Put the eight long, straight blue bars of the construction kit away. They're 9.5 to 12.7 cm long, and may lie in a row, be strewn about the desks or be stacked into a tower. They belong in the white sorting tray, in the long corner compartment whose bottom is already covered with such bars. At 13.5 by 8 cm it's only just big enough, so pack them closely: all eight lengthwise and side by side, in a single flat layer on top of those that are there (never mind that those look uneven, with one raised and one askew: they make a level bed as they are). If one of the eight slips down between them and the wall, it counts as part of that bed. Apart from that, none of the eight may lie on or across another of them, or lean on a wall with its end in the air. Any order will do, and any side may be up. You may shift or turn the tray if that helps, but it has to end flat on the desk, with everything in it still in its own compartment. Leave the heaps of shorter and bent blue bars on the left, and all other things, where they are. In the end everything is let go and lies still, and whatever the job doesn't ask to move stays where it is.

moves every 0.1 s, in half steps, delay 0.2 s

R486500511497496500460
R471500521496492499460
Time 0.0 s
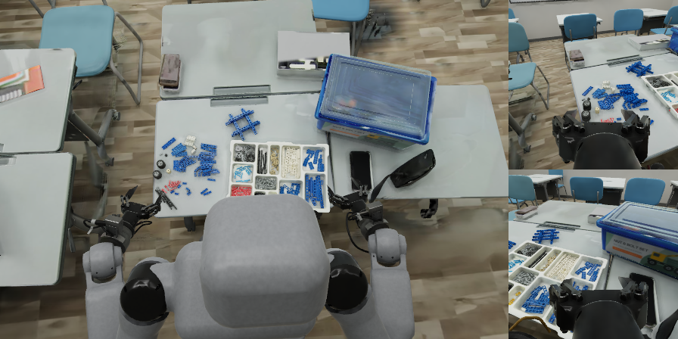C573 R575781330475554580596501529083e590729183 L412777320522557579596499473088e420735173

R441496546493480496460
R419498560486470494460e628510618
R406494573484460490472e676470678
R403500573480454486485
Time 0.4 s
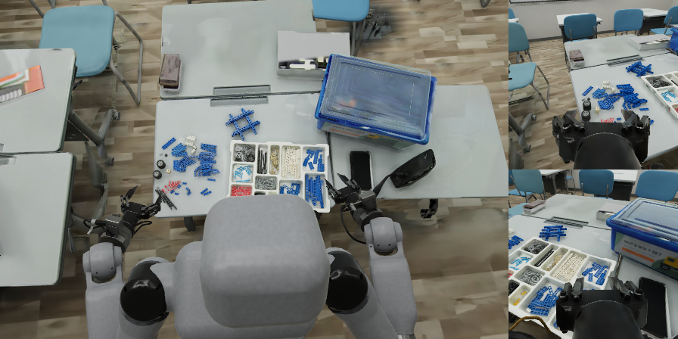C573 R562781339464561571590501544029e608726204 L412777320522557579596499473088e420735173

R407504574479450482500
R414506573479446476500e589354783
R429504573486446478500e528394743
R455504551484462479500e506400685
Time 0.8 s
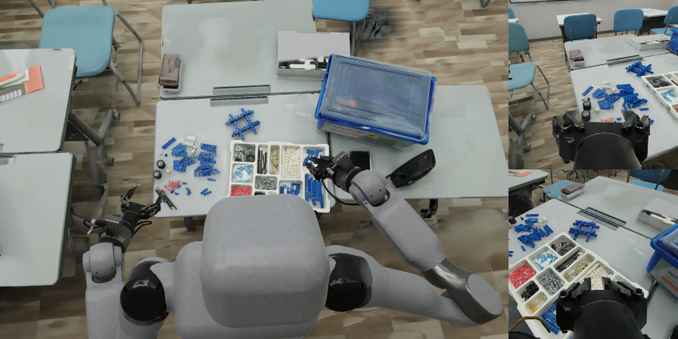C573 R543781350452572550573501568020e631715239 L412777320522557579596499473088e420735173

R451500570481452468500e478354739
R444500591478438456500e439306791
R439500611480422444500e394286828
R440500635482408427500e342256855
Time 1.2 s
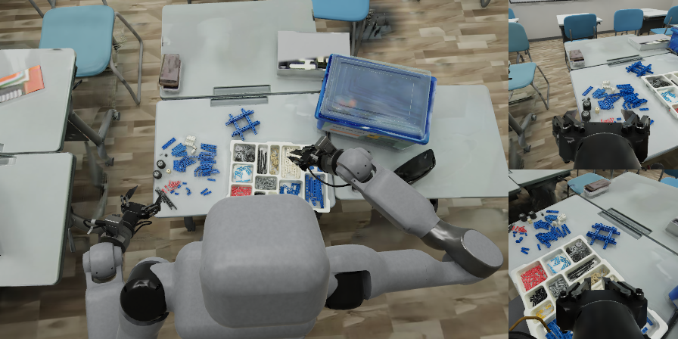C573 R528782353443573537560507579020e631710266 L412777320522557579596499473088e420735173

R452496657491398412500e290226863
R469494680500392400500e236206846
R492486705513394392500e192208800
R508492721524404395500e173254728
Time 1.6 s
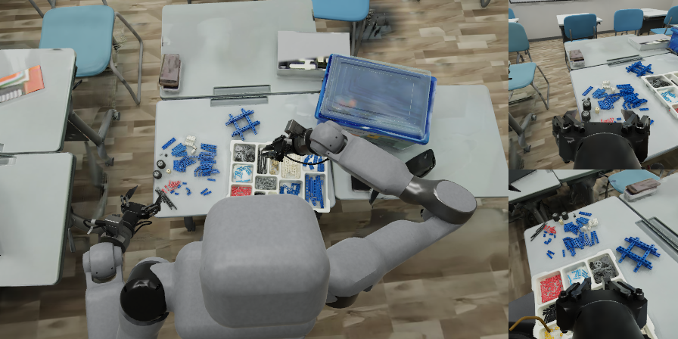C573 R501786356438578506525513596020e612701299 L412777320522557579596499473088e420735173

R501494716532422413500e192346643
R482524653524448447500e280464570
R472566577512468473500
R496582530504480484500
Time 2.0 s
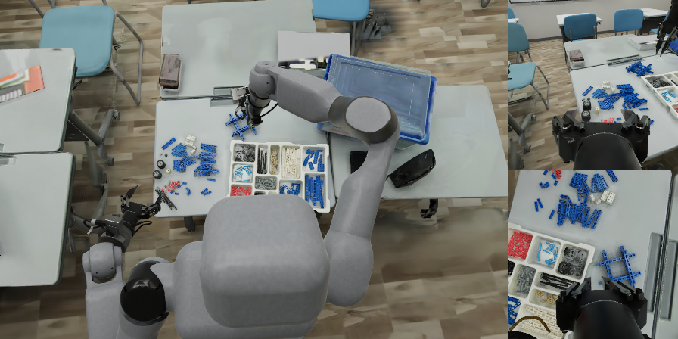C573 R495789387485599497471499596020e568677333 L412777320522557579596499473088e420735173

R492568511504484490500
R502548510503490494500e487546504
R500536503501494496500e500544503
R497518497
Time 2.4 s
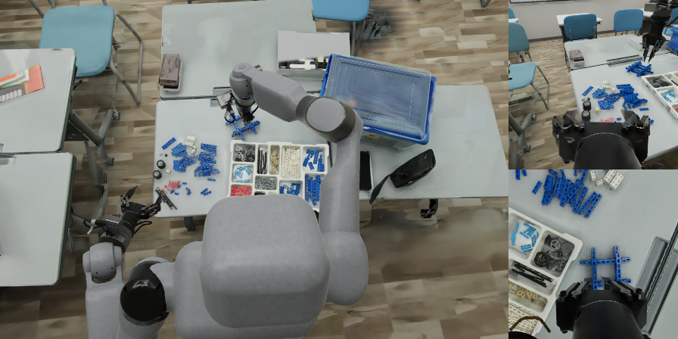C573 R494804391494600499458499591020e554685336 L412777320522557579596499473088e420735173

R499506499
hold
hold
hold
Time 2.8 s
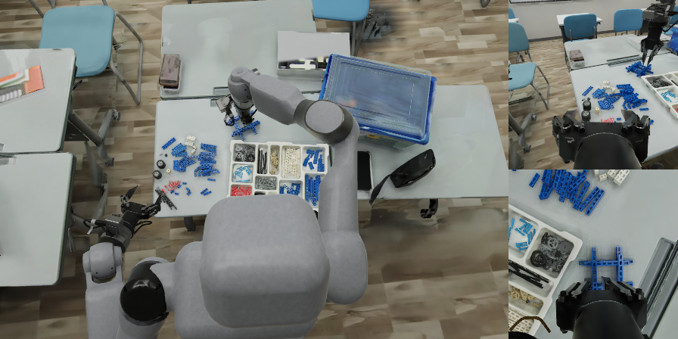C573 R494805391494600499458499591020e554688337 L412777320522557579596499473088e420735173

R506510500500498500500
R510522498
R507524499
R504522499
R501514501e506524500
R501508501e507524499
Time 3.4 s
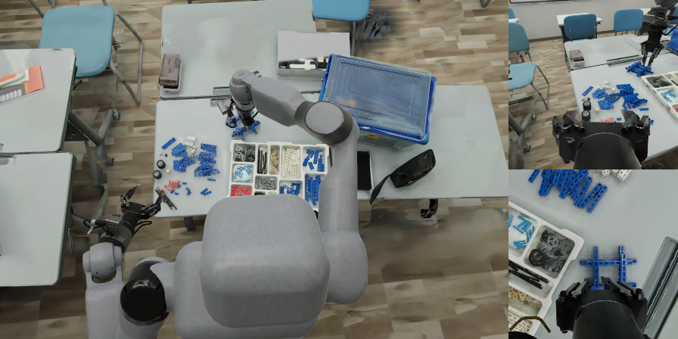C573 R495809391494600498458499591020e554691337 L412777320522557579596499473088e420735173

R499502499500500500487
R500500500500500500487
R499500499500500500492
hold
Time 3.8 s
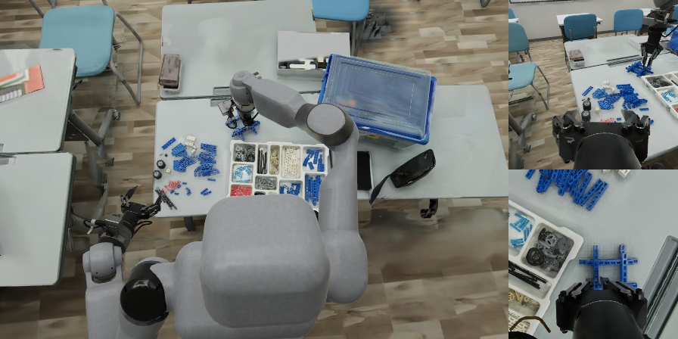C573 R495810391495600499457499590009e555693336 L412777320522557579596499473088e420735173

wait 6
R504486496
R508472491500498500500
R531458469500488500500
R552456444500480500500
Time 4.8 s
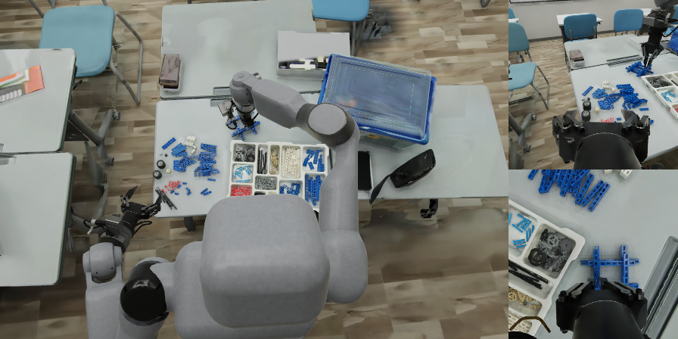C573 R497807389495600499456499590009e561689335 L412777320522557579596499473088e420735173

R570462423500470500500e609462475
R574470410500462500500e613470465
R573484400497456500500
R573492400497452500500
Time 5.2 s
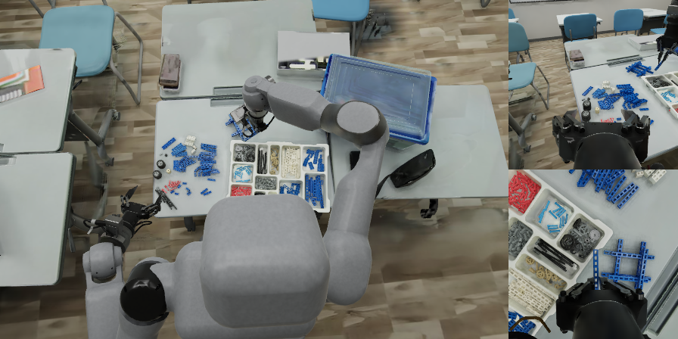C573 R510800377495600498441499581009e576683331 L412777320522557579596499473088e420735173

R580500402497454500500
R581500403500454500500e596488443
R580500402500452500500e594496435
R578502397497452500500
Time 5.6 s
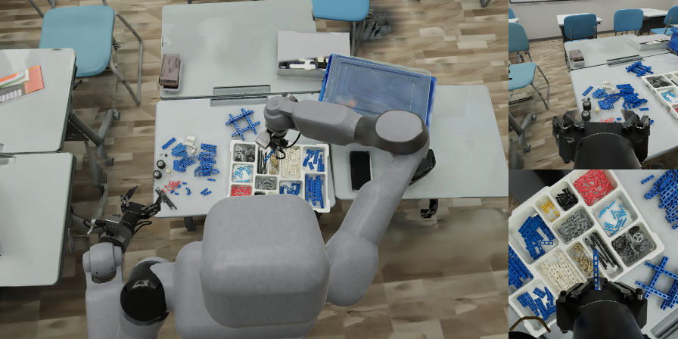C573 R527799359497600497417499556009e595678321 L412777320522557579596499473088e420735173

R575500403497456500500
R575500406499460501500
R567506415499466501500e576516417
R560512422497474500500e564524420
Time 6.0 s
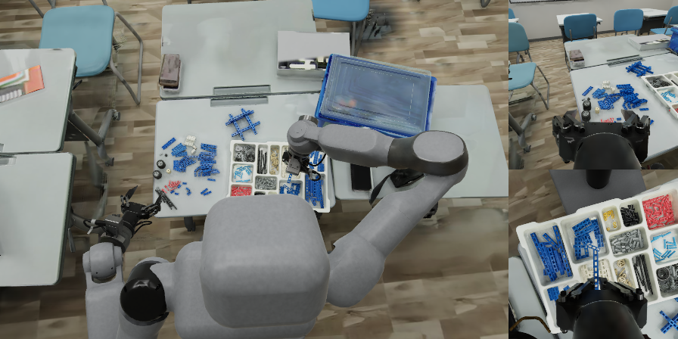C573 R543799340498600496404499526009e612678307 L412777320522557579596499473088e420735173

R543520439497482500500
R533526452499486501500
R521528470499490501500
R511526480
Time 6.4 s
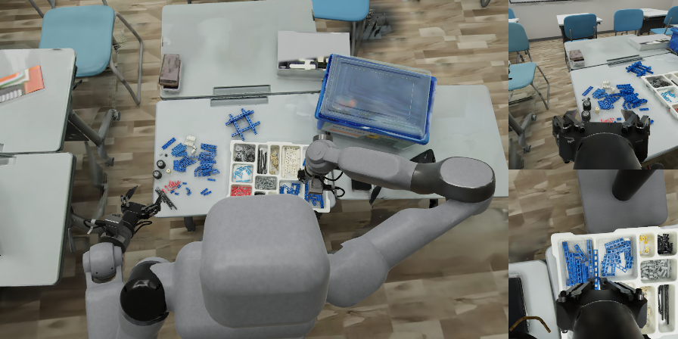C573 R553803329498600495401499511009e622681295 L412777320522557579596499473088e420735173

R504514493
R503506497
hold
hold
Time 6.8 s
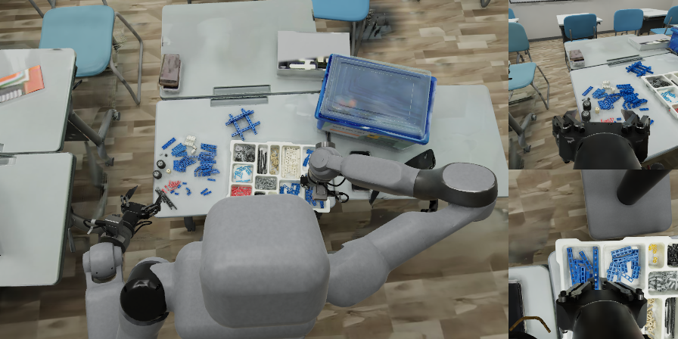C573 R554806326498600494400499509009e623682293 L412777320522557579596499473088e420735173

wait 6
R501514501501498499500
R503526503
R501528499
R500526500
R500518500
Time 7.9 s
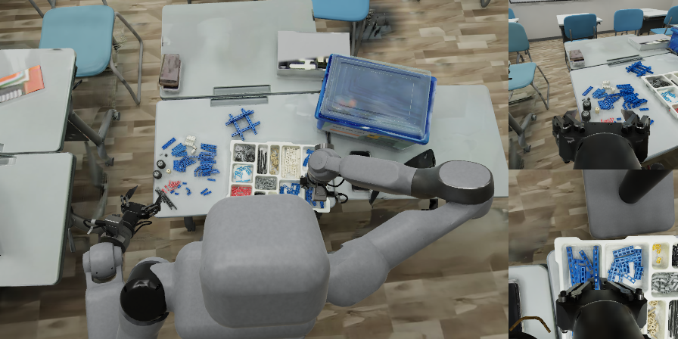C573 R555810327499600495400499509009e622683295 L412777320522557579596499473088e420735173

R501512499
R501504501
hold
hold
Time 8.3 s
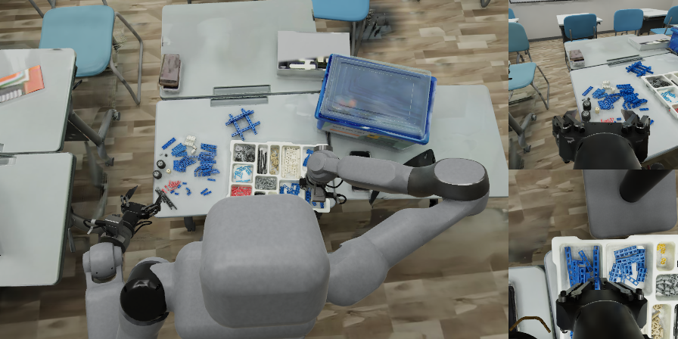C573 R555812327499600495400499509009e622684296 L412777320522557579596499473088e420735173

hold
R500498500500500500506
R500498500500500500506
R500480500
R500460500
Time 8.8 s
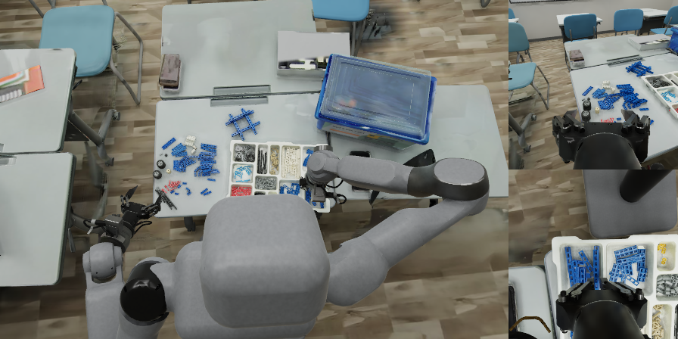C573 R555812327499600495400499509013e622683296 L412777320522557579596499473088e420735173

R479438521501506501500
R459424544503514503500
R437442578504522504500
R426468598503528503500e448504573
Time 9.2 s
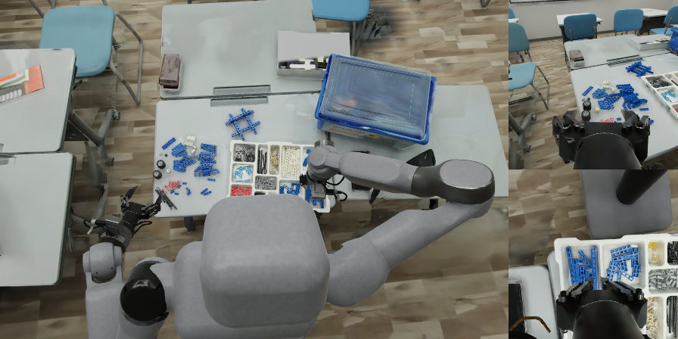C573 R551802329498600494401499514014e620682298 L412777320522557579596499473088e420735173

R422488605503532503500e440520578
R419498603503536506500
R422502603501538504500
R423500604501540504500
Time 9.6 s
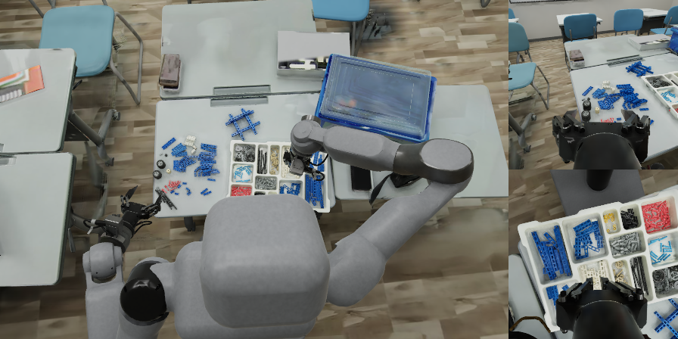C573 R532798351493600497408495539014e607683312 L412777320522557579596499473088e420735173

R423500604504542504500e431538556
R422500603504542504500e431544550
R417502598503540506500
R419500603503540506500
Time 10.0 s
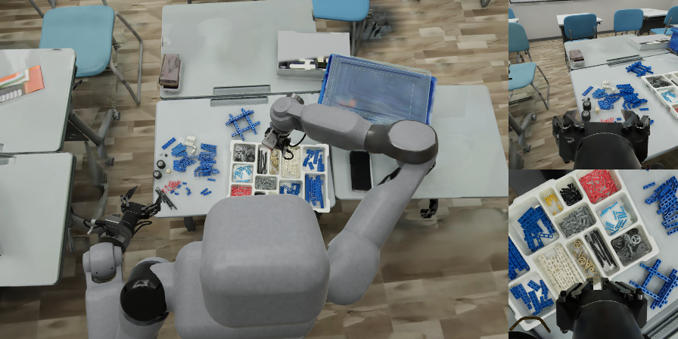C573 R516798371489599502424491564014e592688324 L412777320522557579596499473088e420735173

R422500603504538504500
R423500601504536504500
R432506590503530503500e408542528
R440514584501526501500e410544521
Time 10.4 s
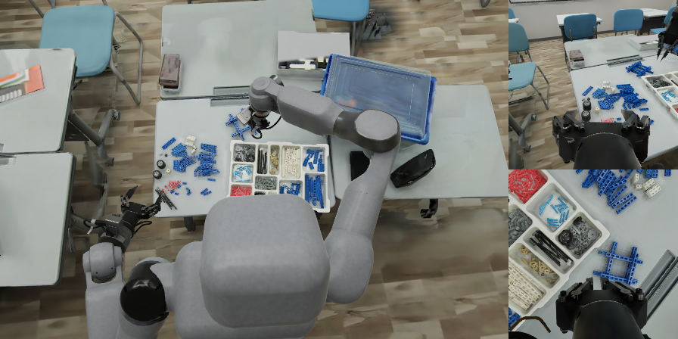C573 R498798391487599507442487581014e574694332 L412777320522557579596499473088e420735173

R454526564501520501500
R467530548501516501500
R483530528501510501500
R493526513500506500500
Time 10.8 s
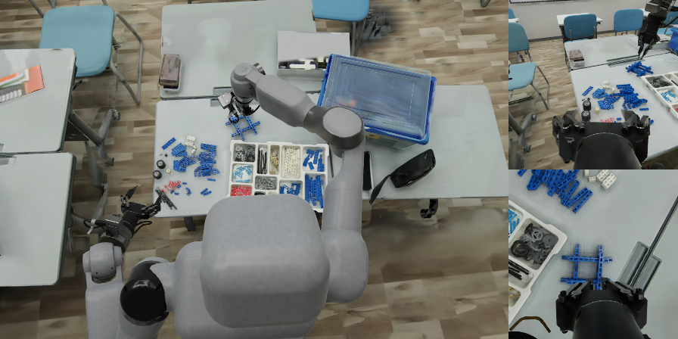C573 R489803403488599510452485587014e560700335 L412777320522557579596499473088e420735173

R499514504
R499504501
hold
hold
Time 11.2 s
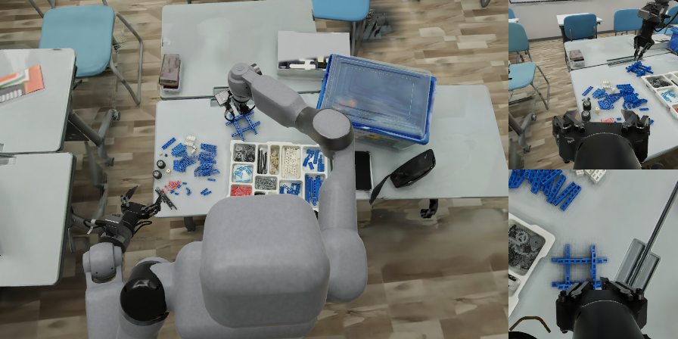C573 R489805404488599510454485588014e556703336 L412777320522557579596499473088e420735173

hold
R501512496500506500500
R501524493500510500500
R497528492
R497524494
R497514500
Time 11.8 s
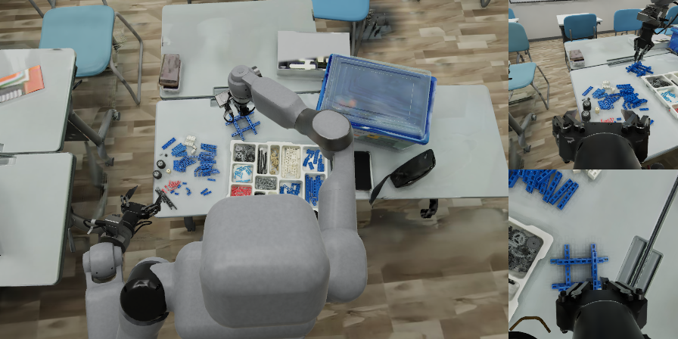C573 R489809404489599511458485590014e556704335 L412777320522557579596499473088e420735173

R500508500
R500502500500500500493
R500502500500500500493
hold
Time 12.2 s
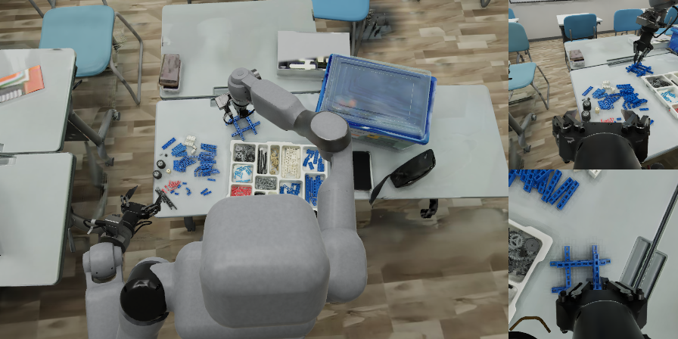C573 R489810404489599511458485590012e555706335 L412777320522557579596499473088e420735173

hold
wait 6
R506486494
R510472490500498500500
R532456464500490500500
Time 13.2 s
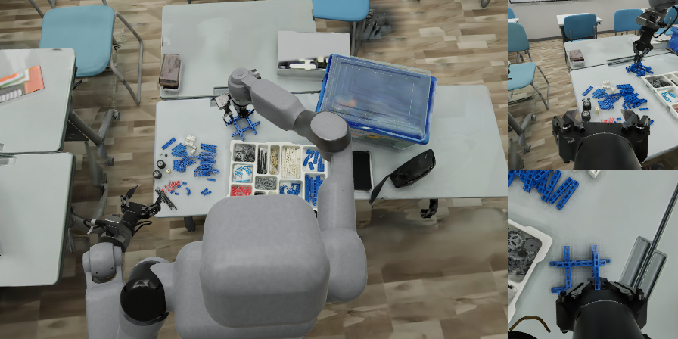C573 R489810403489599511458486590009e560704335 L412777320522557579596499473088e420735173

R552446442500482500500
R570454420500474500500
R570462409501468501500e624474462
R574478402500462500500e620486452
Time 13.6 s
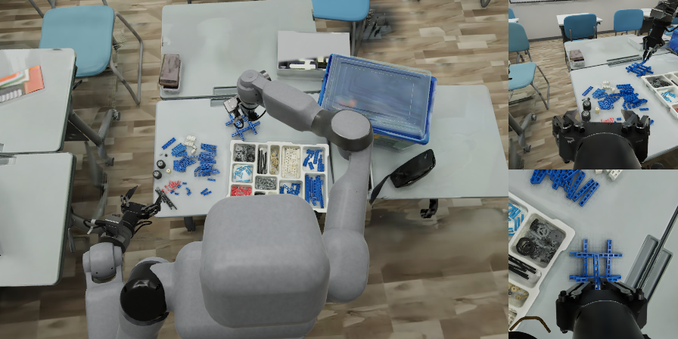C573 R502802391488599509446485583009e577699331 L412777320522557579596499473088e420735173

R571488399499460501500
R573492400499460501500
R578494403501460501500
R575494403501458501500
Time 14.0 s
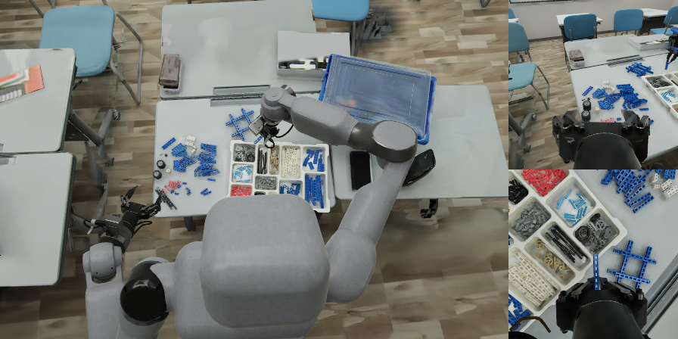C573 R519800372485599505425485565009e599695320 L412777320522557579596499473088e420735173

R577494402500458500500
R577492405500458500500e584502412
R578492406500460500500e580506402
R577496405499464501500
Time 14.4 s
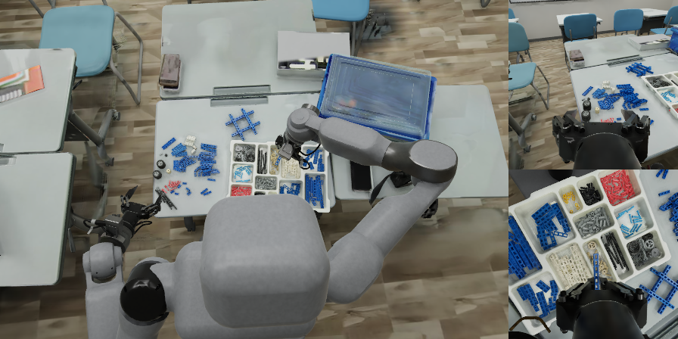C573 R536800352485599500409486539009e616693303 L412777320522557579596499473088e420735173

R573496406500466503500
R567502415500472500500
R560504424500478500500
R545512443501484501500
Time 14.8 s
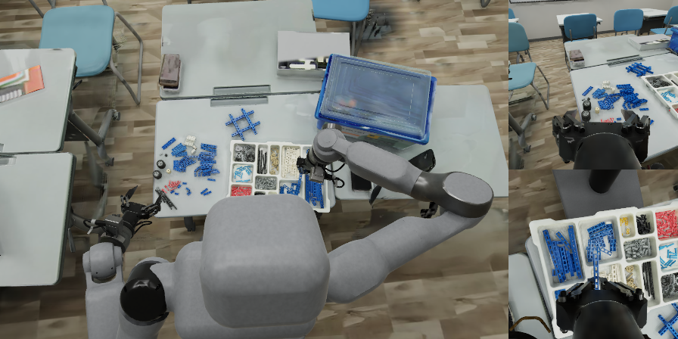C573 R551801336485599497403486519009e627693286 L412777320522557579596499473088e420735173

R536522454500488500500
R520522472499492501500
R510520487
R504512499
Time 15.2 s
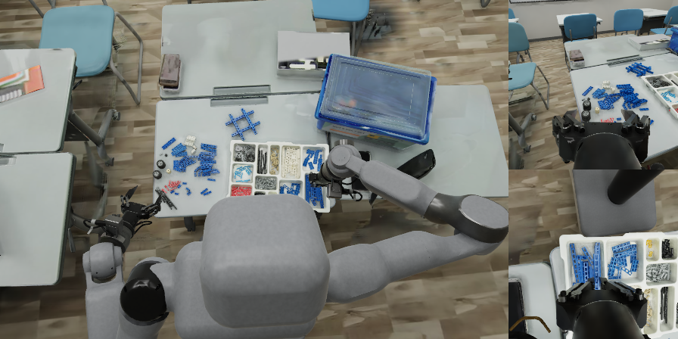C573 R558804327484599495402485510009e632693275 L412777320522557579596499473088e420735173

R503504500
R501498504
R501498504
R501498504
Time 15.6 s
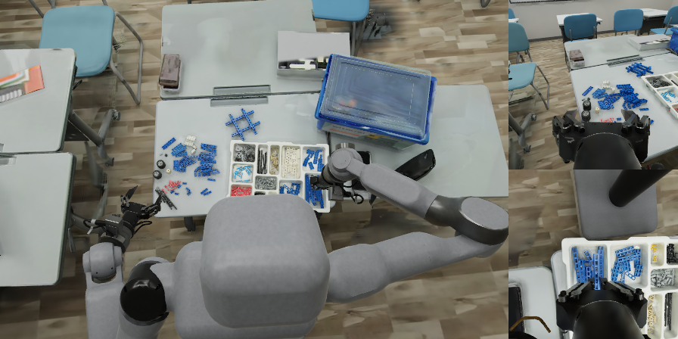C573 R558806326484599495402485509009e632693274 L412777320522557579596499473088e420735173

R501498504
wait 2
R500510503501498499500
R500524503
R499530496
R500526494
R499518496
R500512497
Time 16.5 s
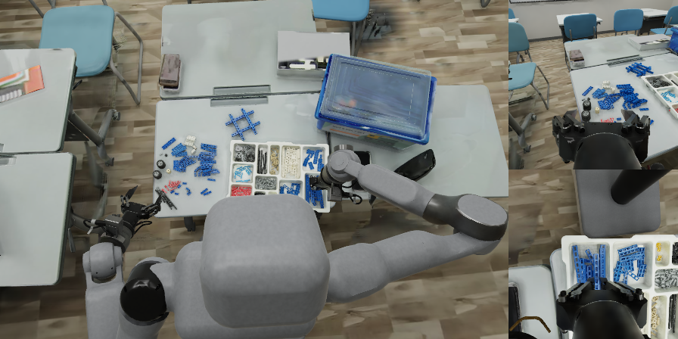C573 R558811327485599496401485509009e632694276 L412777320522557579596499473088e420735173

R493508499
R487504499
R486502497
R490502496
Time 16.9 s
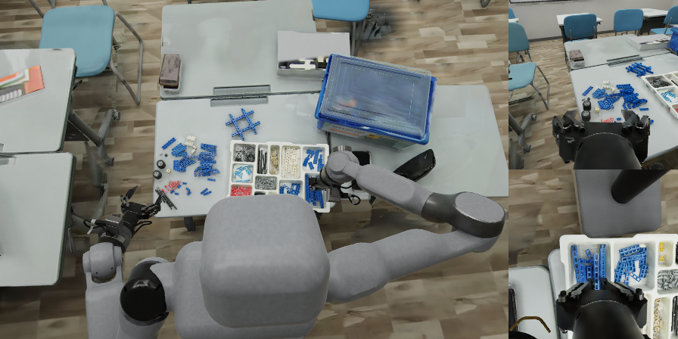C573 R557812327485599496401485509009e631694278 L412777320522557579596499473088e420735173

R493500496
R494500494
R496500496
R496500496
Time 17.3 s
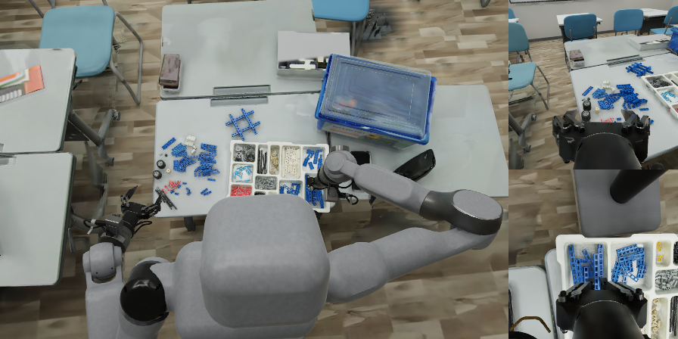C573 R556812327485599496401485509009e631695279 L412777320522557579596499473088e420735173

R497500494
R497500494
hold
hold
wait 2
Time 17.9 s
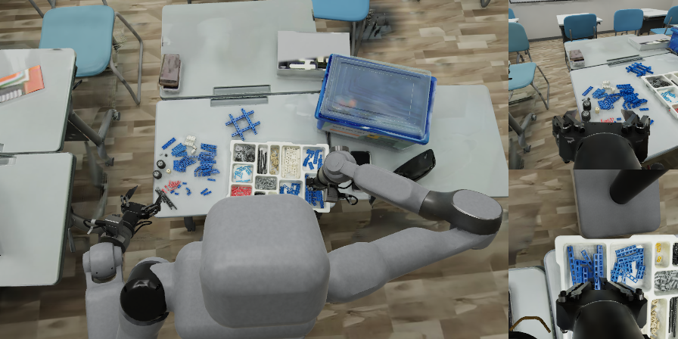C573 R556812327485599495401485509009e631695279 L412777320522557579596499473088e420735173

R500500500500500500506
R500500500500500500506
R500482500
R500464500
R479442527504496499506
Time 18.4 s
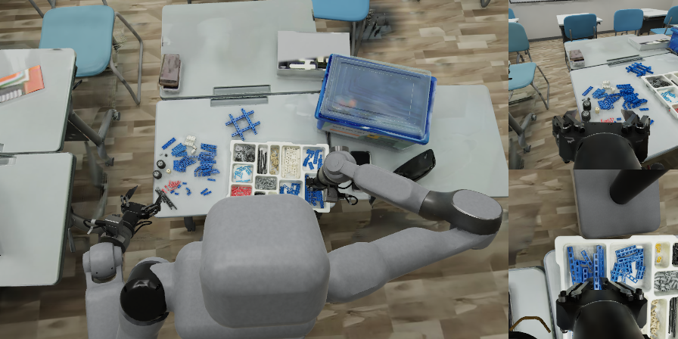C573 R556810326485599494401486509013e630694280 L412777320522557579596499473088e420735173

R458434548507492499506
R430450574510488498500
R419474586508486497500
R415488593510484496500
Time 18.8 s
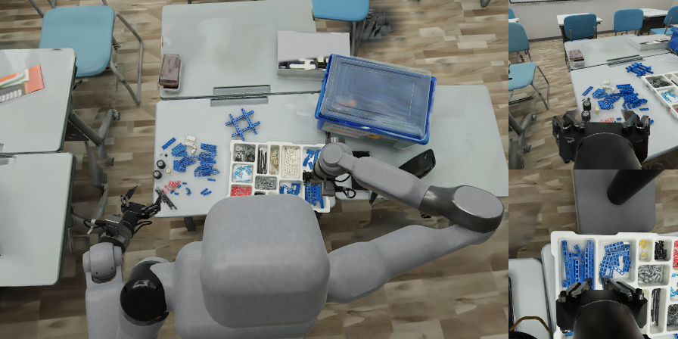C573 R546801335487599497401487502019e625693289 L412777320522557579596499473088e420735173

R419494597513484496500
R417496596513484496500e430518588
R417498596513482496500e426520581
R416500591511480497500
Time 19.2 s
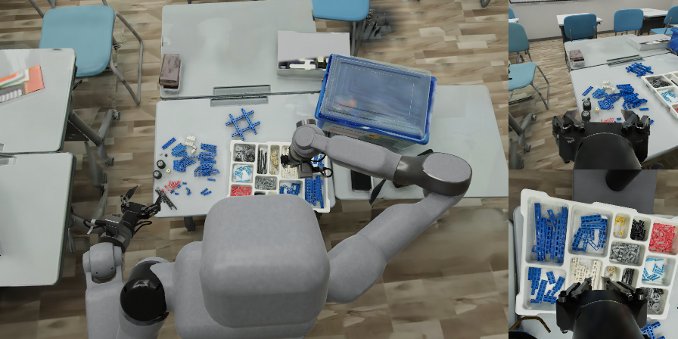C573 R530799351490599502401490490019e613694307 L412777320522557579596499473088e420735173

R417500593511482497500
R416498594513482498500
R416498594513482498500
R417500593513484498500
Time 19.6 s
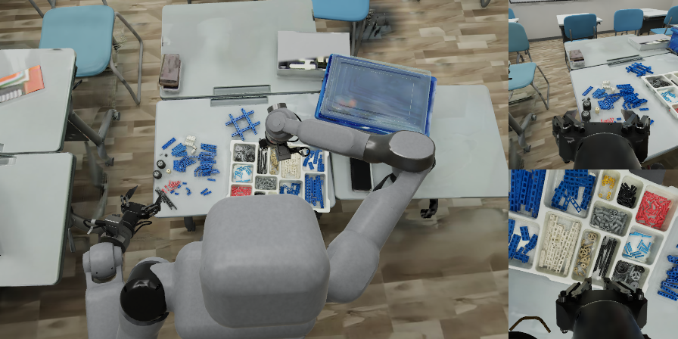C573 R512799369491599509404494474019e597697321 L412777320522557579596499473088e420735173

R417500593510486498500
R429508581507488499500e411488539
R438512577508492500500e417484530
R462520564507494499500
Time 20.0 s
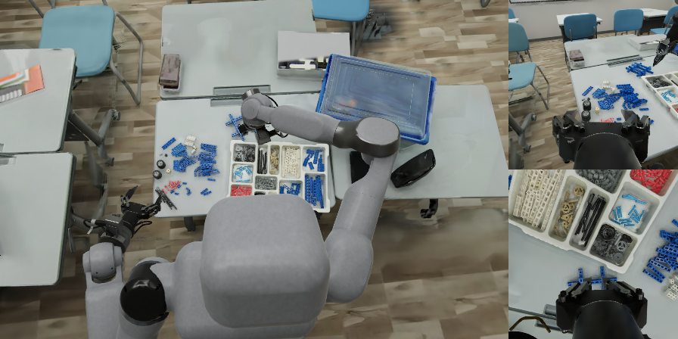C573 R493801385490598514408496462019e579699330 L412777320522557579596499473088e420735173

R472526548504496499500
R489528528
R496526513e475484506
R503514508e486476506
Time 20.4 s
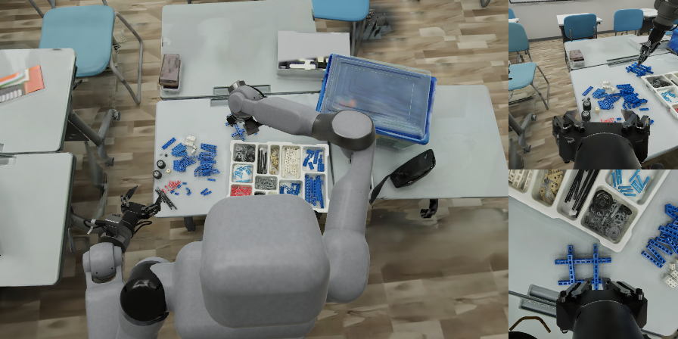C573 R486805394490598517409498458019e568698334 L412777320522557579596499473088e420735173

R506498508
R503494508
R503496506
R503496506
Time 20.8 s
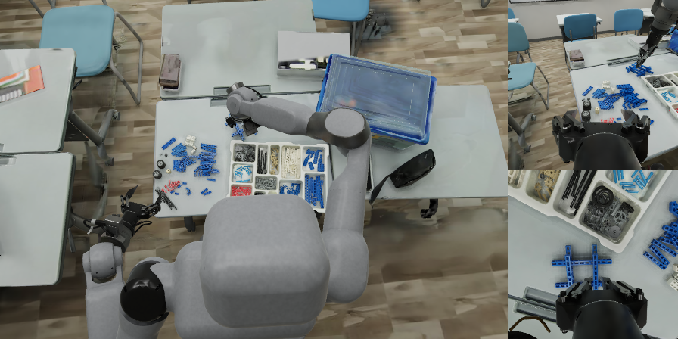C573 R486807394490598517409498458019e565697335 L412777320522557579596499473088e420735173

R503496506
R501498504
hold
hold
hold
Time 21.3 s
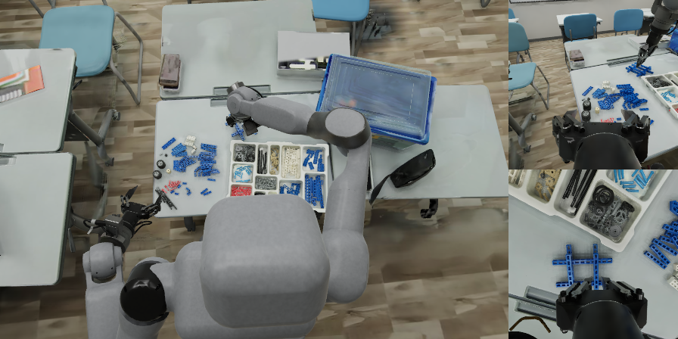C573 R486807395490598518409498458019e565697335 L412777320522557579596499473088e420735173

R499510501503498500500
R497522503503496500500
R497528497
R499528496e482492504
R497516497e482482504
R503504500
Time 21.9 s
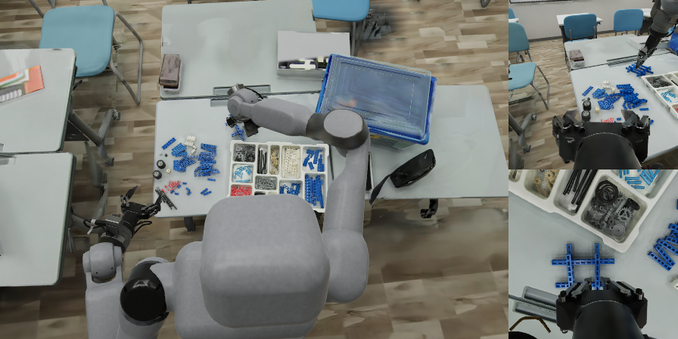C573 R486811395489598518410498457019e564698335 L412777320522557579596499473088e420735173

R499500501501500499488
R497502497500500500488
R497502497500498500492
hold
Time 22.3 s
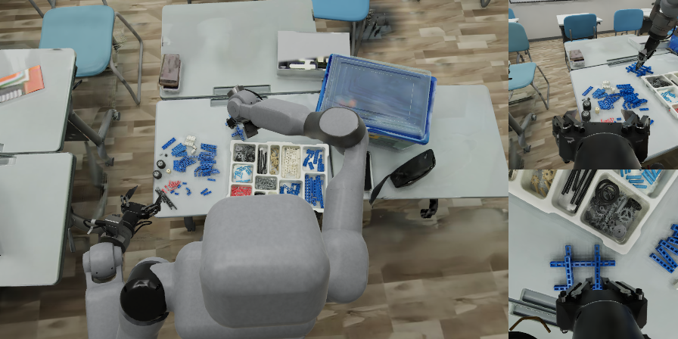C573 R486812395490598518410499457008e562696335 L412777320522557579596499473088e420735173

hold
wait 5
R504486496
R508470491500502500500
R534454471500506500500
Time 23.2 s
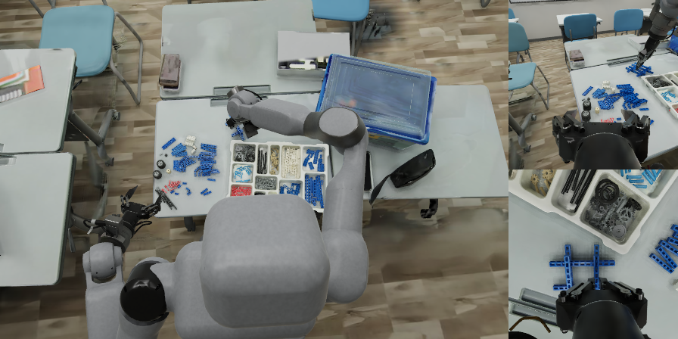C573 R487811394490598518410499456008e566694335 L412777320522557579596499473088e420735173

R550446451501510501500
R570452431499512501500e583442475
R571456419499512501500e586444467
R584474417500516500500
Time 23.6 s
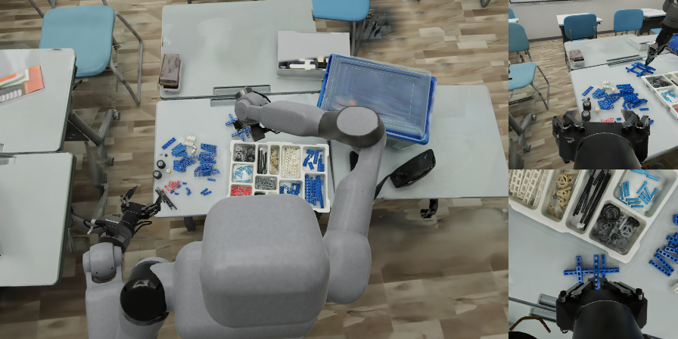C573 R496803386491598518407498463008e576689332 L412777320522557579596499473088e420735173

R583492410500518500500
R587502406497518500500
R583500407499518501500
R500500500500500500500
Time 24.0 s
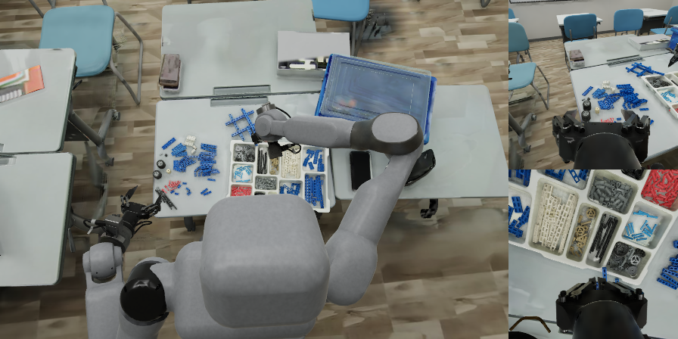C573 R515800369494598520403499476004e591683325 L412777320522557579596499473088e420735173

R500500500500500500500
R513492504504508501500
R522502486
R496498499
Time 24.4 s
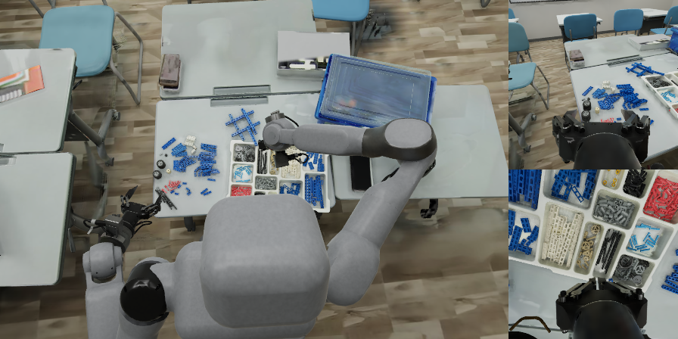C573 R520800365495598520402499480004e597682321 L412777320522557579596499473088e420735173

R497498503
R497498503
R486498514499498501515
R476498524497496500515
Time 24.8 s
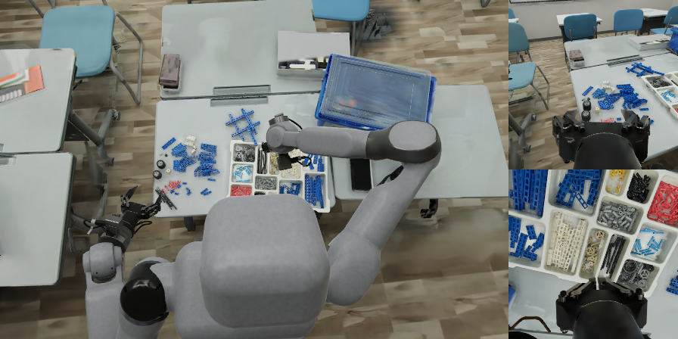C573 R520800365495598520402499479006e597682322 L412777320522557579596499473088e420735173

R458498543491492497510
R443500556486488497500
R440500567486486497500
R447504566487488496500
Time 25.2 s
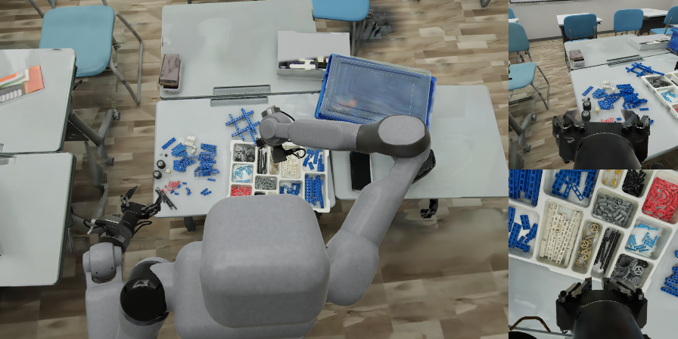C573 R510800373495599511404499471018e587683327 L412777320522557579596499473088e420735173

R457512553491492497500
R465518544493494499500
R485522527496496499500e452500515
R493520516e466492509
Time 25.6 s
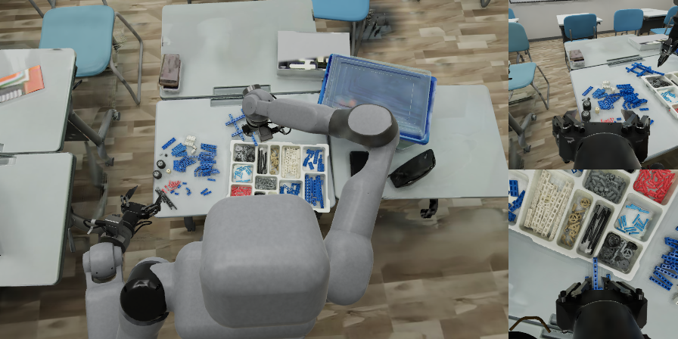C573 R501803381496600504407498464018e574684332 L412777320522557579596499473088e420735173

R504510510
R503502506
R501498504
R501498504
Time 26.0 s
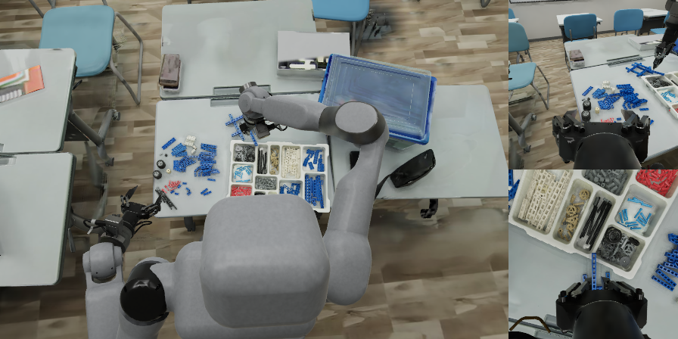C573 R501805382497600504407498464018e570684334 L412777320522557579596499473088e420735173

R501500504
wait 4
R500510500
R501522499501498499500
R501528496
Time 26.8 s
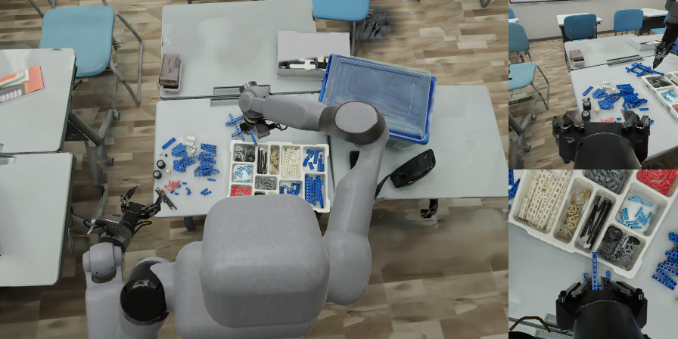C573 R501805383496600505407498464018e570684334 L412777320522557579596499473088e420735173

R499528493e482500504
R499516496e482490504
R501506499
R501500501500500500489
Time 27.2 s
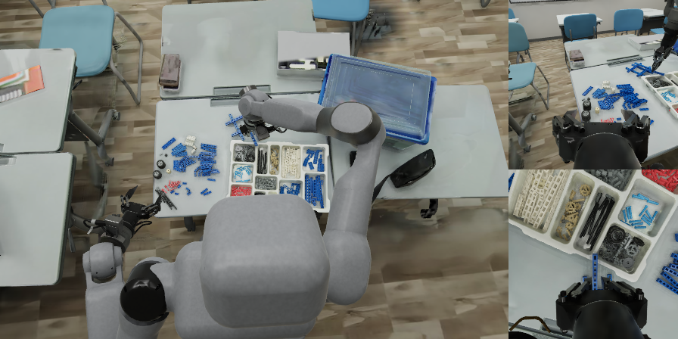C573 R501810383497600505407499463018e568685334 L412777320522557579596499473088e420735173

R499500499499500499489
R499500499499500499493
hold
hold
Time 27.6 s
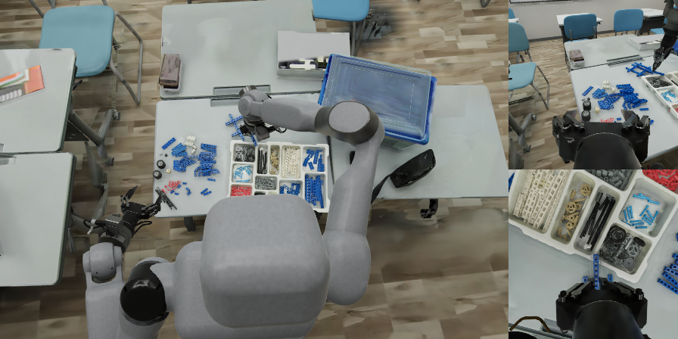C573 R501810383497600504407499463008e567684334 L412777320522557579596499473088e420735173

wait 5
R500484500
R500466500
R515450484501502501500
R534444466503506503500
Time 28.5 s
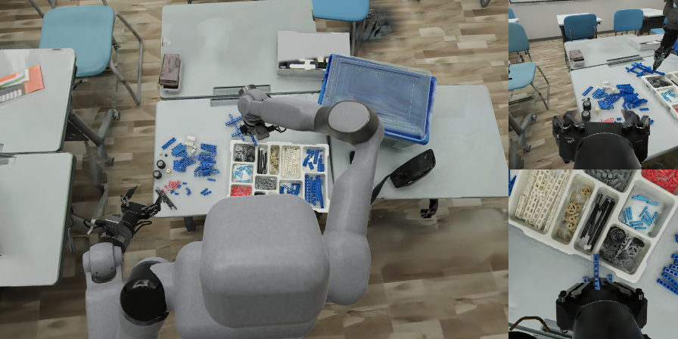C573 R501807383498600504407500463008e570682333 L412777320522557579596499473088e420735173

R559464437503510503500
R573484417503512503500e587458460
R584500403503516503500e591472452
R583500404504518501500
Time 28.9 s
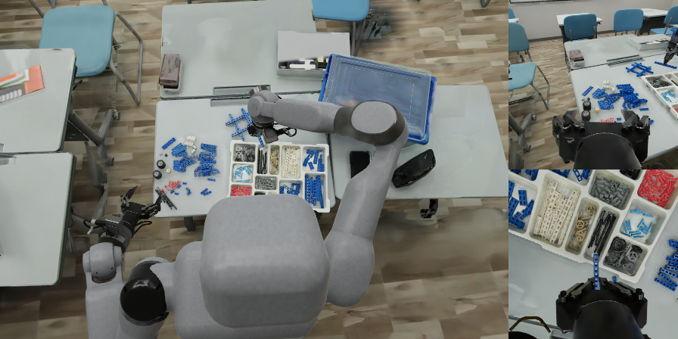C573 R515799371496600508404499473008e585674326 L412777320522557579596499473088e420735173

R583502404504518501500
R581500406506518503500
R581500406506520503500e601518420
R580500404506520503500e598528411
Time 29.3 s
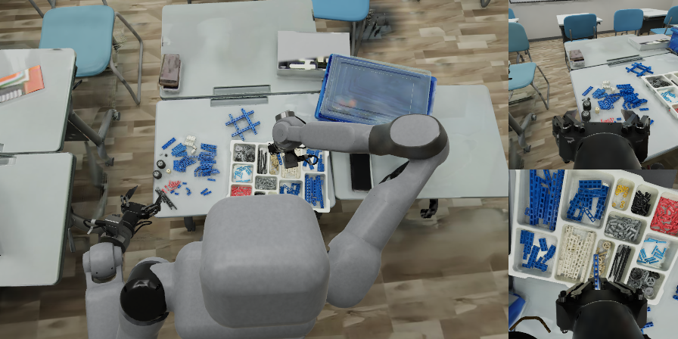C573 R533799354497599514401499488008e604673313 L412777320522557579596499473088e420735173

R574504405506518503500
R575504406504518501500
R566506419501514501500
R557512430503512503500e560538399
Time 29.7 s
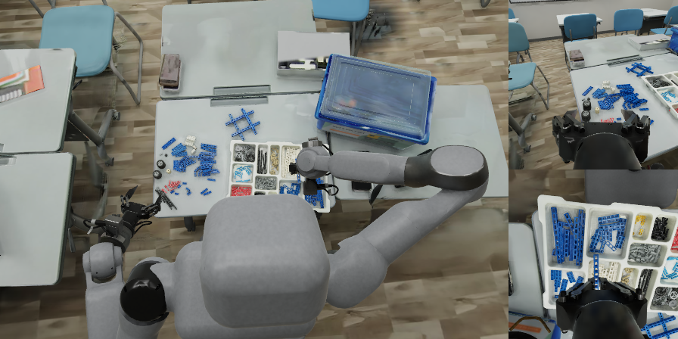C573 R549799339499598518400499501008e620677297 L412777320522557579596499473088e420735173

R543520447504510501500e543538419
R529528453500506500500
R515526473
R507522484499502501500
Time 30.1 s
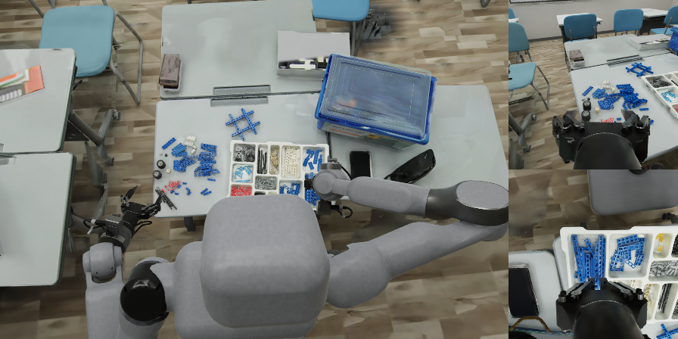C573 R559803329500598521400498508008e629682282 L412777320522557579596499473088e420735173

R501512493
R501506499
hold
hold
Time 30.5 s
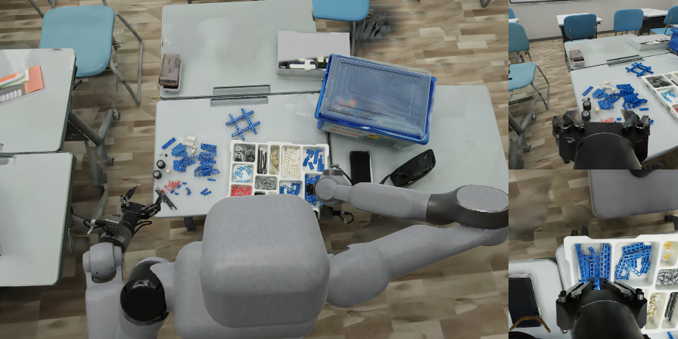C573 R560805327500598520400498508008e630683280 L412777320522557579596499473088e420735173

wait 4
R501512499
R501524499501500499500
R501528496
R501524496
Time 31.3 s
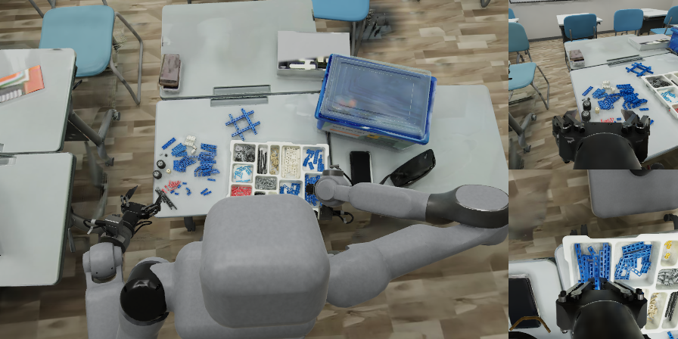C573 R560808327500598521400498509008e629684281 L412777320522557579596499473088e420735173

R503516497
R501512499
R496506499
R492502500
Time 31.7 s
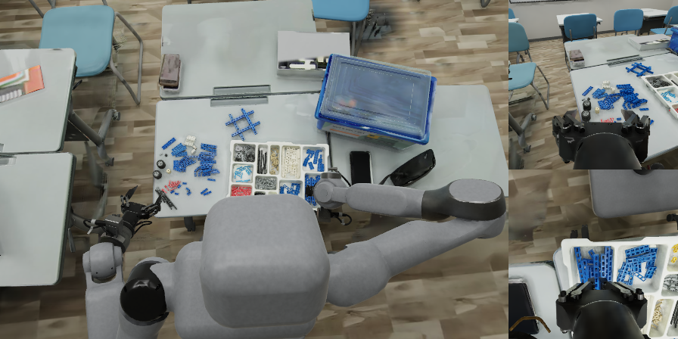C573 R560811327500598521400498509008e628684285 L412777320522557579596499473088e420735173

R492500500
R494498500
hold
hold
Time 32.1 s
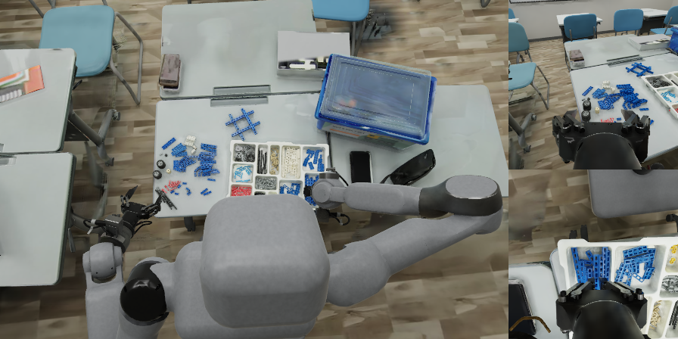C573 R558812327500598521400498509008e627684287 L412777320522557579596499473088e420735173

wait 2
R499500499500500500506
R499500499500500500506
R499482499500500500505
R499464501
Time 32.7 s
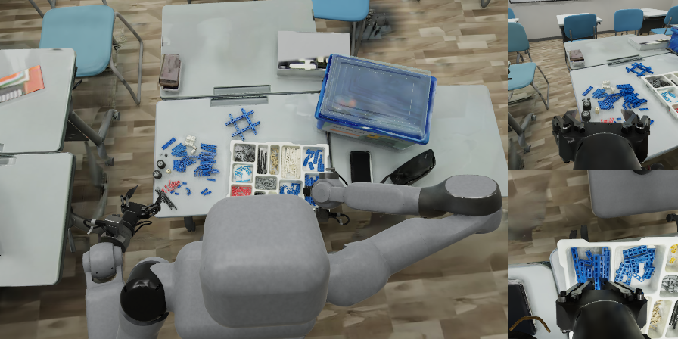C573 R558811326500598520400499509012e627684286 L412777320522557579596499473088e420735173

R479446527501496501506
R464438548501492501505
R441454580503486500500
R433476597504486499500
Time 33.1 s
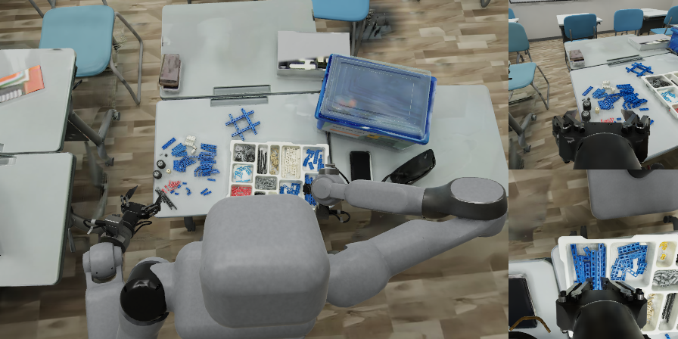C573 R553802332499598519400498505017e624681291 L412777320522557579596499473088e420735173

R427488605503484500500e441502588
R430498600500482500500e444514577
R430502602501482501500
R427500603503480500500
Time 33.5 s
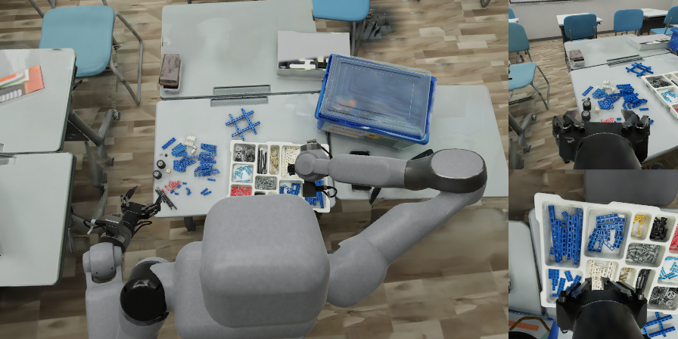C573 R537799351496598520400498491018e613679307 L412777320522557579596499473088e420735173

R430500602501480499500
R430500602500480500500e433518557
R433500605500482500500e435522552
R430500605501482501500
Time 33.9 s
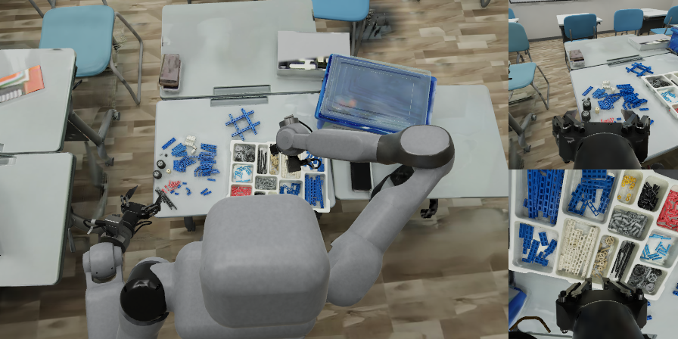C573 R523799368494598519403498476018e600680319 L412777320522557579596499473088e420735173

R430500605503484500500
R435502604501486499500
R440508592501488499500
R450512585503492500500
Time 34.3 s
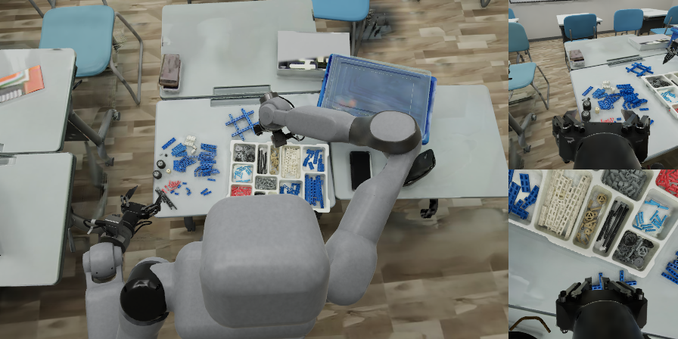C573 R507800387491598517407498463018e585684328 L412777320522557579596499473088e420735173

R465524564500494500500e430506523
R476528550500496500500e438502518
R497526534
R504522521
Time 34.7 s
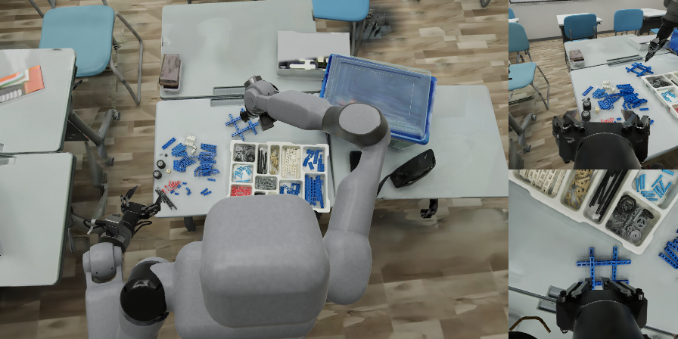C573 R497804399489598517410497457018e571687334 L412777320522557579596499473088e420735173

R506518506
R503506503e493492501
R504500504e494488500
R503496506
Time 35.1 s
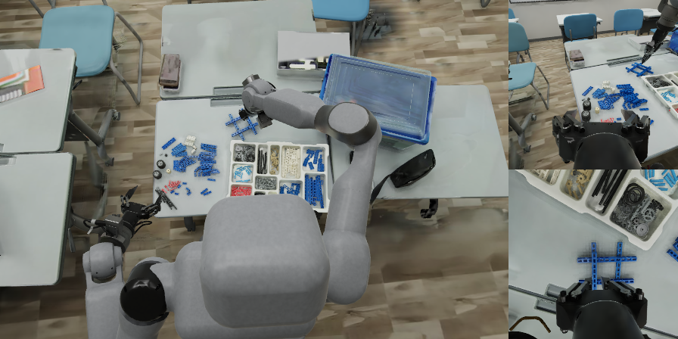C573 R497807401489598517410497457018e567688335 L412777320522557579596499473088e420735173

R503496506
R503498506
R503498503
hold
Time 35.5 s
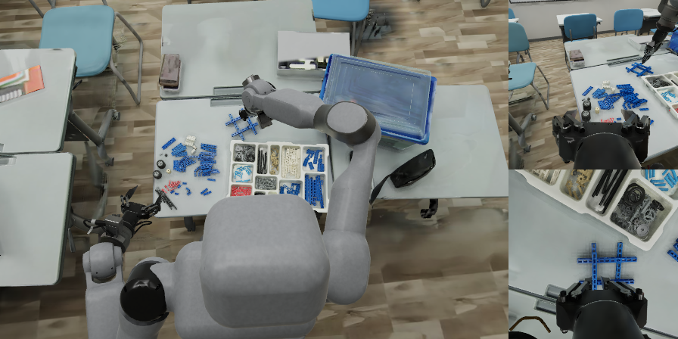C573 R498807401489598517410498457018e566687335 L412777320522557579596499473088e420735173

hold
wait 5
R500512500501498499500
R499522499
R499528496
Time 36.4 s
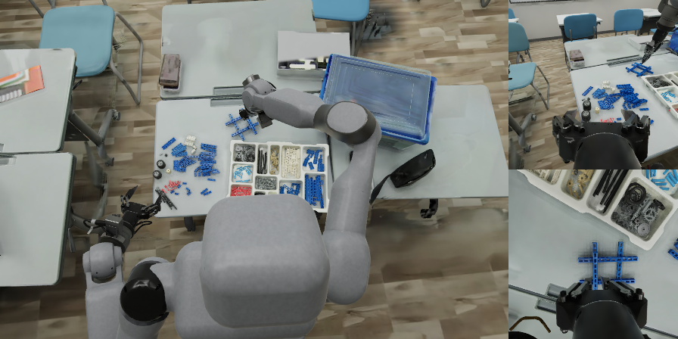C573 R498808402490598518410499457018e566688335 L412777320522557579596499473088e420735173

R500528497
R501518501e487496502
R501510499e486488503
R503500503501500499489
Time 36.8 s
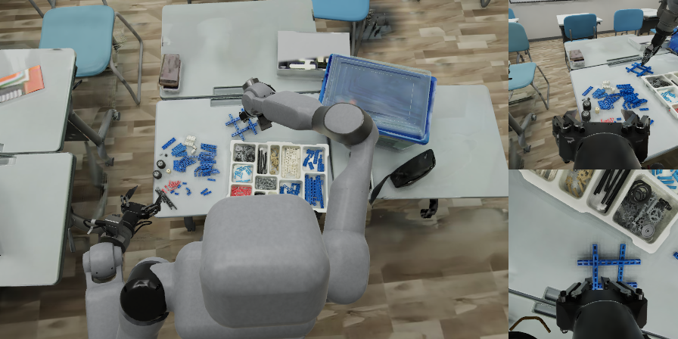C573 R498812401490598518410498457018e565689335 L412777320522557579596499473088e420735173

R500498503501500501489
R497500500500500500493
hold
hold
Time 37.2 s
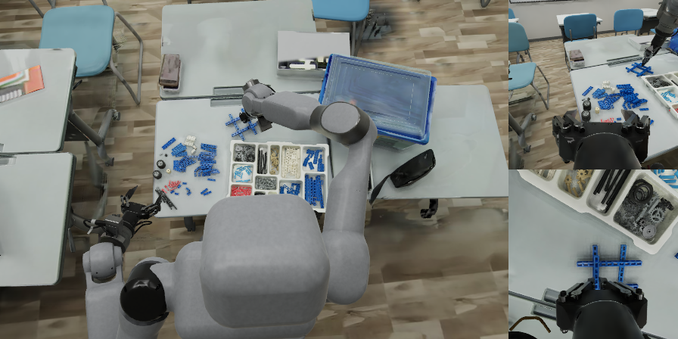C573 R498812401490598518410499457008e564687335 L412777320522557579596499473088e420735173

hold
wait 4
R504486496
R508472491
R527456467501504501500
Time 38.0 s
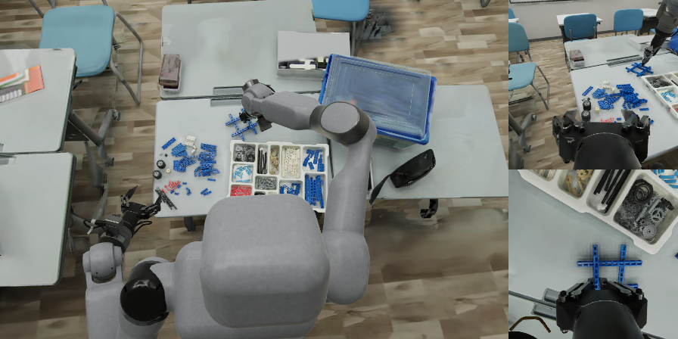C573 R498811401490598518410499457008e567685334 L412777320522557579596499473088e420735173

R545448443501508501500
R559450420499510501500
R561456409499512501500e580442461
R570478400497516500500e580458458
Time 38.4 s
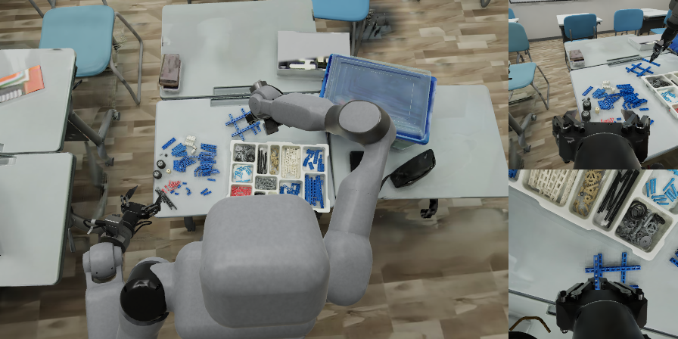C573 R509801390491598520407499464008e579678330 L412777320522557579596499473088e420735173

R573494397497516500500
R575502395497518500500
R574500396499518501500
R571500396499518501500e590512437
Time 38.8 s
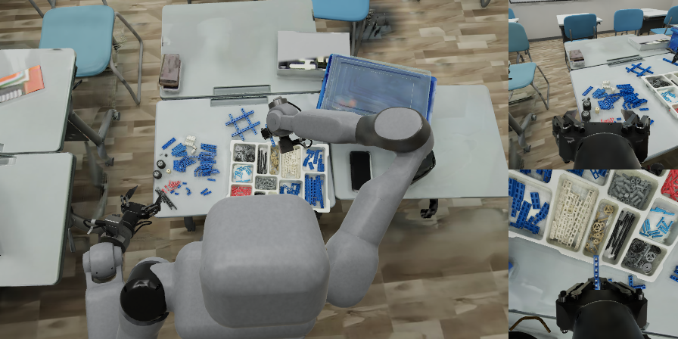C573 R523799374494598520403499476008e594673321 L412777320522557579596499473088e420735173

R573502397499520501500e588520430
R567502398497520503500
R571502396497518500500
R573498403500516500500
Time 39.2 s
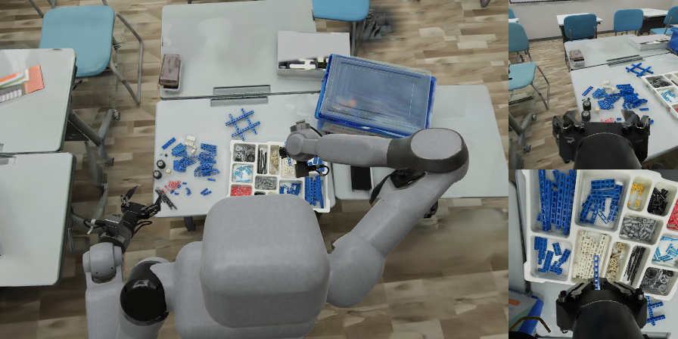C573 R540799354497598520400498492008e611675307 L412777320522557579596499473088e420735173

R570500403499516501500e581536389
R560506413499514501500e570542389
R550514420500510503500
R538522436499508501500
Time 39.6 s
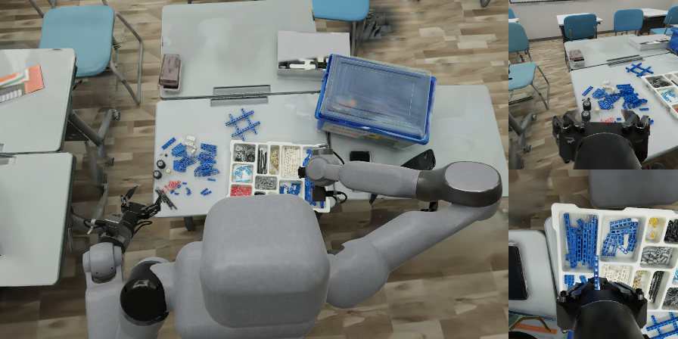C573 R555799337500598521400499504008e625679288 L412777320522557579596499473088e420735173

R528526449497506503500
R517524474
R507526482499502501500
R500514494
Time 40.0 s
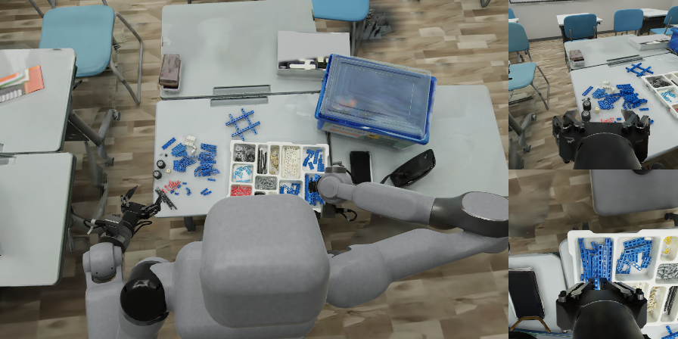C573 R562804327499598521400498508008e631684276 L412777320522557579596499473088e420735173

R500506497
hold
hold
R500514500
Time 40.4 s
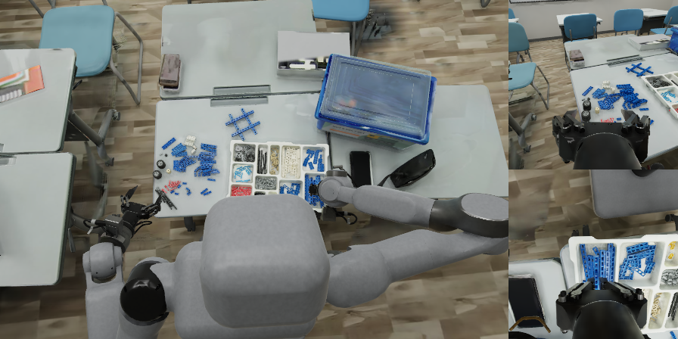C573 R562806326499598521400498509008e631685276 L412777320522557579596499473088e420735173

R500526500501500499500
R503528497
R500526497
R501518499
R501512499
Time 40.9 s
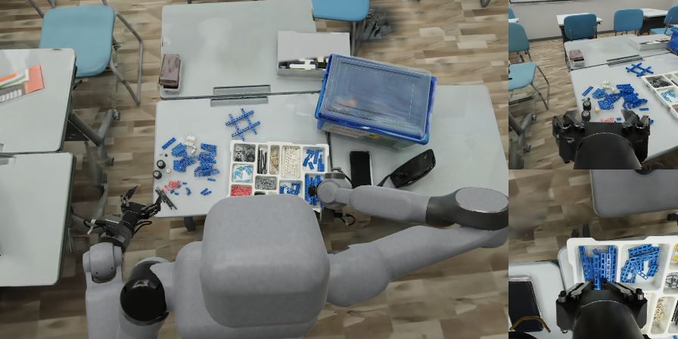C573 R562811327500598521400498509008e630685280 L412777320522557579596499473088e420735173

R496506499
R492502500
R492500500
R493498501
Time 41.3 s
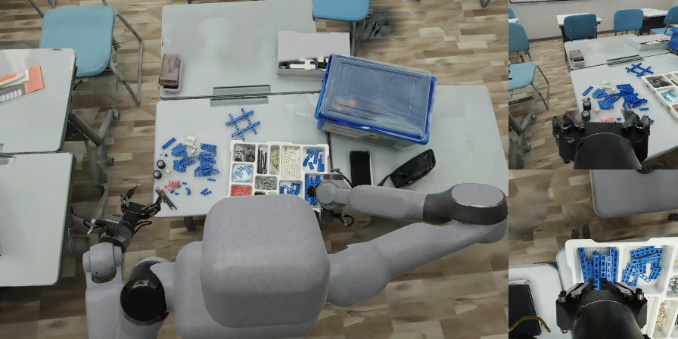C573 R561812326500598521400498508008e629685282 L412777320522557579596499473088e420735173

R496500499
hold
hold
hold
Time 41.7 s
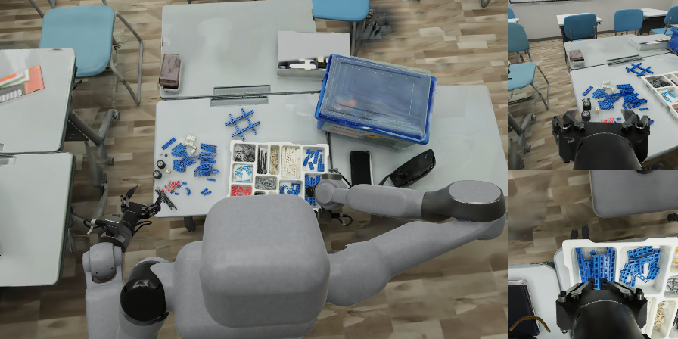C573 R561812326500598521400498509008e629685283 L412777320522557579596499473088e420735173

hold
R499498501500500500506
R499498501500500500506
R500478500500500500505
R499458499
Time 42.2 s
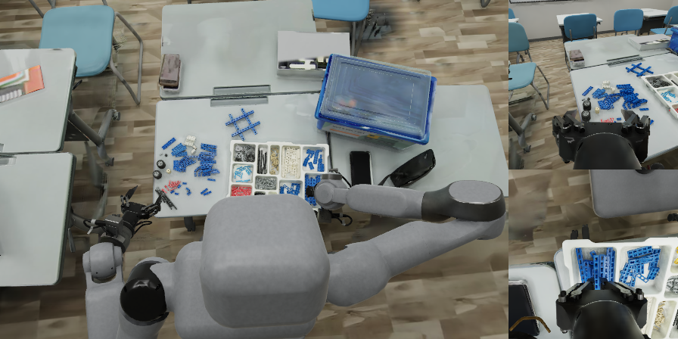C573 R561811326500598521400499509012e629685283 L412777320522557579596499473088e420735173

R473442530499508501500
R448438556497514503500
R429454593499520504500
R422478603497528506500e430500614
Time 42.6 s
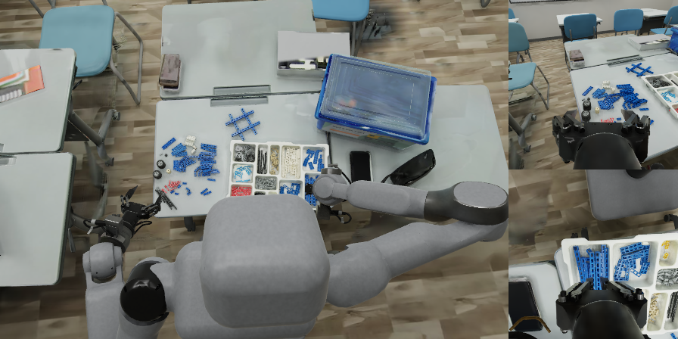C573 R553801332500598517401497516013e624683290 L412777320522557579596499473088e420735173

R418492610496534504500e425518608
R416500603494538506500
R415500607496540507500
R418500607494540509500
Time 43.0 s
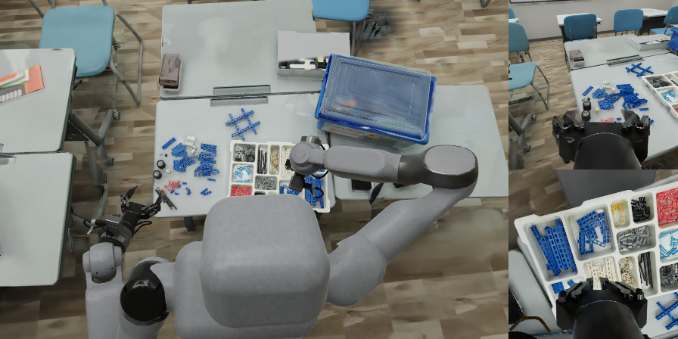C573 R537800349500599514407495537013e611683308 L412777320522557579596499473088e420735173

R419500608496542510500
R419500608497544511500e426546553
R418500607497542511500e423552547
R416500605497542511500
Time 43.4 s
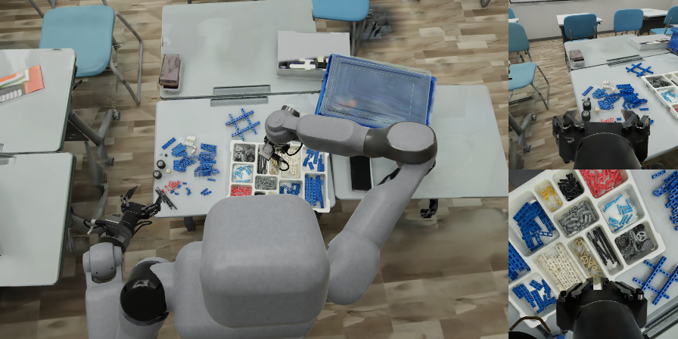C573 R519799369496599510422491562013e594688323 L412777320522557579596499473088e420735173

R418500607499540510500
R419502605499538510500
R429510595499532507500
R439518588499528507500
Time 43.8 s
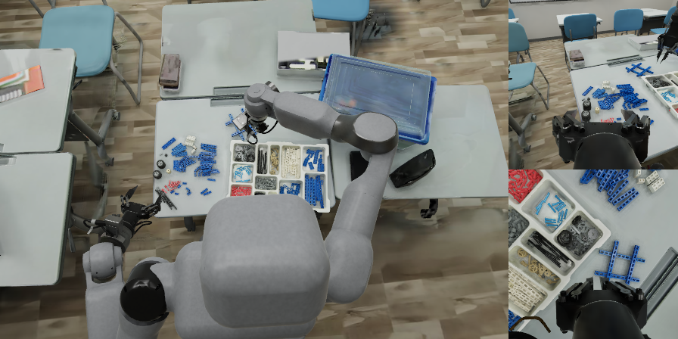C573 R498800391491599510445487582013e573697332 L412777320522557579596499473088e420735173

R457530567500520506500
R472538551501516504500
R486536528500510503500
R494528514499506501500
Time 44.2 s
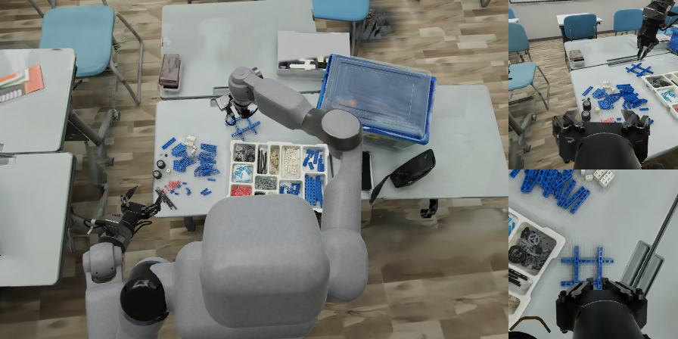C573 R489805402489599511456485588013e560703335 L412777320522557579596499473088e420735173

R503514508e494520497
R501504504e503514497
hold
R504500504
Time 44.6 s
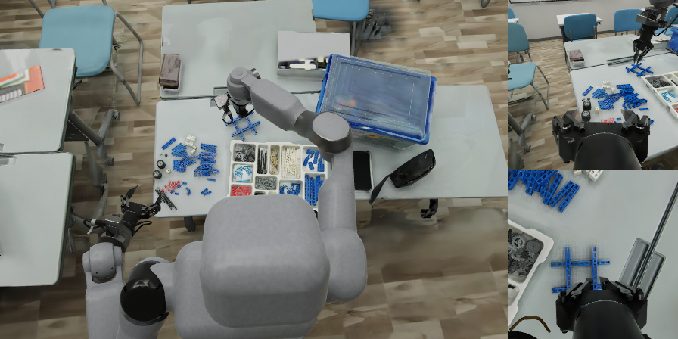C573 R488809403488599511458485590013e556707335 L412777320522557579596499473088e420735173

R504500504
R504500504
hold
hold
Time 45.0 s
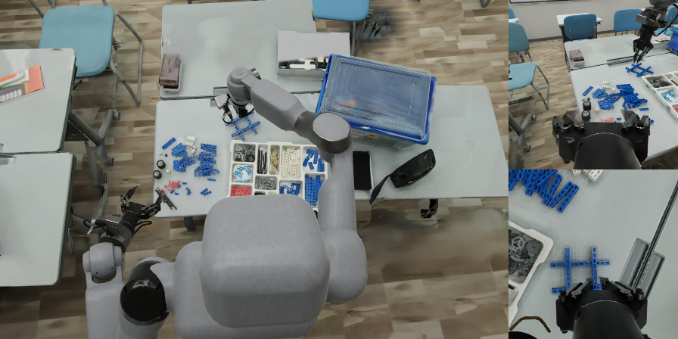C573 R488809403488599511458485590013e556708335 L412777320522557579596499473088e420735173

hold
R503512500
R504522499501500499500
R501526499
R500524500
R499514501
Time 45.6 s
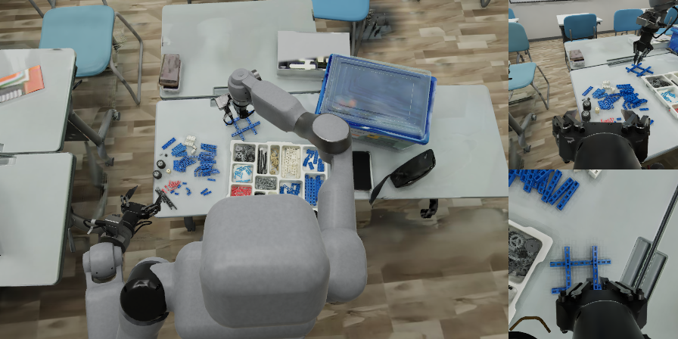C573 R489812403489599511458485590013e556709335 L412777320522557579596499473088e420735173

R501506501
R499502501501500499493
R499502501501500499493
hold
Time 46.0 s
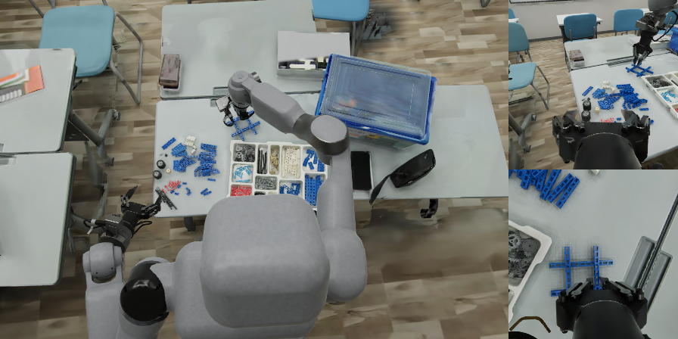C573 R489814403489599511458485590010e555710334 L412777320522557579596499473088e420735173

hold
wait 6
R501482499
R501464499500498500500
R517438483499490501500
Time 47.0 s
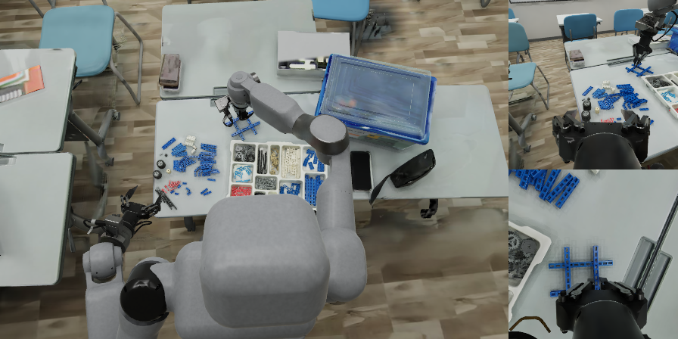C573 R489812403490599511458485590009e558708334 L412777320522557579596499473088e420735173

R529422467499484501500
R552438442501478501500
R561458417501472501500
R575482403499466501500
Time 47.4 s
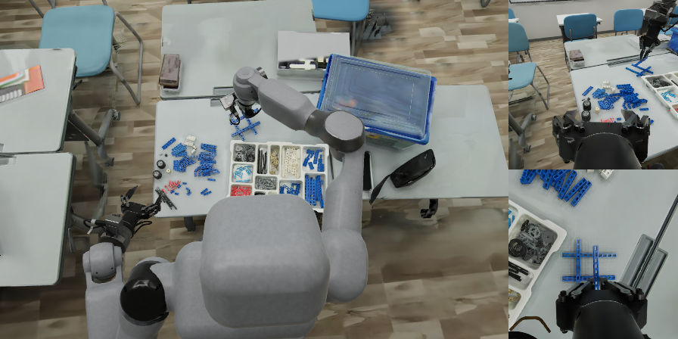C573 R499801396488599510449485584009e573702332 L412777320522557579596499473088e420735173

R574490405499464501500e614490452
R575496406499464501500e607494445
R571496402499462501500
R575498403500462500500
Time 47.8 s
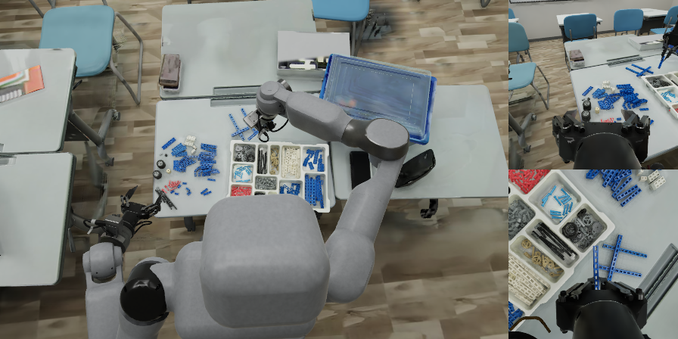C573 R514799380486599507432485572009e593698324 L412777320522557579596499473088e420735173

R575494406499460501500
R577494407499460501500
R578494409501462501500e583498410
R577496407500464500500e577504405
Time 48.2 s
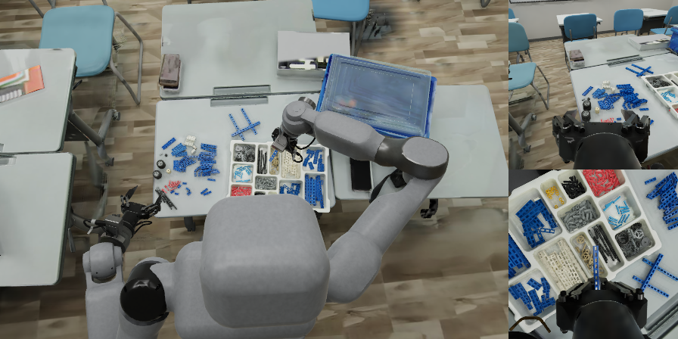C573 R531799361485599503415485550009e611696309 L412777320522557579596499473088e420735173

R574498405499466501500
R574496410499468501500
R576500409499470501500
R566504422499476501500
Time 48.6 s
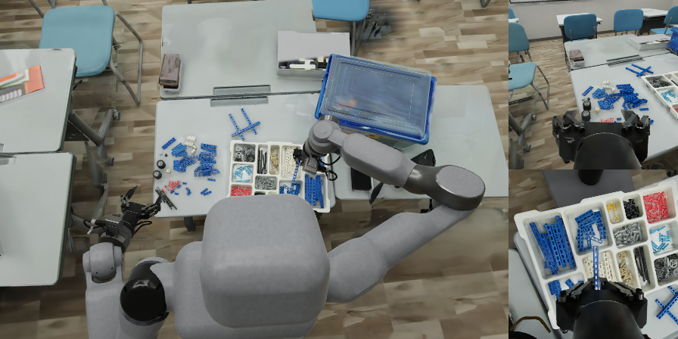C573 R549799343485599499405486527009e625694289 L412777320522557579596499473088e420735173

R559510429499480501500
R543518444500486500500
R534524454500490500500
R515524473499492501500
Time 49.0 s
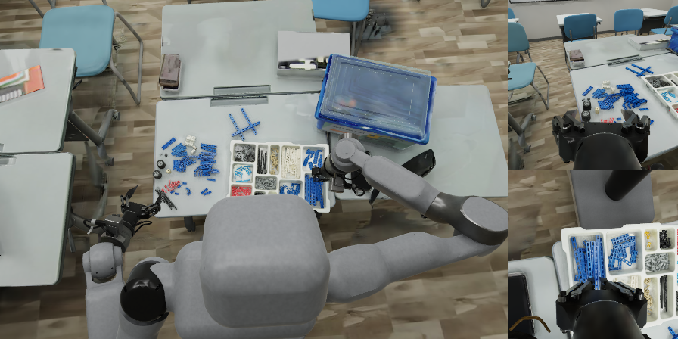C573 R562802329485599496402485512009e633693272 L412777320522557579596499473088e420735173

R508522486
R503512497
R501504499
hold
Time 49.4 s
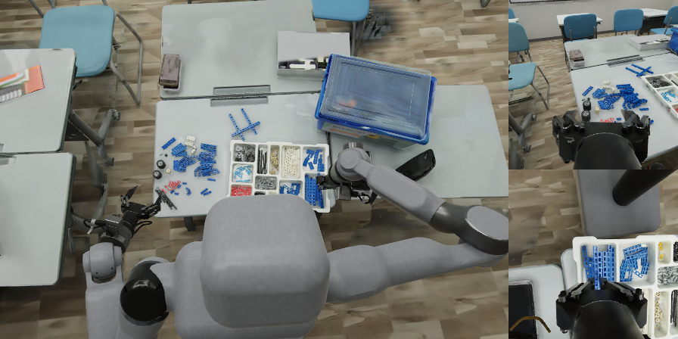C573 R564806326484599495402485510009e634693269 L412777320522557579596499473088e420735173

hold
R500512500503498500500
R500524500
R500528494
R501524499
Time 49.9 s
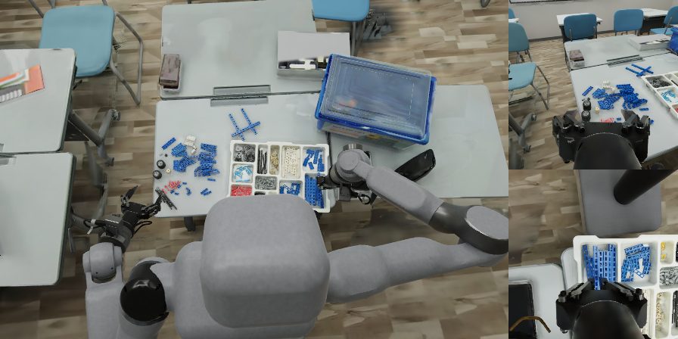C573 R564808326484599496402485509009e633693269 L412777320522557579596499473088e420735173

R500518500
R500512500
R497504500
R493500499
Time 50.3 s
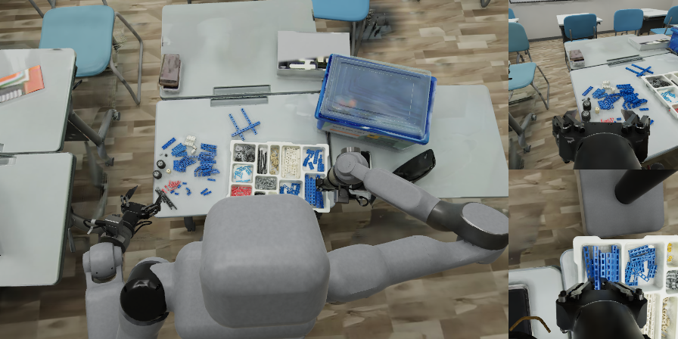C573 R564812326484599496402485509009e633694271 L412777320522557579596499473088e420735173

R492500500
R490500499
R494500497
hold
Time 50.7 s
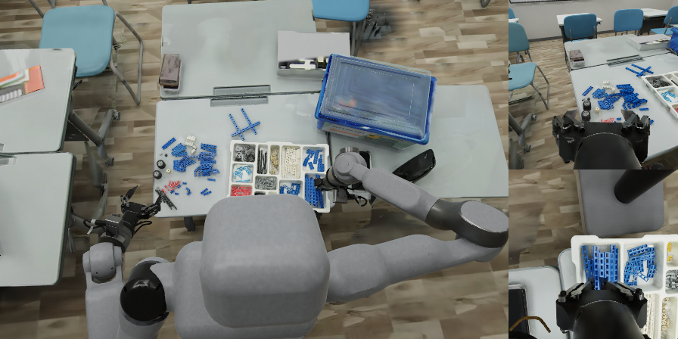C573 R563812327484599497402485509009e633694272 L412777320522557579596499473088e420735173

hold
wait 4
R500498500501500499506
R500498500501500499506
R500482500
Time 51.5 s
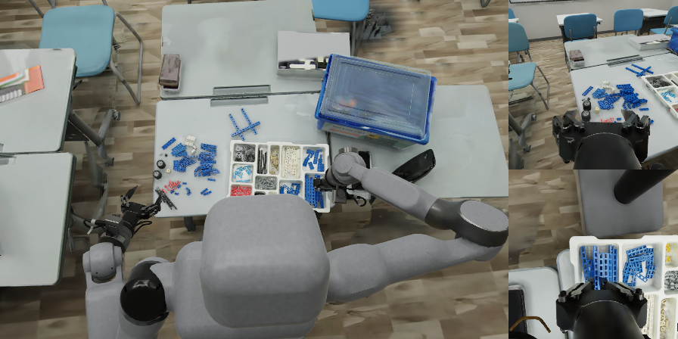C573 R562812326485599497401485509009e633694272 L412777320522557579596499473088e420735173

R501464501
R480444526501506499500
R459436544501514499500
R433452571503520497506
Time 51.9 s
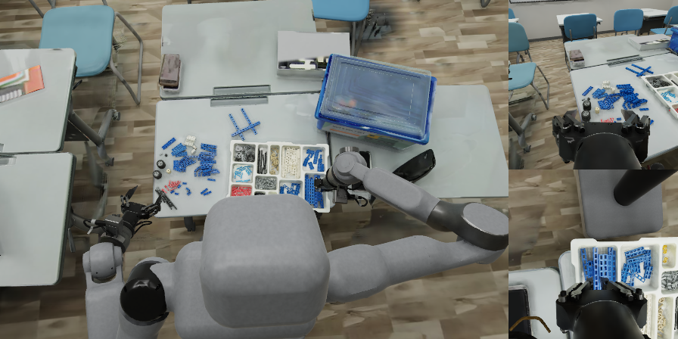C573 R560805327485599495402486513013e631694276 L412777320522557579596499473088e420735173

R420472584503526497506
R416488591501532496500
R420494593500538494500
R417496593500540494500e426530607
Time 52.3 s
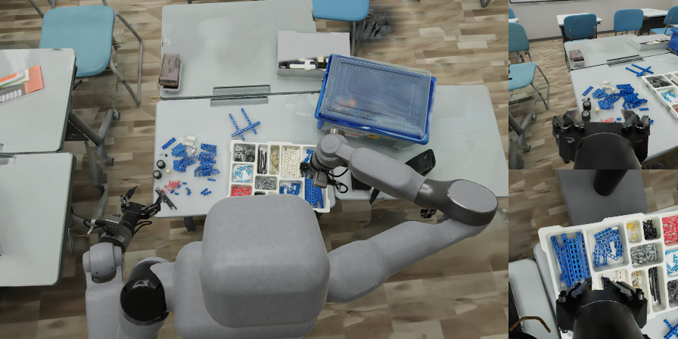C573 R546800340487599498405488530018e624696291 L412777320522557579596499473088e420735173

R419496594500542494500e419530597
R416500588497542494500
R417498590497542494500
R419498591499544496500
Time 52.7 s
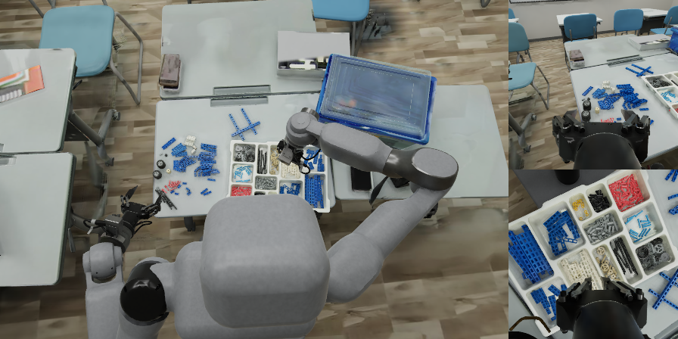C573 R526800360491600500420493560019e605700314 L412777320522557579596499473088e420735173

R422500591497544497500
R422502588497540497500
R422504588497538497500e382498555
R430512577497530497500e389494545
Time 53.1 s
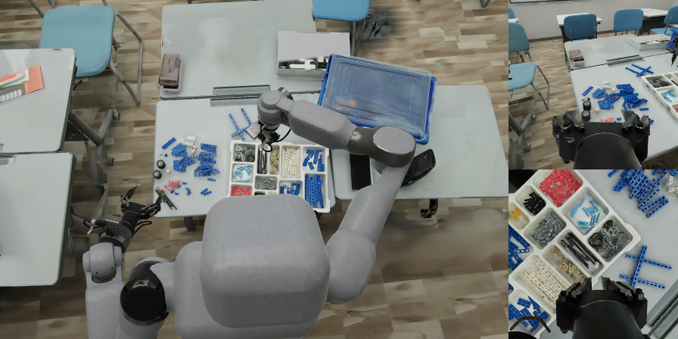C573 R508800377493600499441496581019e584703327 L412777320522557579596499473088e420735173

R446514578499526496500
R465526558500520497500
R476536538499516499500
R489534520499510499500
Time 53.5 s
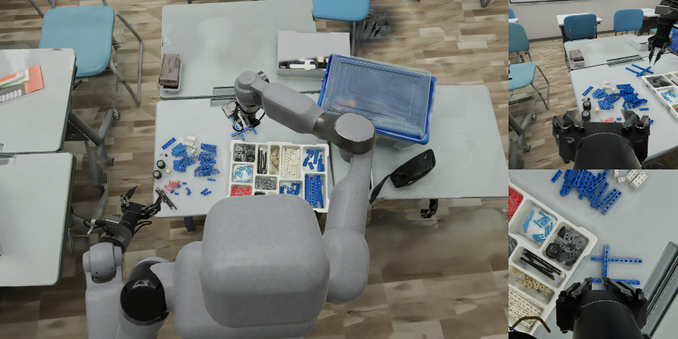C573 R496804389494600499454498589019e567705334 L412777320522557579596499473088e420735173

R494526511500506500500
R500512506e492494503
R501504501e494490503
R501496504
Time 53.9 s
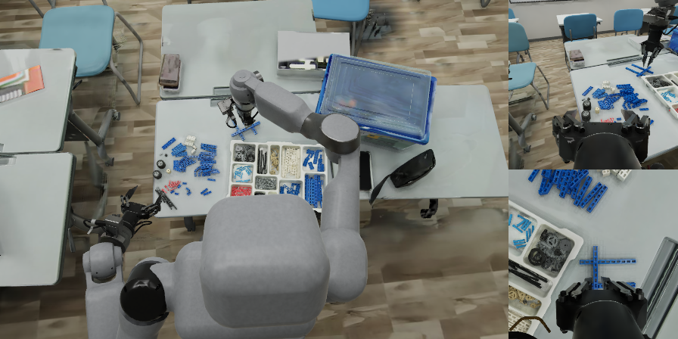C573 R495809390494600498458499591019e561707334 L412777320522557579596499473088e420735173

R499496504
R500496503
R500496503
R500498503
hold
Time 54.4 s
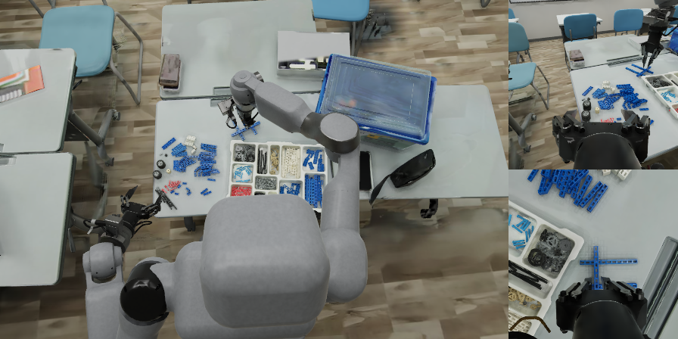C573 R495809391494600499458499591019e561706334 L412777320522557579596499473088e420735173

hold
R500510500
R500522500500500497500
R501528499
R500526497
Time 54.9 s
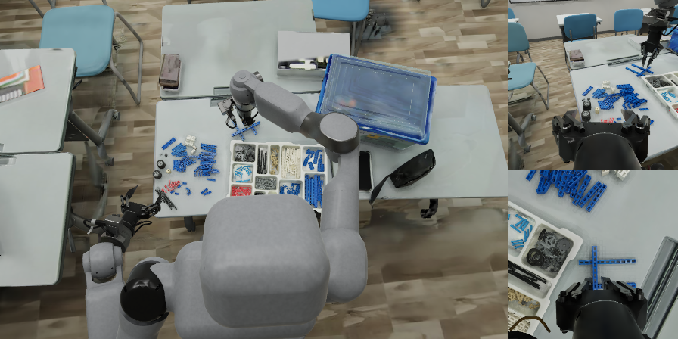C573 R495811391495600499457499590019e560707334 L412777320522557579596499473088e420735173

R503516500
R501510499
R501506499500500500488
R500504497500500500488
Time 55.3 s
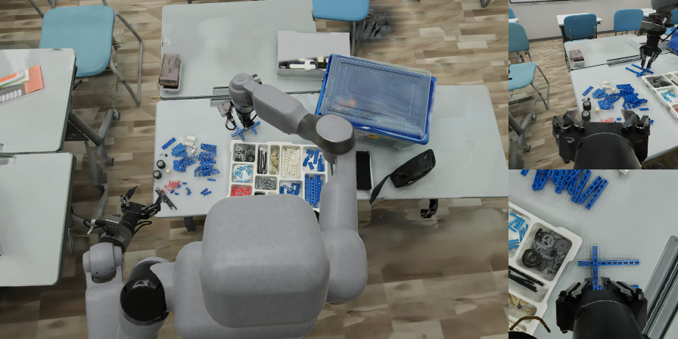C573 R495813391496600499458499591019e559708334 L412777320522557579596499473088e420735173

R501504496499500501492
R501504496
R501504496e499494501
R500504497e496494501
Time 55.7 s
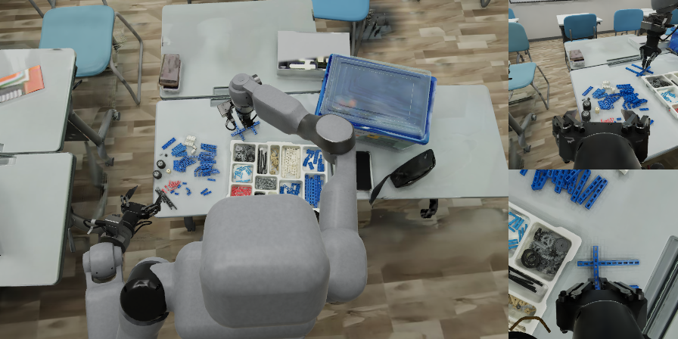C573 R495813391495600499457499591008e559708334 L412777320522557579596499473088e420735173

R503504497
R503504497
R503504497
R503502497
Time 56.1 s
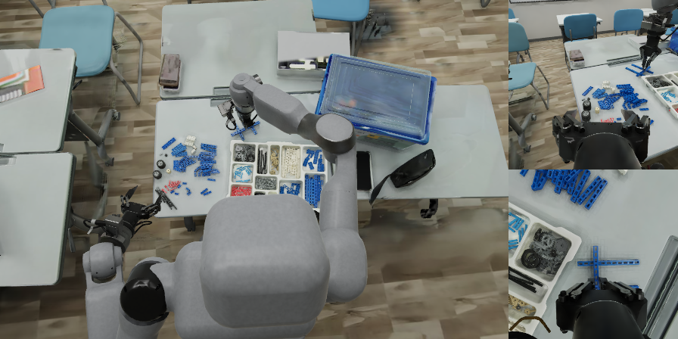C573 R495813391495600499458498591008e560707335 L412777320522557579596499473088e420735173

R503502497
R500504497
R500504497
R503502497
R503484497
R503468497499498499500
R518440484500490500500
R534422469501482501500
R560438441501474501500
R573460423500468500500
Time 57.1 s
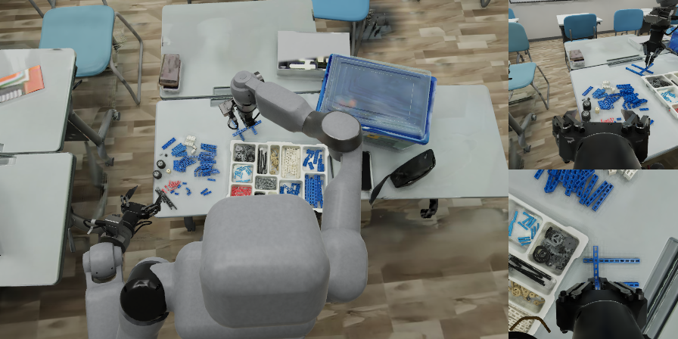C573 R501802386495600499450499587008e570701333 L412777320522557579596499473088e420735173

R585484410499464499500e607458462
R583490413500462500500e600460455
R584494412500458500500
R584496412499458501500
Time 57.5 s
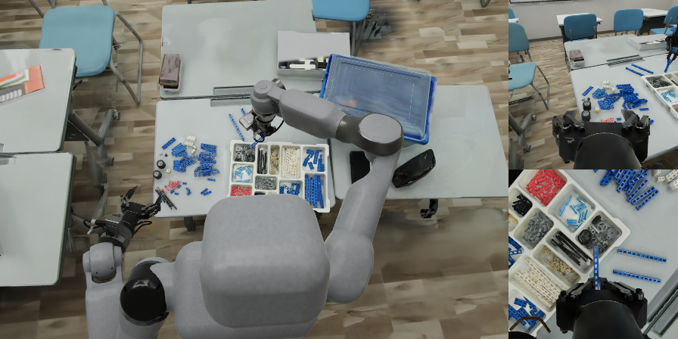C573 R519799370496600497430499571008e591693325 L412777320522557579596499473088e420735173

R583496413499458501500
R584496414501458501500
R583496413501458501500
R583496410499460501500
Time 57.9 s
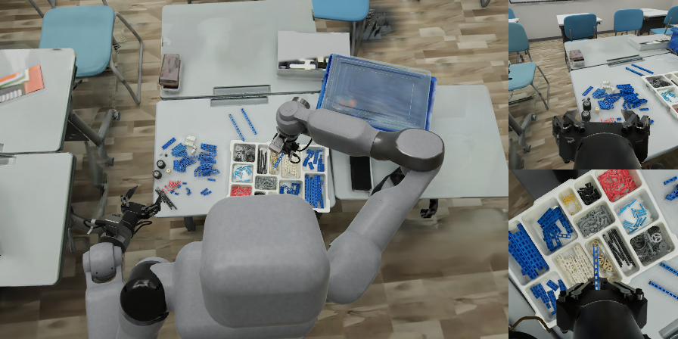C573 R538799353497600496412499547008e610689310 L412777320522557579596499473088e420735173

R580496413499462501500
R581498417500466500500
R571504424500472500500
R562508434499478501500
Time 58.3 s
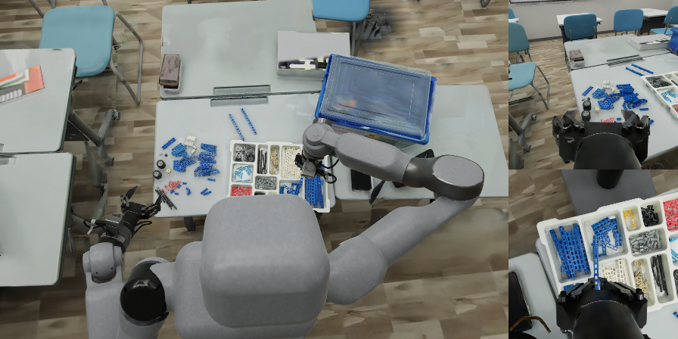C573 R556800336498600495402500522008e624688292 L412777320522557579596499473088e420735173

R546516450499484501500
R536522463501490501500e522516443
R518524476500492500500e511514469
R507522487
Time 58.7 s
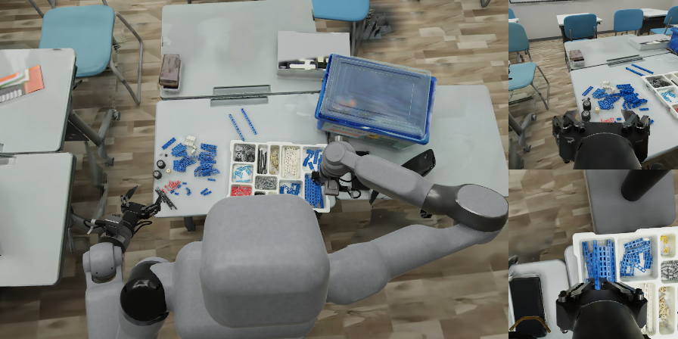C573 R566804326499600495401499511008e630689280 L412777320522557579596499473088e420735173

R499510501
R501502504
R501498504
R501498504
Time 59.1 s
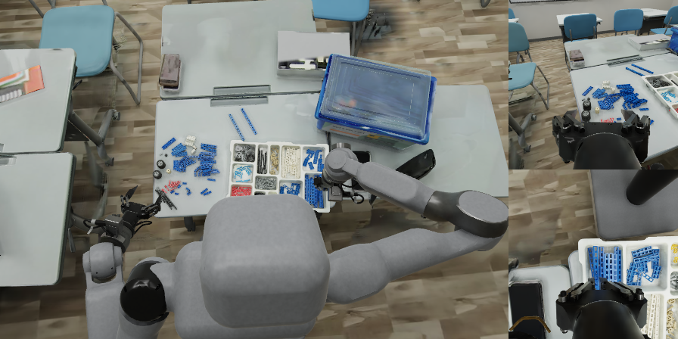C573 R566806325499600494400499510008e631691277 L412777320522557579596499473088e420735173

R501498504
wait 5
R500512503501498501500
R500524503
R501528496
R501526496
R501518496
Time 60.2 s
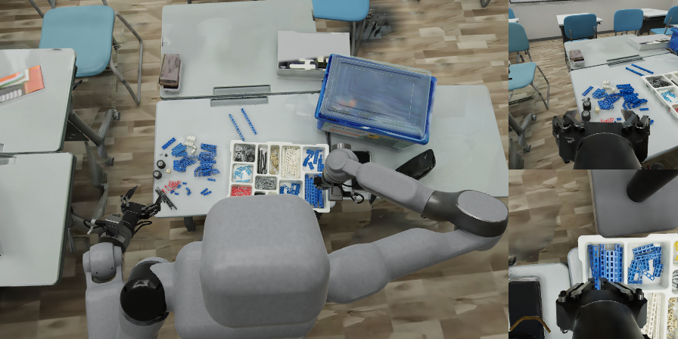C573 R566809327498600496400498509008e631691278 L412777320522557579596499473088e420735173

R501512496
R494506497
R489504497
R490504496
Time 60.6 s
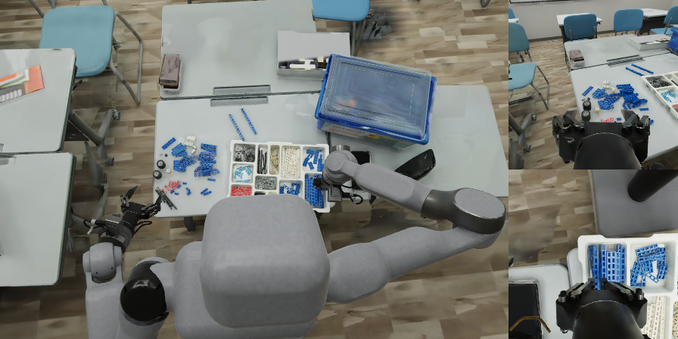C573 R566811327498600496400498509008e630692280 L412777320522557579596499473088e420735173

R493502496
R496502496
R496502496
R497502494
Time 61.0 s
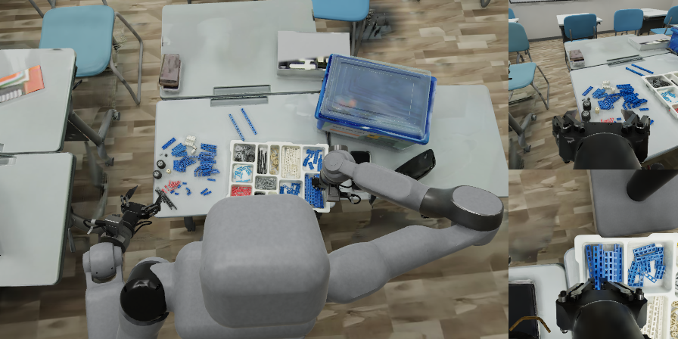C573 R565811327498600496400499509008e630692281 L412777320522557579596499473088e420735173

R499502496
R499502496
R499502496
R499500496
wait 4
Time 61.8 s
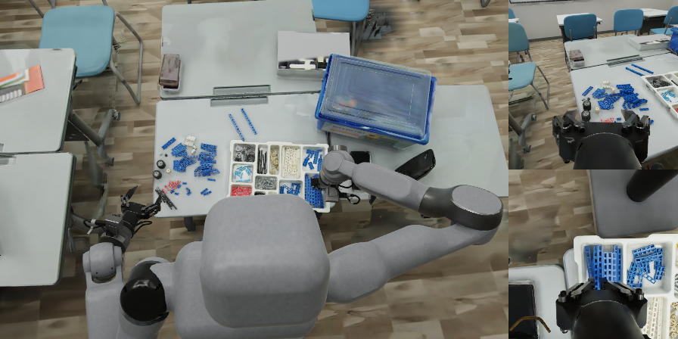C573 R565811326498600495400499509008e630692281 L412777320522557579596499473088e420735173

R503500500501500499506
R504500499501500499506
R503480500
R503460500
R471444530503494500506
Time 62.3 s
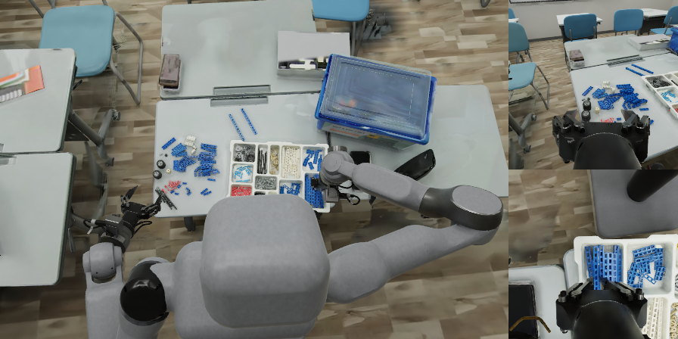C573 R565809325499600495400500509013e629691282 L412777320522557579596499473088e420735173

R443438556506490500506
R417456581510486501500
R410478591510486501500
R406492593508484500500
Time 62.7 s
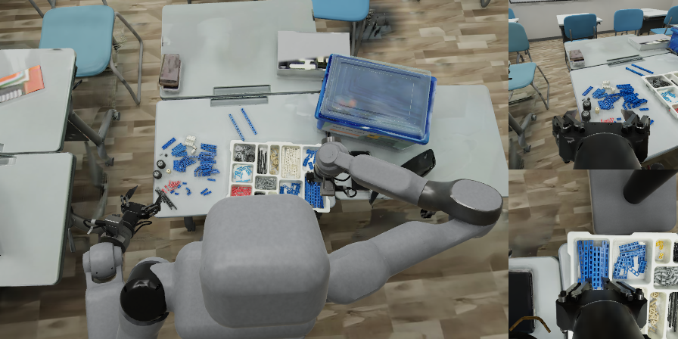C573 R553800336499600498400499501018e624690292 L412777320522557579596499473088e420735173

R405496594511484500500e432518593
R403498593511482503500e431524581
R403500590510482501500
R405498594511482503500
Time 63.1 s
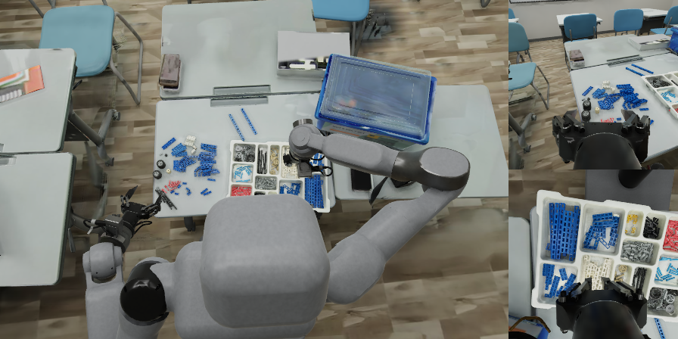C573 R535800351498600503401499489018e611691309 L412777320522557579596499473088e420735173

R402498594511480503500
R408500591511482503500
R403498593510482504500
R406500593509484503500
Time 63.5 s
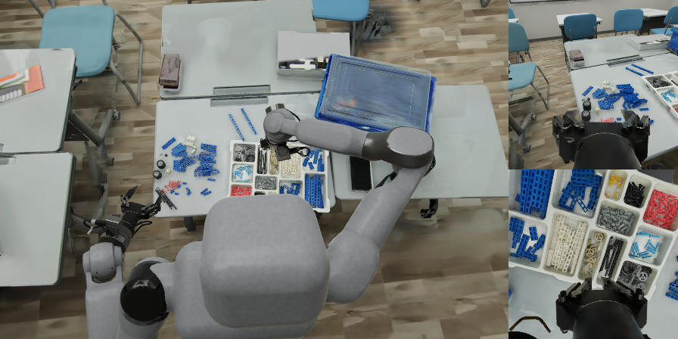C573 R514800369496599511403498474018e595694323 L412777320522557579596499473088e420735173

R408502594509484503500
R417512584509488503500
R429522578506492503500e413502529
R448536556504494501500e427500520
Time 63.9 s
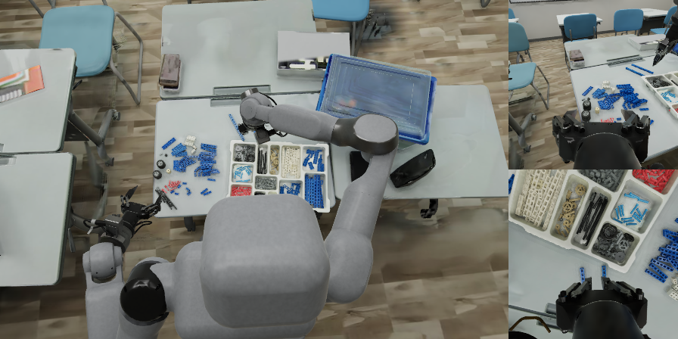C573 R494801387492598516408498462018e578697331 L412777320522557579596499473088e420735173

R474540547506496500500
R489536528
R499534510501500499500
R501516504e487488504
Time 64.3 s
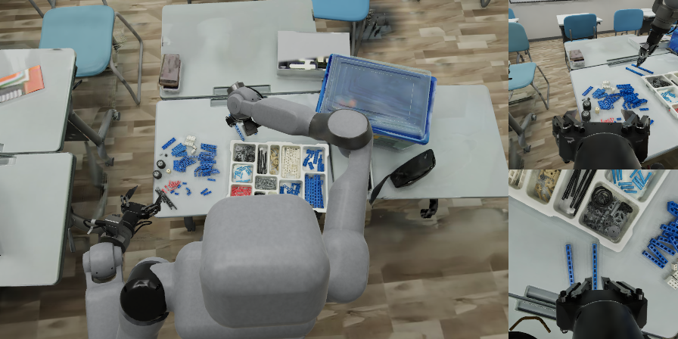C573 R486808395489598517409498458018e566698335 L412777320522557579596499473088e420735173

R500504503e492482503
R503494508
R501496507
R500496506
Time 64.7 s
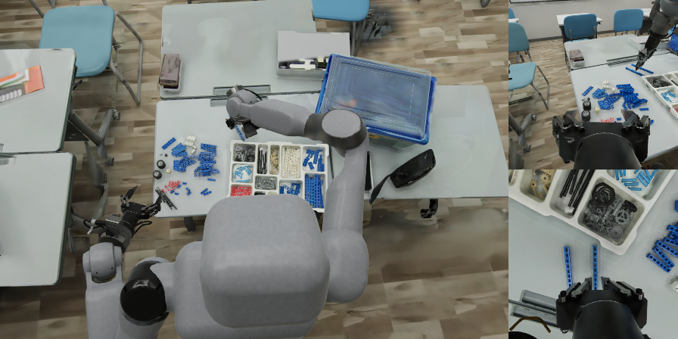C573 R486811395490598517409498458018e564698335 L412777320522557579596499473088e420735173

R500496506
R500498506
hold
hold
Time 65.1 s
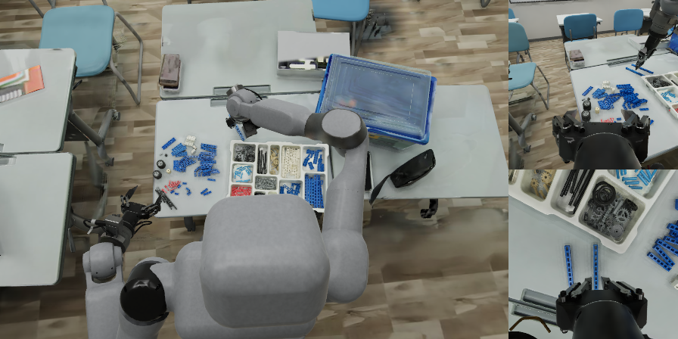C573 R486810395490598518409498458018e564698335 L412777320522557579596499473088e420735173

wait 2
R500510497500498500500
R500522497
R501528496
R501526496e487496502
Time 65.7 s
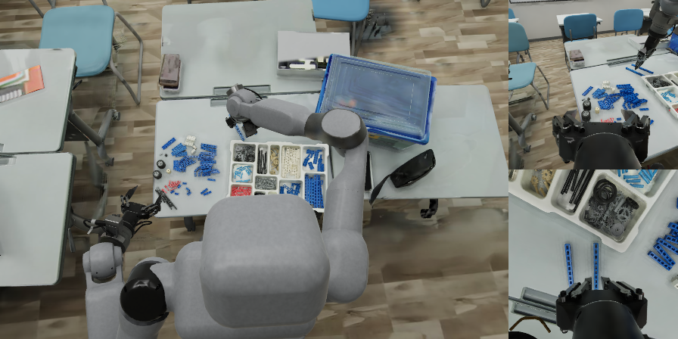C573 R486812395490598518410499457018e563698335 L412777320522557579596499473088e420735173

R500516497e489486503
R501506501
R501500501503500500488
R500500500501500501488
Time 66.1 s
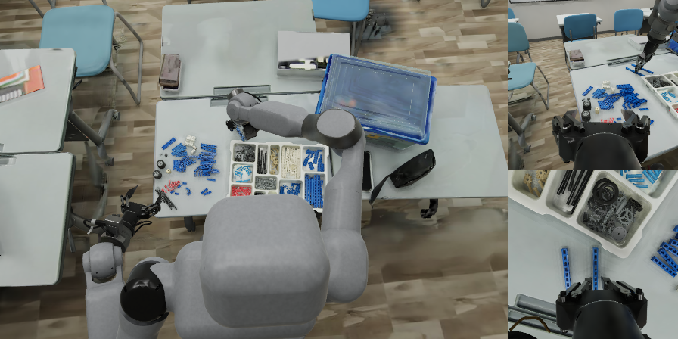C573 R486815395490598518410499457018e561698335 L412777320522557579596499473088e420735173

R503500497500498500493
hold
hold
hold
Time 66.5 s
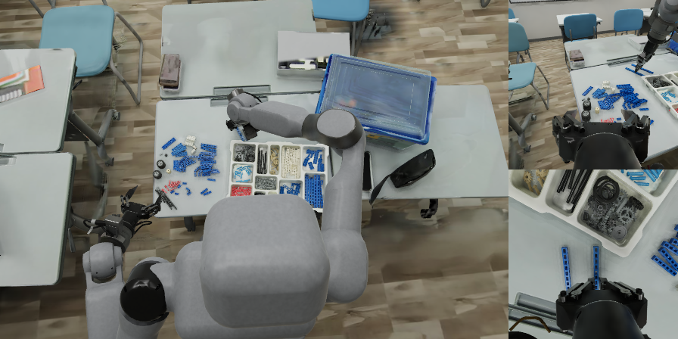C573 R485815395490598519410499457008e562698335 L412777320522557579596499473088e420735173

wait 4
R500482500
R500464500
R510434493500504500500
R520416480
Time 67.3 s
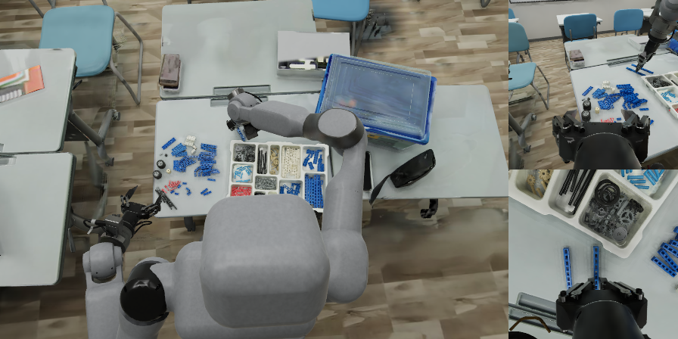C573 R486812395490598518410499457008e564695335 L412777320522557579596499473088e420735173

R548432454501508501500
R574460430499512501500e586448472
R587488411497512500500e590460465
R588494416500514500500
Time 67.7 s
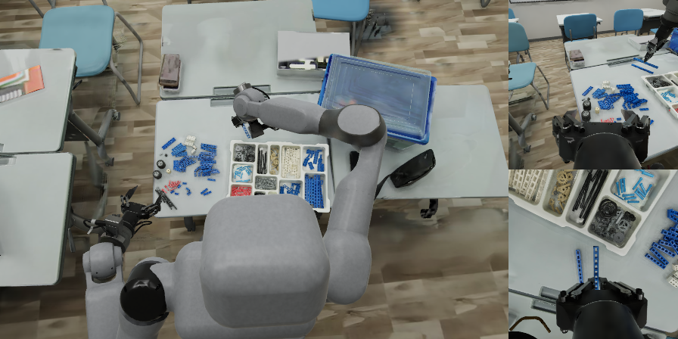C573 R499799385491598519406499465008e579686331 L412777320522557579596499473088e420735173

R587502409497516500500
R588502410497516500500
R588500413499516501500
R591500413499518501500e594514430
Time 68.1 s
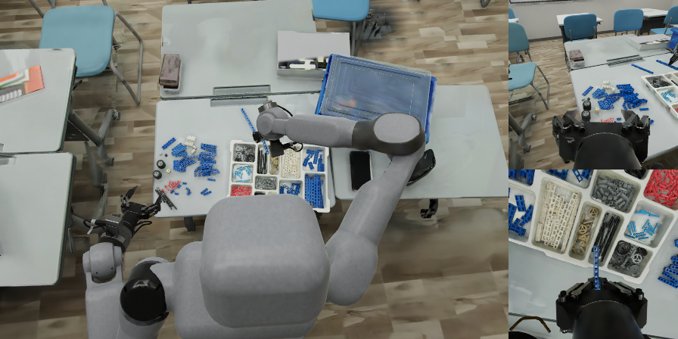C573 R519799369494598520403498477008e598683320 L412777320522557579596499473088e420735173

R588500413500518500500e590520423
R584502412499518501500
R584502412499518501500
R591502416497518500500
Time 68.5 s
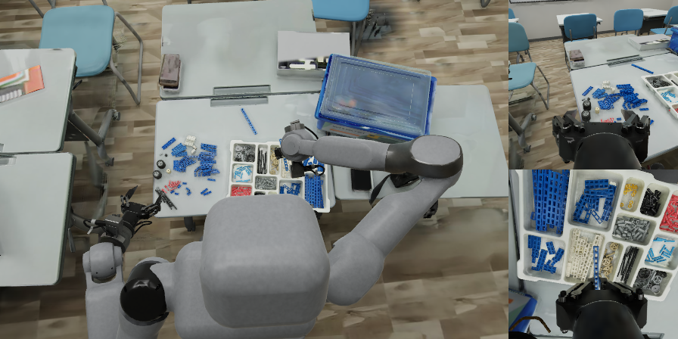C573 R536799355496598521401498489008e614684306 L412777320522557579596499473088e420735173

R588500416499516501500
R588502419500516500500e568526368
R577508424499514501500e553528375
R566512433499510501500
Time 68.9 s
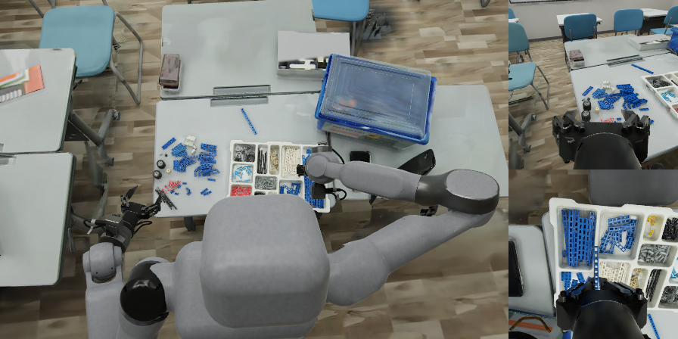C573 R558799337499598521400498503008e629687281 L412777320522557579596499473088e420735173

R550520449499508501500
R538528459497506500500
R522528474
R510526484
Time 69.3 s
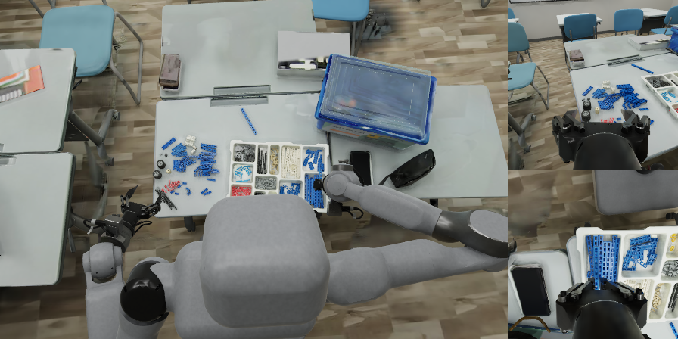C573 R568803328500598521400498508008e634690265 L412777320522557579596499473088e420735173

R504516496
R504508499
hold
hold
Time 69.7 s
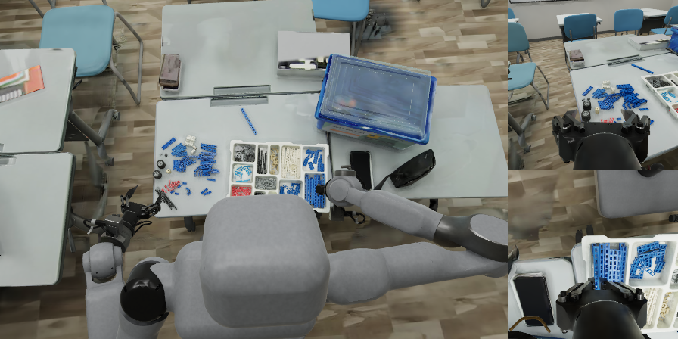C573 R568805326500598520400498508008e634690264 L412777320522557579596499473088e420735173

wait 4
R501512501
R501526501503500500500
R503528500
R501526496
R501516499
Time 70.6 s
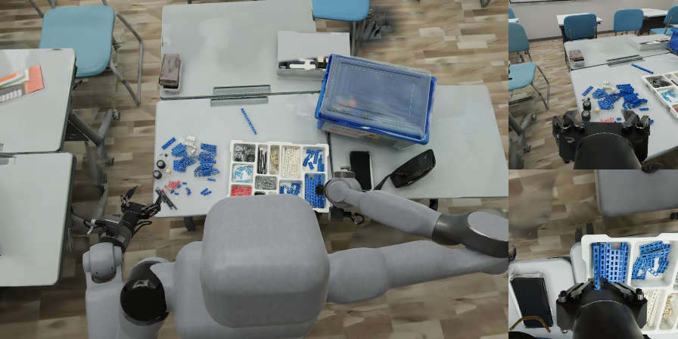C573 R568809327500598522400498508008e634690266 L412777320522557579596499473088e420735173

R503512497
R496506499
R492502500
R490500499
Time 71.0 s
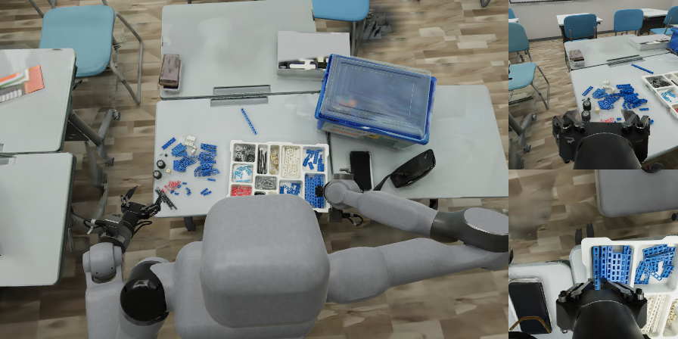C573 R568812327500598522400498508008e634691268 L412777320522557579596499473088e420735173

R493500499
R494500497
R497498497
hold
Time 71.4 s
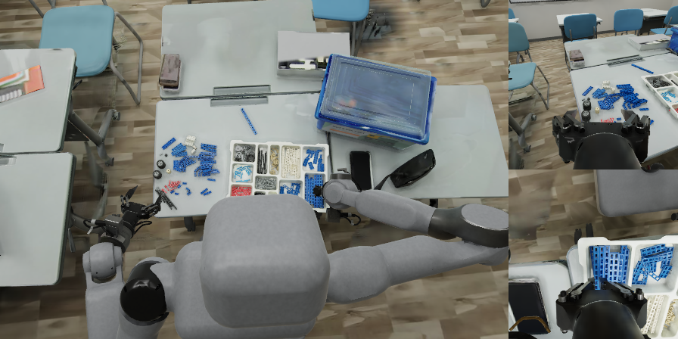C573 R567812327500598522400498508008e633691270 L412777320522557579596499473088e420735173

hold
hold
hold
hold
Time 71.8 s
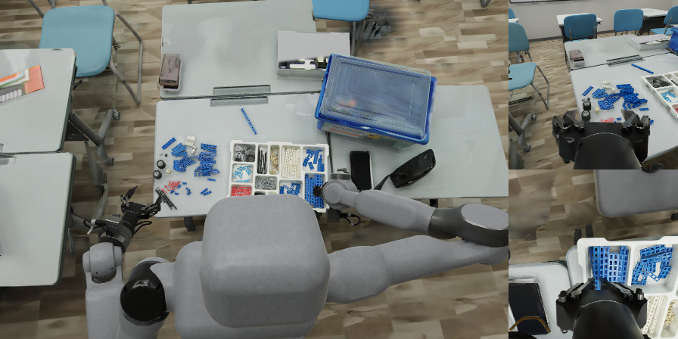C573 R567812327500598521400498508008e633691270 L412777320522557579596499473088e420735173

hold
hold
hold
R501500501500500500506
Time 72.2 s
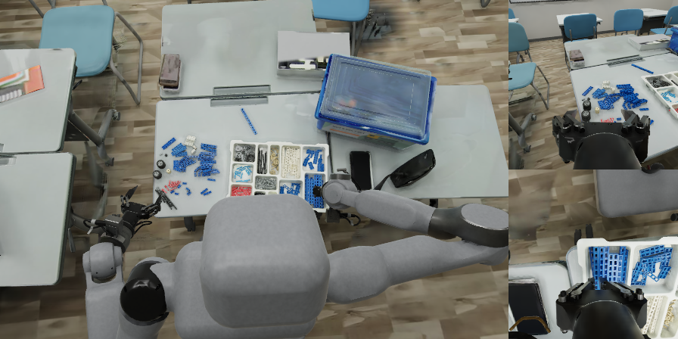C573 R567812327500598521400498508008e633691270 L412777320522557579596499473088e420735173

R504500501500500500506
R504480501500500500505
R501460501
R475444529503496500506
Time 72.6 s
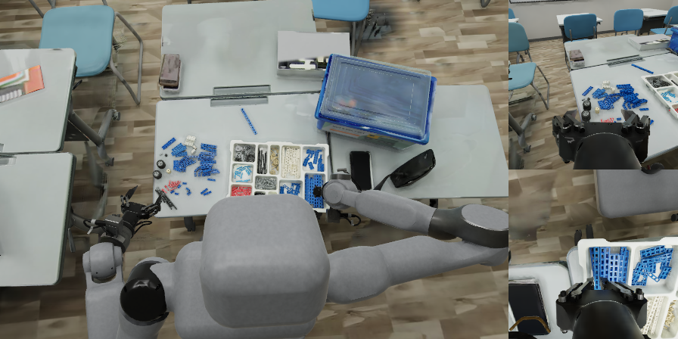C573 R568809326500598521400499508013e633690270 L412777320522557579596499473088e420735173

R451440553503492500505
R429456581503486500500
R419478594500484500500
R419492603501484499500e445508622
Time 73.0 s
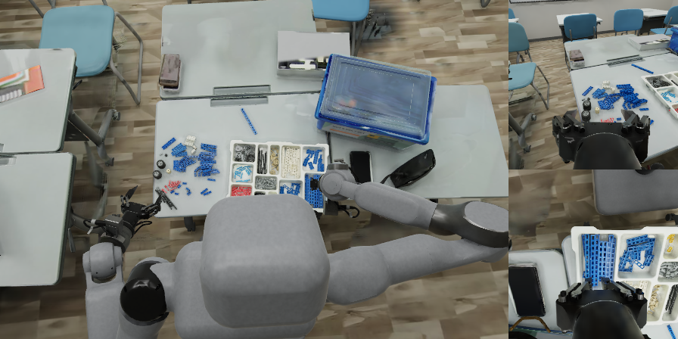C573 R556800337498598520400498501018e629689281 L412777320522557579596499473088e420735173

R419498605503482500500e440518607
R417504598500482500500
R419502600500482500500
R418502601500480500500
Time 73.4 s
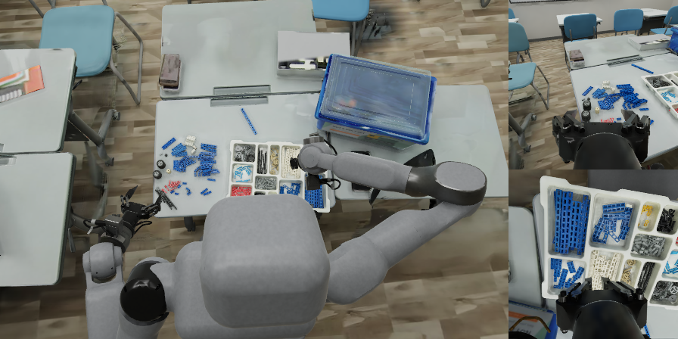C573 R540799354496598520401498489018e618689301 L412777320522557579596499473088e420735173

R420504601500480500500
R419502603500482500500e420516570
R420502604501484499500e414516564
R418504601500484500500
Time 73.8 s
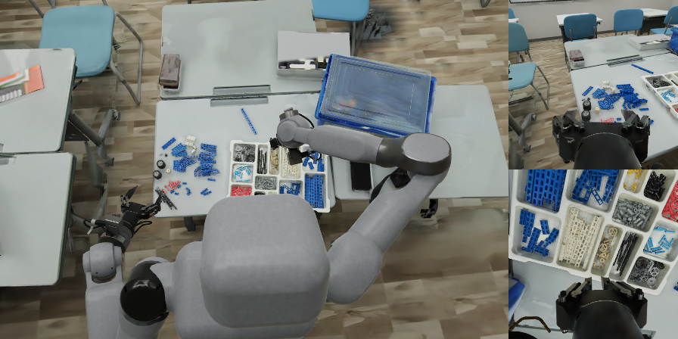C573 R523799374493598519404498473018e602690318 L412777320522557579596499473088e420735173

R420506601500484500500
R432516595501488499500
R441526583501492499500e404502541
R460540558500494500500e420498530
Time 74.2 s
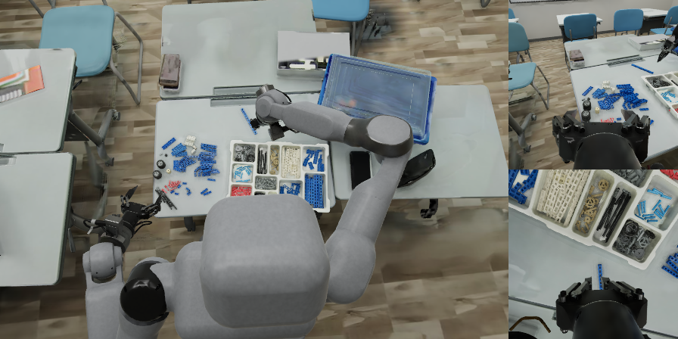C573 R505800393490598518408498461018e584693329 L412777320522557579596499473088e420735173

R481544545
R497540528501498499500
R499536510
R503520503e480488506
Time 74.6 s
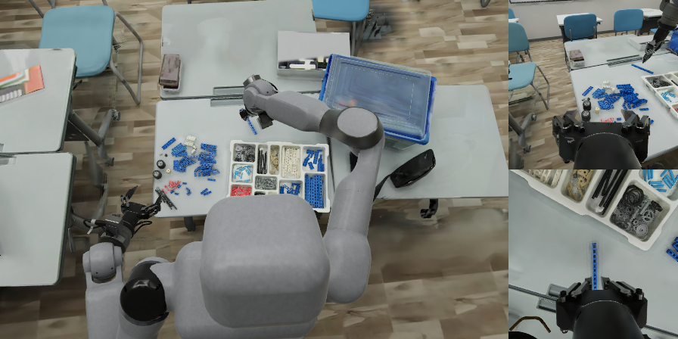C573 R497807401489598518410497457018e571694334 L412777320522557579596499473088e420735173

R501508501e483482506
R503498506
R501500504
hold
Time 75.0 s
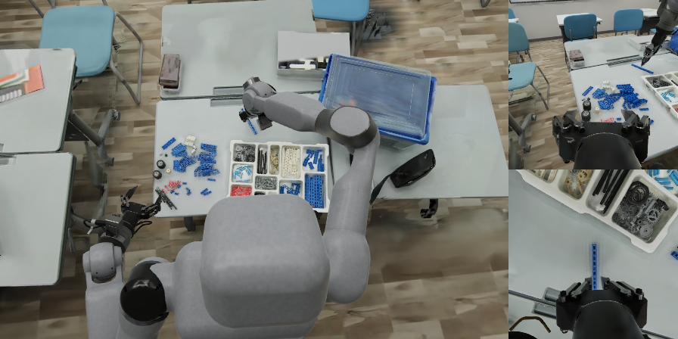C573 R498810401489598517410498457018e569694334 L412777320522557579596499473088e420735173

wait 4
R501512499
R501522499501498499500
R503528497
R501526496e482494504
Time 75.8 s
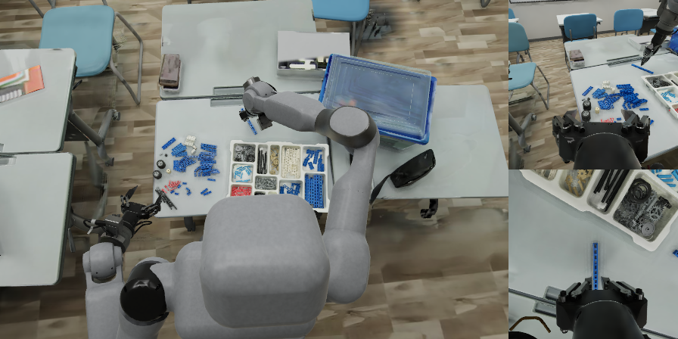C573 R498812402489598518410498457018e567694335 L412777320522557579596499473088e420735173

R501516499e482484504
R504504501
R501498504501500499489
R500500500500500500489
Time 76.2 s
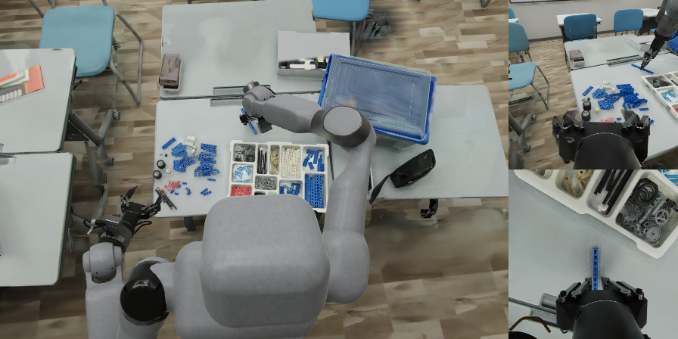C573 R498815401490598518410499456016e565693335 L412777320522557579596499473088e420735173

R500500500500500500493
hold
hold
hold
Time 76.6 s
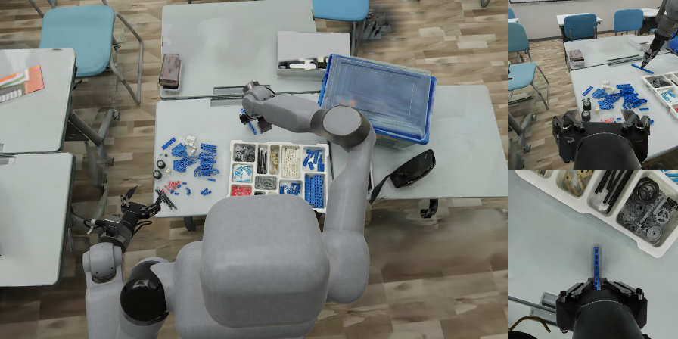C573 R498815401490598518410499456008e566691335 L412777320522557579596499473088e420735173

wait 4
R500480500
R500458500
R514430486500504500500
R524414467500506500500
R552436436501508501500e572428472
R568464410500510503500e587438462
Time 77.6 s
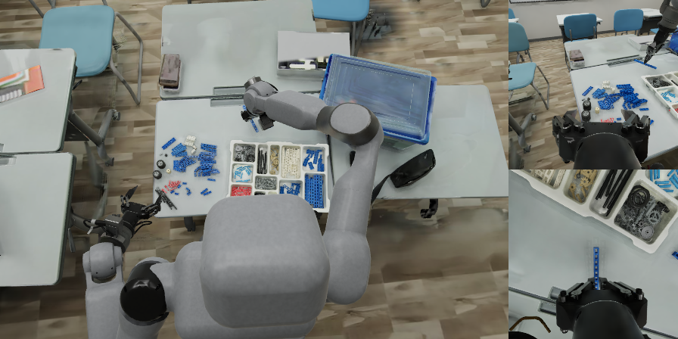C573 R502803399491598518408499460008e573685333 L412777320522557579596499473088e420735173

R589494389496514499500
R584500389497516500500
R580502390497516500500
R582502390497518500500
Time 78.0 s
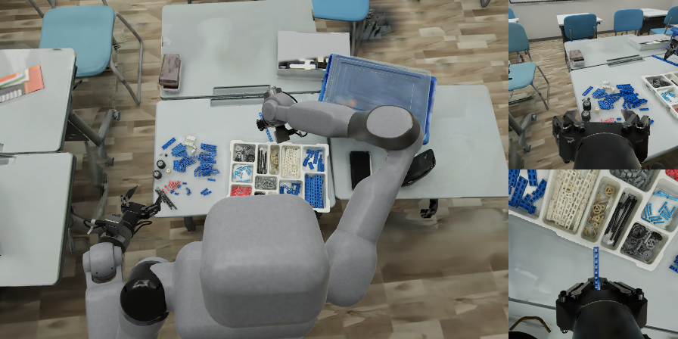C573 R519798382492598520404499471008e590676324 L412777320522557579596499473088e420735173

R581502392497518500500
R582502390497518500500e597520418
R581500395499518501500e597530407
R578502395499520501500
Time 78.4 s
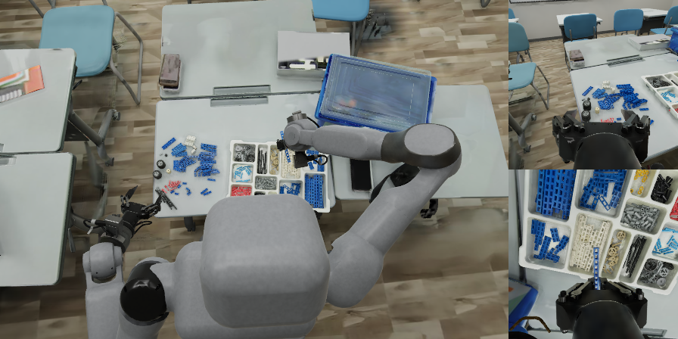C573 R541798360496598521401499488008e611676307 L412777320522557579596499473088e420735173

R580504393497518500500
R578500397499516501500
R573504406499514501500e567542364
R564510415499512501500e554546362
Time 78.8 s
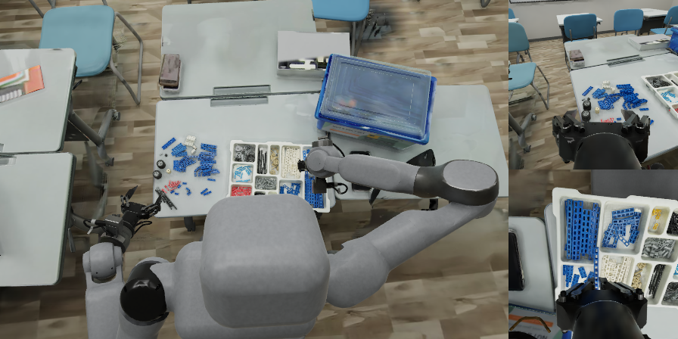C573 R559799340499598521400499502008e627682284 L412777320522557579596499473088e420735173

R549520433499508501500
R536526446499504501500
R519528466
R507528479499502501500
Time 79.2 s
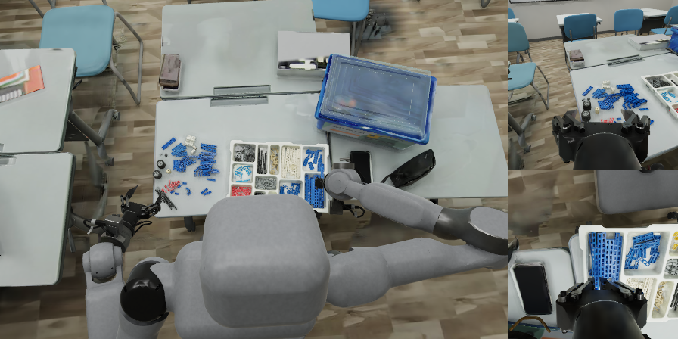C573 R568802329500598521400498508008e634688266 L412777320522557579596499473088e420735173

R501516493
R501508496
hold
hold
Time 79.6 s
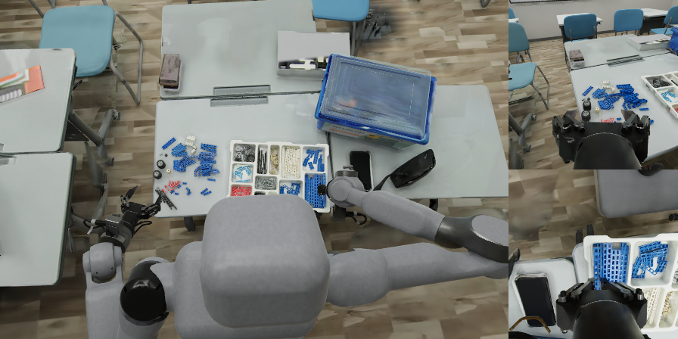C573 R569805326500598521400498509008e635689263 L412777320522557579596499473088e420735173

hold
R500512497
R503522497500498497500
R504524496
R500522497
R501514499
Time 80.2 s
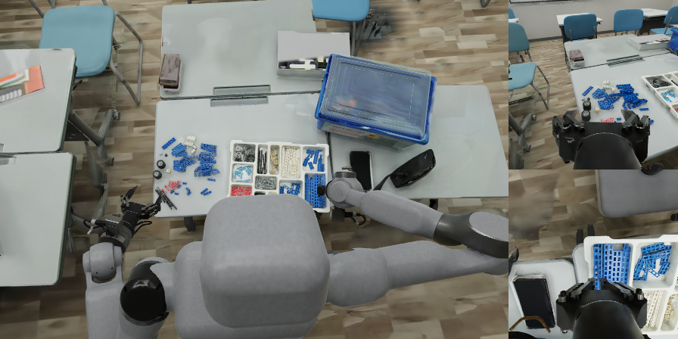C573 R569809326500598521400499508008e634688266 L412777320522557579596499473088e420735173

R501510499
R500506500
R499502499
hold
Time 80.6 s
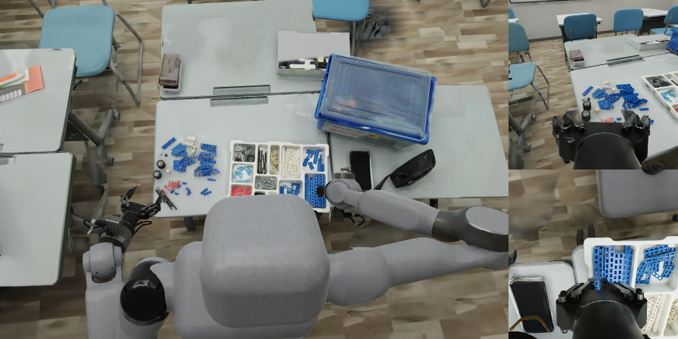C573 R570811326501598521400499508008e634688268 L412777320522557579596499473088e420735173

hold
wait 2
R499500499500500500506
R499500499500500500506
R500484497
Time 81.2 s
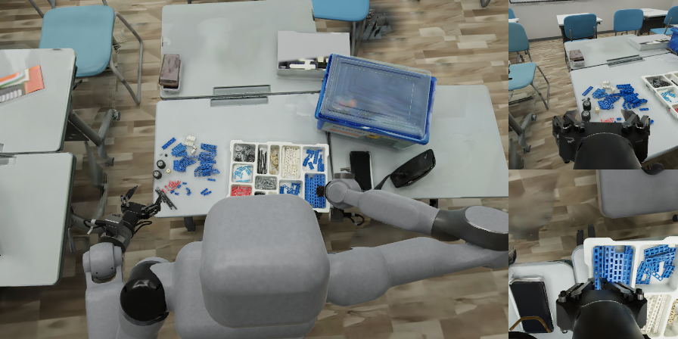C573 R569811326501598521400499508010e634688267 L412777320522557579596499473088e420735173

R500468497
R497436509501500501532
R492414514501500501532
R478422537504500501523
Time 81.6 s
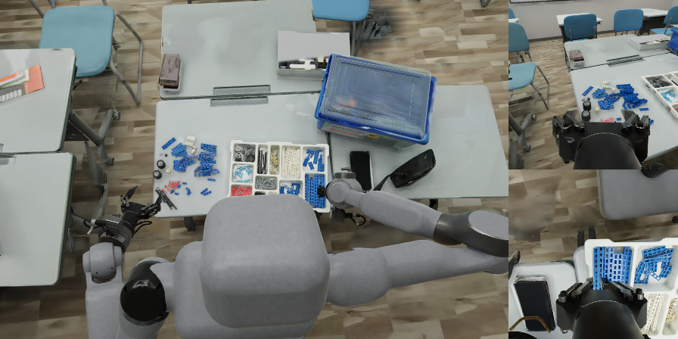C573 R570802325501598519400499508030e634688265 L412777320522557579596499473088e420735173

R467438551504500501507
R469466554
R475486554
R482498538e488498547
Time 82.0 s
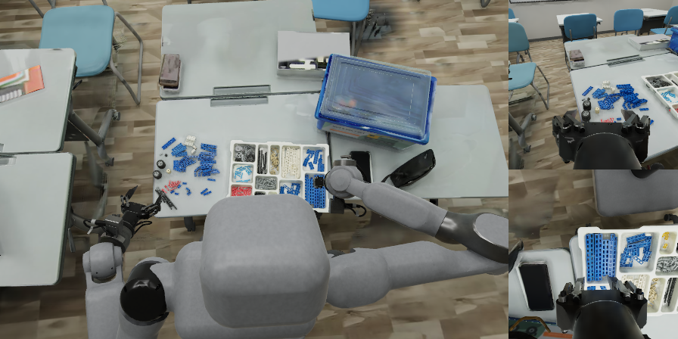C573 R564793332500598520400498508045e634687267 L412777320522557579596499473088e420735173

R488498527e492506528
R496502510
R500500506
hold
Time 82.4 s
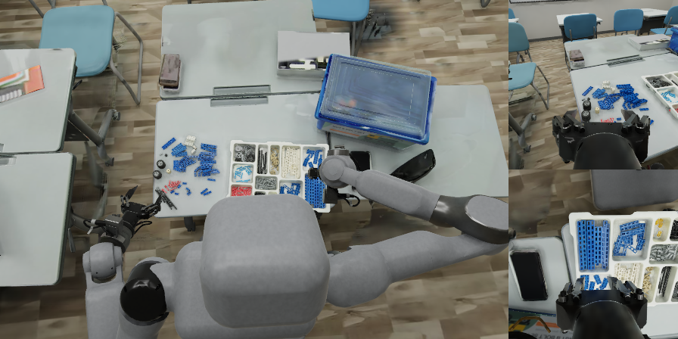C573 R561792338500598521400499508045e632686275 L412777320522557579596499473088e420735173

R501498504
R501498504
hold
hold
hold
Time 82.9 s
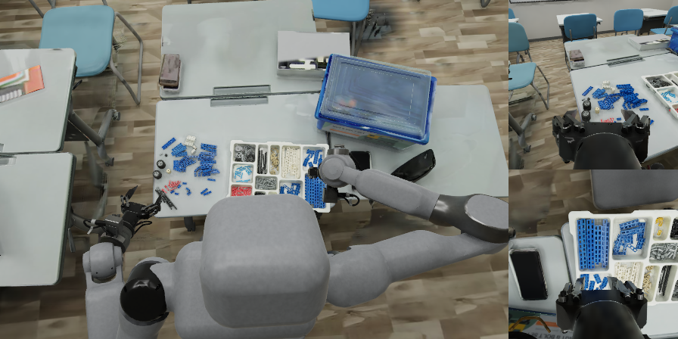C573 R561792338500598521400499508045e632686275 L412777320522557579596499473088e420735173

hold
hold
hold
hold
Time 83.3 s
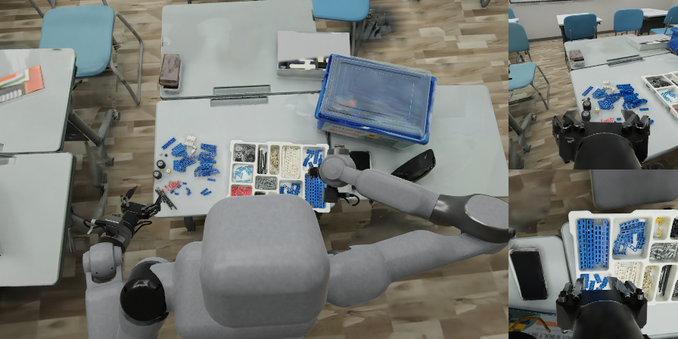C573 R561792338500598521400499508045e632686275 L412777320522557579596499473088e420735173

hold
hold
hold
hold
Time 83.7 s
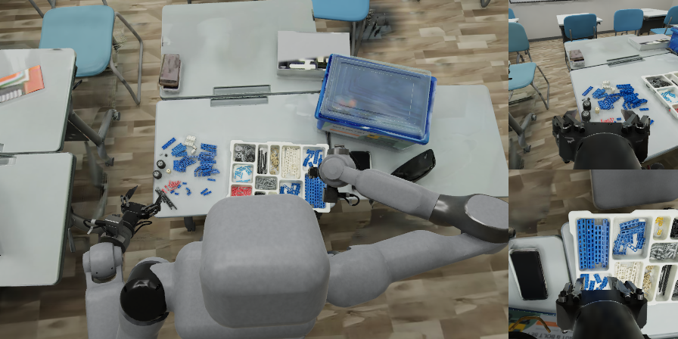C573 R561792338500598521400499508045e632686275 L412777320522557579596499473088e420735173

hold
hold
hold
hold
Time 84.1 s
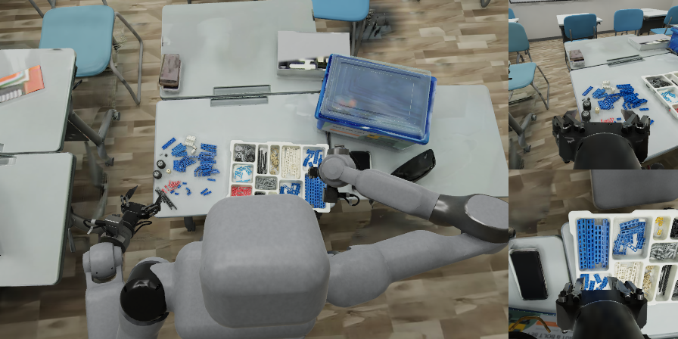C573 R561792338500598521400499508045e632686275 L412777320522557579596499473088e420735173

done
